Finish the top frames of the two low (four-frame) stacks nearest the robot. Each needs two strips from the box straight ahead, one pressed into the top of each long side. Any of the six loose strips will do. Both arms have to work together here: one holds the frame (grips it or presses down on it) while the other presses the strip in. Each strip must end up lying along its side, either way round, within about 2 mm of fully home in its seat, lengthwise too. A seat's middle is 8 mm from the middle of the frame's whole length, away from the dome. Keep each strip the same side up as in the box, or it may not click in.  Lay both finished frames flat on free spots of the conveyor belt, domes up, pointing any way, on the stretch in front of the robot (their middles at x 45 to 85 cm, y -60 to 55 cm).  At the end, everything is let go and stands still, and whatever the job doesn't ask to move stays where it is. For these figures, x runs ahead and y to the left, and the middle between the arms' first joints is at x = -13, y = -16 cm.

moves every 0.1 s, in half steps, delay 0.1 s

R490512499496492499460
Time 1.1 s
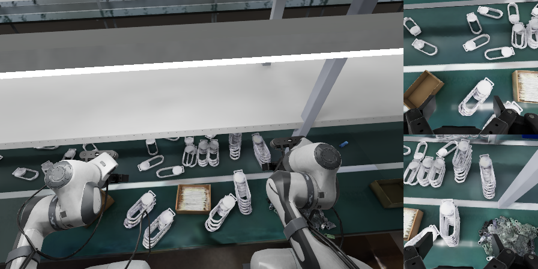C548 R580684371495588548599500510088e578640220 L411684358495588547600503504089e437640210

R479526500491484495460
R459548499484472491460
R446566498478462489460
R459552499482468490465
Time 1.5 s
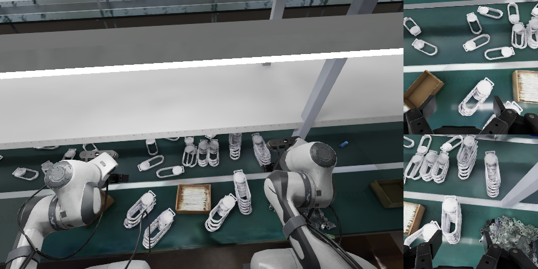C548 R575689371493590543598498520056e581638223 L411684358495588547600503504089e437640210

R457556500481466489474 L510524506494496498460
R457558500479462487484 L519548511489494498460
R467544501485470490494 L519546511489494498460
R469540502485470490500 L528560519485492495460
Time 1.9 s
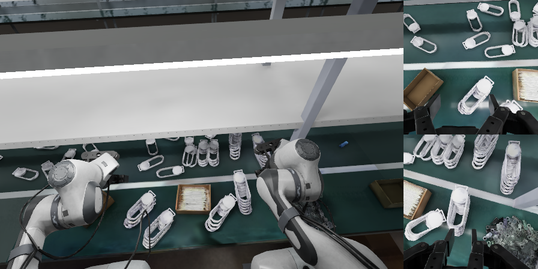C548 R568698370491594533593497536030e585633229 L412689358495590543600503505068e437638212

R473536503487472491500 L533568526485490495460
R470536504485470490500 L542580531482488493460
R478526507488476492500 L538566527487490494460
R477526509488474492500 L541570530484490494466
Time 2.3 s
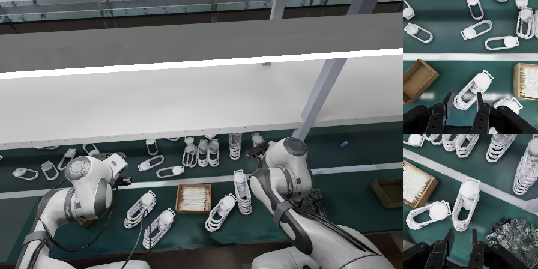C548 R563705369491596525588496548030e587628235 L416699360494594535599503510032e438632218

R474528509487472491500 L542572531484488494475
R470532511485470490500 L546580532482488493484
R475526510488476492500 L541564530485490493493
R475528510487476491500 L541568532485490493500
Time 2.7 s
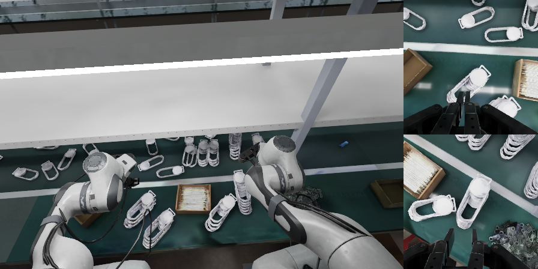C548 R558710369491598517581497558030e588624242 L420710362494597526599502514006e437625228

R474530512487474491500 L542570534484488491500
R470534511487470491500 L547574538482488493500
R477526512489474491500 L541560535485490493494
R478526510491474492500 L544562538484490494514
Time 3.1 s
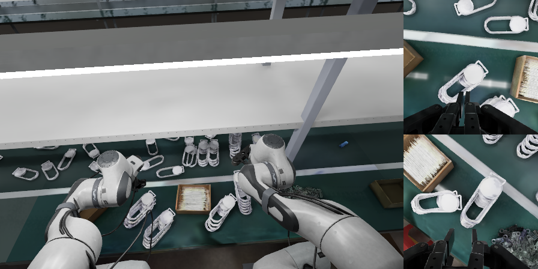C548 R554716368493599509573499568030e588620249 L424722364495598517598501519005e436619240

R478526510492470493500 L546566539482488493500
R477528509494468495500 L551576541481486492500
R481520510497472495500 L544562538485488493495
R484520510500470497500 L553562540485482493486
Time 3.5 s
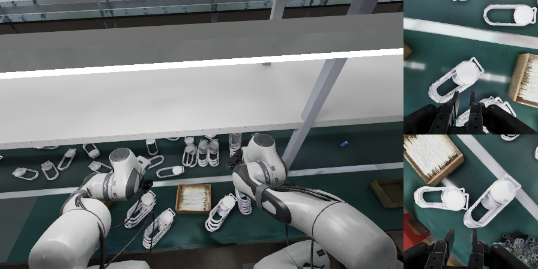C548 R550721367495600503564501577030e587617255 L429732367497600507597501524020e436614254

R486522507503466500500 L561562539488476492487
R486522504504464501500 L568560537488472492500
R485530495506458502500 L581552535492462493500
R484538488506452502500 L588542533497454495500
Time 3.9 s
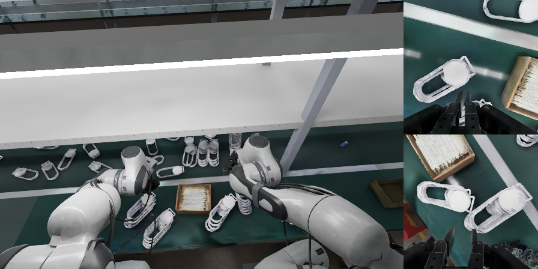C548 R547724367494600502550501587030e588616259 L436741369498600500593501536007e435612267

R482546484507446504500 L595532531500448497500
R482548482507444504500 L597526528503444497500
R480548480509442505500 L597522525503442497500
R480548480508442507500 L597522525503442497500
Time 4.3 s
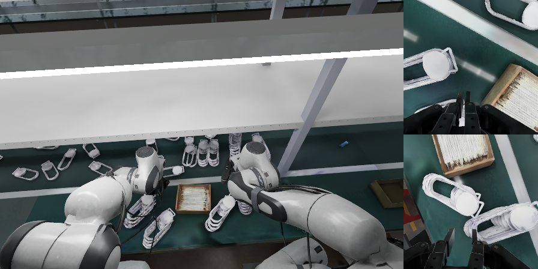C548 R544731363493600501525500597030e590616261 L448746371498600499581502559007e436612276

R479548482508442507500 L595522524503442497500
R479548482508442507500 L597524525503442497500
R479548482509442505500 L597524525503442497500
R479548482509442505500 L594526525503442497500
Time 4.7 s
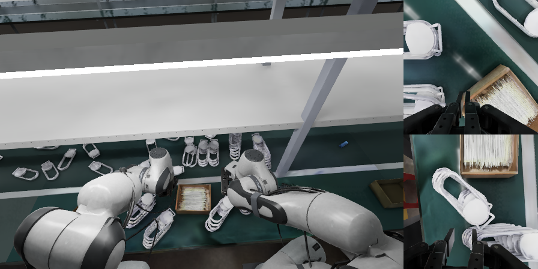C548 R541738360490599500497499600030e592616265 L461750373499600499560501580007e437613282

R477546480509442505500 L593526527501442498500
R477546480508442507500 L590526527503444500500
R477546480508444507500 L590528527503444500500
R479546482506444505500 L587532527503444500500
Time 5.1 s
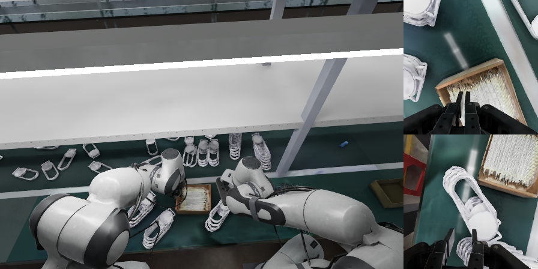C548 R537745356487599499469497595030e593615269 L474754374500600499534501594007e438614289

R485534490507460504500 L566524525503460500500
R488530492507464504500 L554530523503466500500
R488526495507468504500 L543532521503470500500
R488524495505468504500 L538534520504472501500
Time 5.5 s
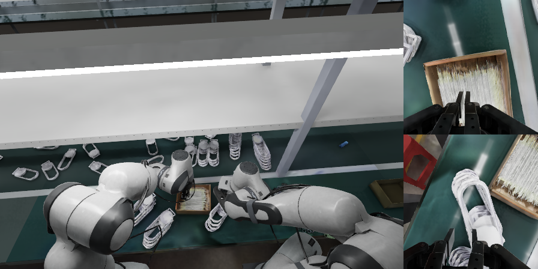C548 R535750353487599498451495587030e593614274 L482759375500600498515502599007e439617297

R490520497505472504500 L534532519504476501500
R494514500505480504500 L527522518503484500500
R494514500505482504500 L518518518503490500500
R493512499505482504500 L511514520504492501500
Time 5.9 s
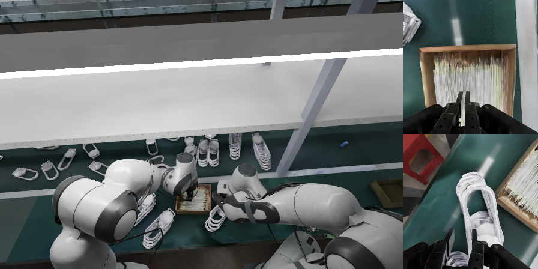C548 R534753352486599496442495581030e592614277 L485763375501600497505503600007e439618302

R491514498505482504500 L510514519504494501500
R491514498505482504500 L510514519504494501500
R491514498505484504500 L510514516504496501500
R493512499505484504500 L508514518506498500500
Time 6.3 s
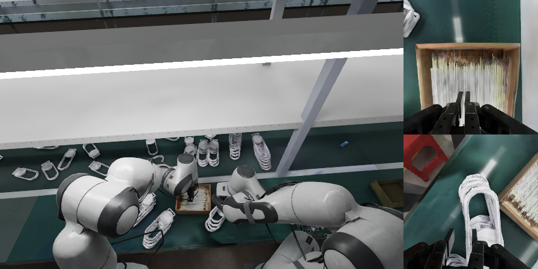C548 R533755351487599496435494576030e591614279 L486766375500600497502503600007e439620305

R494510500505486504500 L507512516507500501500
R494508500503490505500 L505508515
R496504502503494505500 L505504515
R497502503503496505500 L504500514
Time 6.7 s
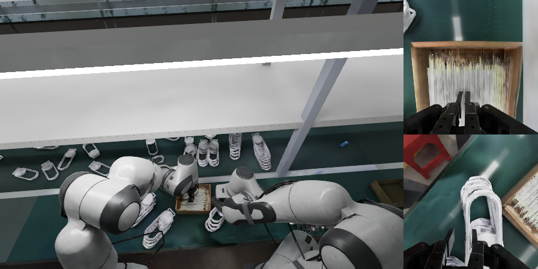C548 R532757350487599495431494573030e590613280 L486768375501600498502502600007e439620306

R496500505503498505500 L504498514
R496500505503498505500 L504496514
R495500503505498504500 L504496514
L504496511
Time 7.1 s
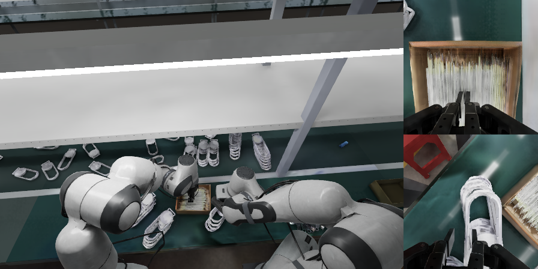C548 R532757351486599496431493572030e590613281 L486768376500600499502501600007e440621307

L503496508
L502498504
hold
hold
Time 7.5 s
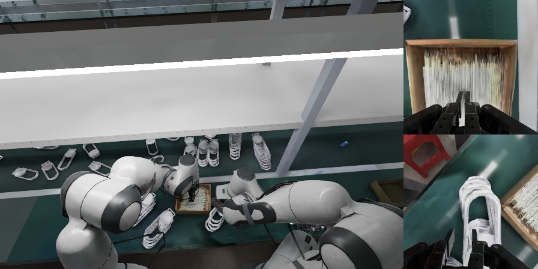C548 R532757351485599497431492571030e591613281 L487767377500600500502500600007e440621306

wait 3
R499500502
R497504503498502499500
R496510505
R496516507
R498522509
R501528508
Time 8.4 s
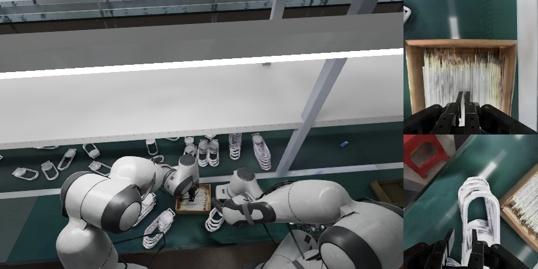C548 R531758351484599497431491572030e590613282 L487767377500600500502500600007e440621307

R502524507
R503524508
R503524508
R503522508
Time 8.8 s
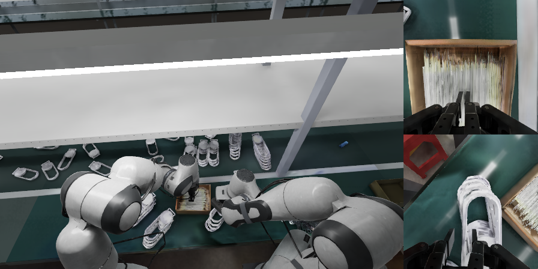C548 R531760351484599497431491572030e588613285 L487767377500600500502500600007e440621307

R503522508
R502520507
R502518507
R502514507
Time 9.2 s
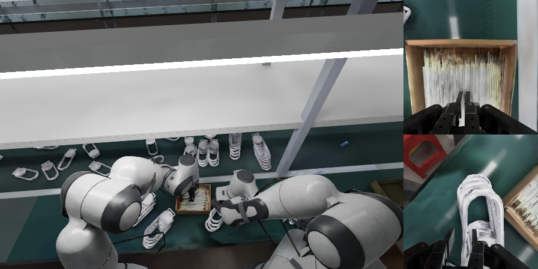C548 R532762351484599497431491572030e586613287 L487767377500600500502500600007e440621307

R502510507
R502508507
R502506507
R502504507
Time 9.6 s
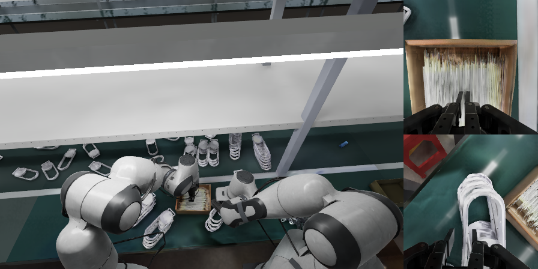C548 R532763351485599497431492572030e584613288 L487767377500600500502500600007e440621307

R501504508
R499502507
R499500504
hold
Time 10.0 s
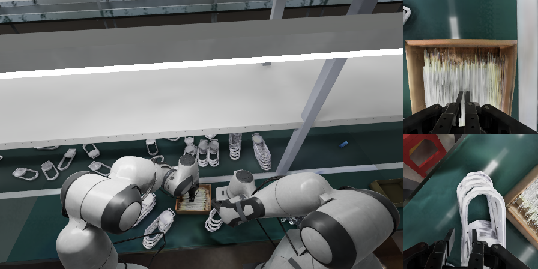C548 R532764352486599497431492572030e583613289 L487767377500600500502500600007e440621307

hold
hold
hold
R500498497500500500470
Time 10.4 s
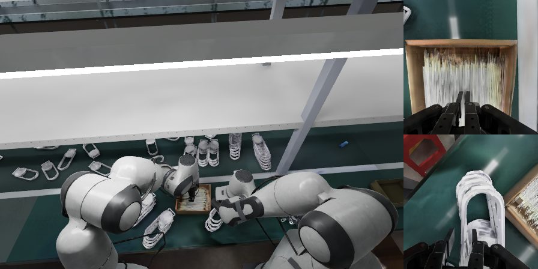C548 R532764352486599497431493572030e583613289 L487767377500600500502500600007e440621307

R500498497500500500470
R500498497500500500473
R500498497500500500483
R500498497500500500493
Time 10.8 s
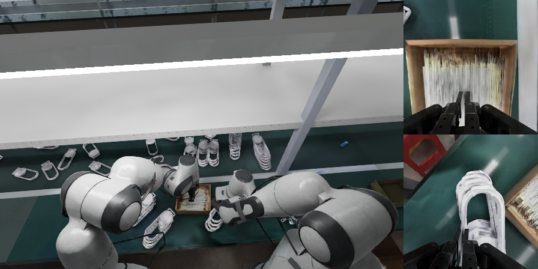C548 R532764352486599497431493572006e583613289 L487767377500600500502500600007e440621307

R500498497500500500495
R500498497500500500495
R500498497500500500495
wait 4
R501488498
R501478498
R493478486496502499495
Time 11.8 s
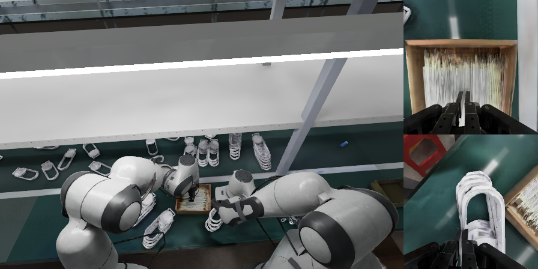C548 R532763352486599497431493572005e583613288 L487767377500600500502500600007e440621307

R485482477493504499495
R476488469490504497495
R475494465490504497495
R480502475493504496495
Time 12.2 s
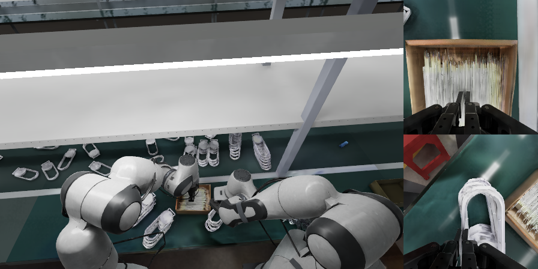C548 R530761348487599494431496573005e585613286 L487767377500600500502500600007e440621307

R483510486494504498495
R488512492
R493512496
R494512498
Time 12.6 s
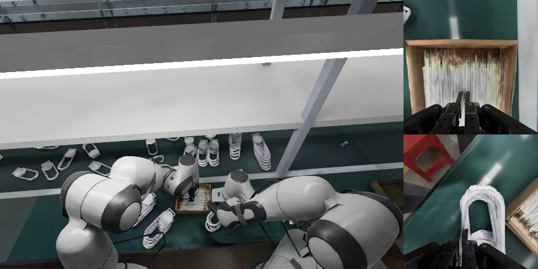C548 R528761347488599493432497573005e585613286 L487767377500600500502500600007e440621307

R496510499
R494510500497502500525
R494510500497502500525
R496508502498502499523
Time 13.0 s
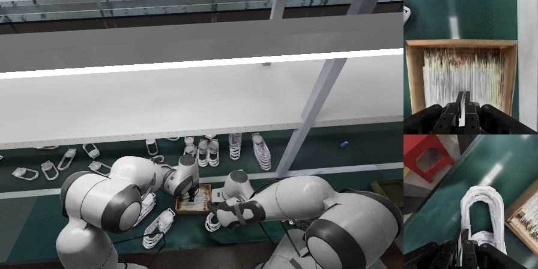C548 R528762346488599491432498574016e584613286 L487767377500600500502500600007e440621307

R498506506500500500514
R498494509
R498482509
R502466510
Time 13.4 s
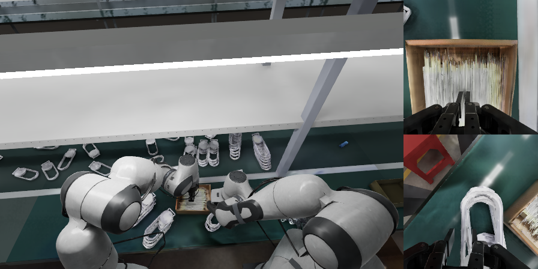C548 R527762346488599491433498574030e584613287 L487767377500600500502500600007e440621307

R505452510
R522446530497500503540
R535444551496500505540
R538454548497498503540
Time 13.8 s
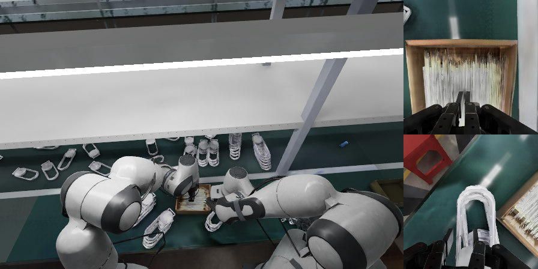C548 R528757350486599490434498575043e586613286 L487767377500600500502500600007e440621307

R544468553497496503532
R544480551497494503522
R543488548496494502513
R539492544496494502500
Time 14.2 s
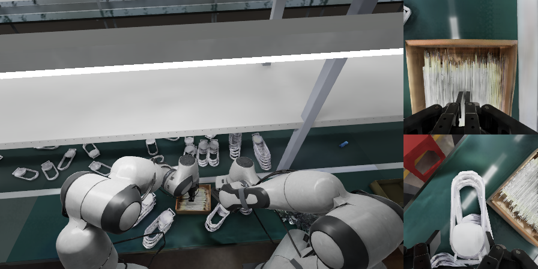C548 R533754359483598490434497575074e587613286 L487767377500600500502500600007e440621307

R533496536494496500500
R523498525494496500500
R518500518494496500500
R514502515496496502500
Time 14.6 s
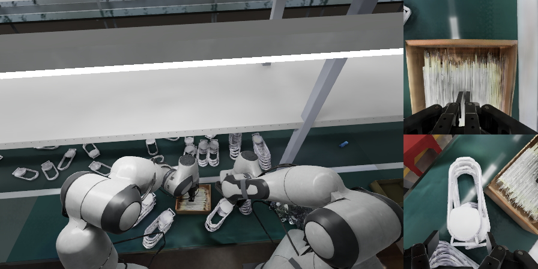C548 R536754364483598489434497575074e586613289 L487767377500600500502500600007e440621307

R512502513496494502500
R512502513496494502500
R511504509496496502500
R509504508
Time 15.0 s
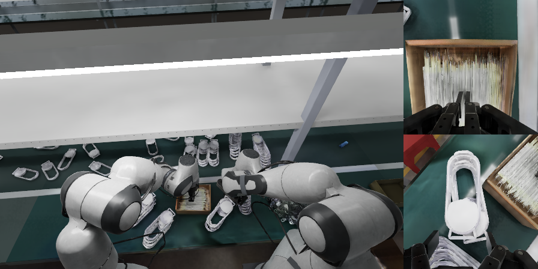C548 R538754367482598488434497575074e584613291 L487767377500600500502500600007e440621307

R506504502
R504504498
hold
R501500496
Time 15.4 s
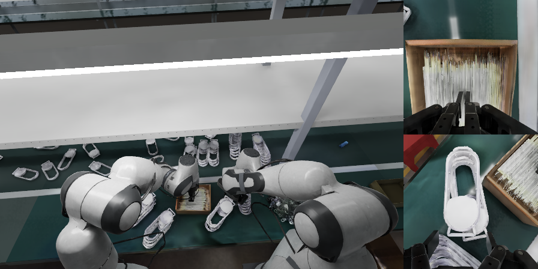C548 R539756367482598487434498575074e582613292 L487767377500600500502500600007e440621307

R500498497
R500496497
R501496498
R501496498
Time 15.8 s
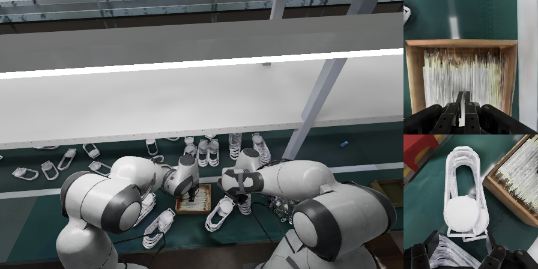C548 R538756367482598487434498575074e582613293 L487767377500600500502500600007e440621307

R503496497
R501496496
R501496496
R500496497
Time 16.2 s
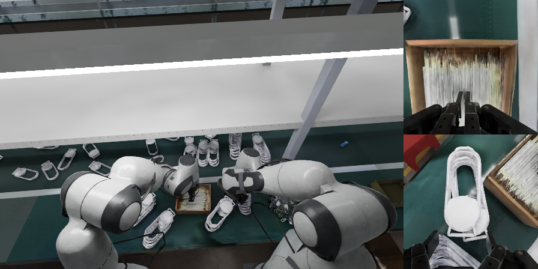C548 R539756367482597486433498574074e582613293 L487767377500600500502500600007e440621307

hold
hold
R498502496497498500500 L497502503
R498506493496498502500 L496504505
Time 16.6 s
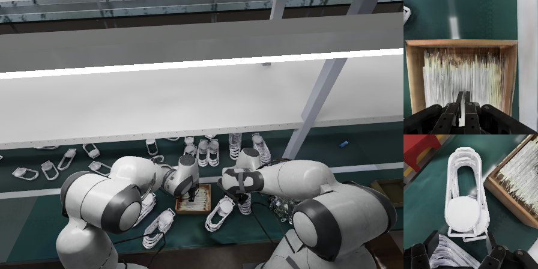C548 R539755367482597486432498574074e582613293 L487767377500600500502500600007e440621307

R498514496 L497504503
R500520500 L497506503
R502526504 L500508503
R503530505 L500510503
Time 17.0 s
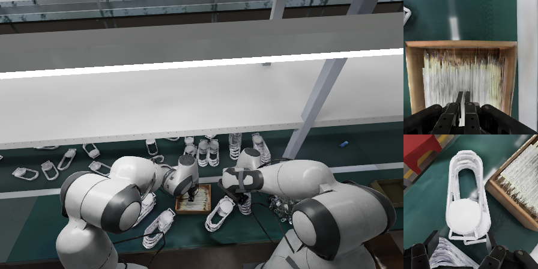C548 R538756366480597484432498573074e581613294 L486768377500600500502500600007e440621307

R503526508 L500510503
R504526511 L500512503
R502526513 L502514504
R502522513 L500514506
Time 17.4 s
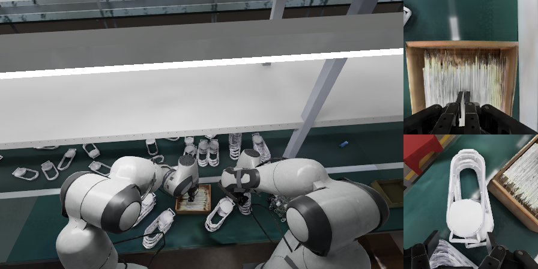C548 R538759365480596482432499573074e579613295 L486768377500600500502500600007e440621307

R502524513 L500512506
R504524511 L500512506
R504522511 L499510507
R505522510 L499510507
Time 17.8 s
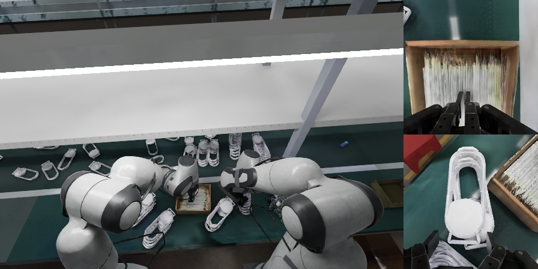C548 R538761365480596482432500573074e577613297 L487768377500600500502500600007e440621307

R505518510 L499510507
R504514511 L499508507
R504512511 L499506507
R504510511 L499506507
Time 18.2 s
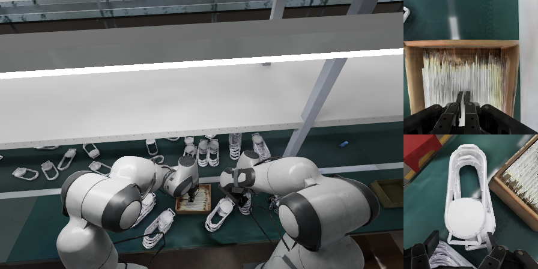C548 R539762366480597482432500573074e575613298 L487769377500600500503500600007e440621307

R502510507 L500506506
R502508504 L500506506
R502506501 L500506506
L500506506
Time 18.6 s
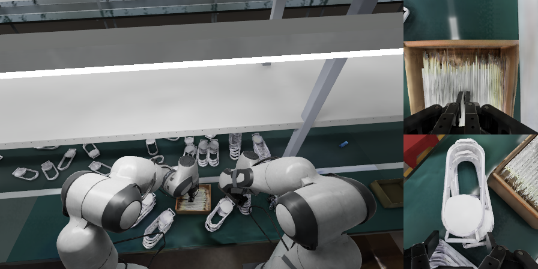C548 R539763367482597484432499573074e574613298 L487769377500600500503500600007e440621307

L500506506
L500506506
L500506506
L500506506
L500506506
L500506506
L500506506
L500506506
L500502506
L499496504
L499494504
L500494506
L500494506
L500494506
L499496507
L499496507
L500498506
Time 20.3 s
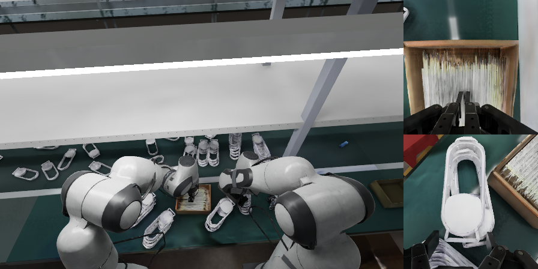C548 R539763367482597484432499573074e574614299 L486768377500600501502499600007e440621307

L502500501
L505502497
L507504495
L507506495
L507508495
L507508495
L507506495
L507506495
L507506495
L507506495
L507506495
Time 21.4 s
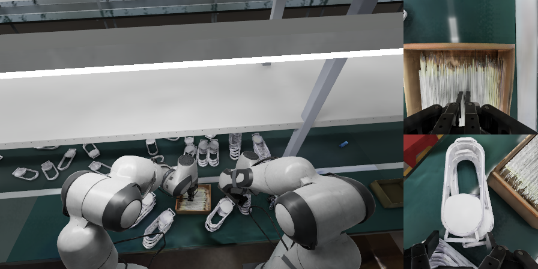C548 R539763367482597484432499573074e574614298 L486769378500600501502499600007e440621308

L507506495
L507506495
L507506495
L507506495
L507506495
L507506495
L507506495
L507498495
L508490494
L508490494
L507490492
L508490494
L508490494
L508490494
L508490494
L508490494
L508490494
L508490494
L507490492
L507490492
L507490492
L507490492
L505492494
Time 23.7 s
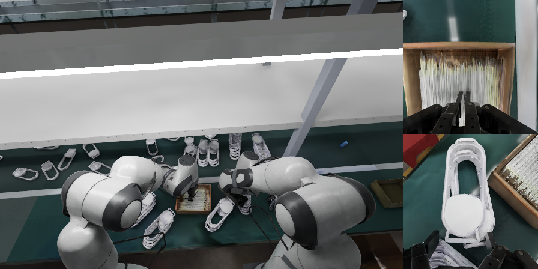C548 R539763367482597484432499573074e574613298 L487768378500600501502499600007e440621308

L498492496
L492492501
L487492502
L489494504
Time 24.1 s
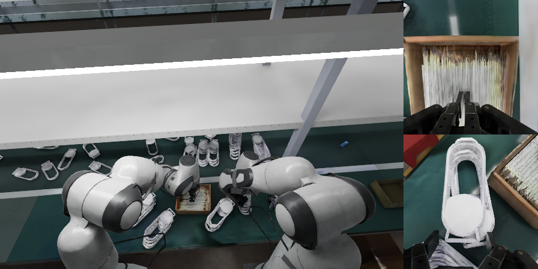C548 R539763367482597484432499573074e574613298 L488768377500600500502500600007e440621307

L490496502
L490498502
L494500500
L496502499
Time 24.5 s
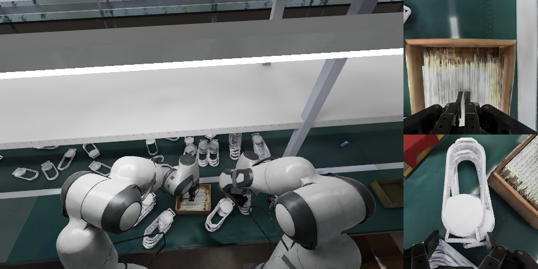C548 R539763367482597484432499573074e574613298 L487767378500600500501500600007e440621307

L497502497
L498502499
L498502499
L498504499
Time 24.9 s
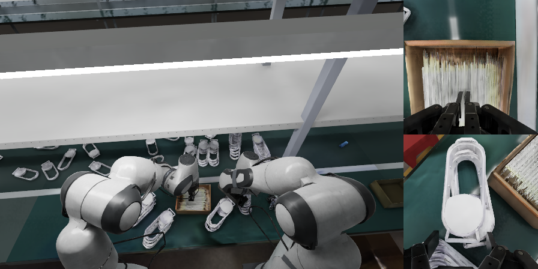C548 R539763367482597484432499573074e574613298 L487767378500600500502500600007e440621307

L498506499
L498508499
L500510500
L499510502
L500510503
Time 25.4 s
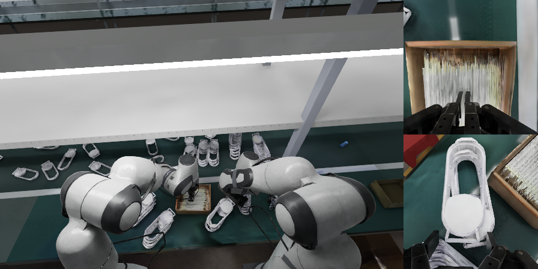C548 R539763367482597484432499573074e574613298 L486768377500600500502500600007e440621307

L500512503
L502512504
L502514504
L503516505
L505516504
L506514505
L506514505
L505512507
L505512507
L506512508
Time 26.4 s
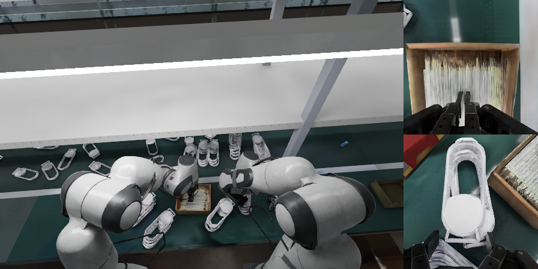C548 R539763367482597484432499573074e574613298 L486768377500600499501501600007e440621307

L506510508
L506508508
L506508508
L506508508
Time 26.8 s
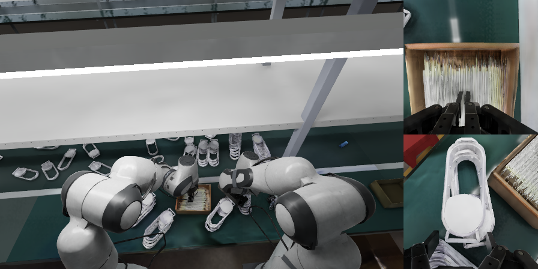C548 R539763367482597484432499573074e574613298 L486769377499600500503500600007e440621307

L506508508
L506508508
L506508508
L506508508
L506508508
L506508508
L506504505
L506498502
L506498502
L506496502
L506496502
L506496502
L506498502
L507500504
L507500504
L507502504
L507504504
L507506504
L506506505
L506508505
L506508505
L506508505
L506508505
L506508505
L506508505
L506508505
L506508505
L506508505
L506508505
L506508505
L506508505
L506508505
L507508504
L506496508
L505482510
L505482510
L506482508
L505486507
L503490503
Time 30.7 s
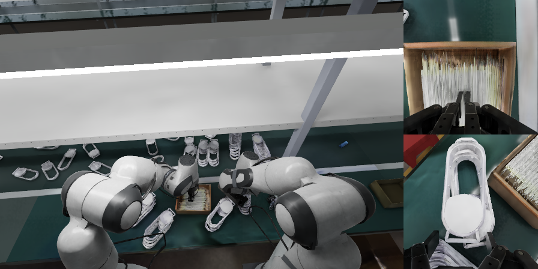C548 R539763366482597484432499573074e574613298 L486768378500600500503500600007e440621307

L503492503
L503494503
L503494503
L503494503
L502494501
L502494501
L502494501
L502494501
L502494501
L500496500
L500496497
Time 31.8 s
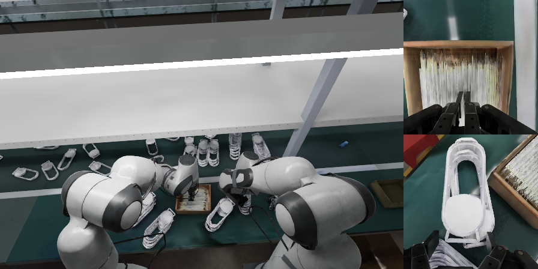C548 R539763366482597484432499573074e574613298 L487768379500600501502499600007e440621307

L498498496
L498498496
L498498496
L498498496
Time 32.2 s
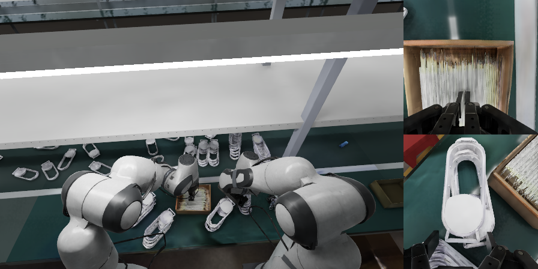C548 R539763366482597484432499573074e574613298 L487768378500600501502499600007e440621307

L498498496
L498498496
L498498496
hold
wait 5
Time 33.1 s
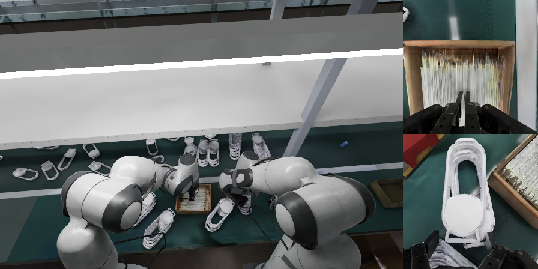C548 R539763366482597484432499573074e574613298 L487767378500600500502500600007e440621307

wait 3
L500502500
L500504500
L500506500
L498508499
L498510499
L500512497
L500516497
L500518497
L500516500
L502516501
L503514503
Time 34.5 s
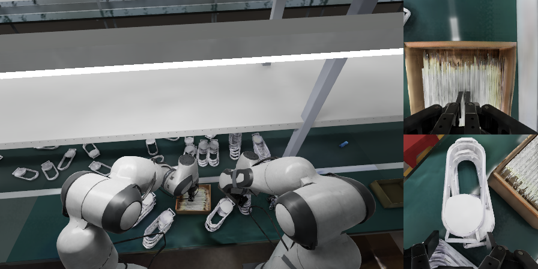C548 R539763366482597484432499573074e574613298 L486768377500600500502500600007e440621307

L502514504
L502514504
L502514504
L503510505
L502508507
L502508507
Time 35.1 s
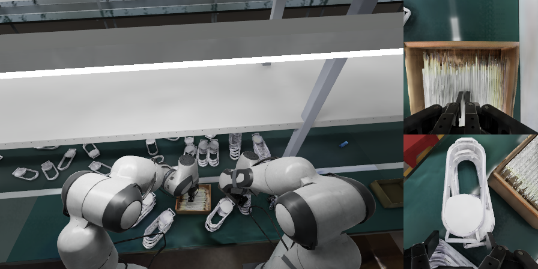C548 R539763366482597484432499573074e574613298 L486769377500600499502501600007e440621307

L502508507
L502508507
L502508507
L502508507
L502508507
L502508507
L502508507
L502508507
L502496510
L501482511
L501482511
L502480510
L502486510
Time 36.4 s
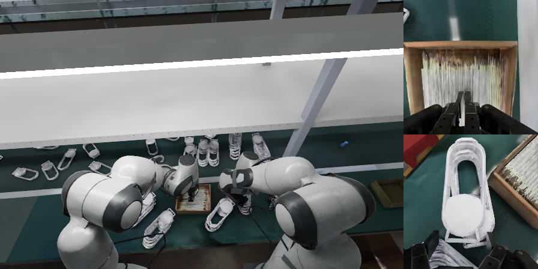C548 R539763366482597484432499573074e574613298 L486768378500600500503500600007e440621307

L502490507
L500492506
L500494506
L502494504
L502494504
L502492504
L502492504
L502492504
L502492504
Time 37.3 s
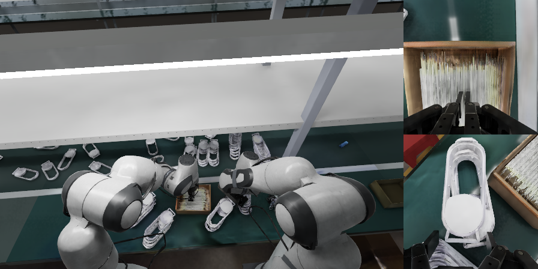C548 R539763366482597484432499573074e574613298 L486768378500600500502500600007e440621308

L502494501
L500494500
L500496497
L498496496
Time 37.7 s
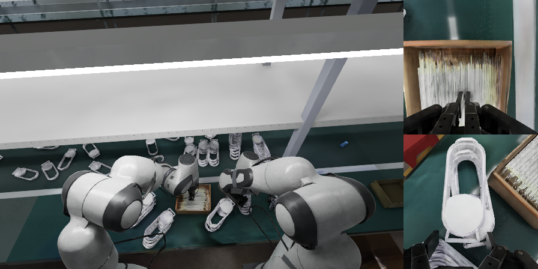C548 R539763366482597484432499573074e574613298 L487768379500600501502499600007e440621308

L498496496
L498496496
L498496496
L498496496
L498498496
L498498496
L498498496
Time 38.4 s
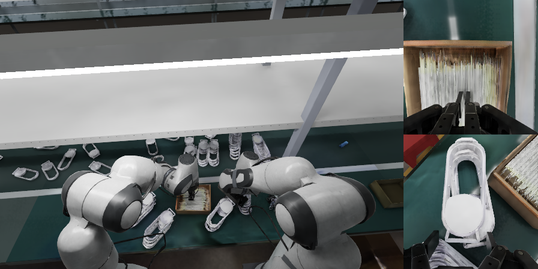C548 R539763366482597484432499573074e574613298 L486768379500600501502499600007e440621307

hold
hold
hold
hold
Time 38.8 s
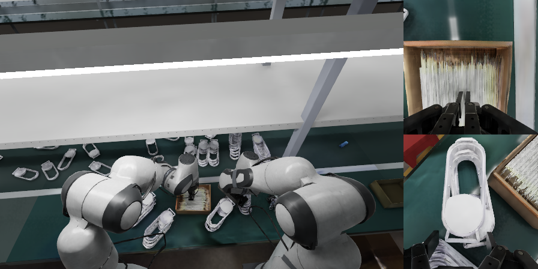C548 R539763366482597484432499573074e574613298 L486767378500600500502500600007e440621307

hold
L500504497
L500506497
L500508497
L498510499
L498512499
L498514499
L500516500
L500518500
L502516501
L500516503
L502514504
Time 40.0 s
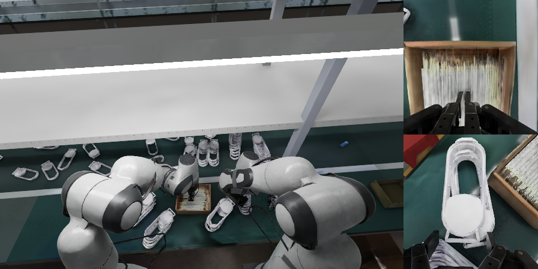C548 R539763366482597484432499573074e574613298 L486768378500600500502500600007e440621307

L502514504
L502514504
L502514504
L502510507
L502508507
L502506504
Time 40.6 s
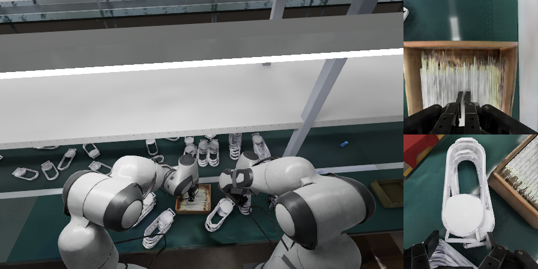C548 R539763366482597484432499573074e574613298 L486769378500600500502500600007e440621308

L502506504
L502506501
L502506501
L502506501
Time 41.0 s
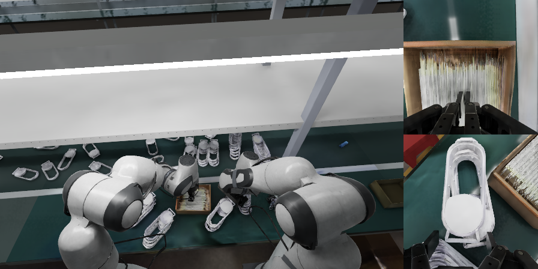C548 R539763366482597484432499573074e574613298 L486769378500600500503500600007e440621308

L502506501
L500506500
L500506500
L500506500
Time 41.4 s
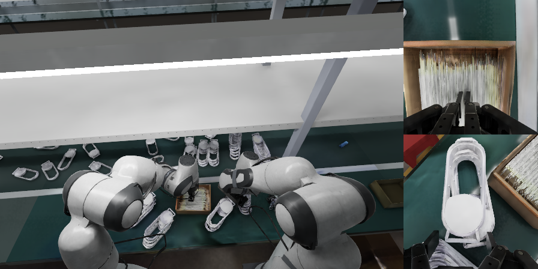C548 R539763366482597484432499573074e574613298 L486769378500600501502499600007e440621308

L500506500
R500500500500500500460 L500506500498500499493
R500500500500500500460 L500506500498500499493
R500500500500500500460 L500506500497500500495
R500500500500500500460 L500504500
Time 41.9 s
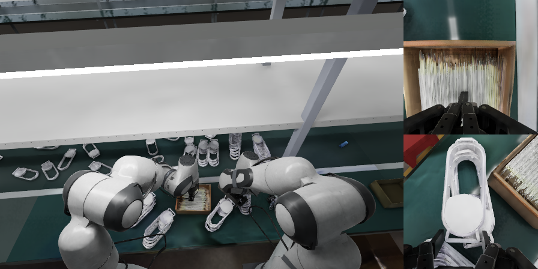C548 R539763366482597484432499573052e574613298 L486769378500600501502499600001e440621308

R500500500500500500460 L500504500
R500500500500500500460 L500504500
R500500500500500500460 L500504500
L500504500
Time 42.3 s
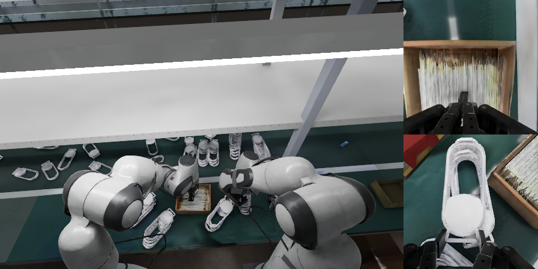C548 R539763367482597484432499573052e574613298 L486769378500600501502499600001e440621308

L500504500
L500504500
L500504500
R500490500 L500492500
R500482500 L500478500
R497458492499504502490 L501448496
R493438484497506503490 L503416490
R478442470496516505490 L504390477
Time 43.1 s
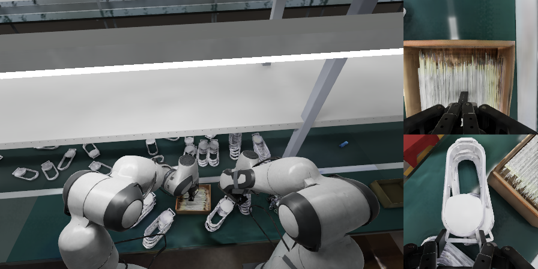C548 R540760367483597484433500574052e578613296 L487768379500600500501500600001e440621306

R466452460498524506490 L506368463499500502500
R458470451498528506490 L503364453
R457490442498528506490 L503380429500498500500
R457502442498530506490 L503402405498494499500
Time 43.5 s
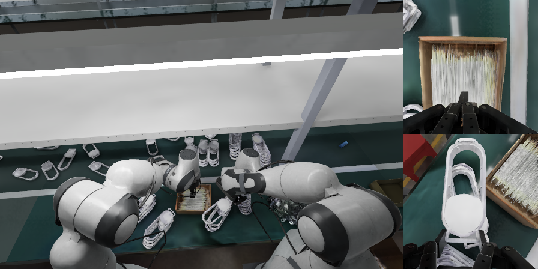C548 R534753363479597485443500582052e585613290 L490754377501600501500499600001e440617296

R459508446499530504490 L500422389498492499500
R456510449499532504490 L501444379498490499500
R454510450499534507490 L499458375498488499500
R454510452499534507490 L499468375500484497500
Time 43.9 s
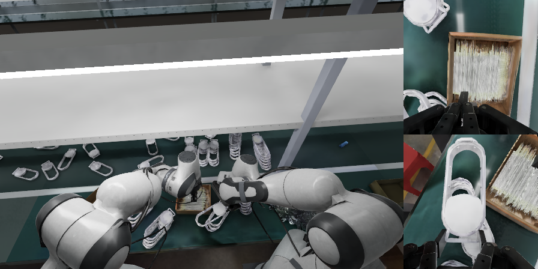C548 R529754356477597488455501590052e587613286 L492748364503600500494500600001e441613281

R458508456499532507490 L499474375501482498500
R463508460499528507490 L499476378501480498500
R466506466500522506490 L500478387503482497500
R474506472500516506490 L497478411504486498500
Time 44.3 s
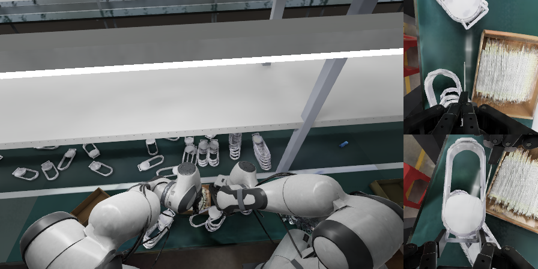C548 R524754352474596491468501595052e588613284 L494747349505600499486502599001e440613269

R478506476500512506490 L499480425504488498500
R481506479500512506490 L501482438504488498500
R484506481500510506490 L504486443504488498500
R484506481500508503490 L505488449504490498500
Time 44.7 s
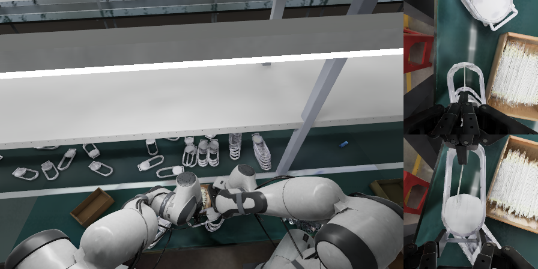C548 R522754350473596492473500596052e589613284 L495747341506600500481501598001e438613260

R486506483500506503490 L504488456504492498500
R486506485500506503490 L500488466504494498500
R488506487502506504490 L504490474
R489506485502506504490 L507492480
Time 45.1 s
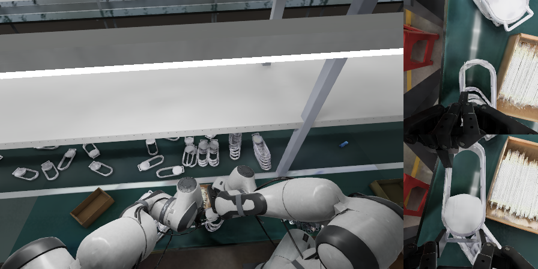C548 R521754350473596493475500597052e589613283 L496747337506600500478501598001e437613257

R489506485500504503490 L511494481
R489506485 L512494484
R490506487 L513496485
R492506488 L510496488
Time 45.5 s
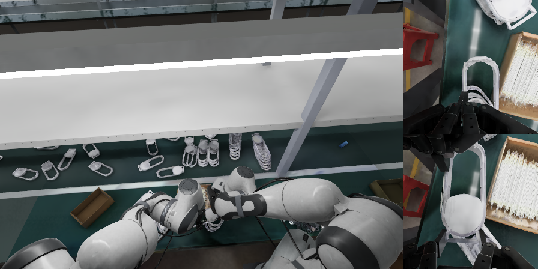C548 R521754349473596493476500597052e589613283 L497747336506600501478500598001e438613256

R492506488 L510498488
R492506488 L508498488
R493506489 L506496487
R498504493 L505496488
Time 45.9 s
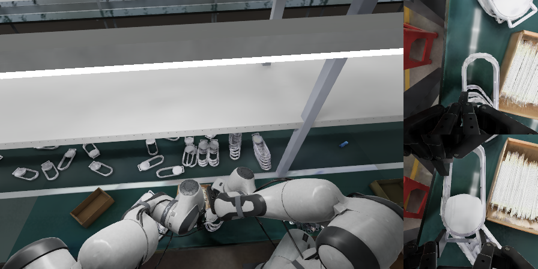C548 R520755348472596493477500597052e589613283 L498748336506600502478500598001e438613257

L505494488
L502494491
L498492496
L494492500
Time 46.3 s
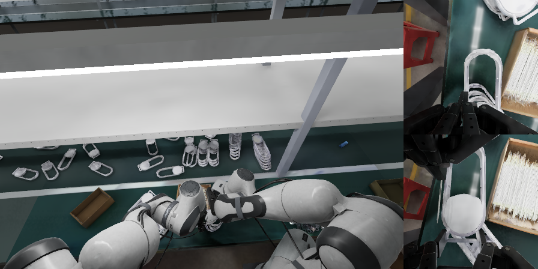C548 R520755347472596493477500597052e589613283 L500748335507600501477501597001e438614256

L492494501
L490496499
L494498498
L497500497
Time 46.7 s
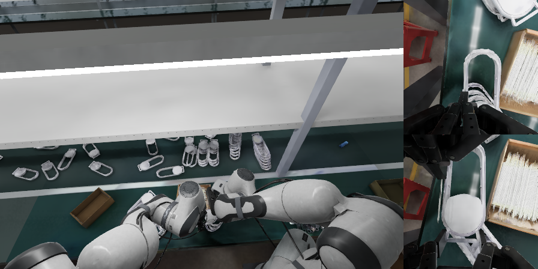C548 R520755348472596493477500597052e589613283 L499747335507600503476499597001e438614254

hold
hold
hold
hold
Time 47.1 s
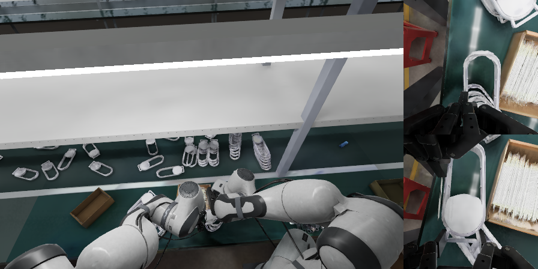C548 R520755348472596493476500597052e589613283 L498747335506600502477499597001e438614254

hold
hold
hold
L504504501500498497500
L504510501
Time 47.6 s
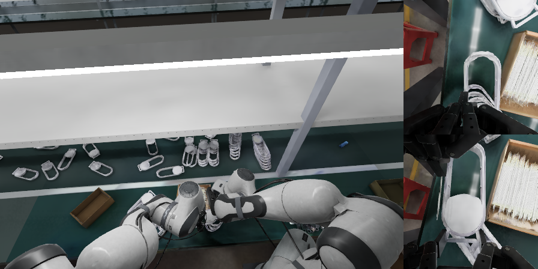C548 R520755348472596493477500597052e589613283 L498747334507600502477499597001e438614254

L503512503
L503512503
L502512504501500498514
L502512504503500500508
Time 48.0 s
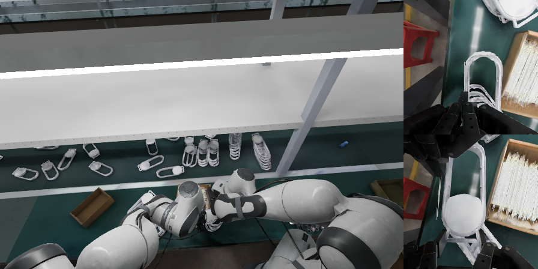C548 R520755348472596493477500597052e589613283 L498747334507600501476500597003e438614254

L503510505504500498506
L503510505
L502510504
L502508501
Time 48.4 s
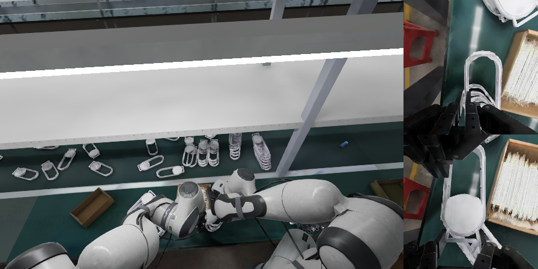C548 R520755348472596493477500597052e589613283 L498748335507600503477499597009e438614255

L502506501
hold
hold
hold
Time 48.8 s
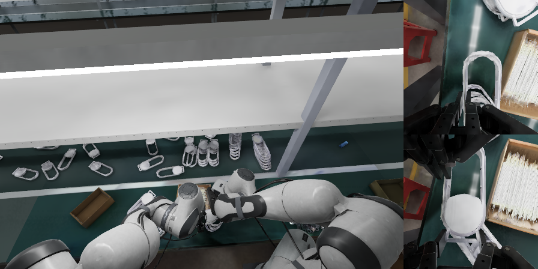C548 R520755348472596493477500597052e589613283 L498749335508600503477499597009e438614256

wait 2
L501498498
L501498498500500500492
L501498498500500500492
L501498498500500500494
hold
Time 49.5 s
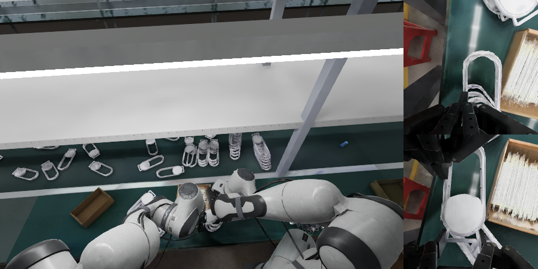C548 R520755348472596493477500597052e589613283 L499749335508600503477499597000e439614256

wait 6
L500506500
L500514500
L502522501
L502530501
L503532500
L501530498
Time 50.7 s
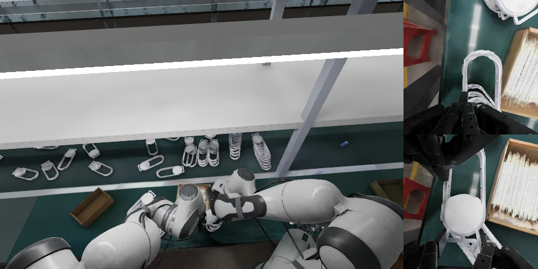C548 R520755348472596493477500597052e589613283 L499751335508600504477498597000e439613257

L500524500
L499518502
L497512503
L497510503
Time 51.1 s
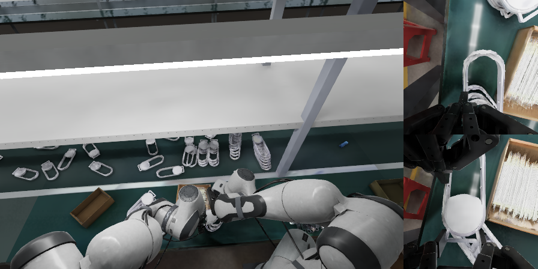C548 R520755347472596493477500597052e589613283 L499752335508600503477499597000e440613259

L496490502
L496472502
L488460524497504503514
L481450547498510506506
L472460573496518507500
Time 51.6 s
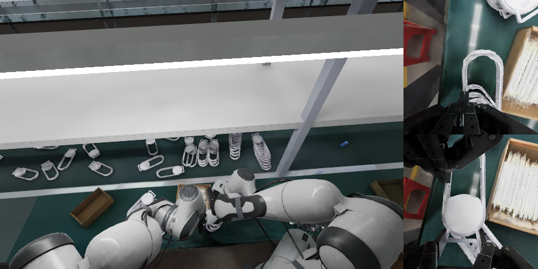C548 R520755347472596493477500597052e589613283 L499750336508600504477498597012e440613259

L464474591497526510495
L463490595494528510500
L466508595491528511500
L470520596489528509500
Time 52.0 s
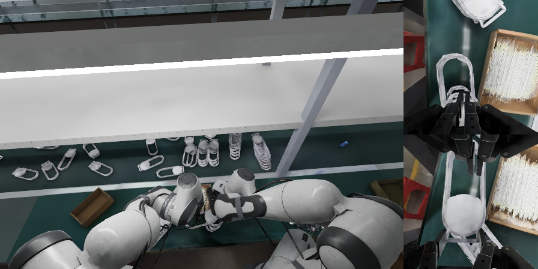C548 R520755347472596493477500597052e589613283 L494747349504600505487495599006e441613264

L473526593489526509494
L476540590489522507514
L477552585490518505500
L478558581492516503500
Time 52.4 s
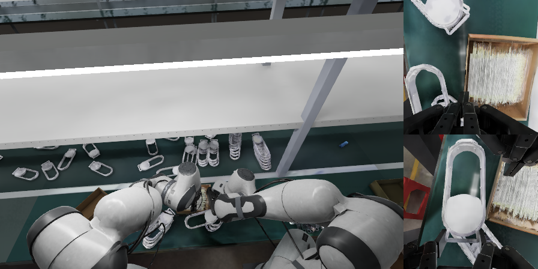C548 R520755348472596493477500597052e589613283 L490751360501600502497498600012e441613278

L485548564496512502495
L488548553497508500486
L491544545499506502487
L489540541
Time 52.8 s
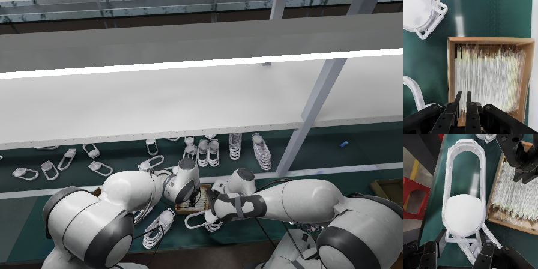C548 R520755348472596493477500597052e589613283 L489759366501600500501500600006e441615291

L489536538
L490528533
L488526529
L488522526
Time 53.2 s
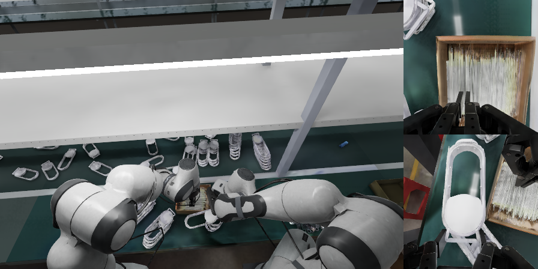C548 R520755348472596493477500597052e589613283 L489763369501600500501500600007e440617298

L488522524
L489518522
L489518522
L490516521
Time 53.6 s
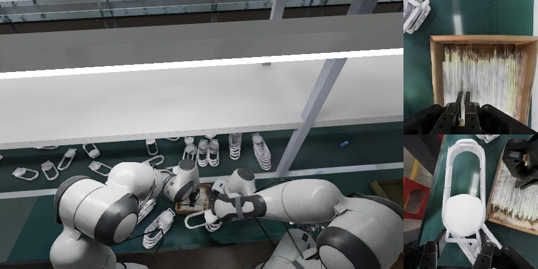C548 R520755348472596493477500597052e589613283 L488766369501600499501500600007e440618301

L489514519
L490512518
L490508518
L490506518
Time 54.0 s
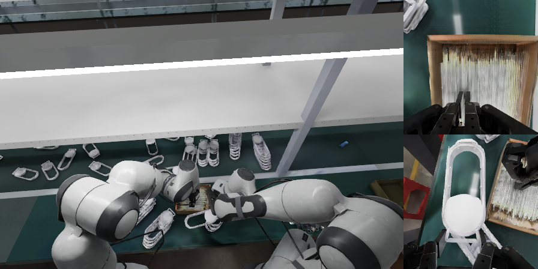C548 R520755348472596493477500597052e589613283 L488767370501600499501501600007e440619303

L490504518
L490502518
L493502515
L495502509
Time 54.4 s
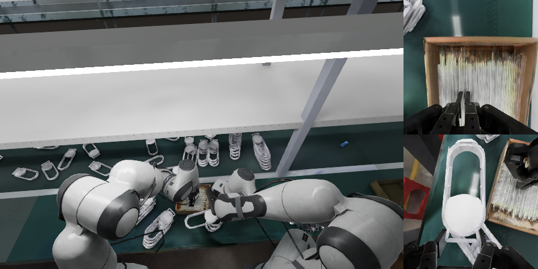C548 R520755348472596493477500597052e589613283 L487768371501600500502500600007e440619303

hold
hold
hold
hold
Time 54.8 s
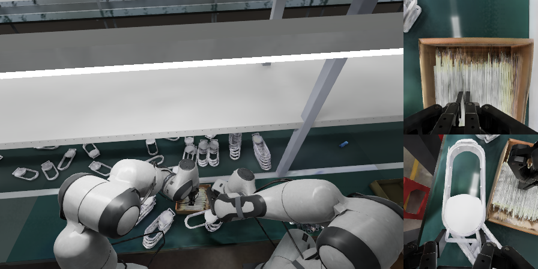C548 R520755348472596493476500597052e589613283 L487768372500600500502500600007e440620304

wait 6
L497500497
L497502497
L497504497
L495506496
L495508496
L495508496
L498508496
L500508494
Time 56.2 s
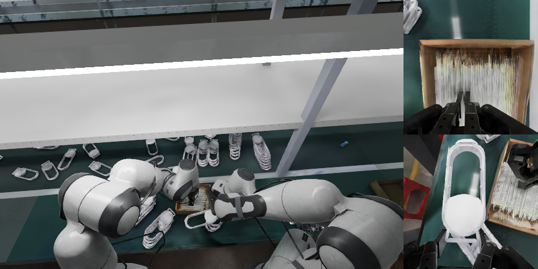C548 R520755348472596493476500597052e589613283 L487768372500600500502500600007e440620304

L500508494
L500508494
L500506497
hold
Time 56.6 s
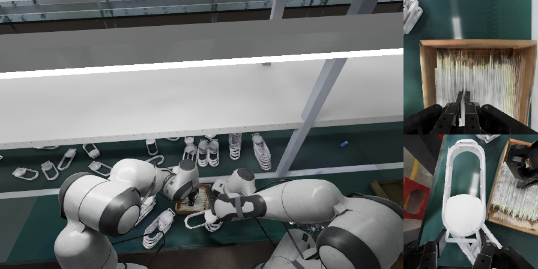C548 R520755348472596493476500597052e589613283 L487769372499600500502500600007e440620305

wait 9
L500504497500500497494
L500504497500500497494
L500504497500500497495
hold
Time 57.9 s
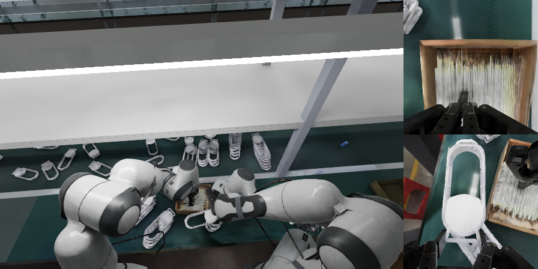C548 R520755348472596493476500597052e589613283 L487769372499600500502500600001e440620304

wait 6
L501490498
L501476498
L501444496
L502410494
L505374475501498498500
L505348457501496498500
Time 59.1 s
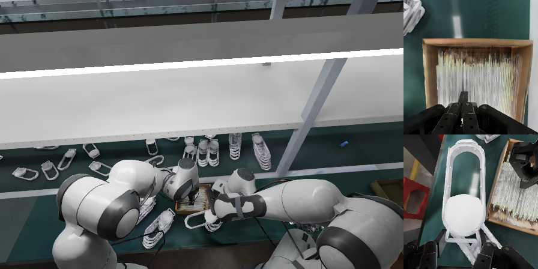C548 R520755348472596493477500597052e589613283 L488763372501600499500501600001e440618298

L506370429503488497500
L503404408502480494500
L501440398504478493500
L497466418502484494500
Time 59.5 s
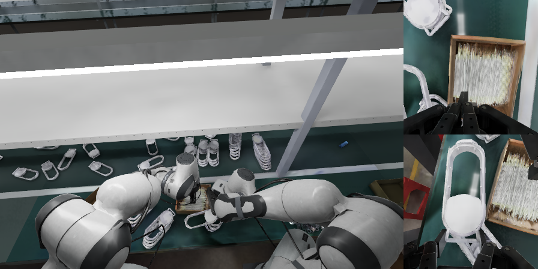C548 R520755348472596493476500597052e589613283 L490748363504600501491499600001e441613281

L499482431502484494500
L506488444502484494500
L512492449502484494500
L517494456504484493500
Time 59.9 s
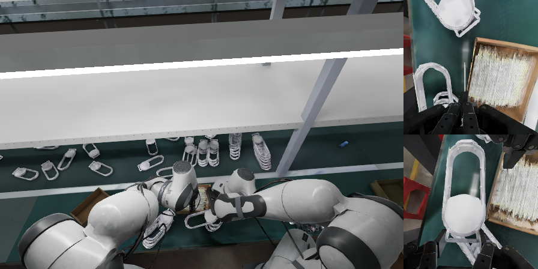C548 R520755348472596493476500597052e589613283 L490748355505600501484500599001e440613270

L516492463504486493500
L516494475505490494500
L518496482504492495500
L522496487504494495500
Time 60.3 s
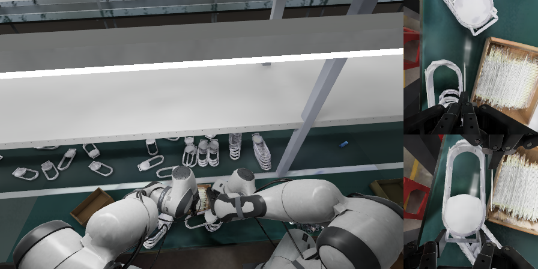C548 R520755348472596493477500597052e589613283 L491748351507600502478500598001e440613266

L523496491503496497500
L522498495
L521498497
L520498498
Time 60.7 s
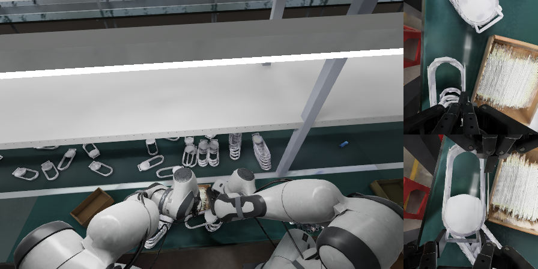C548 R520755348472596493477500597052e589613283 L492748350507600503477499597001e441613266

L516498500
L514498499
L513498500
L513498500
L513498500
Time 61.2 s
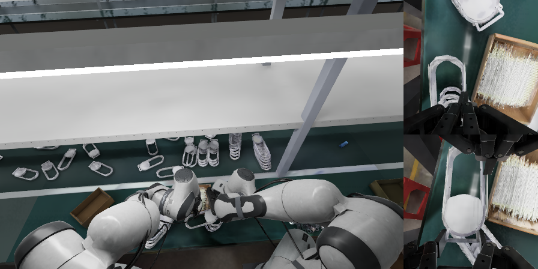C548 R520755348472596493477500597052e589613283 L493748350507600503477498597001e441613266

L507498501
L503498503
L502498504
L502498504
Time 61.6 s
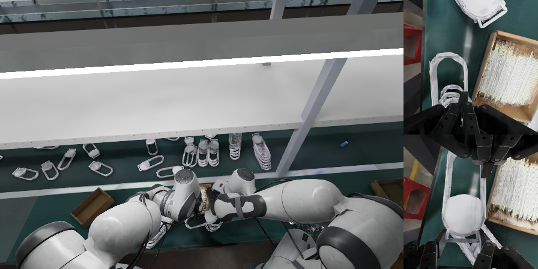C548 R520755348472596493477500597052e589613283 L494749349508600503476499597001e441613266

L503496503
L502498501
L502498501
hold
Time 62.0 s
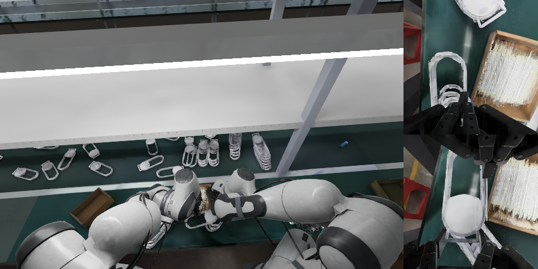C548 R520755348472596493477500597052e589613283 L494748350508600504476498597001e441613266

hold
hold
L500502497
L501506496501500498500
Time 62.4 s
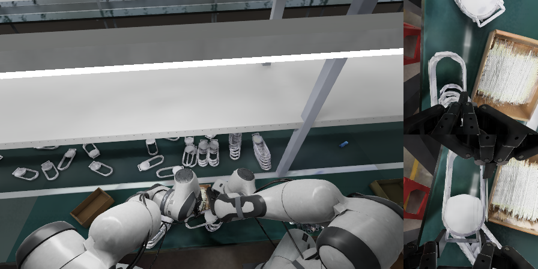C548 R520755348472596493477500597052e589613283 L495748350508600504477498597001e441613266

L501506496
L501508496
L501508496501500498514
L500508497501500498508
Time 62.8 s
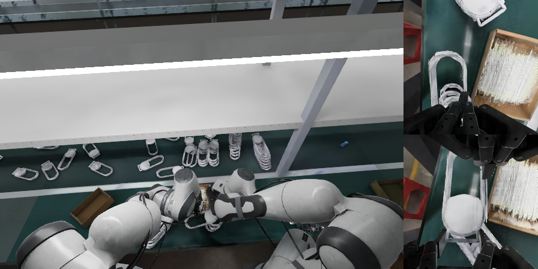C548 R520755348472596493477500597052e589613283 L495748350509600503477499597003e441613266

L500508497501500498506
L500506497
L498506496
L498504496
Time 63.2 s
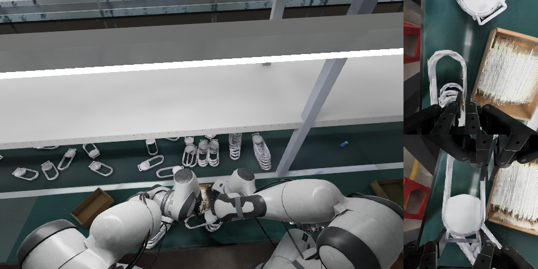C548 R520755348472596493477500597052e589613283 L495749350510599504476499597009e441613266

L498502496
hold
hold
hold
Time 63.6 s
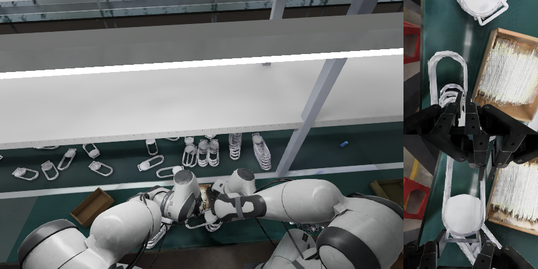C548 R520755348472596493477500597052e589613283 L495750349510599504477499597009e441613267

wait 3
L497498500502498501492
L497498500502498501492
L497498500502498501494
hold
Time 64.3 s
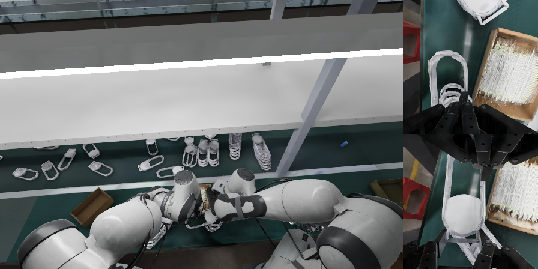C548 R520755348472596493477500597052e589613283 L495750349510599504477498597000e441613266

hold
hold
hold
hold
hold
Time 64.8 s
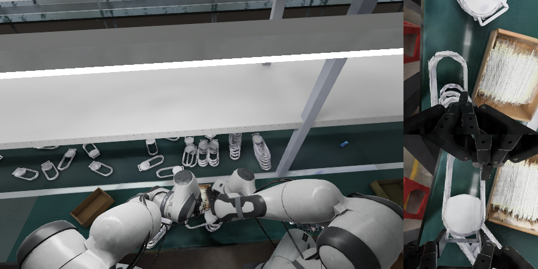C548 R520755348472596493477500597052e589613283 L495749349509599504476498597000e441613266

hold
L502508501
L503516503
L503524503
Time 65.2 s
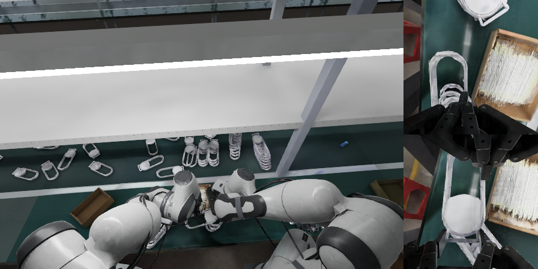C548 R520755348472596493477500597052e589613283 L495749349509599505475498597000e441613266

L506532502
L507532501
L509530502
L507524504
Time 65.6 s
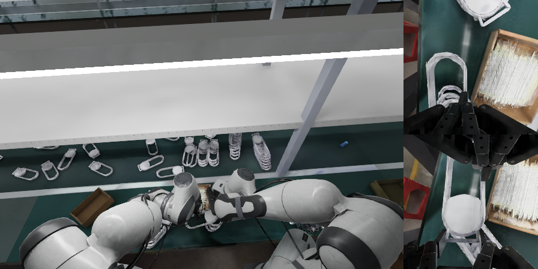C548 R520755348472596493477500597052e589613283 L495752349509599506475497597000e442613268

L507518504
L505514504
L505512504
L503492503
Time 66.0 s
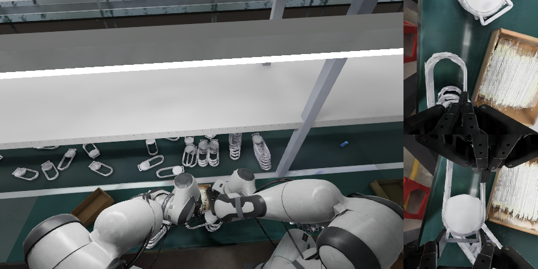C548 R520755348472596493477500597052e589613283 L495753349509599506475497597000e442613268

L502472501
L505460478
L509450452
L515454424
L516462408
L510472403
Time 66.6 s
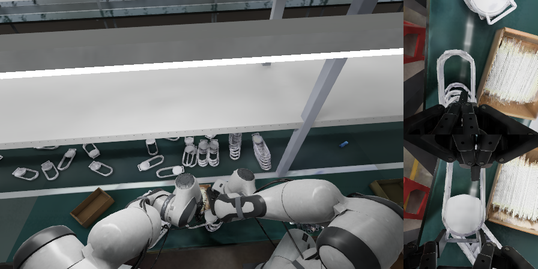C548 R520755348472596493477500597052e589613283 L497748343509599505476497597000e440613260

L501480425
L498484435
L499488443
L503492447
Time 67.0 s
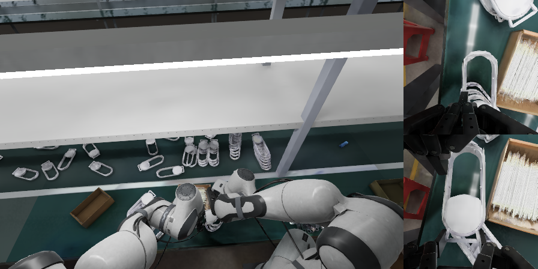C548 R520755348472596493477500597052e589613283 L498746334509599506476496597000e437615249

L505492451
L503492460
L504494464
L503494466
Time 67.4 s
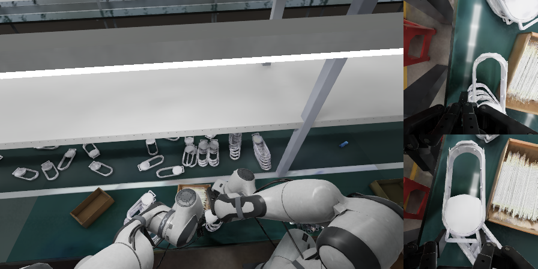C548 R520755348472596493477500597052e589613283 L498745330509599506476496597000e435616245

L504494464
L506494466e496514462
L505494467e497514463
L505494470
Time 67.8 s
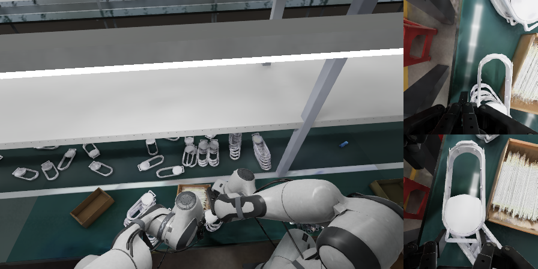C548 R520755348472596493477500597052e589613283 L499745327509599506476496597000e433617242

L502494476
L503496481
L502496483
L503498484493500499500
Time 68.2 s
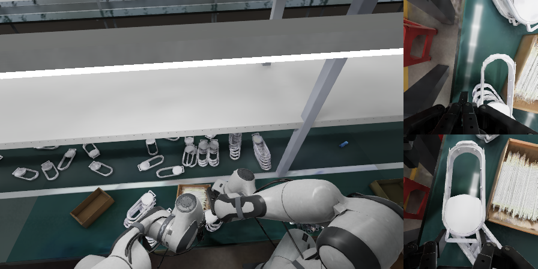C548 R520755348472596493477500597052e589613283 L499745326509599507476495597000e433618240

L504498483493500499500
L503498484493500499500
L505496488
L505494494
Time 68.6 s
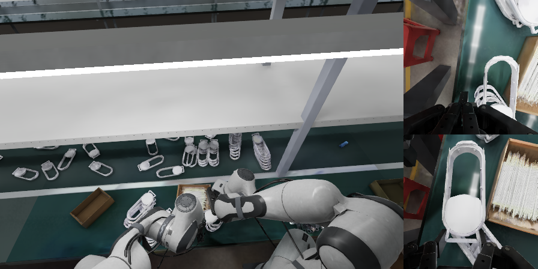C548 R520755348472596493477500597052e589613283 L498745324509600504475498597000e433618239

L504494498
L504496501
L505498504
L503500503
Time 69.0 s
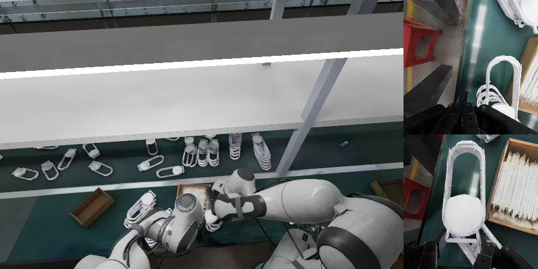C548 R520755348472596493477500597052e589613283 L499745323509600504476498597000e433619238

hold
hold
hold
hold
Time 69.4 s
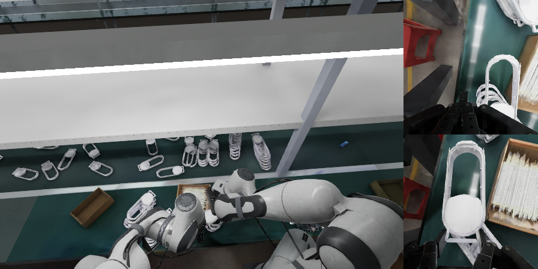C548 R520755348472596493477500597052e589613283 L499744324509600504476498597000e433619238

hold
R486496517500510503490 L479502509500504500514
R474494533500518503490 L457502519500506500512
R460494550500528503490 L430502529499506502509
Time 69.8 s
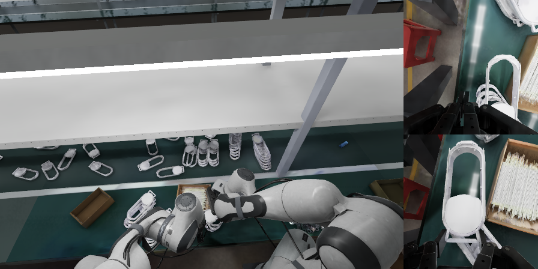C548 R519754349471595494479499598052e588613284 L498744325509600504478498597012e433619238

R454496563500536503490 L408502534500506503500
R450502570500540500490 L394502538502508504500
R452506575498540499490 L387500537503510505500
R451510576498540499490 L385498536503510505500
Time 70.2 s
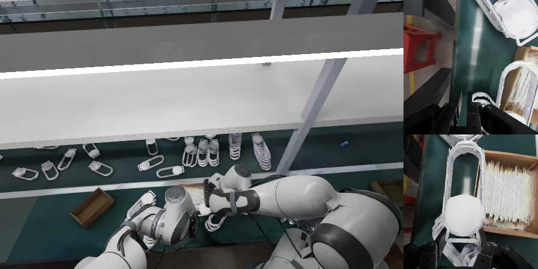C548 R511751357467595500495499600052e584613287 L487745330509600502480500598013e434619238

R451510576498540499490 L386496534503510505500e501514472
R452510577498542499490 L388498533503512505500e507512474
R451510576500542497490 L388498533503512508500
R449510578500542497490 L388498533503512508500
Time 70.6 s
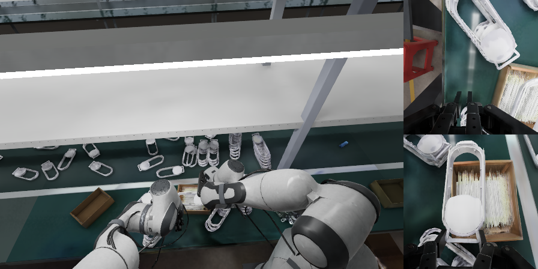C548 R504750367467594505514500599052e575612292 L473745336509600501485500599013e435619238

R449510578501542498490 L389500531502510507500
R449510578500542500490 L390500530502510507500
R449512578500542500490 L392502528502510507500
R449512578500542500490 L394504528500512506500
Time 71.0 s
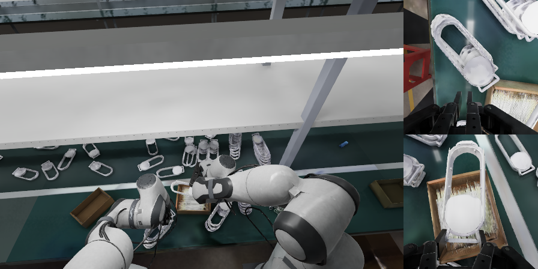C548 R497748376468594511532500595052e567613295 L458744342507600502489499599013e438619239

R449512578500542500490 L396506529499512507500
R448512576500540500490 L397508531498512506500
R449520578501540498490 L399506535498512506500
R448526579503540500490 L402504540499512504500
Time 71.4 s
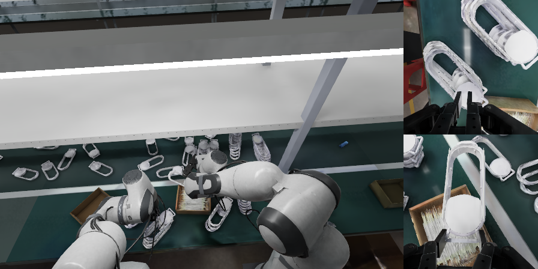C548 R489747386469593517550501587052e559615299 L443744346505600501494499600013e439618243

R449532580504540498490 L403504543499512504500
R448542582504540498490 L403506546500512506500
R450548583506540500490 L401508547500512506500e492478577
R450552586506540500490 L401510547500512506500
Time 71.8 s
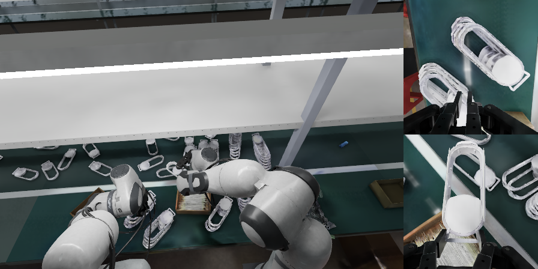C548 R481748396471593524565501576052e549619303 L430743351504600501499499600013e440615250

R450556586506540500490 L400510549500512506500
R450558586507540501490 L400510549500512506500
R449558588507540501490 L400510549500512506500
R449558590507540501490 L410512544499510504500
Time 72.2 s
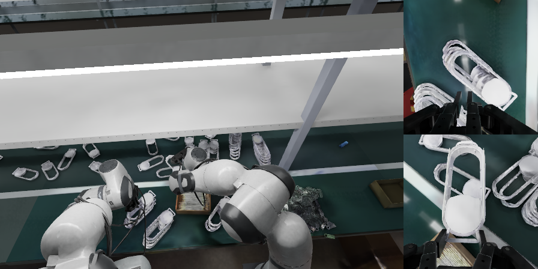C548 R474753406475592530578501562052e538626308 L416743356503600500504500600013e438613259

R448558595507540501490 L422512539499508504500
R448558598507540501490 L430512535500508506500
R463550577506530500490 L450512528500508506500
R463550577504526498490 L459510523500506506500
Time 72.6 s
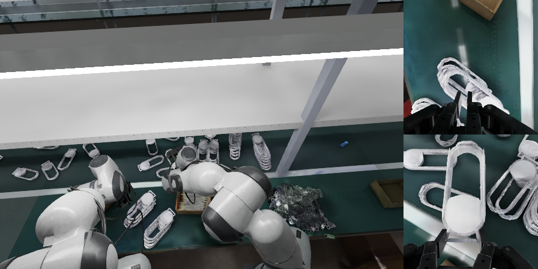C548 R466758417479591537588501548052e526635311 L407744361503600500507500600013e435612266

R462550578503526497490 L466508518500506506500
R455550586500528497490 L464508517500506506500
R464546572500522497490 L468508512502504504500
R462550575500522497490 L472508511502504504500
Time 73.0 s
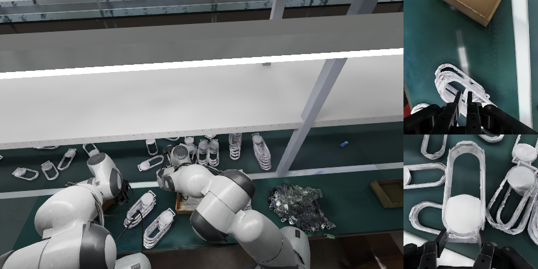C548 R460761426483590539593501537052e518644314 L404744363502600499508501600013e434612269

R462554578500524494490 L477508509502504504500
R458554583498526496490 L478508507502504507500
R464550572500522494490 L481506507502502507500
R470554566500524494490 L481506507502502507500
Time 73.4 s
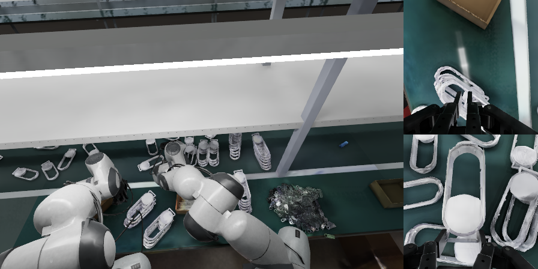C548 R454765435487591540597502526052e512654317 L402744363502600499509501600013e433612270

R478556560497526495490 L484506507
R484556555494528495490 L485508505
R488552551494524495490 L485508505
R495544540497516495490 L485508505
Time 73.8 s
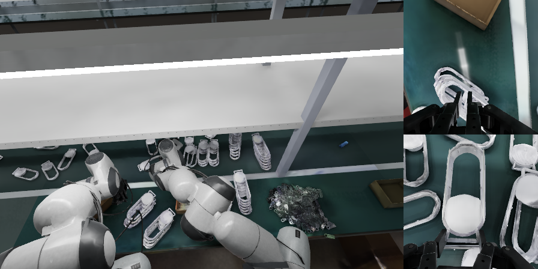C548 R450769441493592539599502513052e509664320 L402744363502600499509501600013e433612270

R501544530497514495490 L489508504
R506544521497514495490 L495506503
R508546515495514496490
R509544511495512496490 L504500501
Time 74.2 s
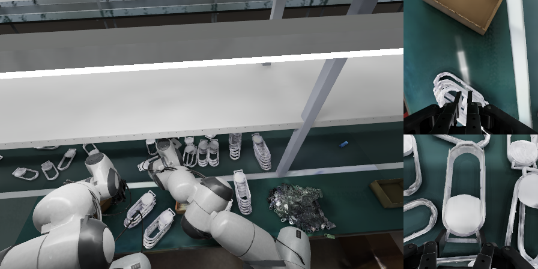C548 R449772444495592539600502507052e508670322 L400745364500600500510500600013e432612271

R511544509495508496490 L506498500
R511544509497506495490 L504498498
R512540508497504495490
R510536506498502496490
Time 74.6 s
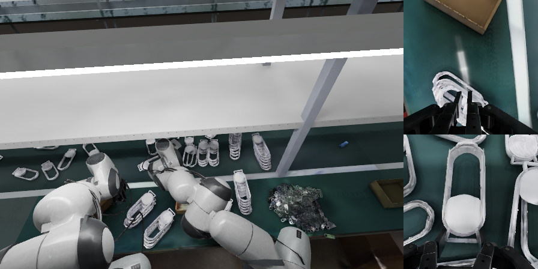C548 R449775444496592538600502504052e507673323 L400745364500600500509500600013e432612271

R512532505
R512528505
R509524505498502496514
R509524505498502496514
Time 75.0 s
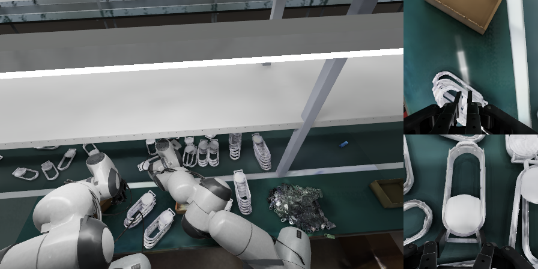C548 R449776444497593538600502504052e507674324 L400745364500600500509500600013e432612271

R510524503498502496514
R510524503498502496508
R507518504
R503510503
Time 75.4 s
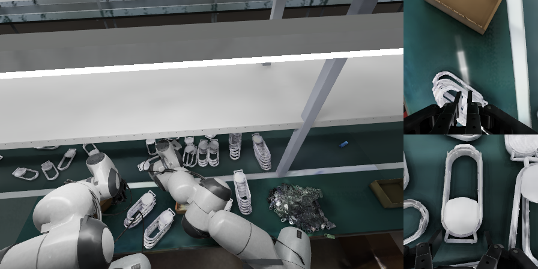C548 R451779445498593537600501503066e507675324 L400745364500600500509500600013e432612271

hold
R500496500
R498494499
R501496498
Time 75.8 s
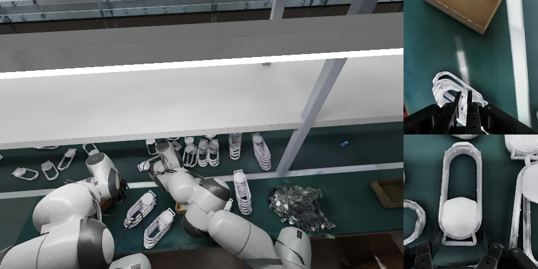C548 R451779445499593537600500503066e507676325 L400745364500600500509500600013e432612271

R503498497
R503498497
R503498497
R503498497
R503498497
R503498497
R503498497
R503498497
R503498497
R503498497
R503498497
R501498496
R501498496
R501500496
R501500496
R501502496
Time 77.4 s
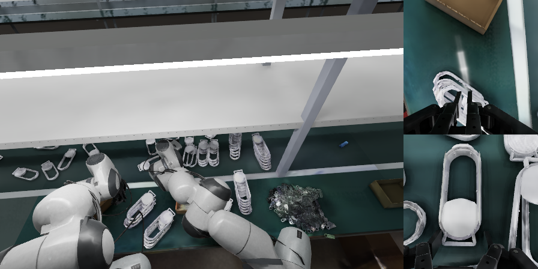C548 R451778446499593537600500502066e507676325 L400745364500600500509500600013e432612271

R498502496
R498502496
R495500496
R497500497
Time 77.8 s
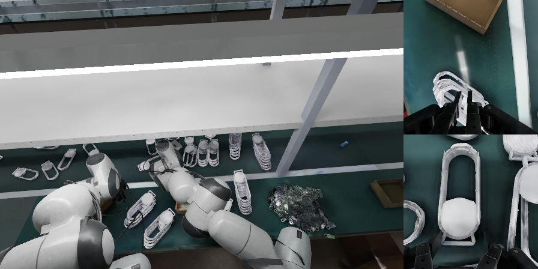C548 R451779445499593537600500502066e507676325 L400745364500600500509500600013e432612271

hold
hold
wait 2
R500474487500496500500
R502448473502492501500
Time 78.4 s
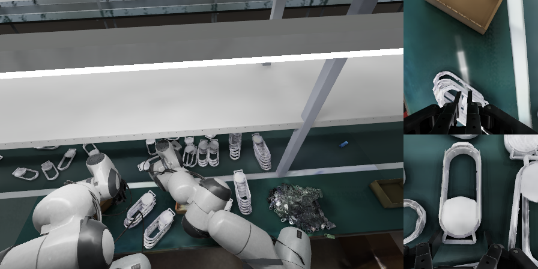C548 R451778445499593537600500502066e507674324 L400745364500600500509500600013e432612271

R503438447503482500500
R506436426504470501500
R512446413504464501500
R519458401504460501500
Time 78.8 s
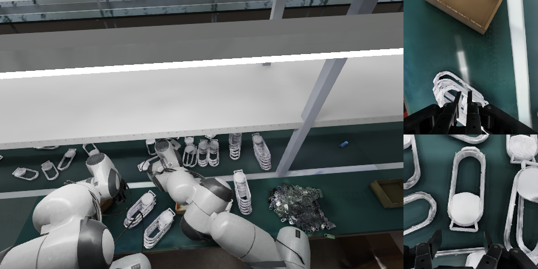C548 R450770437495592538599500513066e508664319 L400745364500600500509500600013e432612271

R525464397504458501500
R525466406506462500500
R527464407504460498500
R527462410503458497500
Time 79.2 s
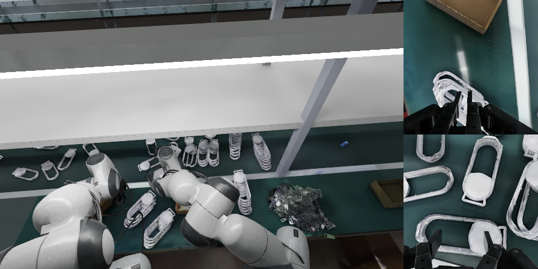C548 R451767423488592537595500532066e512651312 L400745364500600500509500600013e432612271

R528462421501462498500
R530460423500460497508
R531458424498456496508
R527464444498464496506
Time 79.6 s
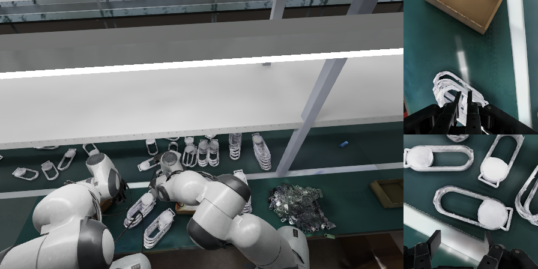C548 R452764408483593532586498551075e519640308 L400745364500600500509500600013e432612271

R528464445498462496500
R530464444497458495500
R527472462498468496500
R528470458497464495500
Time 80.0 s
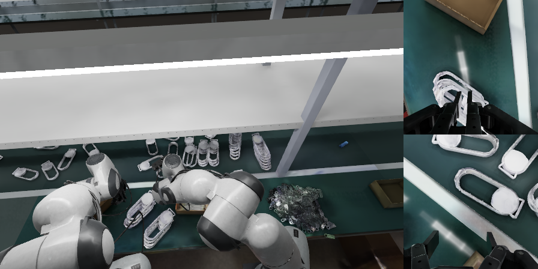C548 R454760396480594526574497568074e526633306 L400745364500600500509500600013e432612271

R528470453495460493500
R527470444494452492500
R528468440492450491500
R528468443492448491500
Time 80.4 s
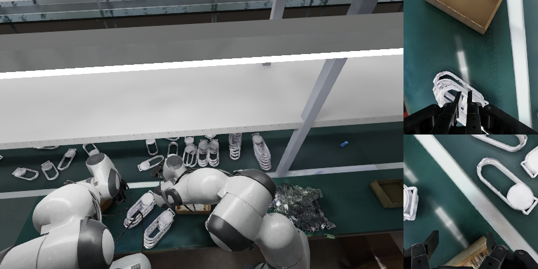C548 R456757385479596518555497583074e533627304 L400745364500600500509500600013e432612271

R528470445491448492500
R526472451492448493500
R525474456494448495500
R522478459495448496500
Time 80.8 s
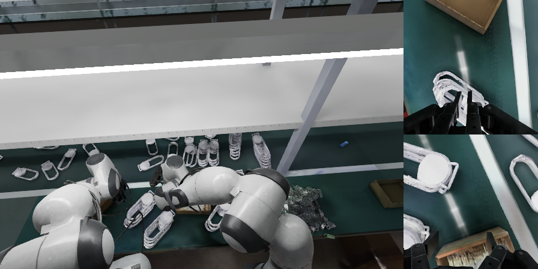C548 R458754373480598507529499596074e540623302 L400745364500600500509500600013e432612271

R520480462498448499500
R517484465502448501500
R516486469502448504500
R516488472500448506500
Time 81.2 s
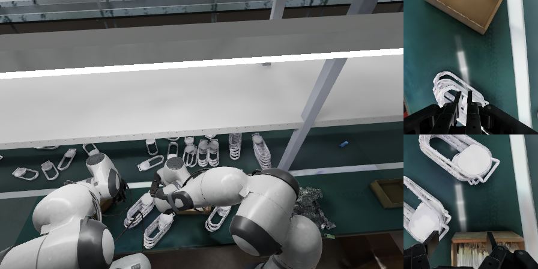C548 R459752363480598501500499600074e545620301 L400745364500600500509500600013e432612271

R514488475500448506500
R507492480499448507500
R503496484498450509500
R500498497498468509500
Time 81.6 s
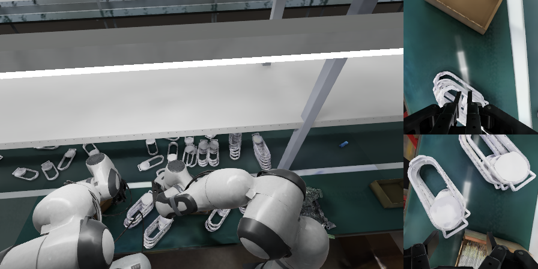C548 R461752355481598495470499595074e547618299 L400745364499600500509500600013e432612271

R499500502498470509500
R496500505498470509500
R495500506498472509500
R494502510498470509500
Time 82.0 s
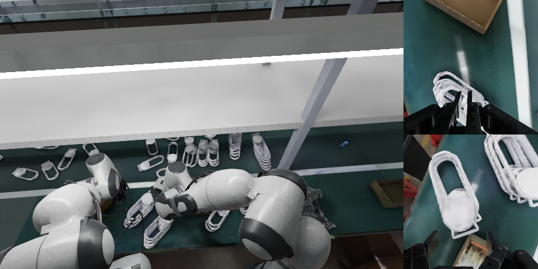C548 R461753352480598491452498588074e548618299 L400745364499600500509500600013e432612271

R494504513498466509500
R494506516496472507500
R492506519496474507500
R486508522496474507500
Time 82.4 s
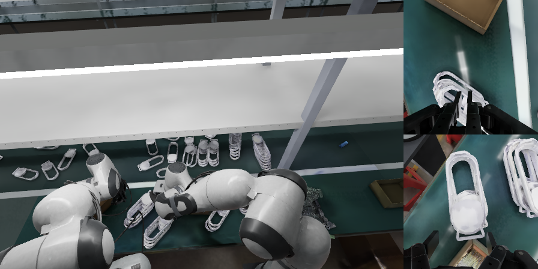C548 R462754349481597487437498577074e548618299 L400745364499600500509500600013e432612271

R484508525496480507500
R481508528498484506500
R480506533498492506500
R479506534498496506500
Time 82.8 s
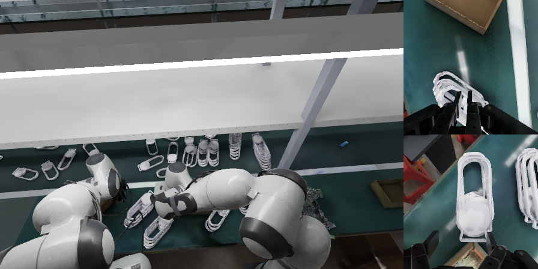C548 R463754348482597485427497569074e548618300 L400745364499600500509500600013e432612271

R479506537496502505500
R479504537496504505500
R479504537496506505500
R479504537496506505500
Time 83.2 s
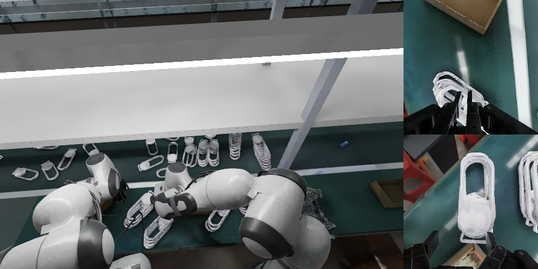C548 R463755348482597485426497567074e547619300 L400745364499600500509500600013e432612271

R479504534496506505500
R482502527
R487500515
R493498505
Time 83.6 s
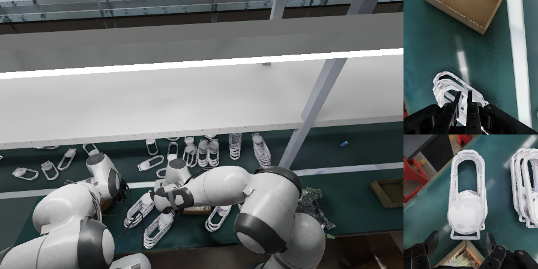C548 R460755353480597484428497569074e546620302 L400745364499600500509500600013e432612271

R497496497
R501496496
R502496494
R504496495
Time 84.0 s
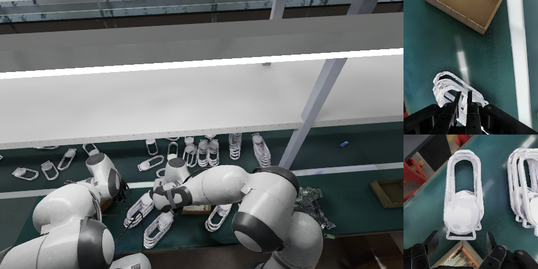C548 R459756353480597483428497569074e545620303 L400745364500600500509500600013e432612271

R504496495
R504496495
R504496495
R505496497
R505496497
R507496498
R507498498
R505500497
R504500498
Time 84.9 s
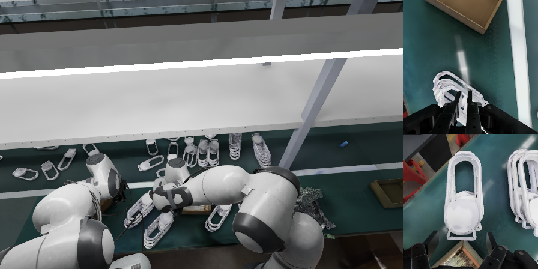C548 R460755353480597484428497569074e545620302 L400745364500600500509500600013e432612271

R501502498
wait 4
R499504502
R500508503496500499500
R499516504
R499522507
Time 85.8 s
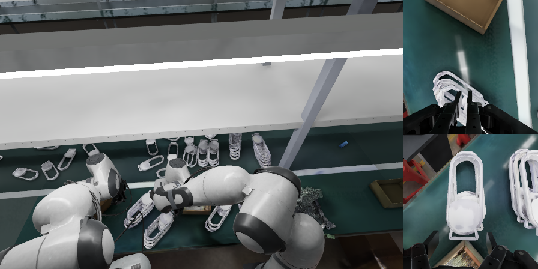C548 R460755352480596483428497570074e545620302 L400745364500600500509500600013e432612271

R498528509
R497534510
R497536513
R495534515
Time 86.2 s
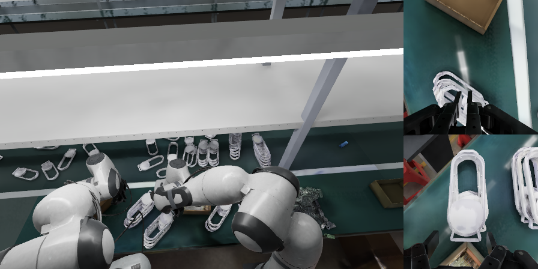C548 R461758351481596481428499570074e544621303 L400745364500600500509500600013e432612271

R493528518
R490526518
R490526518
R491524516
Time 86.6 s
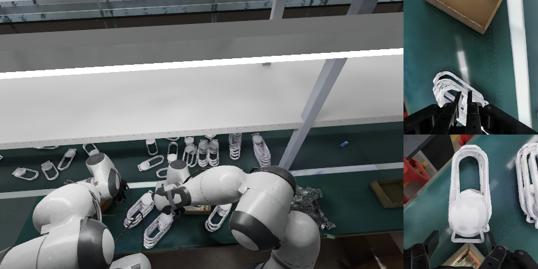C548 R462760351481596481428500570074e543621304 L400745364500600500509500600013e432612271

R493524515
R493520515
R491518513
R491514513
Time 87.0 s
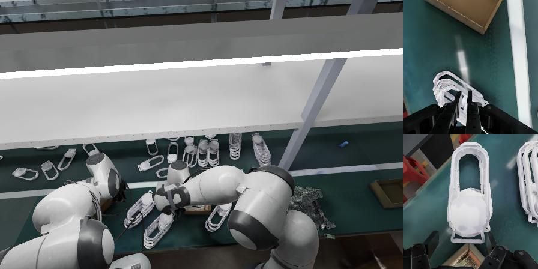C548 R462761351481596481428500570074e542622304 L400745364500600500509500600013e432612271

R491514513
R490512515
R491512513
R491512511
R491510508
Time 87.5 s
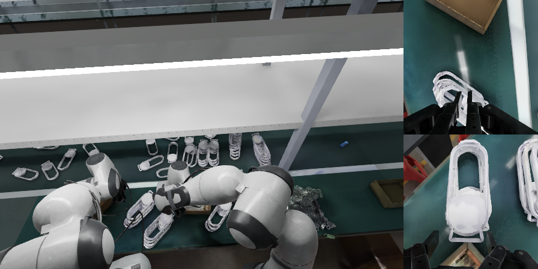C548 R462762352481596482428499569074e542622305 L400745364500600500509500600013e432612271

R490504505
R492500503
R495498503
hold
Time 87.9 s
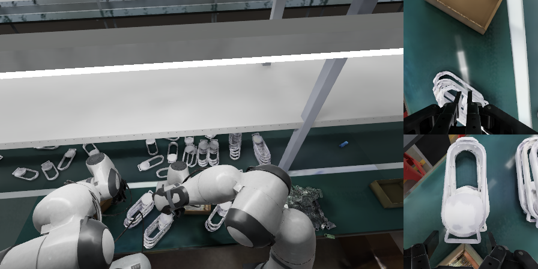C548 R461763353480596482428498569074e541623306 L400745364500600500509500600013e432612271

hold
hold
hold
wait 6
R503500497500500500460
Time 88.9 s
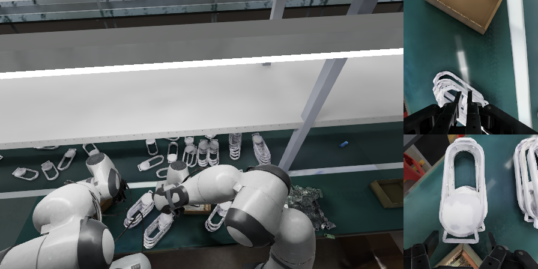C548 R461763353480596482428498569074e541623306 L400745364500600500509500600013e432612271

R503500497500500500460
R503500497500500500460
R503500497500500500460
R503500497500500500460
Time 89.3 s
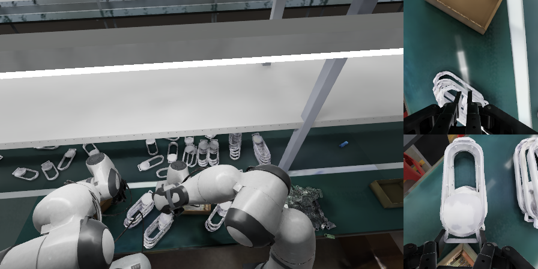C548 R461763353480596482428498569052e541623306 L400745364500600500509500600013e432612271

R503500497500500500460
R503500497500500500460
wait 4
R503490497
R501480498
R512458495500502500490
R523434491500506500490
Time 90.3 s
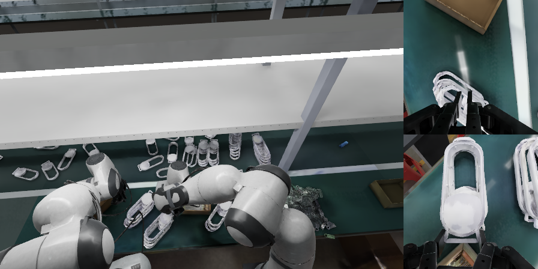C548 R461763353480596482428498569052e542622305 L400745364500600500509500600013e432612271

R553434490500514500490
R582442491498522499490
R604456489498528499490
R614472490498530499490 L510500503
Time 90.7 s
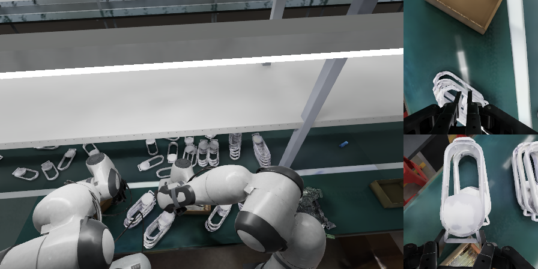C548 R468756352478596482433498574052e549619301 L400745364500600500509500600013e432612271

R613480489500532500490 L520500504
R607484492502534501490 L530502508
R575486496502526501490 L526502507
R572486496503526503490 L548502509500496500500
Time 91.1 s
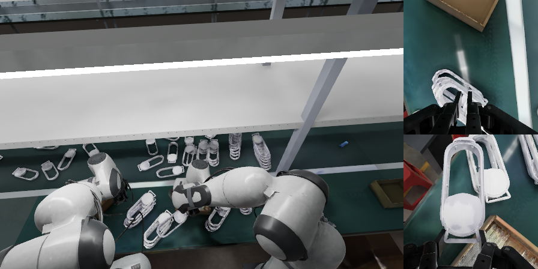C548 R484756350477596483442501582052e559615296 L403745364500600500511500599013e433612271

R575486499503528503490 L569502512500494500500
R587488500503532503490 L592504516500494500500
R568486503503526503490 L575504511
R571484503503528503490 L576504513500494500500
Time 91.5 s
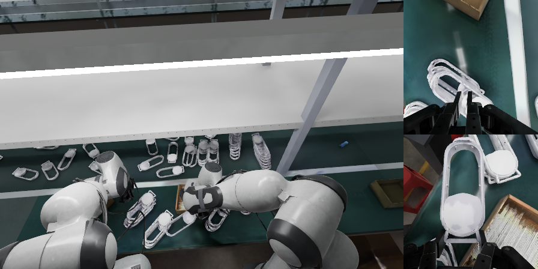C548 R496756349475596485452501587052e565613292 L413745367500600500510500599013e434612271

R574482500503530503490 L577504511500492500500
R585484502503532503490 L588506515500492500500
R566484504505526504490 L569504512500492500500
R557482504505524504490 L574504516500492500500
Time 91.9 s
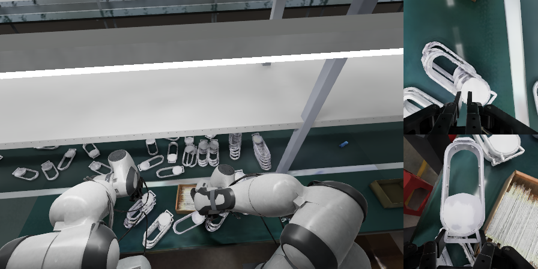C548 R507757348474596487462502592052e572612288 L424745368500600500509500600013e435612271

R550482503505522504490 L577506518500492500500
R551484505503522503490 L590508522500492500500
R538484508503518503490 L571508516500494500500
R531484510503516503490 L574508518500494500500
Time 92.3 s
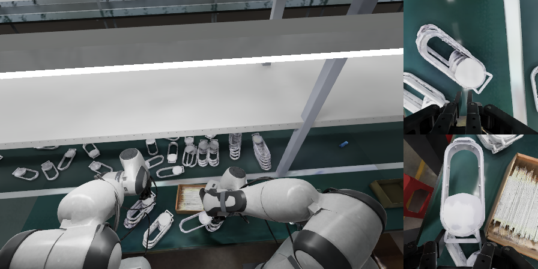C548 R515757346472595489469502595052e577612284 L435746370500600499508501600013e436612273

R524484512504514501490 L578508520500492500500
R524486512504514501490 L588508523500492500500
R518486513504512501490 L571508519501492498500
R514488515506510500490 L575508520501492498500
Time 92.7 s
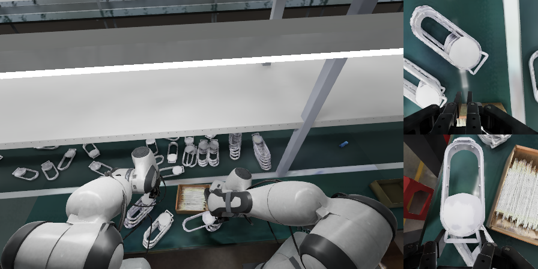C548 R518756346471595489473502596052e580612281 L446746372500600499506501600013e437612275

R511486515506508500490 L578510520501492498500
R510488516506508500490 L590510524503492500500
R508488518506508500490 L572510520502494501500
R506488518506506500490 L574518521502494501500
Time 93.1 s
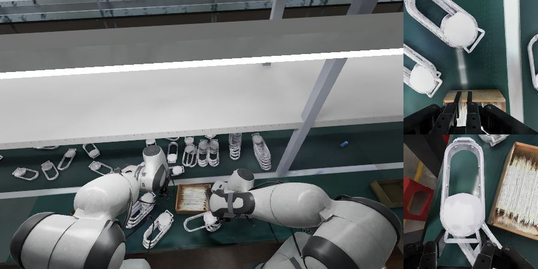C548 R519756346470595490474502597052e581612280 L457746374501600499505501600013e438613279

R504486517506506500490 L574526524502494501500
R503486518506506500490 L582532528503494503500
R503486518506506500490 L586544532503496503500
R503488515 L589552532
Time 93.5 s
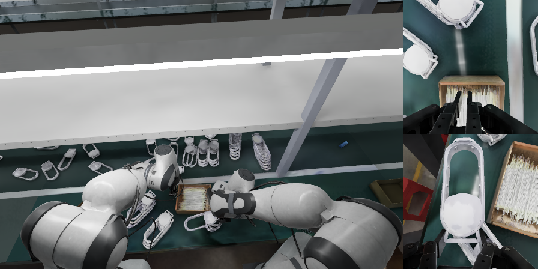C548 R519756347470595492476501597052e581612279 L468749375501600498503502600013e438614285

R502492510e496500489 L588560533
R502496504e494500492 L583566532
L573564531
R498502496 L563560528
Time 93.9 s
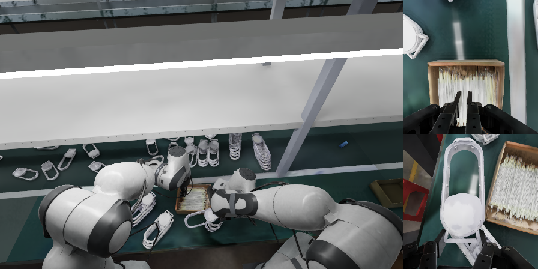C548 R520754348470595494477499597052e582612278 L480756377500600498503502600013e438616296

R497502495 L547548525
R495502496 L533544520506498500500
R497502497 L521540518507498501500
L513538516507498501500
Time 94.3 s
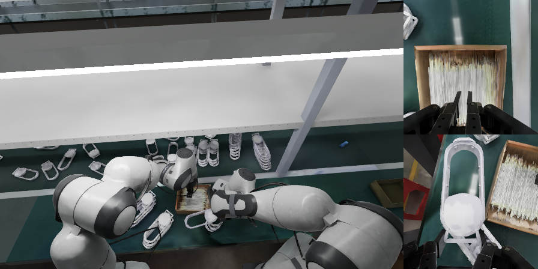C548 R520755348471595494477499597052e581612278 L486762379501600497503503600013e438619304

L508534515506498502500
L505532515506498502500
L504530514506498502500
L504526514507498501500
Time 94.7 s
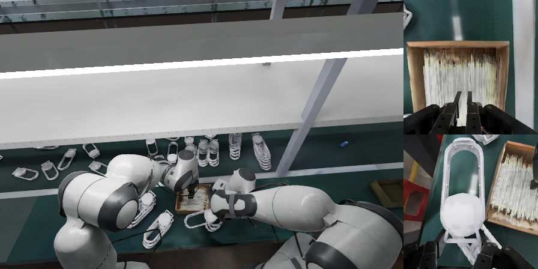C548 R520754348470595494478499597052e581612278 L487765379501600496502504600013e438621308

L502524513509498502500
L502520513509500502500
L502518510507500504500
L502516510506500502500
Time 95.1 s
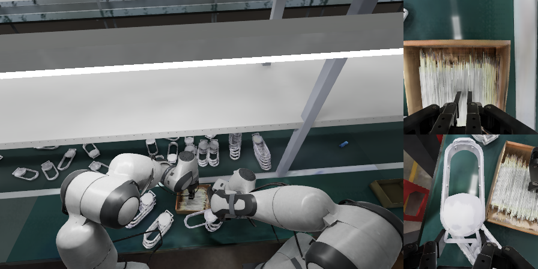C548 R520754348470595494478499597052e581612278 L487767379501600497502503600013e438622310

L502516510507498501500
L501514511507498501500
Re489500498 L501514511507498501500
Re489500498 L501512511506500502500
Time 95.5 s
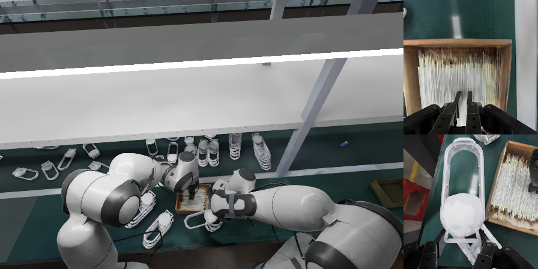C548 R520755347470595493477500597052e581612278 L487768379501600497502503600013e438622310

L502510510506500502500
R497498503 L502510510506500502500
R497498503 L501510508506500502500
R497498503 L502510507506500502500
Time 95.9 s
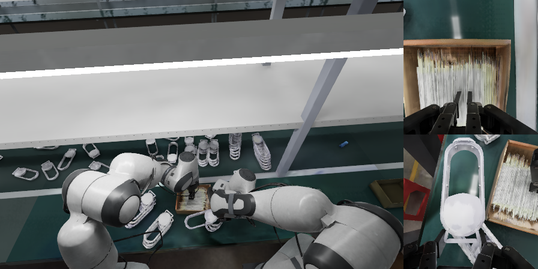C548 R520755347470595493477500597052e580612277 L487769380500600498502502600013e438623311

R497498503 L502508507
R497498503 L500506503
R500500500 L500500500
R500500500
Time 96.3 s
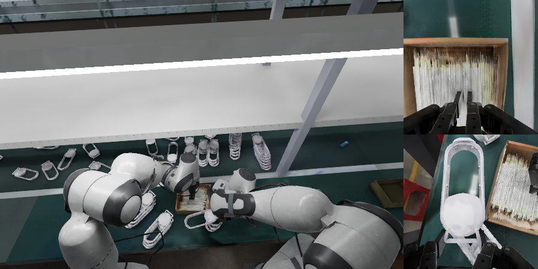C548 R520755348470595493477500597052e580612277 L487769381500600500502500600013e439623311

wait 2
L500502497
L500504497
L500504497
L500504497
L500504497
L498504499
L498504499500500500488
L498504499500500500488
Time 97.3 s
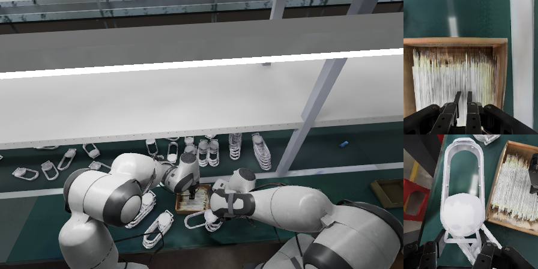C548 R520755348470595493477500597052e580612277 L487769381500600500502500600010e439623311

L498504499500500500491
L498504499
L498504499
L498504499
L498504499
L498504499
L498504499
L498504499
L498490499
L498478499
L499444492
L500410487
L505372467
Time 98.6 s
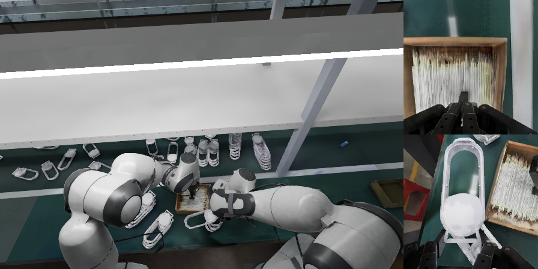C548 R520755348470595493477500597052e580612277 L488767381501600500501500600001e439621308

L504342446
L499368446
L494396424499498502500
L493426404497494500500
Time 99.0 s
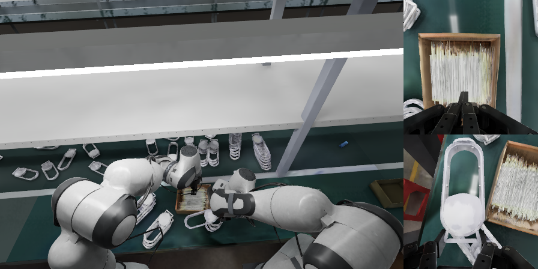C548 R520755348470595493477500597052e580612277 L491751378501600501500499600001e440616295

L493444388497490497500
L496458378497488497500
L499466375500486497500
L499474372500486497500
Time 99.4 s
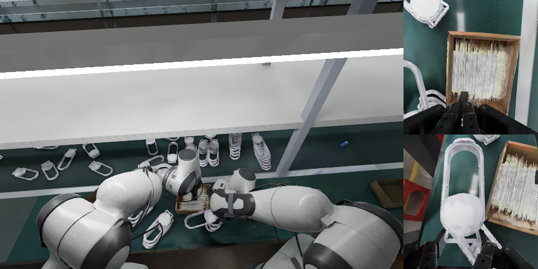C548 R520755348470595493477500597052e580612277 L492747365504600499493501600001e441613281

L494478403501490498500
L494480405501486498500
L495482404503484497500
L501484398501482496500
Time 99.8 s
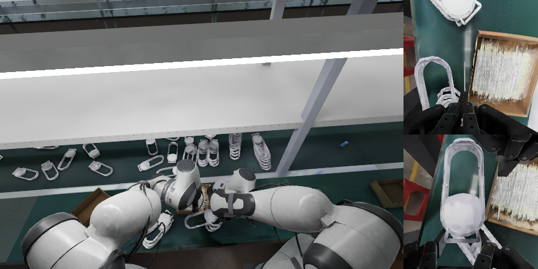C548 R520755348470595493477500597052e580612277 L493746353506600499487502599001e441613268

L499486412503486497500
L501486422504488498500
L502488433504488498500
L505490439503488497500
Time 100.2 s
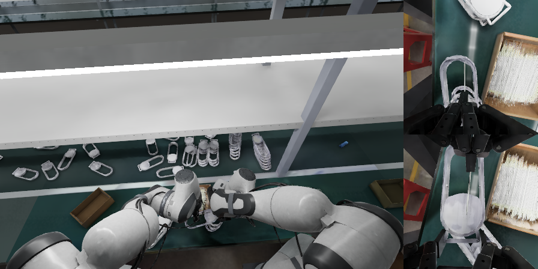C548 R520755348470595493477500597052e580612277 L495746342507600500480502598001e440613259

L504492446503490497500
L503492453503492497500
L501492462503494497500
L505494470504496498500
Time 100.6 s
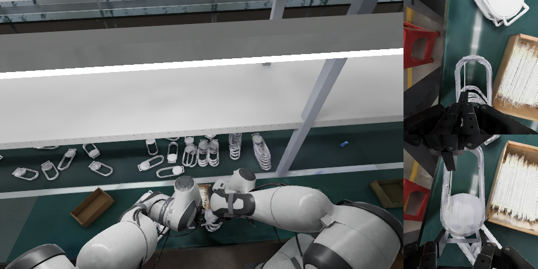C548 R520755348470595493477500597052e580612277 L496746337508600500477502597001e439614254

L510496477
L513498479504496498500
L514500483
L513500488
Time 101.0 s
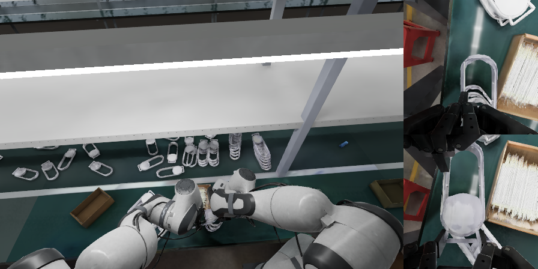C548 R520755348470595493477500597052e580612277 L497746335508600501476501597001e438614252

L510500488
L509500489
L508500488
L508500488
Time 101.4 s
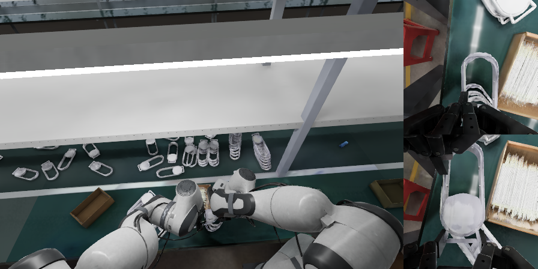C548 R520755348470595493477500597052e580612277 L498746335508600502475500597001e439615252

L506500490
L506500490
L504500493
L498500496
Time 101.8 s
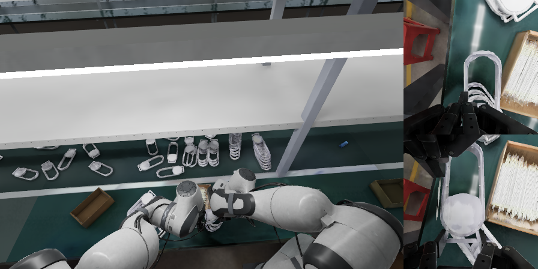C548 R520755348470595493477500597052e580612277 L499747334509600501475501597001e439615252

L494498500
L492496503
L495496503
L496496502
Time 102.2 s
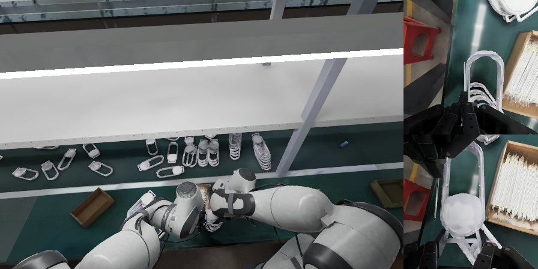C548 R520755348470595493477500597052e580612277 L499747334509600502474501596001e439615251

hold
hold
hold
hold
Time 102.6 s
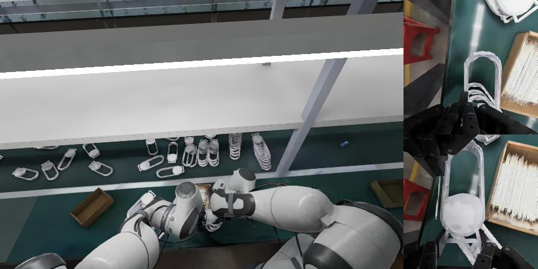C548 R520755348470595493477500597052e580612277 L498746334509600503474500597001e439615250

hold
L503504500
L503508500496502499500
L503510500
L504510501
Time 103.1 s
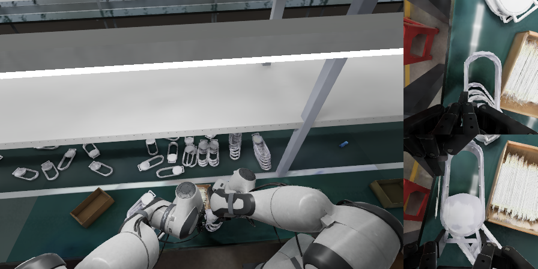C548 R520755348470595493477500597052e580612277 L498747334509600502475500597001e439615250

L504510501496500499514
L506508500497500500508
L507508501497500500506
L507506501
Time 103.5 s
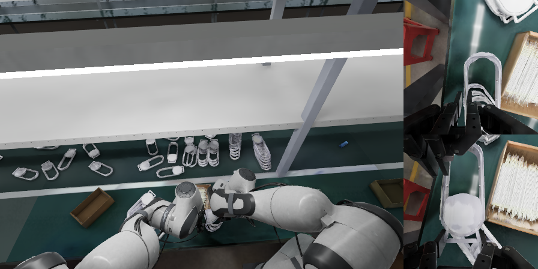C548 R520755348470595493477500597052e580612277 L498747334509600502475500597009e439615250

L506506502498500499492
L506506502498500499492
L507512504498500499494
L510516506
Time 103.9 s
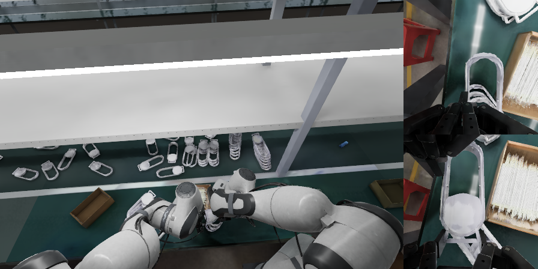C548 R520755348470595493477500597052e580612277 L498748334509600501475501597000e440615252

L510522506
L509526505
L509522505
L507518504
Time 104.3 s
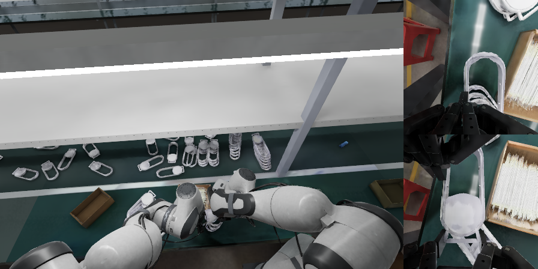C548 R520755348470595493477500597052e580612277 L499751334510600501475502597000e441614255

L506512502
L505506504
L505502504
L505500504
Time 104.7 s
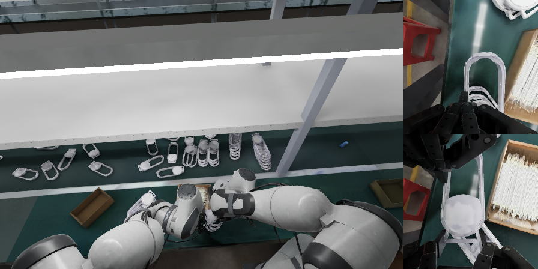C548 R520755347470595493477500597052e580612278 L499753334510600500475502597000e441614257

L502480504
L500460503
L492450528502506501514
L481444550500512506513
L470458575501518508510e511500515
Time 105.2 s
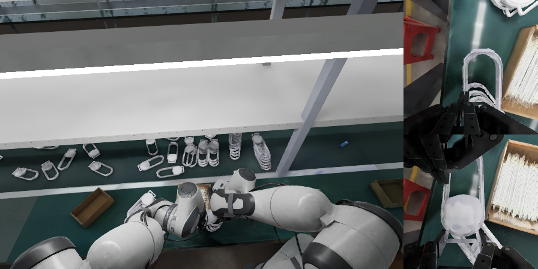C548 R520755347470595493477500597052e580612277 L500749336510599501477501597012e441614257

L464474588498524511500e517494551
L463490592495526512500
L468506589492526512500
L474518588492526512500
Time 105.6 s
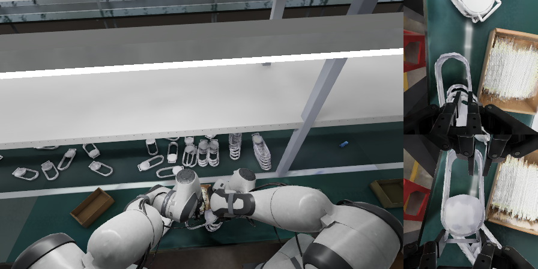C548 R520755348470595493477500597052e580612277 L494746350506600503488498599014e443613263

L478522587492524509500
L484536584493520508500
L485548582495516506500
L486558580496514505500
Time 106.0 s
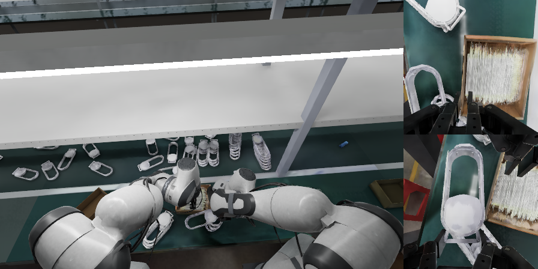C548 R520755348470595493477500597052e580612277 L490750363501600500499500600014e442614279

L491568569496508502500
L494568556
L495564546
L495548533
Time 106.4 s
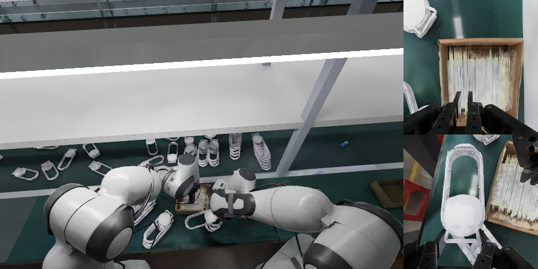C548 R520755348470595493477500597052e580612277 L488759371501600498503501600014e439616295

L496540526
L496532520
L494528516
L494526513503498505500
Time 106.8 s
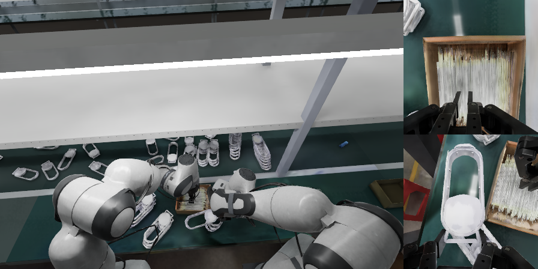C548 R520755348470595493477500597052e580612277 L488765373502600497503503600014e437619304

L494522510503498505500
L495520509
L496516507
L495512509
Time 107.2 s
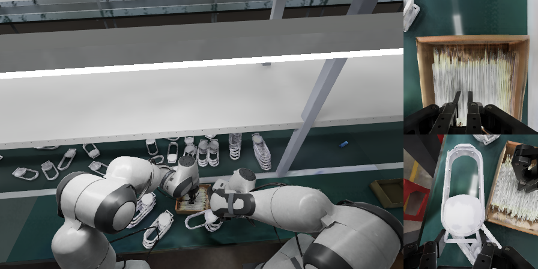C548 R520755348470595493477500597052e580612277 L488768373502600497503503600014e437620307

L493510508
L493508508
L493506508
L493506508
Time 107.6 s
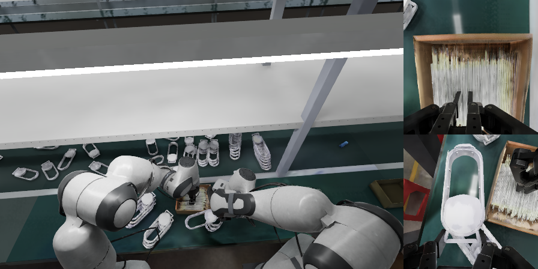C548 R520755348470595493477500597052e580612277 L488769373502600497503503600014e437621308

L493506508
L493508508
L493508508
L492508506
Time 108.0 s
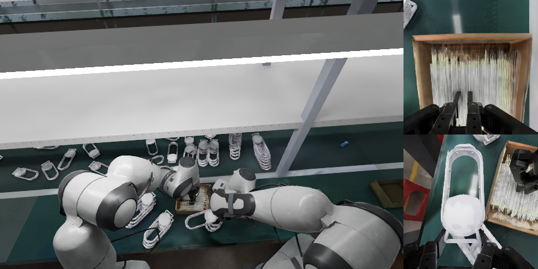C548 R520755348470595493477500597052e580612277 L488769373502600498503502600014e437621308

L492508506
L492508506
L495508503
L494508500
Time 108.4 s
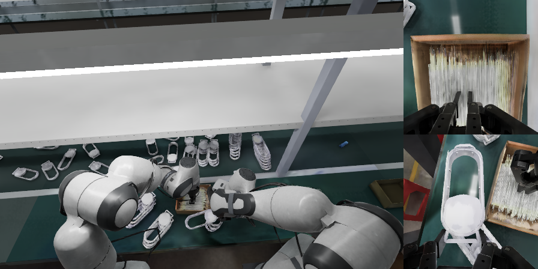C548 R520755348470595493477500597052e580612277 L488769374500600499503501600014e437621308

L494508500
L494508500
L494508500
L496508499
L494508498
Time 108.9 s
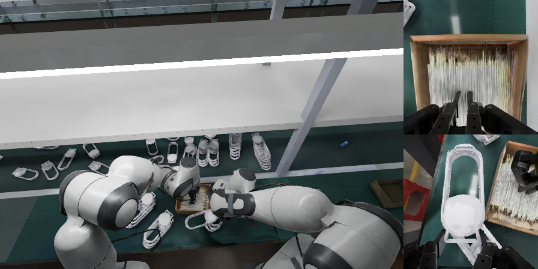C548 R520755348470595493477500597052e580612277 L488769374500600499503501600014e437621308

L494508498
L494508498
L494508498
L494508498499500502487
L494508498499500502487
L494508498497500500489
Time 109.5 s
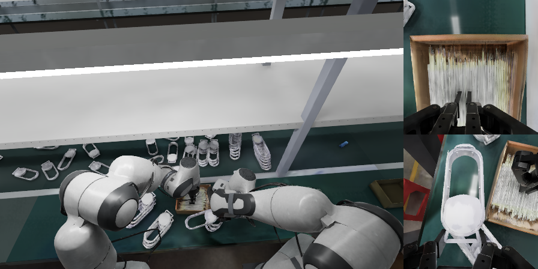C548 R520755348470595493477500597052e580612277 L488769374500600499503501600002e438621308

L497508497
L500500500500500500500
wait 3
L500486500
L500474500
L501438496
L502402491
L503366466500496497499
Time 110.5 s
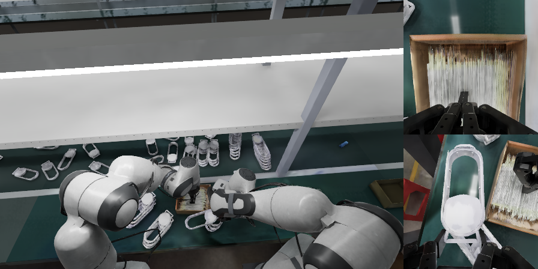C548 R520755348470595493477500597052e580612277 L489767375501600499501501600001e438620304

L500342442503492497500
L494370442
L485410419504488498500
L481450399505482494500
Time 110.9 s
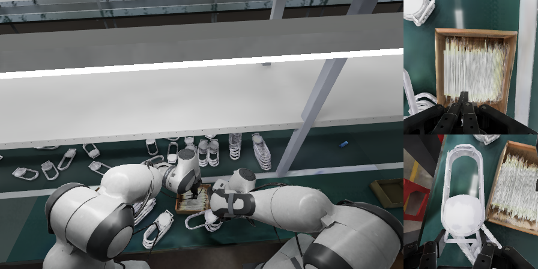C548 R520755348470595493477500597052e580612277 L492749371505600500496501600001e440615289

L484474389502478489500
L488486395503478490500
L489488414506480490499
L489488433509482492500
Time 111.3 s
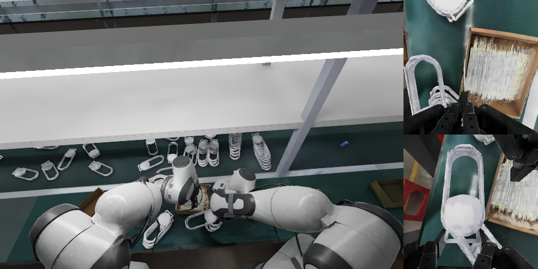C548 R520755348470595493477500597052e580612277 L493748357511599498484504599001e443613274

L490488447509486492500
L491490458509488492500
L490488468508492494500
L495492478507494495500
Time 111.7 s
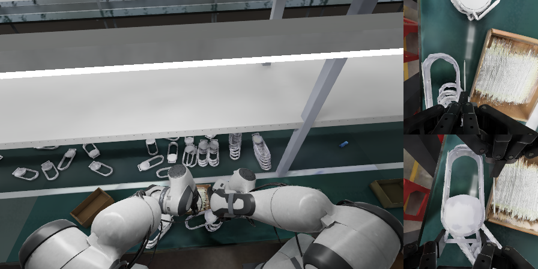C548 R520755348470595493477500597052e580612277 L493749351515599501477503597001e443613267

L500494482507496495500
L505496485505496497500
L508496488505498497499
L508496491
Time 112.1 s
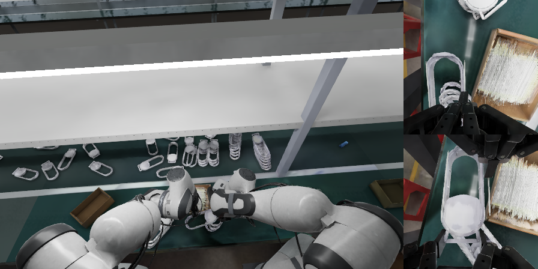C548 R520755348470595493477500597052e580612277 L494749350516599502476502597001e443613265

L508498491
L508498491
L506498490
L506498490
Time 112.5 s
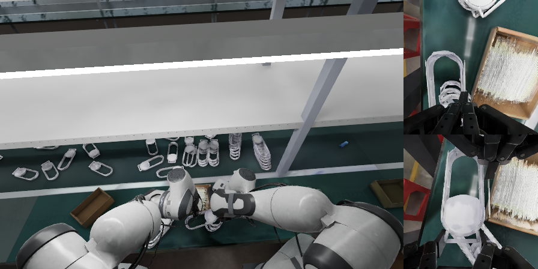C548 R520755348470595493477500597052e580612277 L494749351516599503476501597001e443613265

L506498490
L503498490
L503498490
L502498491
L498498493
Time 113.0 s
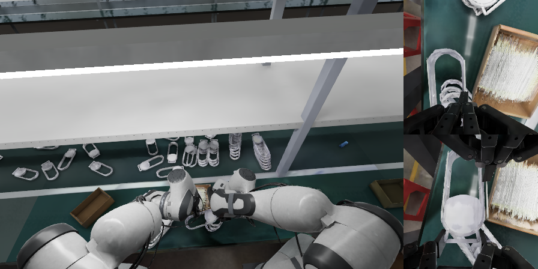C548 R520755348470595493477500597052e580612277 L496749350517598503475502597001e443613264

L494496498
L492494501
L493494502
L496496502
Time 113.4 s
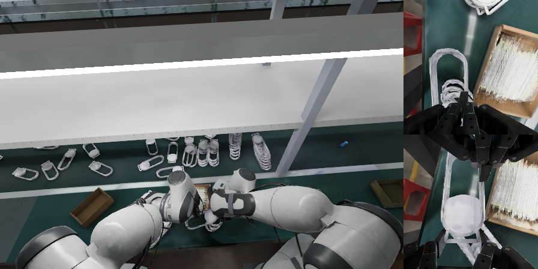C548 R520755348470595493477500597052e580612277 L495749349517598504474500597001e443613263

hold
hold
hold
hold
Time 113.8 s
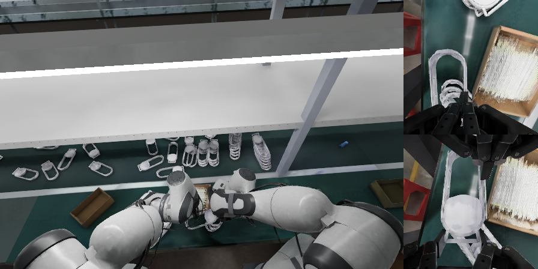C548 R520755348470595493477500597052e580612277 L495748349517598505475500597001e443613262

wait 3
L504506498
L505508497496500499500
L505510497
L507510498
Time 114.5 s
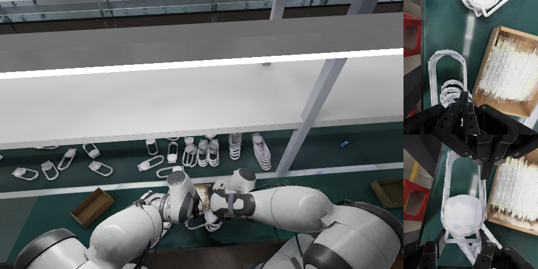C548 R520755348470595493477500597052e580612277 L495749349517599504475500597001e443613262

L506508500497500500514
L506506502497500500508
L506504502498500499506
L507502504
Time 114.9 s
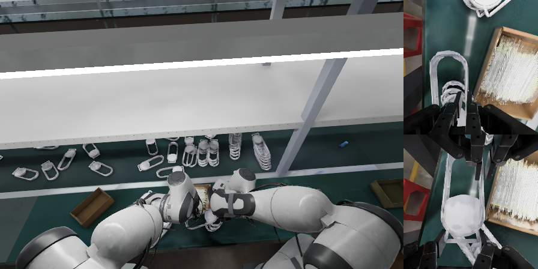C548 R520755348470595493477500597052e580612277 L495750349517599503475501597009e443613263

L507502504498500499492
L506500505500500500492
L508508507500500500494
L509514508
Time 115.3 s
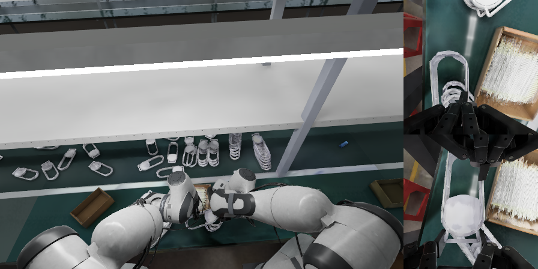C548 R520755348470595493477500597052e580612277 L495750348517599503475501597000e443613264

L508522507
L506528508
L506526508
L505522507
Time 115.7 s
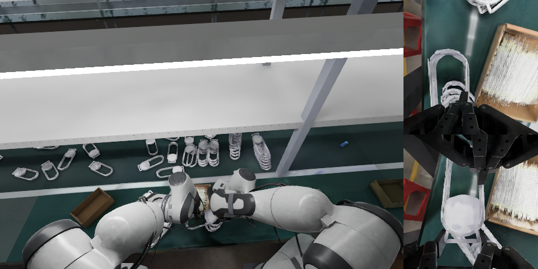C548 R520755348470595493477500597052e580612277 L496753348517598502475502597000e444613267

L503514508
L501508508
R499496502 L501504508
R497496503 L501502508
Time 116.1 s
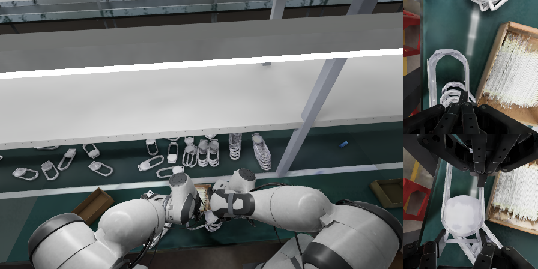C548 R520755347470595493477500597052e580612278 L497754348518598502475503597000e444613269

R499496502 L496484507
R499496502 L493464508
R499496502 L496452480
R499496502 L495446454
L497450424
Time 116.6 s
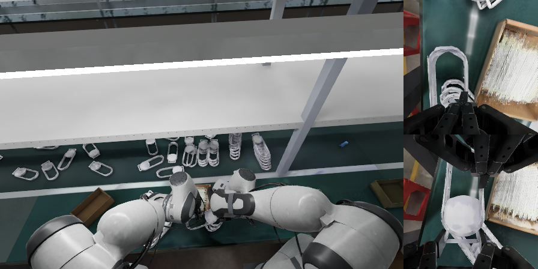C548 R520755348470595493477500597052e580612277 L498751348517598502476502597000e443613265

L497458405
L492468401
L486478422
L484482433
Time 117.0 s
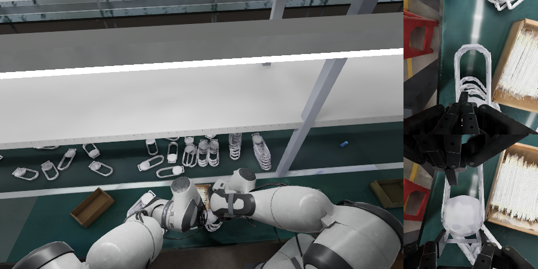C548 R520755348470595493477499597052e580612277 L500747337517599502477502597000e442615253

L486486443e476530403
L489488446e478530412
L489490451
L489490461
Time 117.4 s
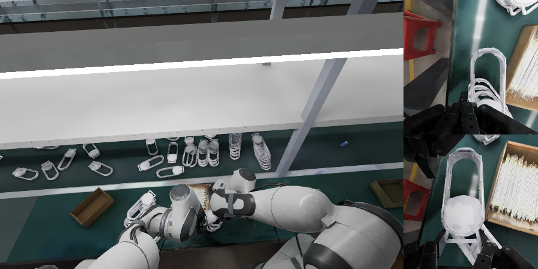C548 R520755348470595493477499597052e580612277 L500746330517599502477502597000e439617244

L490492465
L492492467
L492494467
L492494467
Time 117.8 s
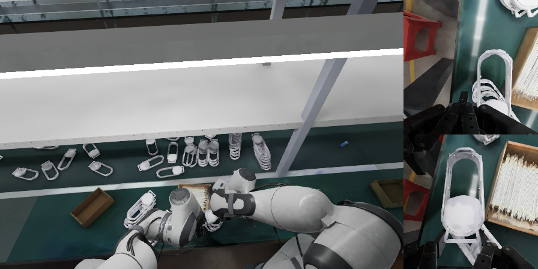C548 R520755348470595493477499597052e580612277 L500746328516599503477501597000e438619239

L490494468
L492494469e486526446
L492494475e488524450
L491494479
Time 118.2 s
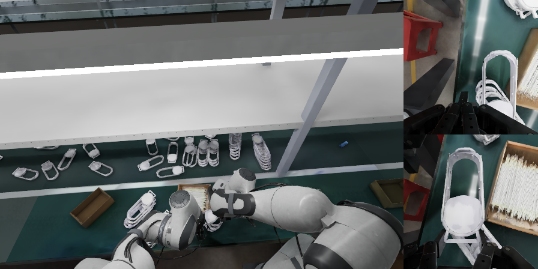C548 R520755348470595493477499597052e580612277 L500745325517599502477502597000e437620237

L489496485
L488496490
L488498490
L489498488
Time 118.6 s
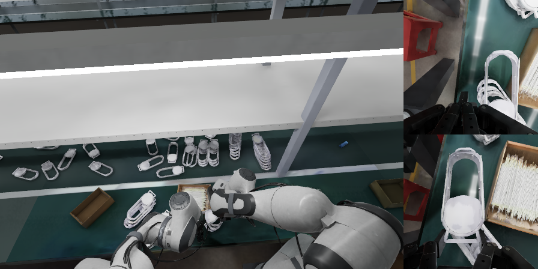C548 R520755348470595493477499597052e580612277 L500745324517599503477501597000e437621234

L489498491
L492496493
L497498495
L501498496
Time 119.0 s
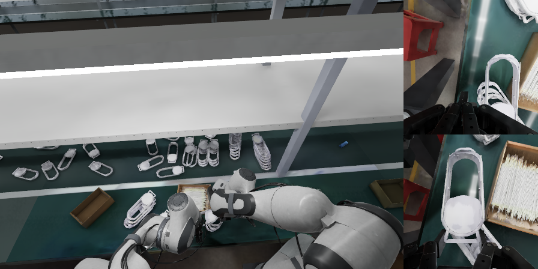C548 R520755348470595493477499597052e580612277 L499745324516599503475501597000e436622232

L503500497
L504502498
hold
hold
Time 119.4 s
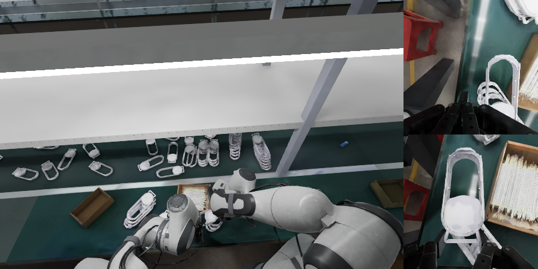C548 R520755348470595493477500597052e580612277 L499745323516599504475501597000e436622231

hold
hold
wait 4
L503498503
L503496503
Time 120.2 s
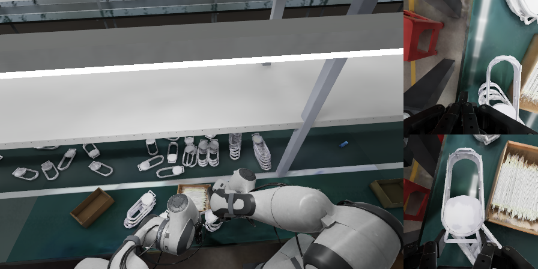C548 R520755348470595493477500597052e580612277 L498745323516599503475501597000e436622232

L505496504
L505496504
L503496503
hold
hold
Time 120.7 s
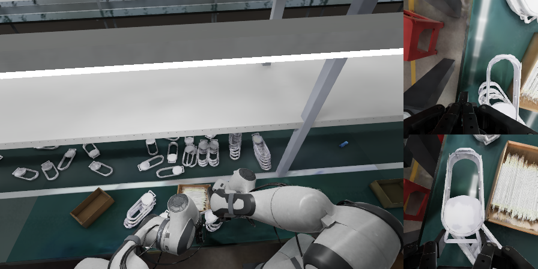C548 R520755348470595493477500597052e580612277 L499745323516599503475501597000e436622232

hold
hold
R508492509501508498490 L479494509500504503540
R513482519504518498490 L460488516499506504540
R524470531507528498490 L432478524499512510540
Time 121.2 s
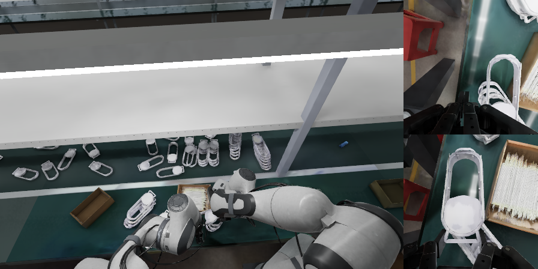C548 R521755348471595494480500598052e580612276 L499744324517599503475501597012e436622231

R529458540508536499490 L407472528498516514540
R527456539511534499490 L403472527498516517540
R531452537511536499490 L397470525498516517540
R533452536510538498490 L393470524497516519540
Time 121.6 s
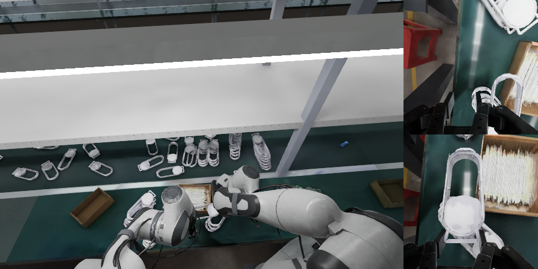C548 R524750354471596501497498600052e582613272 L489741328512599502481501598046e436623230

R531456532510534498490 L399472519497516519540e525528461
R535452536511540496490 L402472519498514517534e530526465
R540448540511544496490 L408472518498514517526
R552446547511550496490 L420474516497514516517
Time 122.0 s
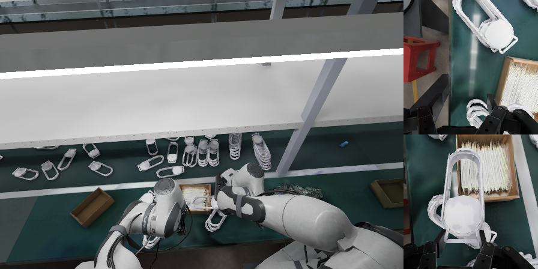C548 R529744360474596511517494598052e582614264 L477738332506600501487500599080e438625227

R560448549510552498490 L433476511497512513509
R570454550508554499490 L451480505497510510500
R576462549507554498490 L460484500496508507500
R557472535504538498490 L470488498496506507500
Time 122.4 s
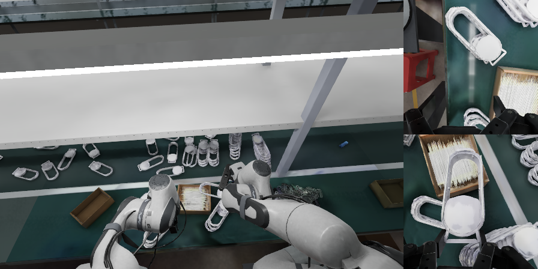C548 R539737368479595521543490590052e579616257 L471736335503600501491499600089e440626226

R558476537504538498490 L475490495496504507500
R560474541503540500490 L478490495496504507500e519512487
R548476536504532498490 L478490495495502506500e522512487
R553472543504536498490e456502496 L478490495498502506500
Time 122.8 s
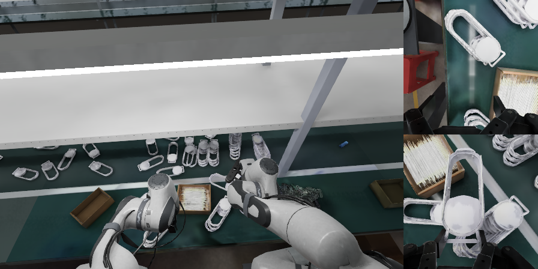C548 R548735373483595525560489580052e576617255 L470735334502600500492500600089e440626226

R558470549504540498490e454500505 L481494497498502506500
R547474543504532498490 L489496498
R552482550504534501490 L494500498
R555490555504538501490
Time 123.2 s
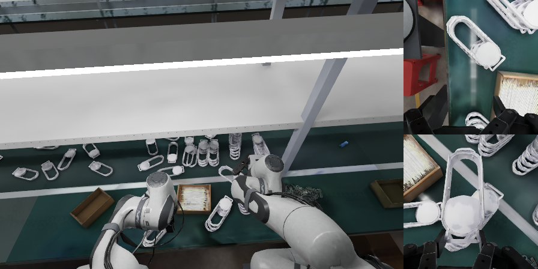C548 R557732378488595529573488568052e571617255 L468734334500600499492501600089e442627224

R548496554503532500490
R552508566503534500490
R554520572504534501490
R552524574504534501490 Le508504497
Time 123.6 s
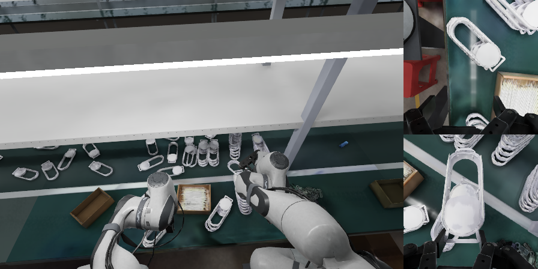C548 R566732384493594532584488553052e568615260 L468734334500600499492501600089e443628224

R553534580504534501490 Le511504496
R552540584504534501490
R551544588504534501490 L506498500
R540556592503528503490 L508498499
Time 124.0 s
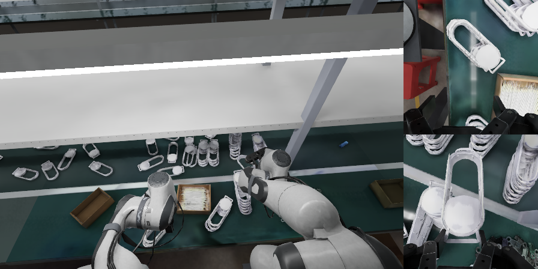C548 R575736392499594535592487537052e568613272 L467735334498600499493501600089e444628224

R530566594505524504490 L508498499
R518570592506518505490 L507500498
R507560577506514505490 L504500498
R500556571503510505490
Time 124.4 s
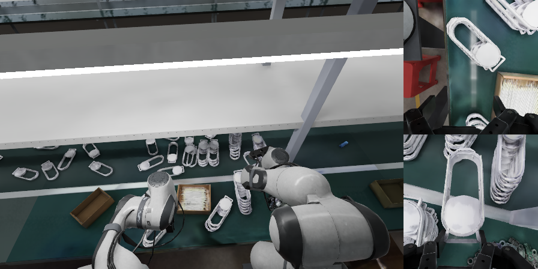C548 R581744401503593536596487526052e570612288 L468734334500600499493501600089e444628224

R496546563505508504490
R495538559506506505490 Le511508493
R494534553506506505490 Le511508493
R491526545506504505490
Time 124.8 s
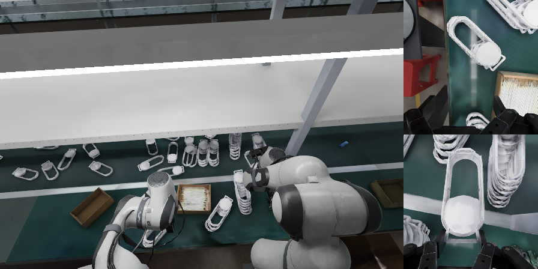C548 R582751406504593536597487522052e575614300 L468734334500600499492501600089e445628224

R492522540506504505490
R492518538506502505490
R493516536505502504490
R493516536505502504490
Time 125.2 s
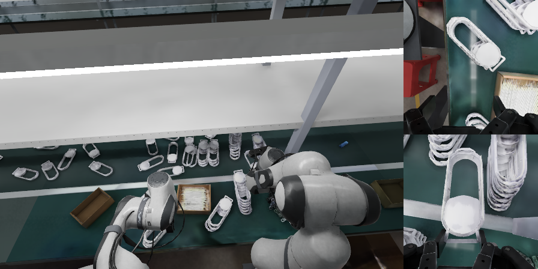C548 R582753409504593537597488521052e578615305 L468734334500600499492501600089e446629223

R490512533505502504490
R487512531505500504490
R485512529505500504490 Le510506495
R485508527505500504490 Le510506495
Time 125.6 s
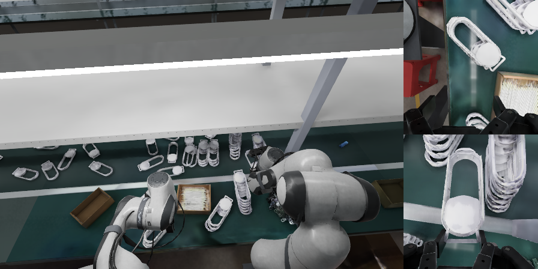C548 R583755411504593537597488519052e579616307 L468734334500600499492501600089e446629223

R486506525505500504490
R486504522505500504490
R487502521505498504490
R486502520505498504490
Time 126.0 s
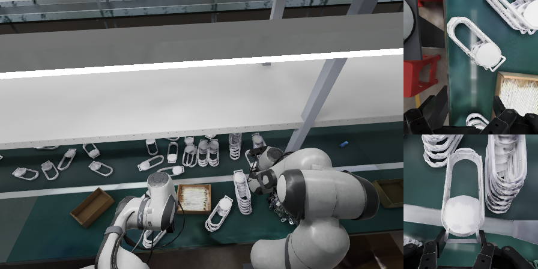C548 R583756411504593537597488519052e580616309 L468734334500600499492501600089e447630223

R486502520505498504490
R488502516
R490502512
R495502506
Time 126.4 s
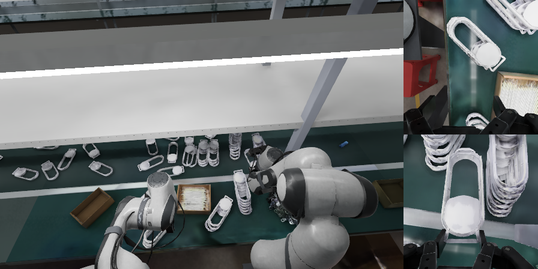C548 R581756413503592538598489519052e580617310 L468734334500600499492501600089e447630223

hold
hold
R504498498
R504498498
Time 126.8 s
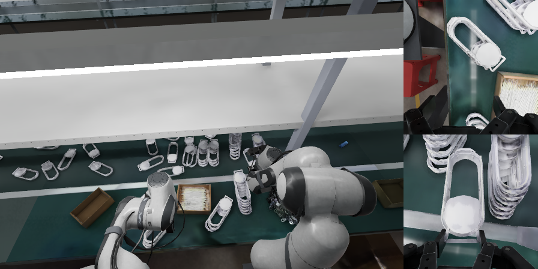C548 R581756414502592539598490519052e580617311 L468734334500600499492501600089e447630223

R503498497
hold
hold
hold
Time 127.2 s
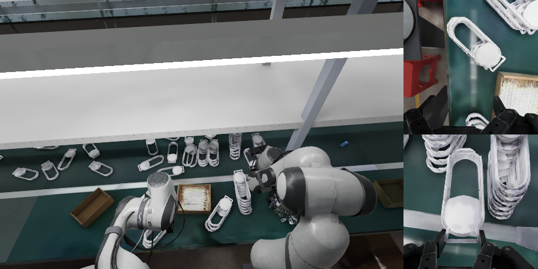C548 R581756414502592539598489519052e580617311 L468734334500600499492501600089e447630223

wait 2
R498508506502504501490
R497520516502506501490
R491538532503510503490
R485558548503514505490
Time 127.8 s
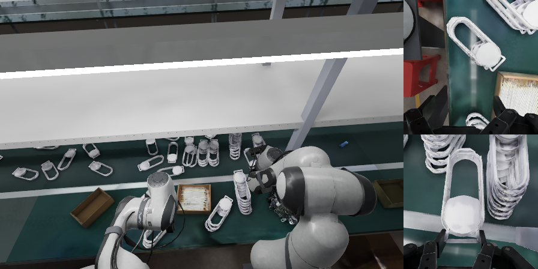C548 R581757415503592540598489518052e580618313 L468734334500600499492501600089e447630223

R483572559503518508490
R483580562502520510490
R486582559503518508490
R488580553503518508490
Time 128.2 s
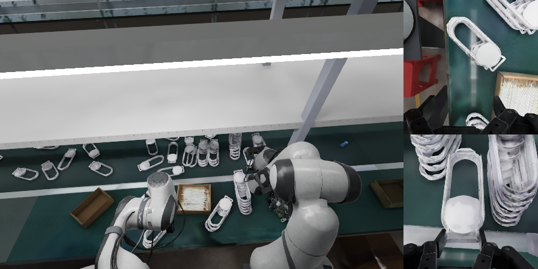C548 R579765421502591541599494510052e578623323 L468734334500600499492501600089e447630223

R493572542502516507490
R495564533502512504490
R498552524500508503490
R500542518502506501490
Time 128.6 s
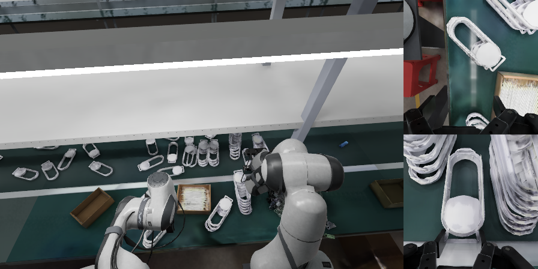C548 R577774425501591542600496505052e576629332 L468734334500600499492501600089e447630223

R500532516
R501526511
R499520510
R501516508
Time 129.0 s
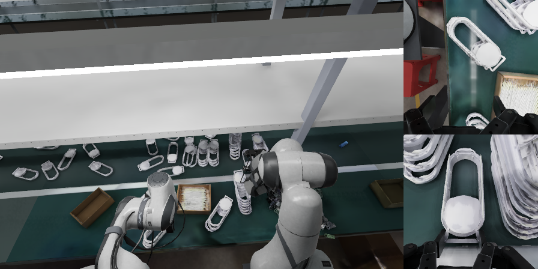C548 R578777426501591542600497504052e576632336 L468734334500600499492501600089e447630223

R501514508
R499512507
R500512506498504499514
R500510506498504499514
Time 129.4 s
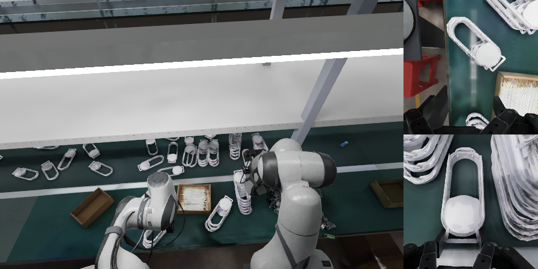C548 R578777427501590543600497504052e575633336 L468734334500600499492501600089e447630223

R500510506498504499514
R499510504498504499507
R499508502
R500506500
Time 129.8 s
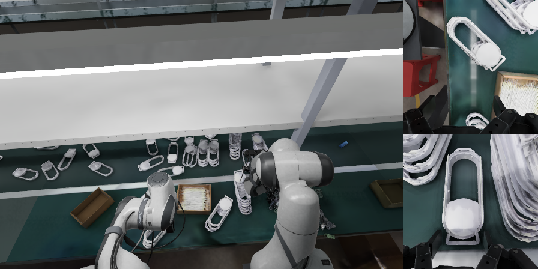C548 R577779427502591542600496502066e574633337 L468734334500600499492501600089e447630223

hold
hold
R504498498
R501498498
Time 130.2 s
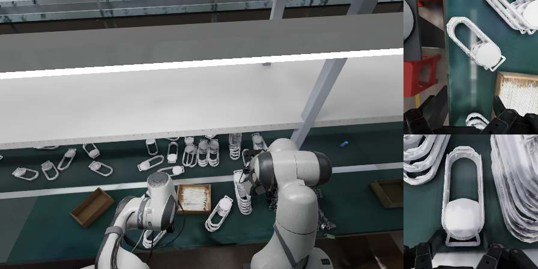C548 R578779427503591542600496502066e573633337 L468734334500600499492501600089e447630223

hold
R501486493
R502474491
R507452482
R512434471
R522410450494502500500
R526394430492500501500
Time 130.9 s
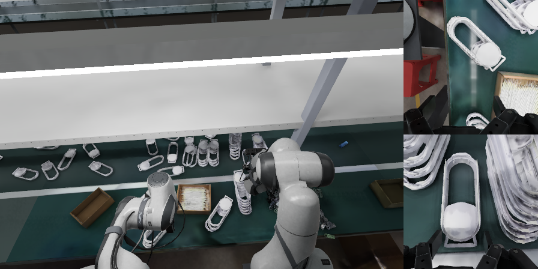C548 R579774428503590543600496500066e575630333 L468734334500600499492501600089e447630223

R530394423490500499500
R531400421491496498500
R527422428494496495500
R519444438494496495500
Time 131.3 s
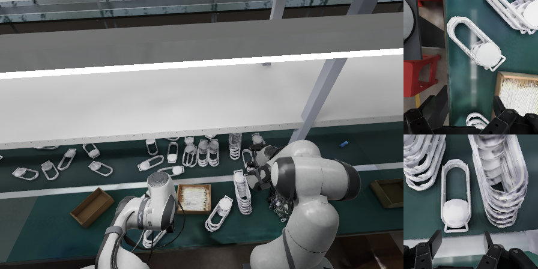C548 R583760422503592539600498498066e581622321 L468734334500600499492501600089e447630223

R510466448494496495500
R504478459495494496500
R502486467497494497500
R504490474497494497500
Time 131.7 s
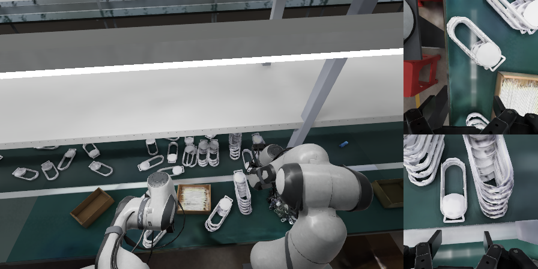C548 R584757418504592538600497498066e581619314 L468734334500600499492501600089e447630223

R504492477
R505492478
R504490480
R504490480
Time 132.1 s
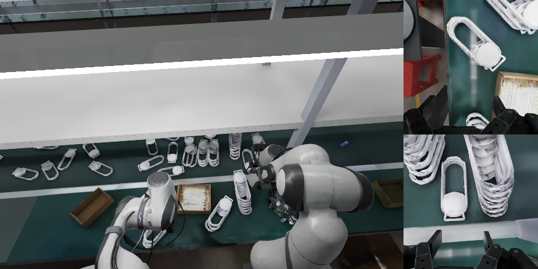C548 R584757417503593537600497499066e581618313 L468734334500600499492501600089e447630223

R503490481
R502492486
R501494493
hold
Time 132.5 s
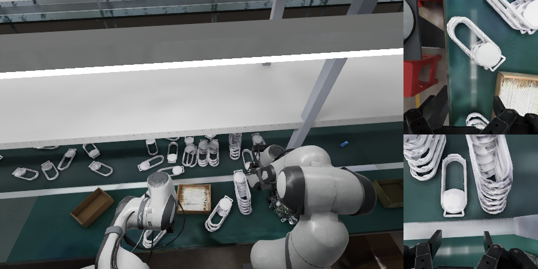C548 R585756415504593537600496500066e580617311 L468734334500600499492501600089e447630223

hold
R500504503
R500504503
R500504503
R499504504
R499504504
R499504504
R499504504
R499504504
R499504504
R499502504
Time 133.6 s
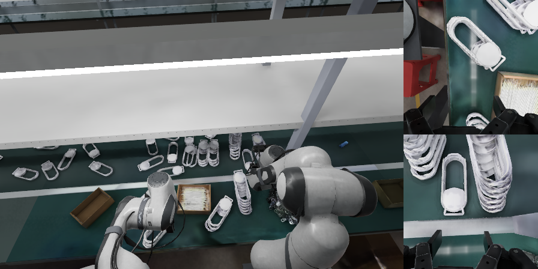C548 R585756414504593537600496500066e580617311 L468734334500600499492501600089e447630223

R500502506
R500500506
R500498506
R500498506
R500498506
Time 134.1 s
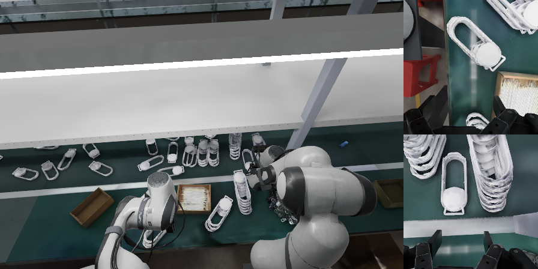C548 R585756415504593537600496500066e580617311 L468734334500600499492501600089e447630223

hold
hold
hold
hold
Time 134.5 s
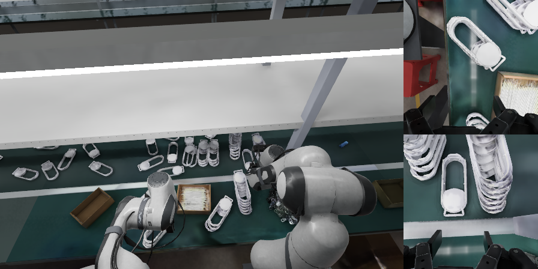C548 R585756415504593537600496500066e580617311 L468734334500600499492501600089e447630223

done
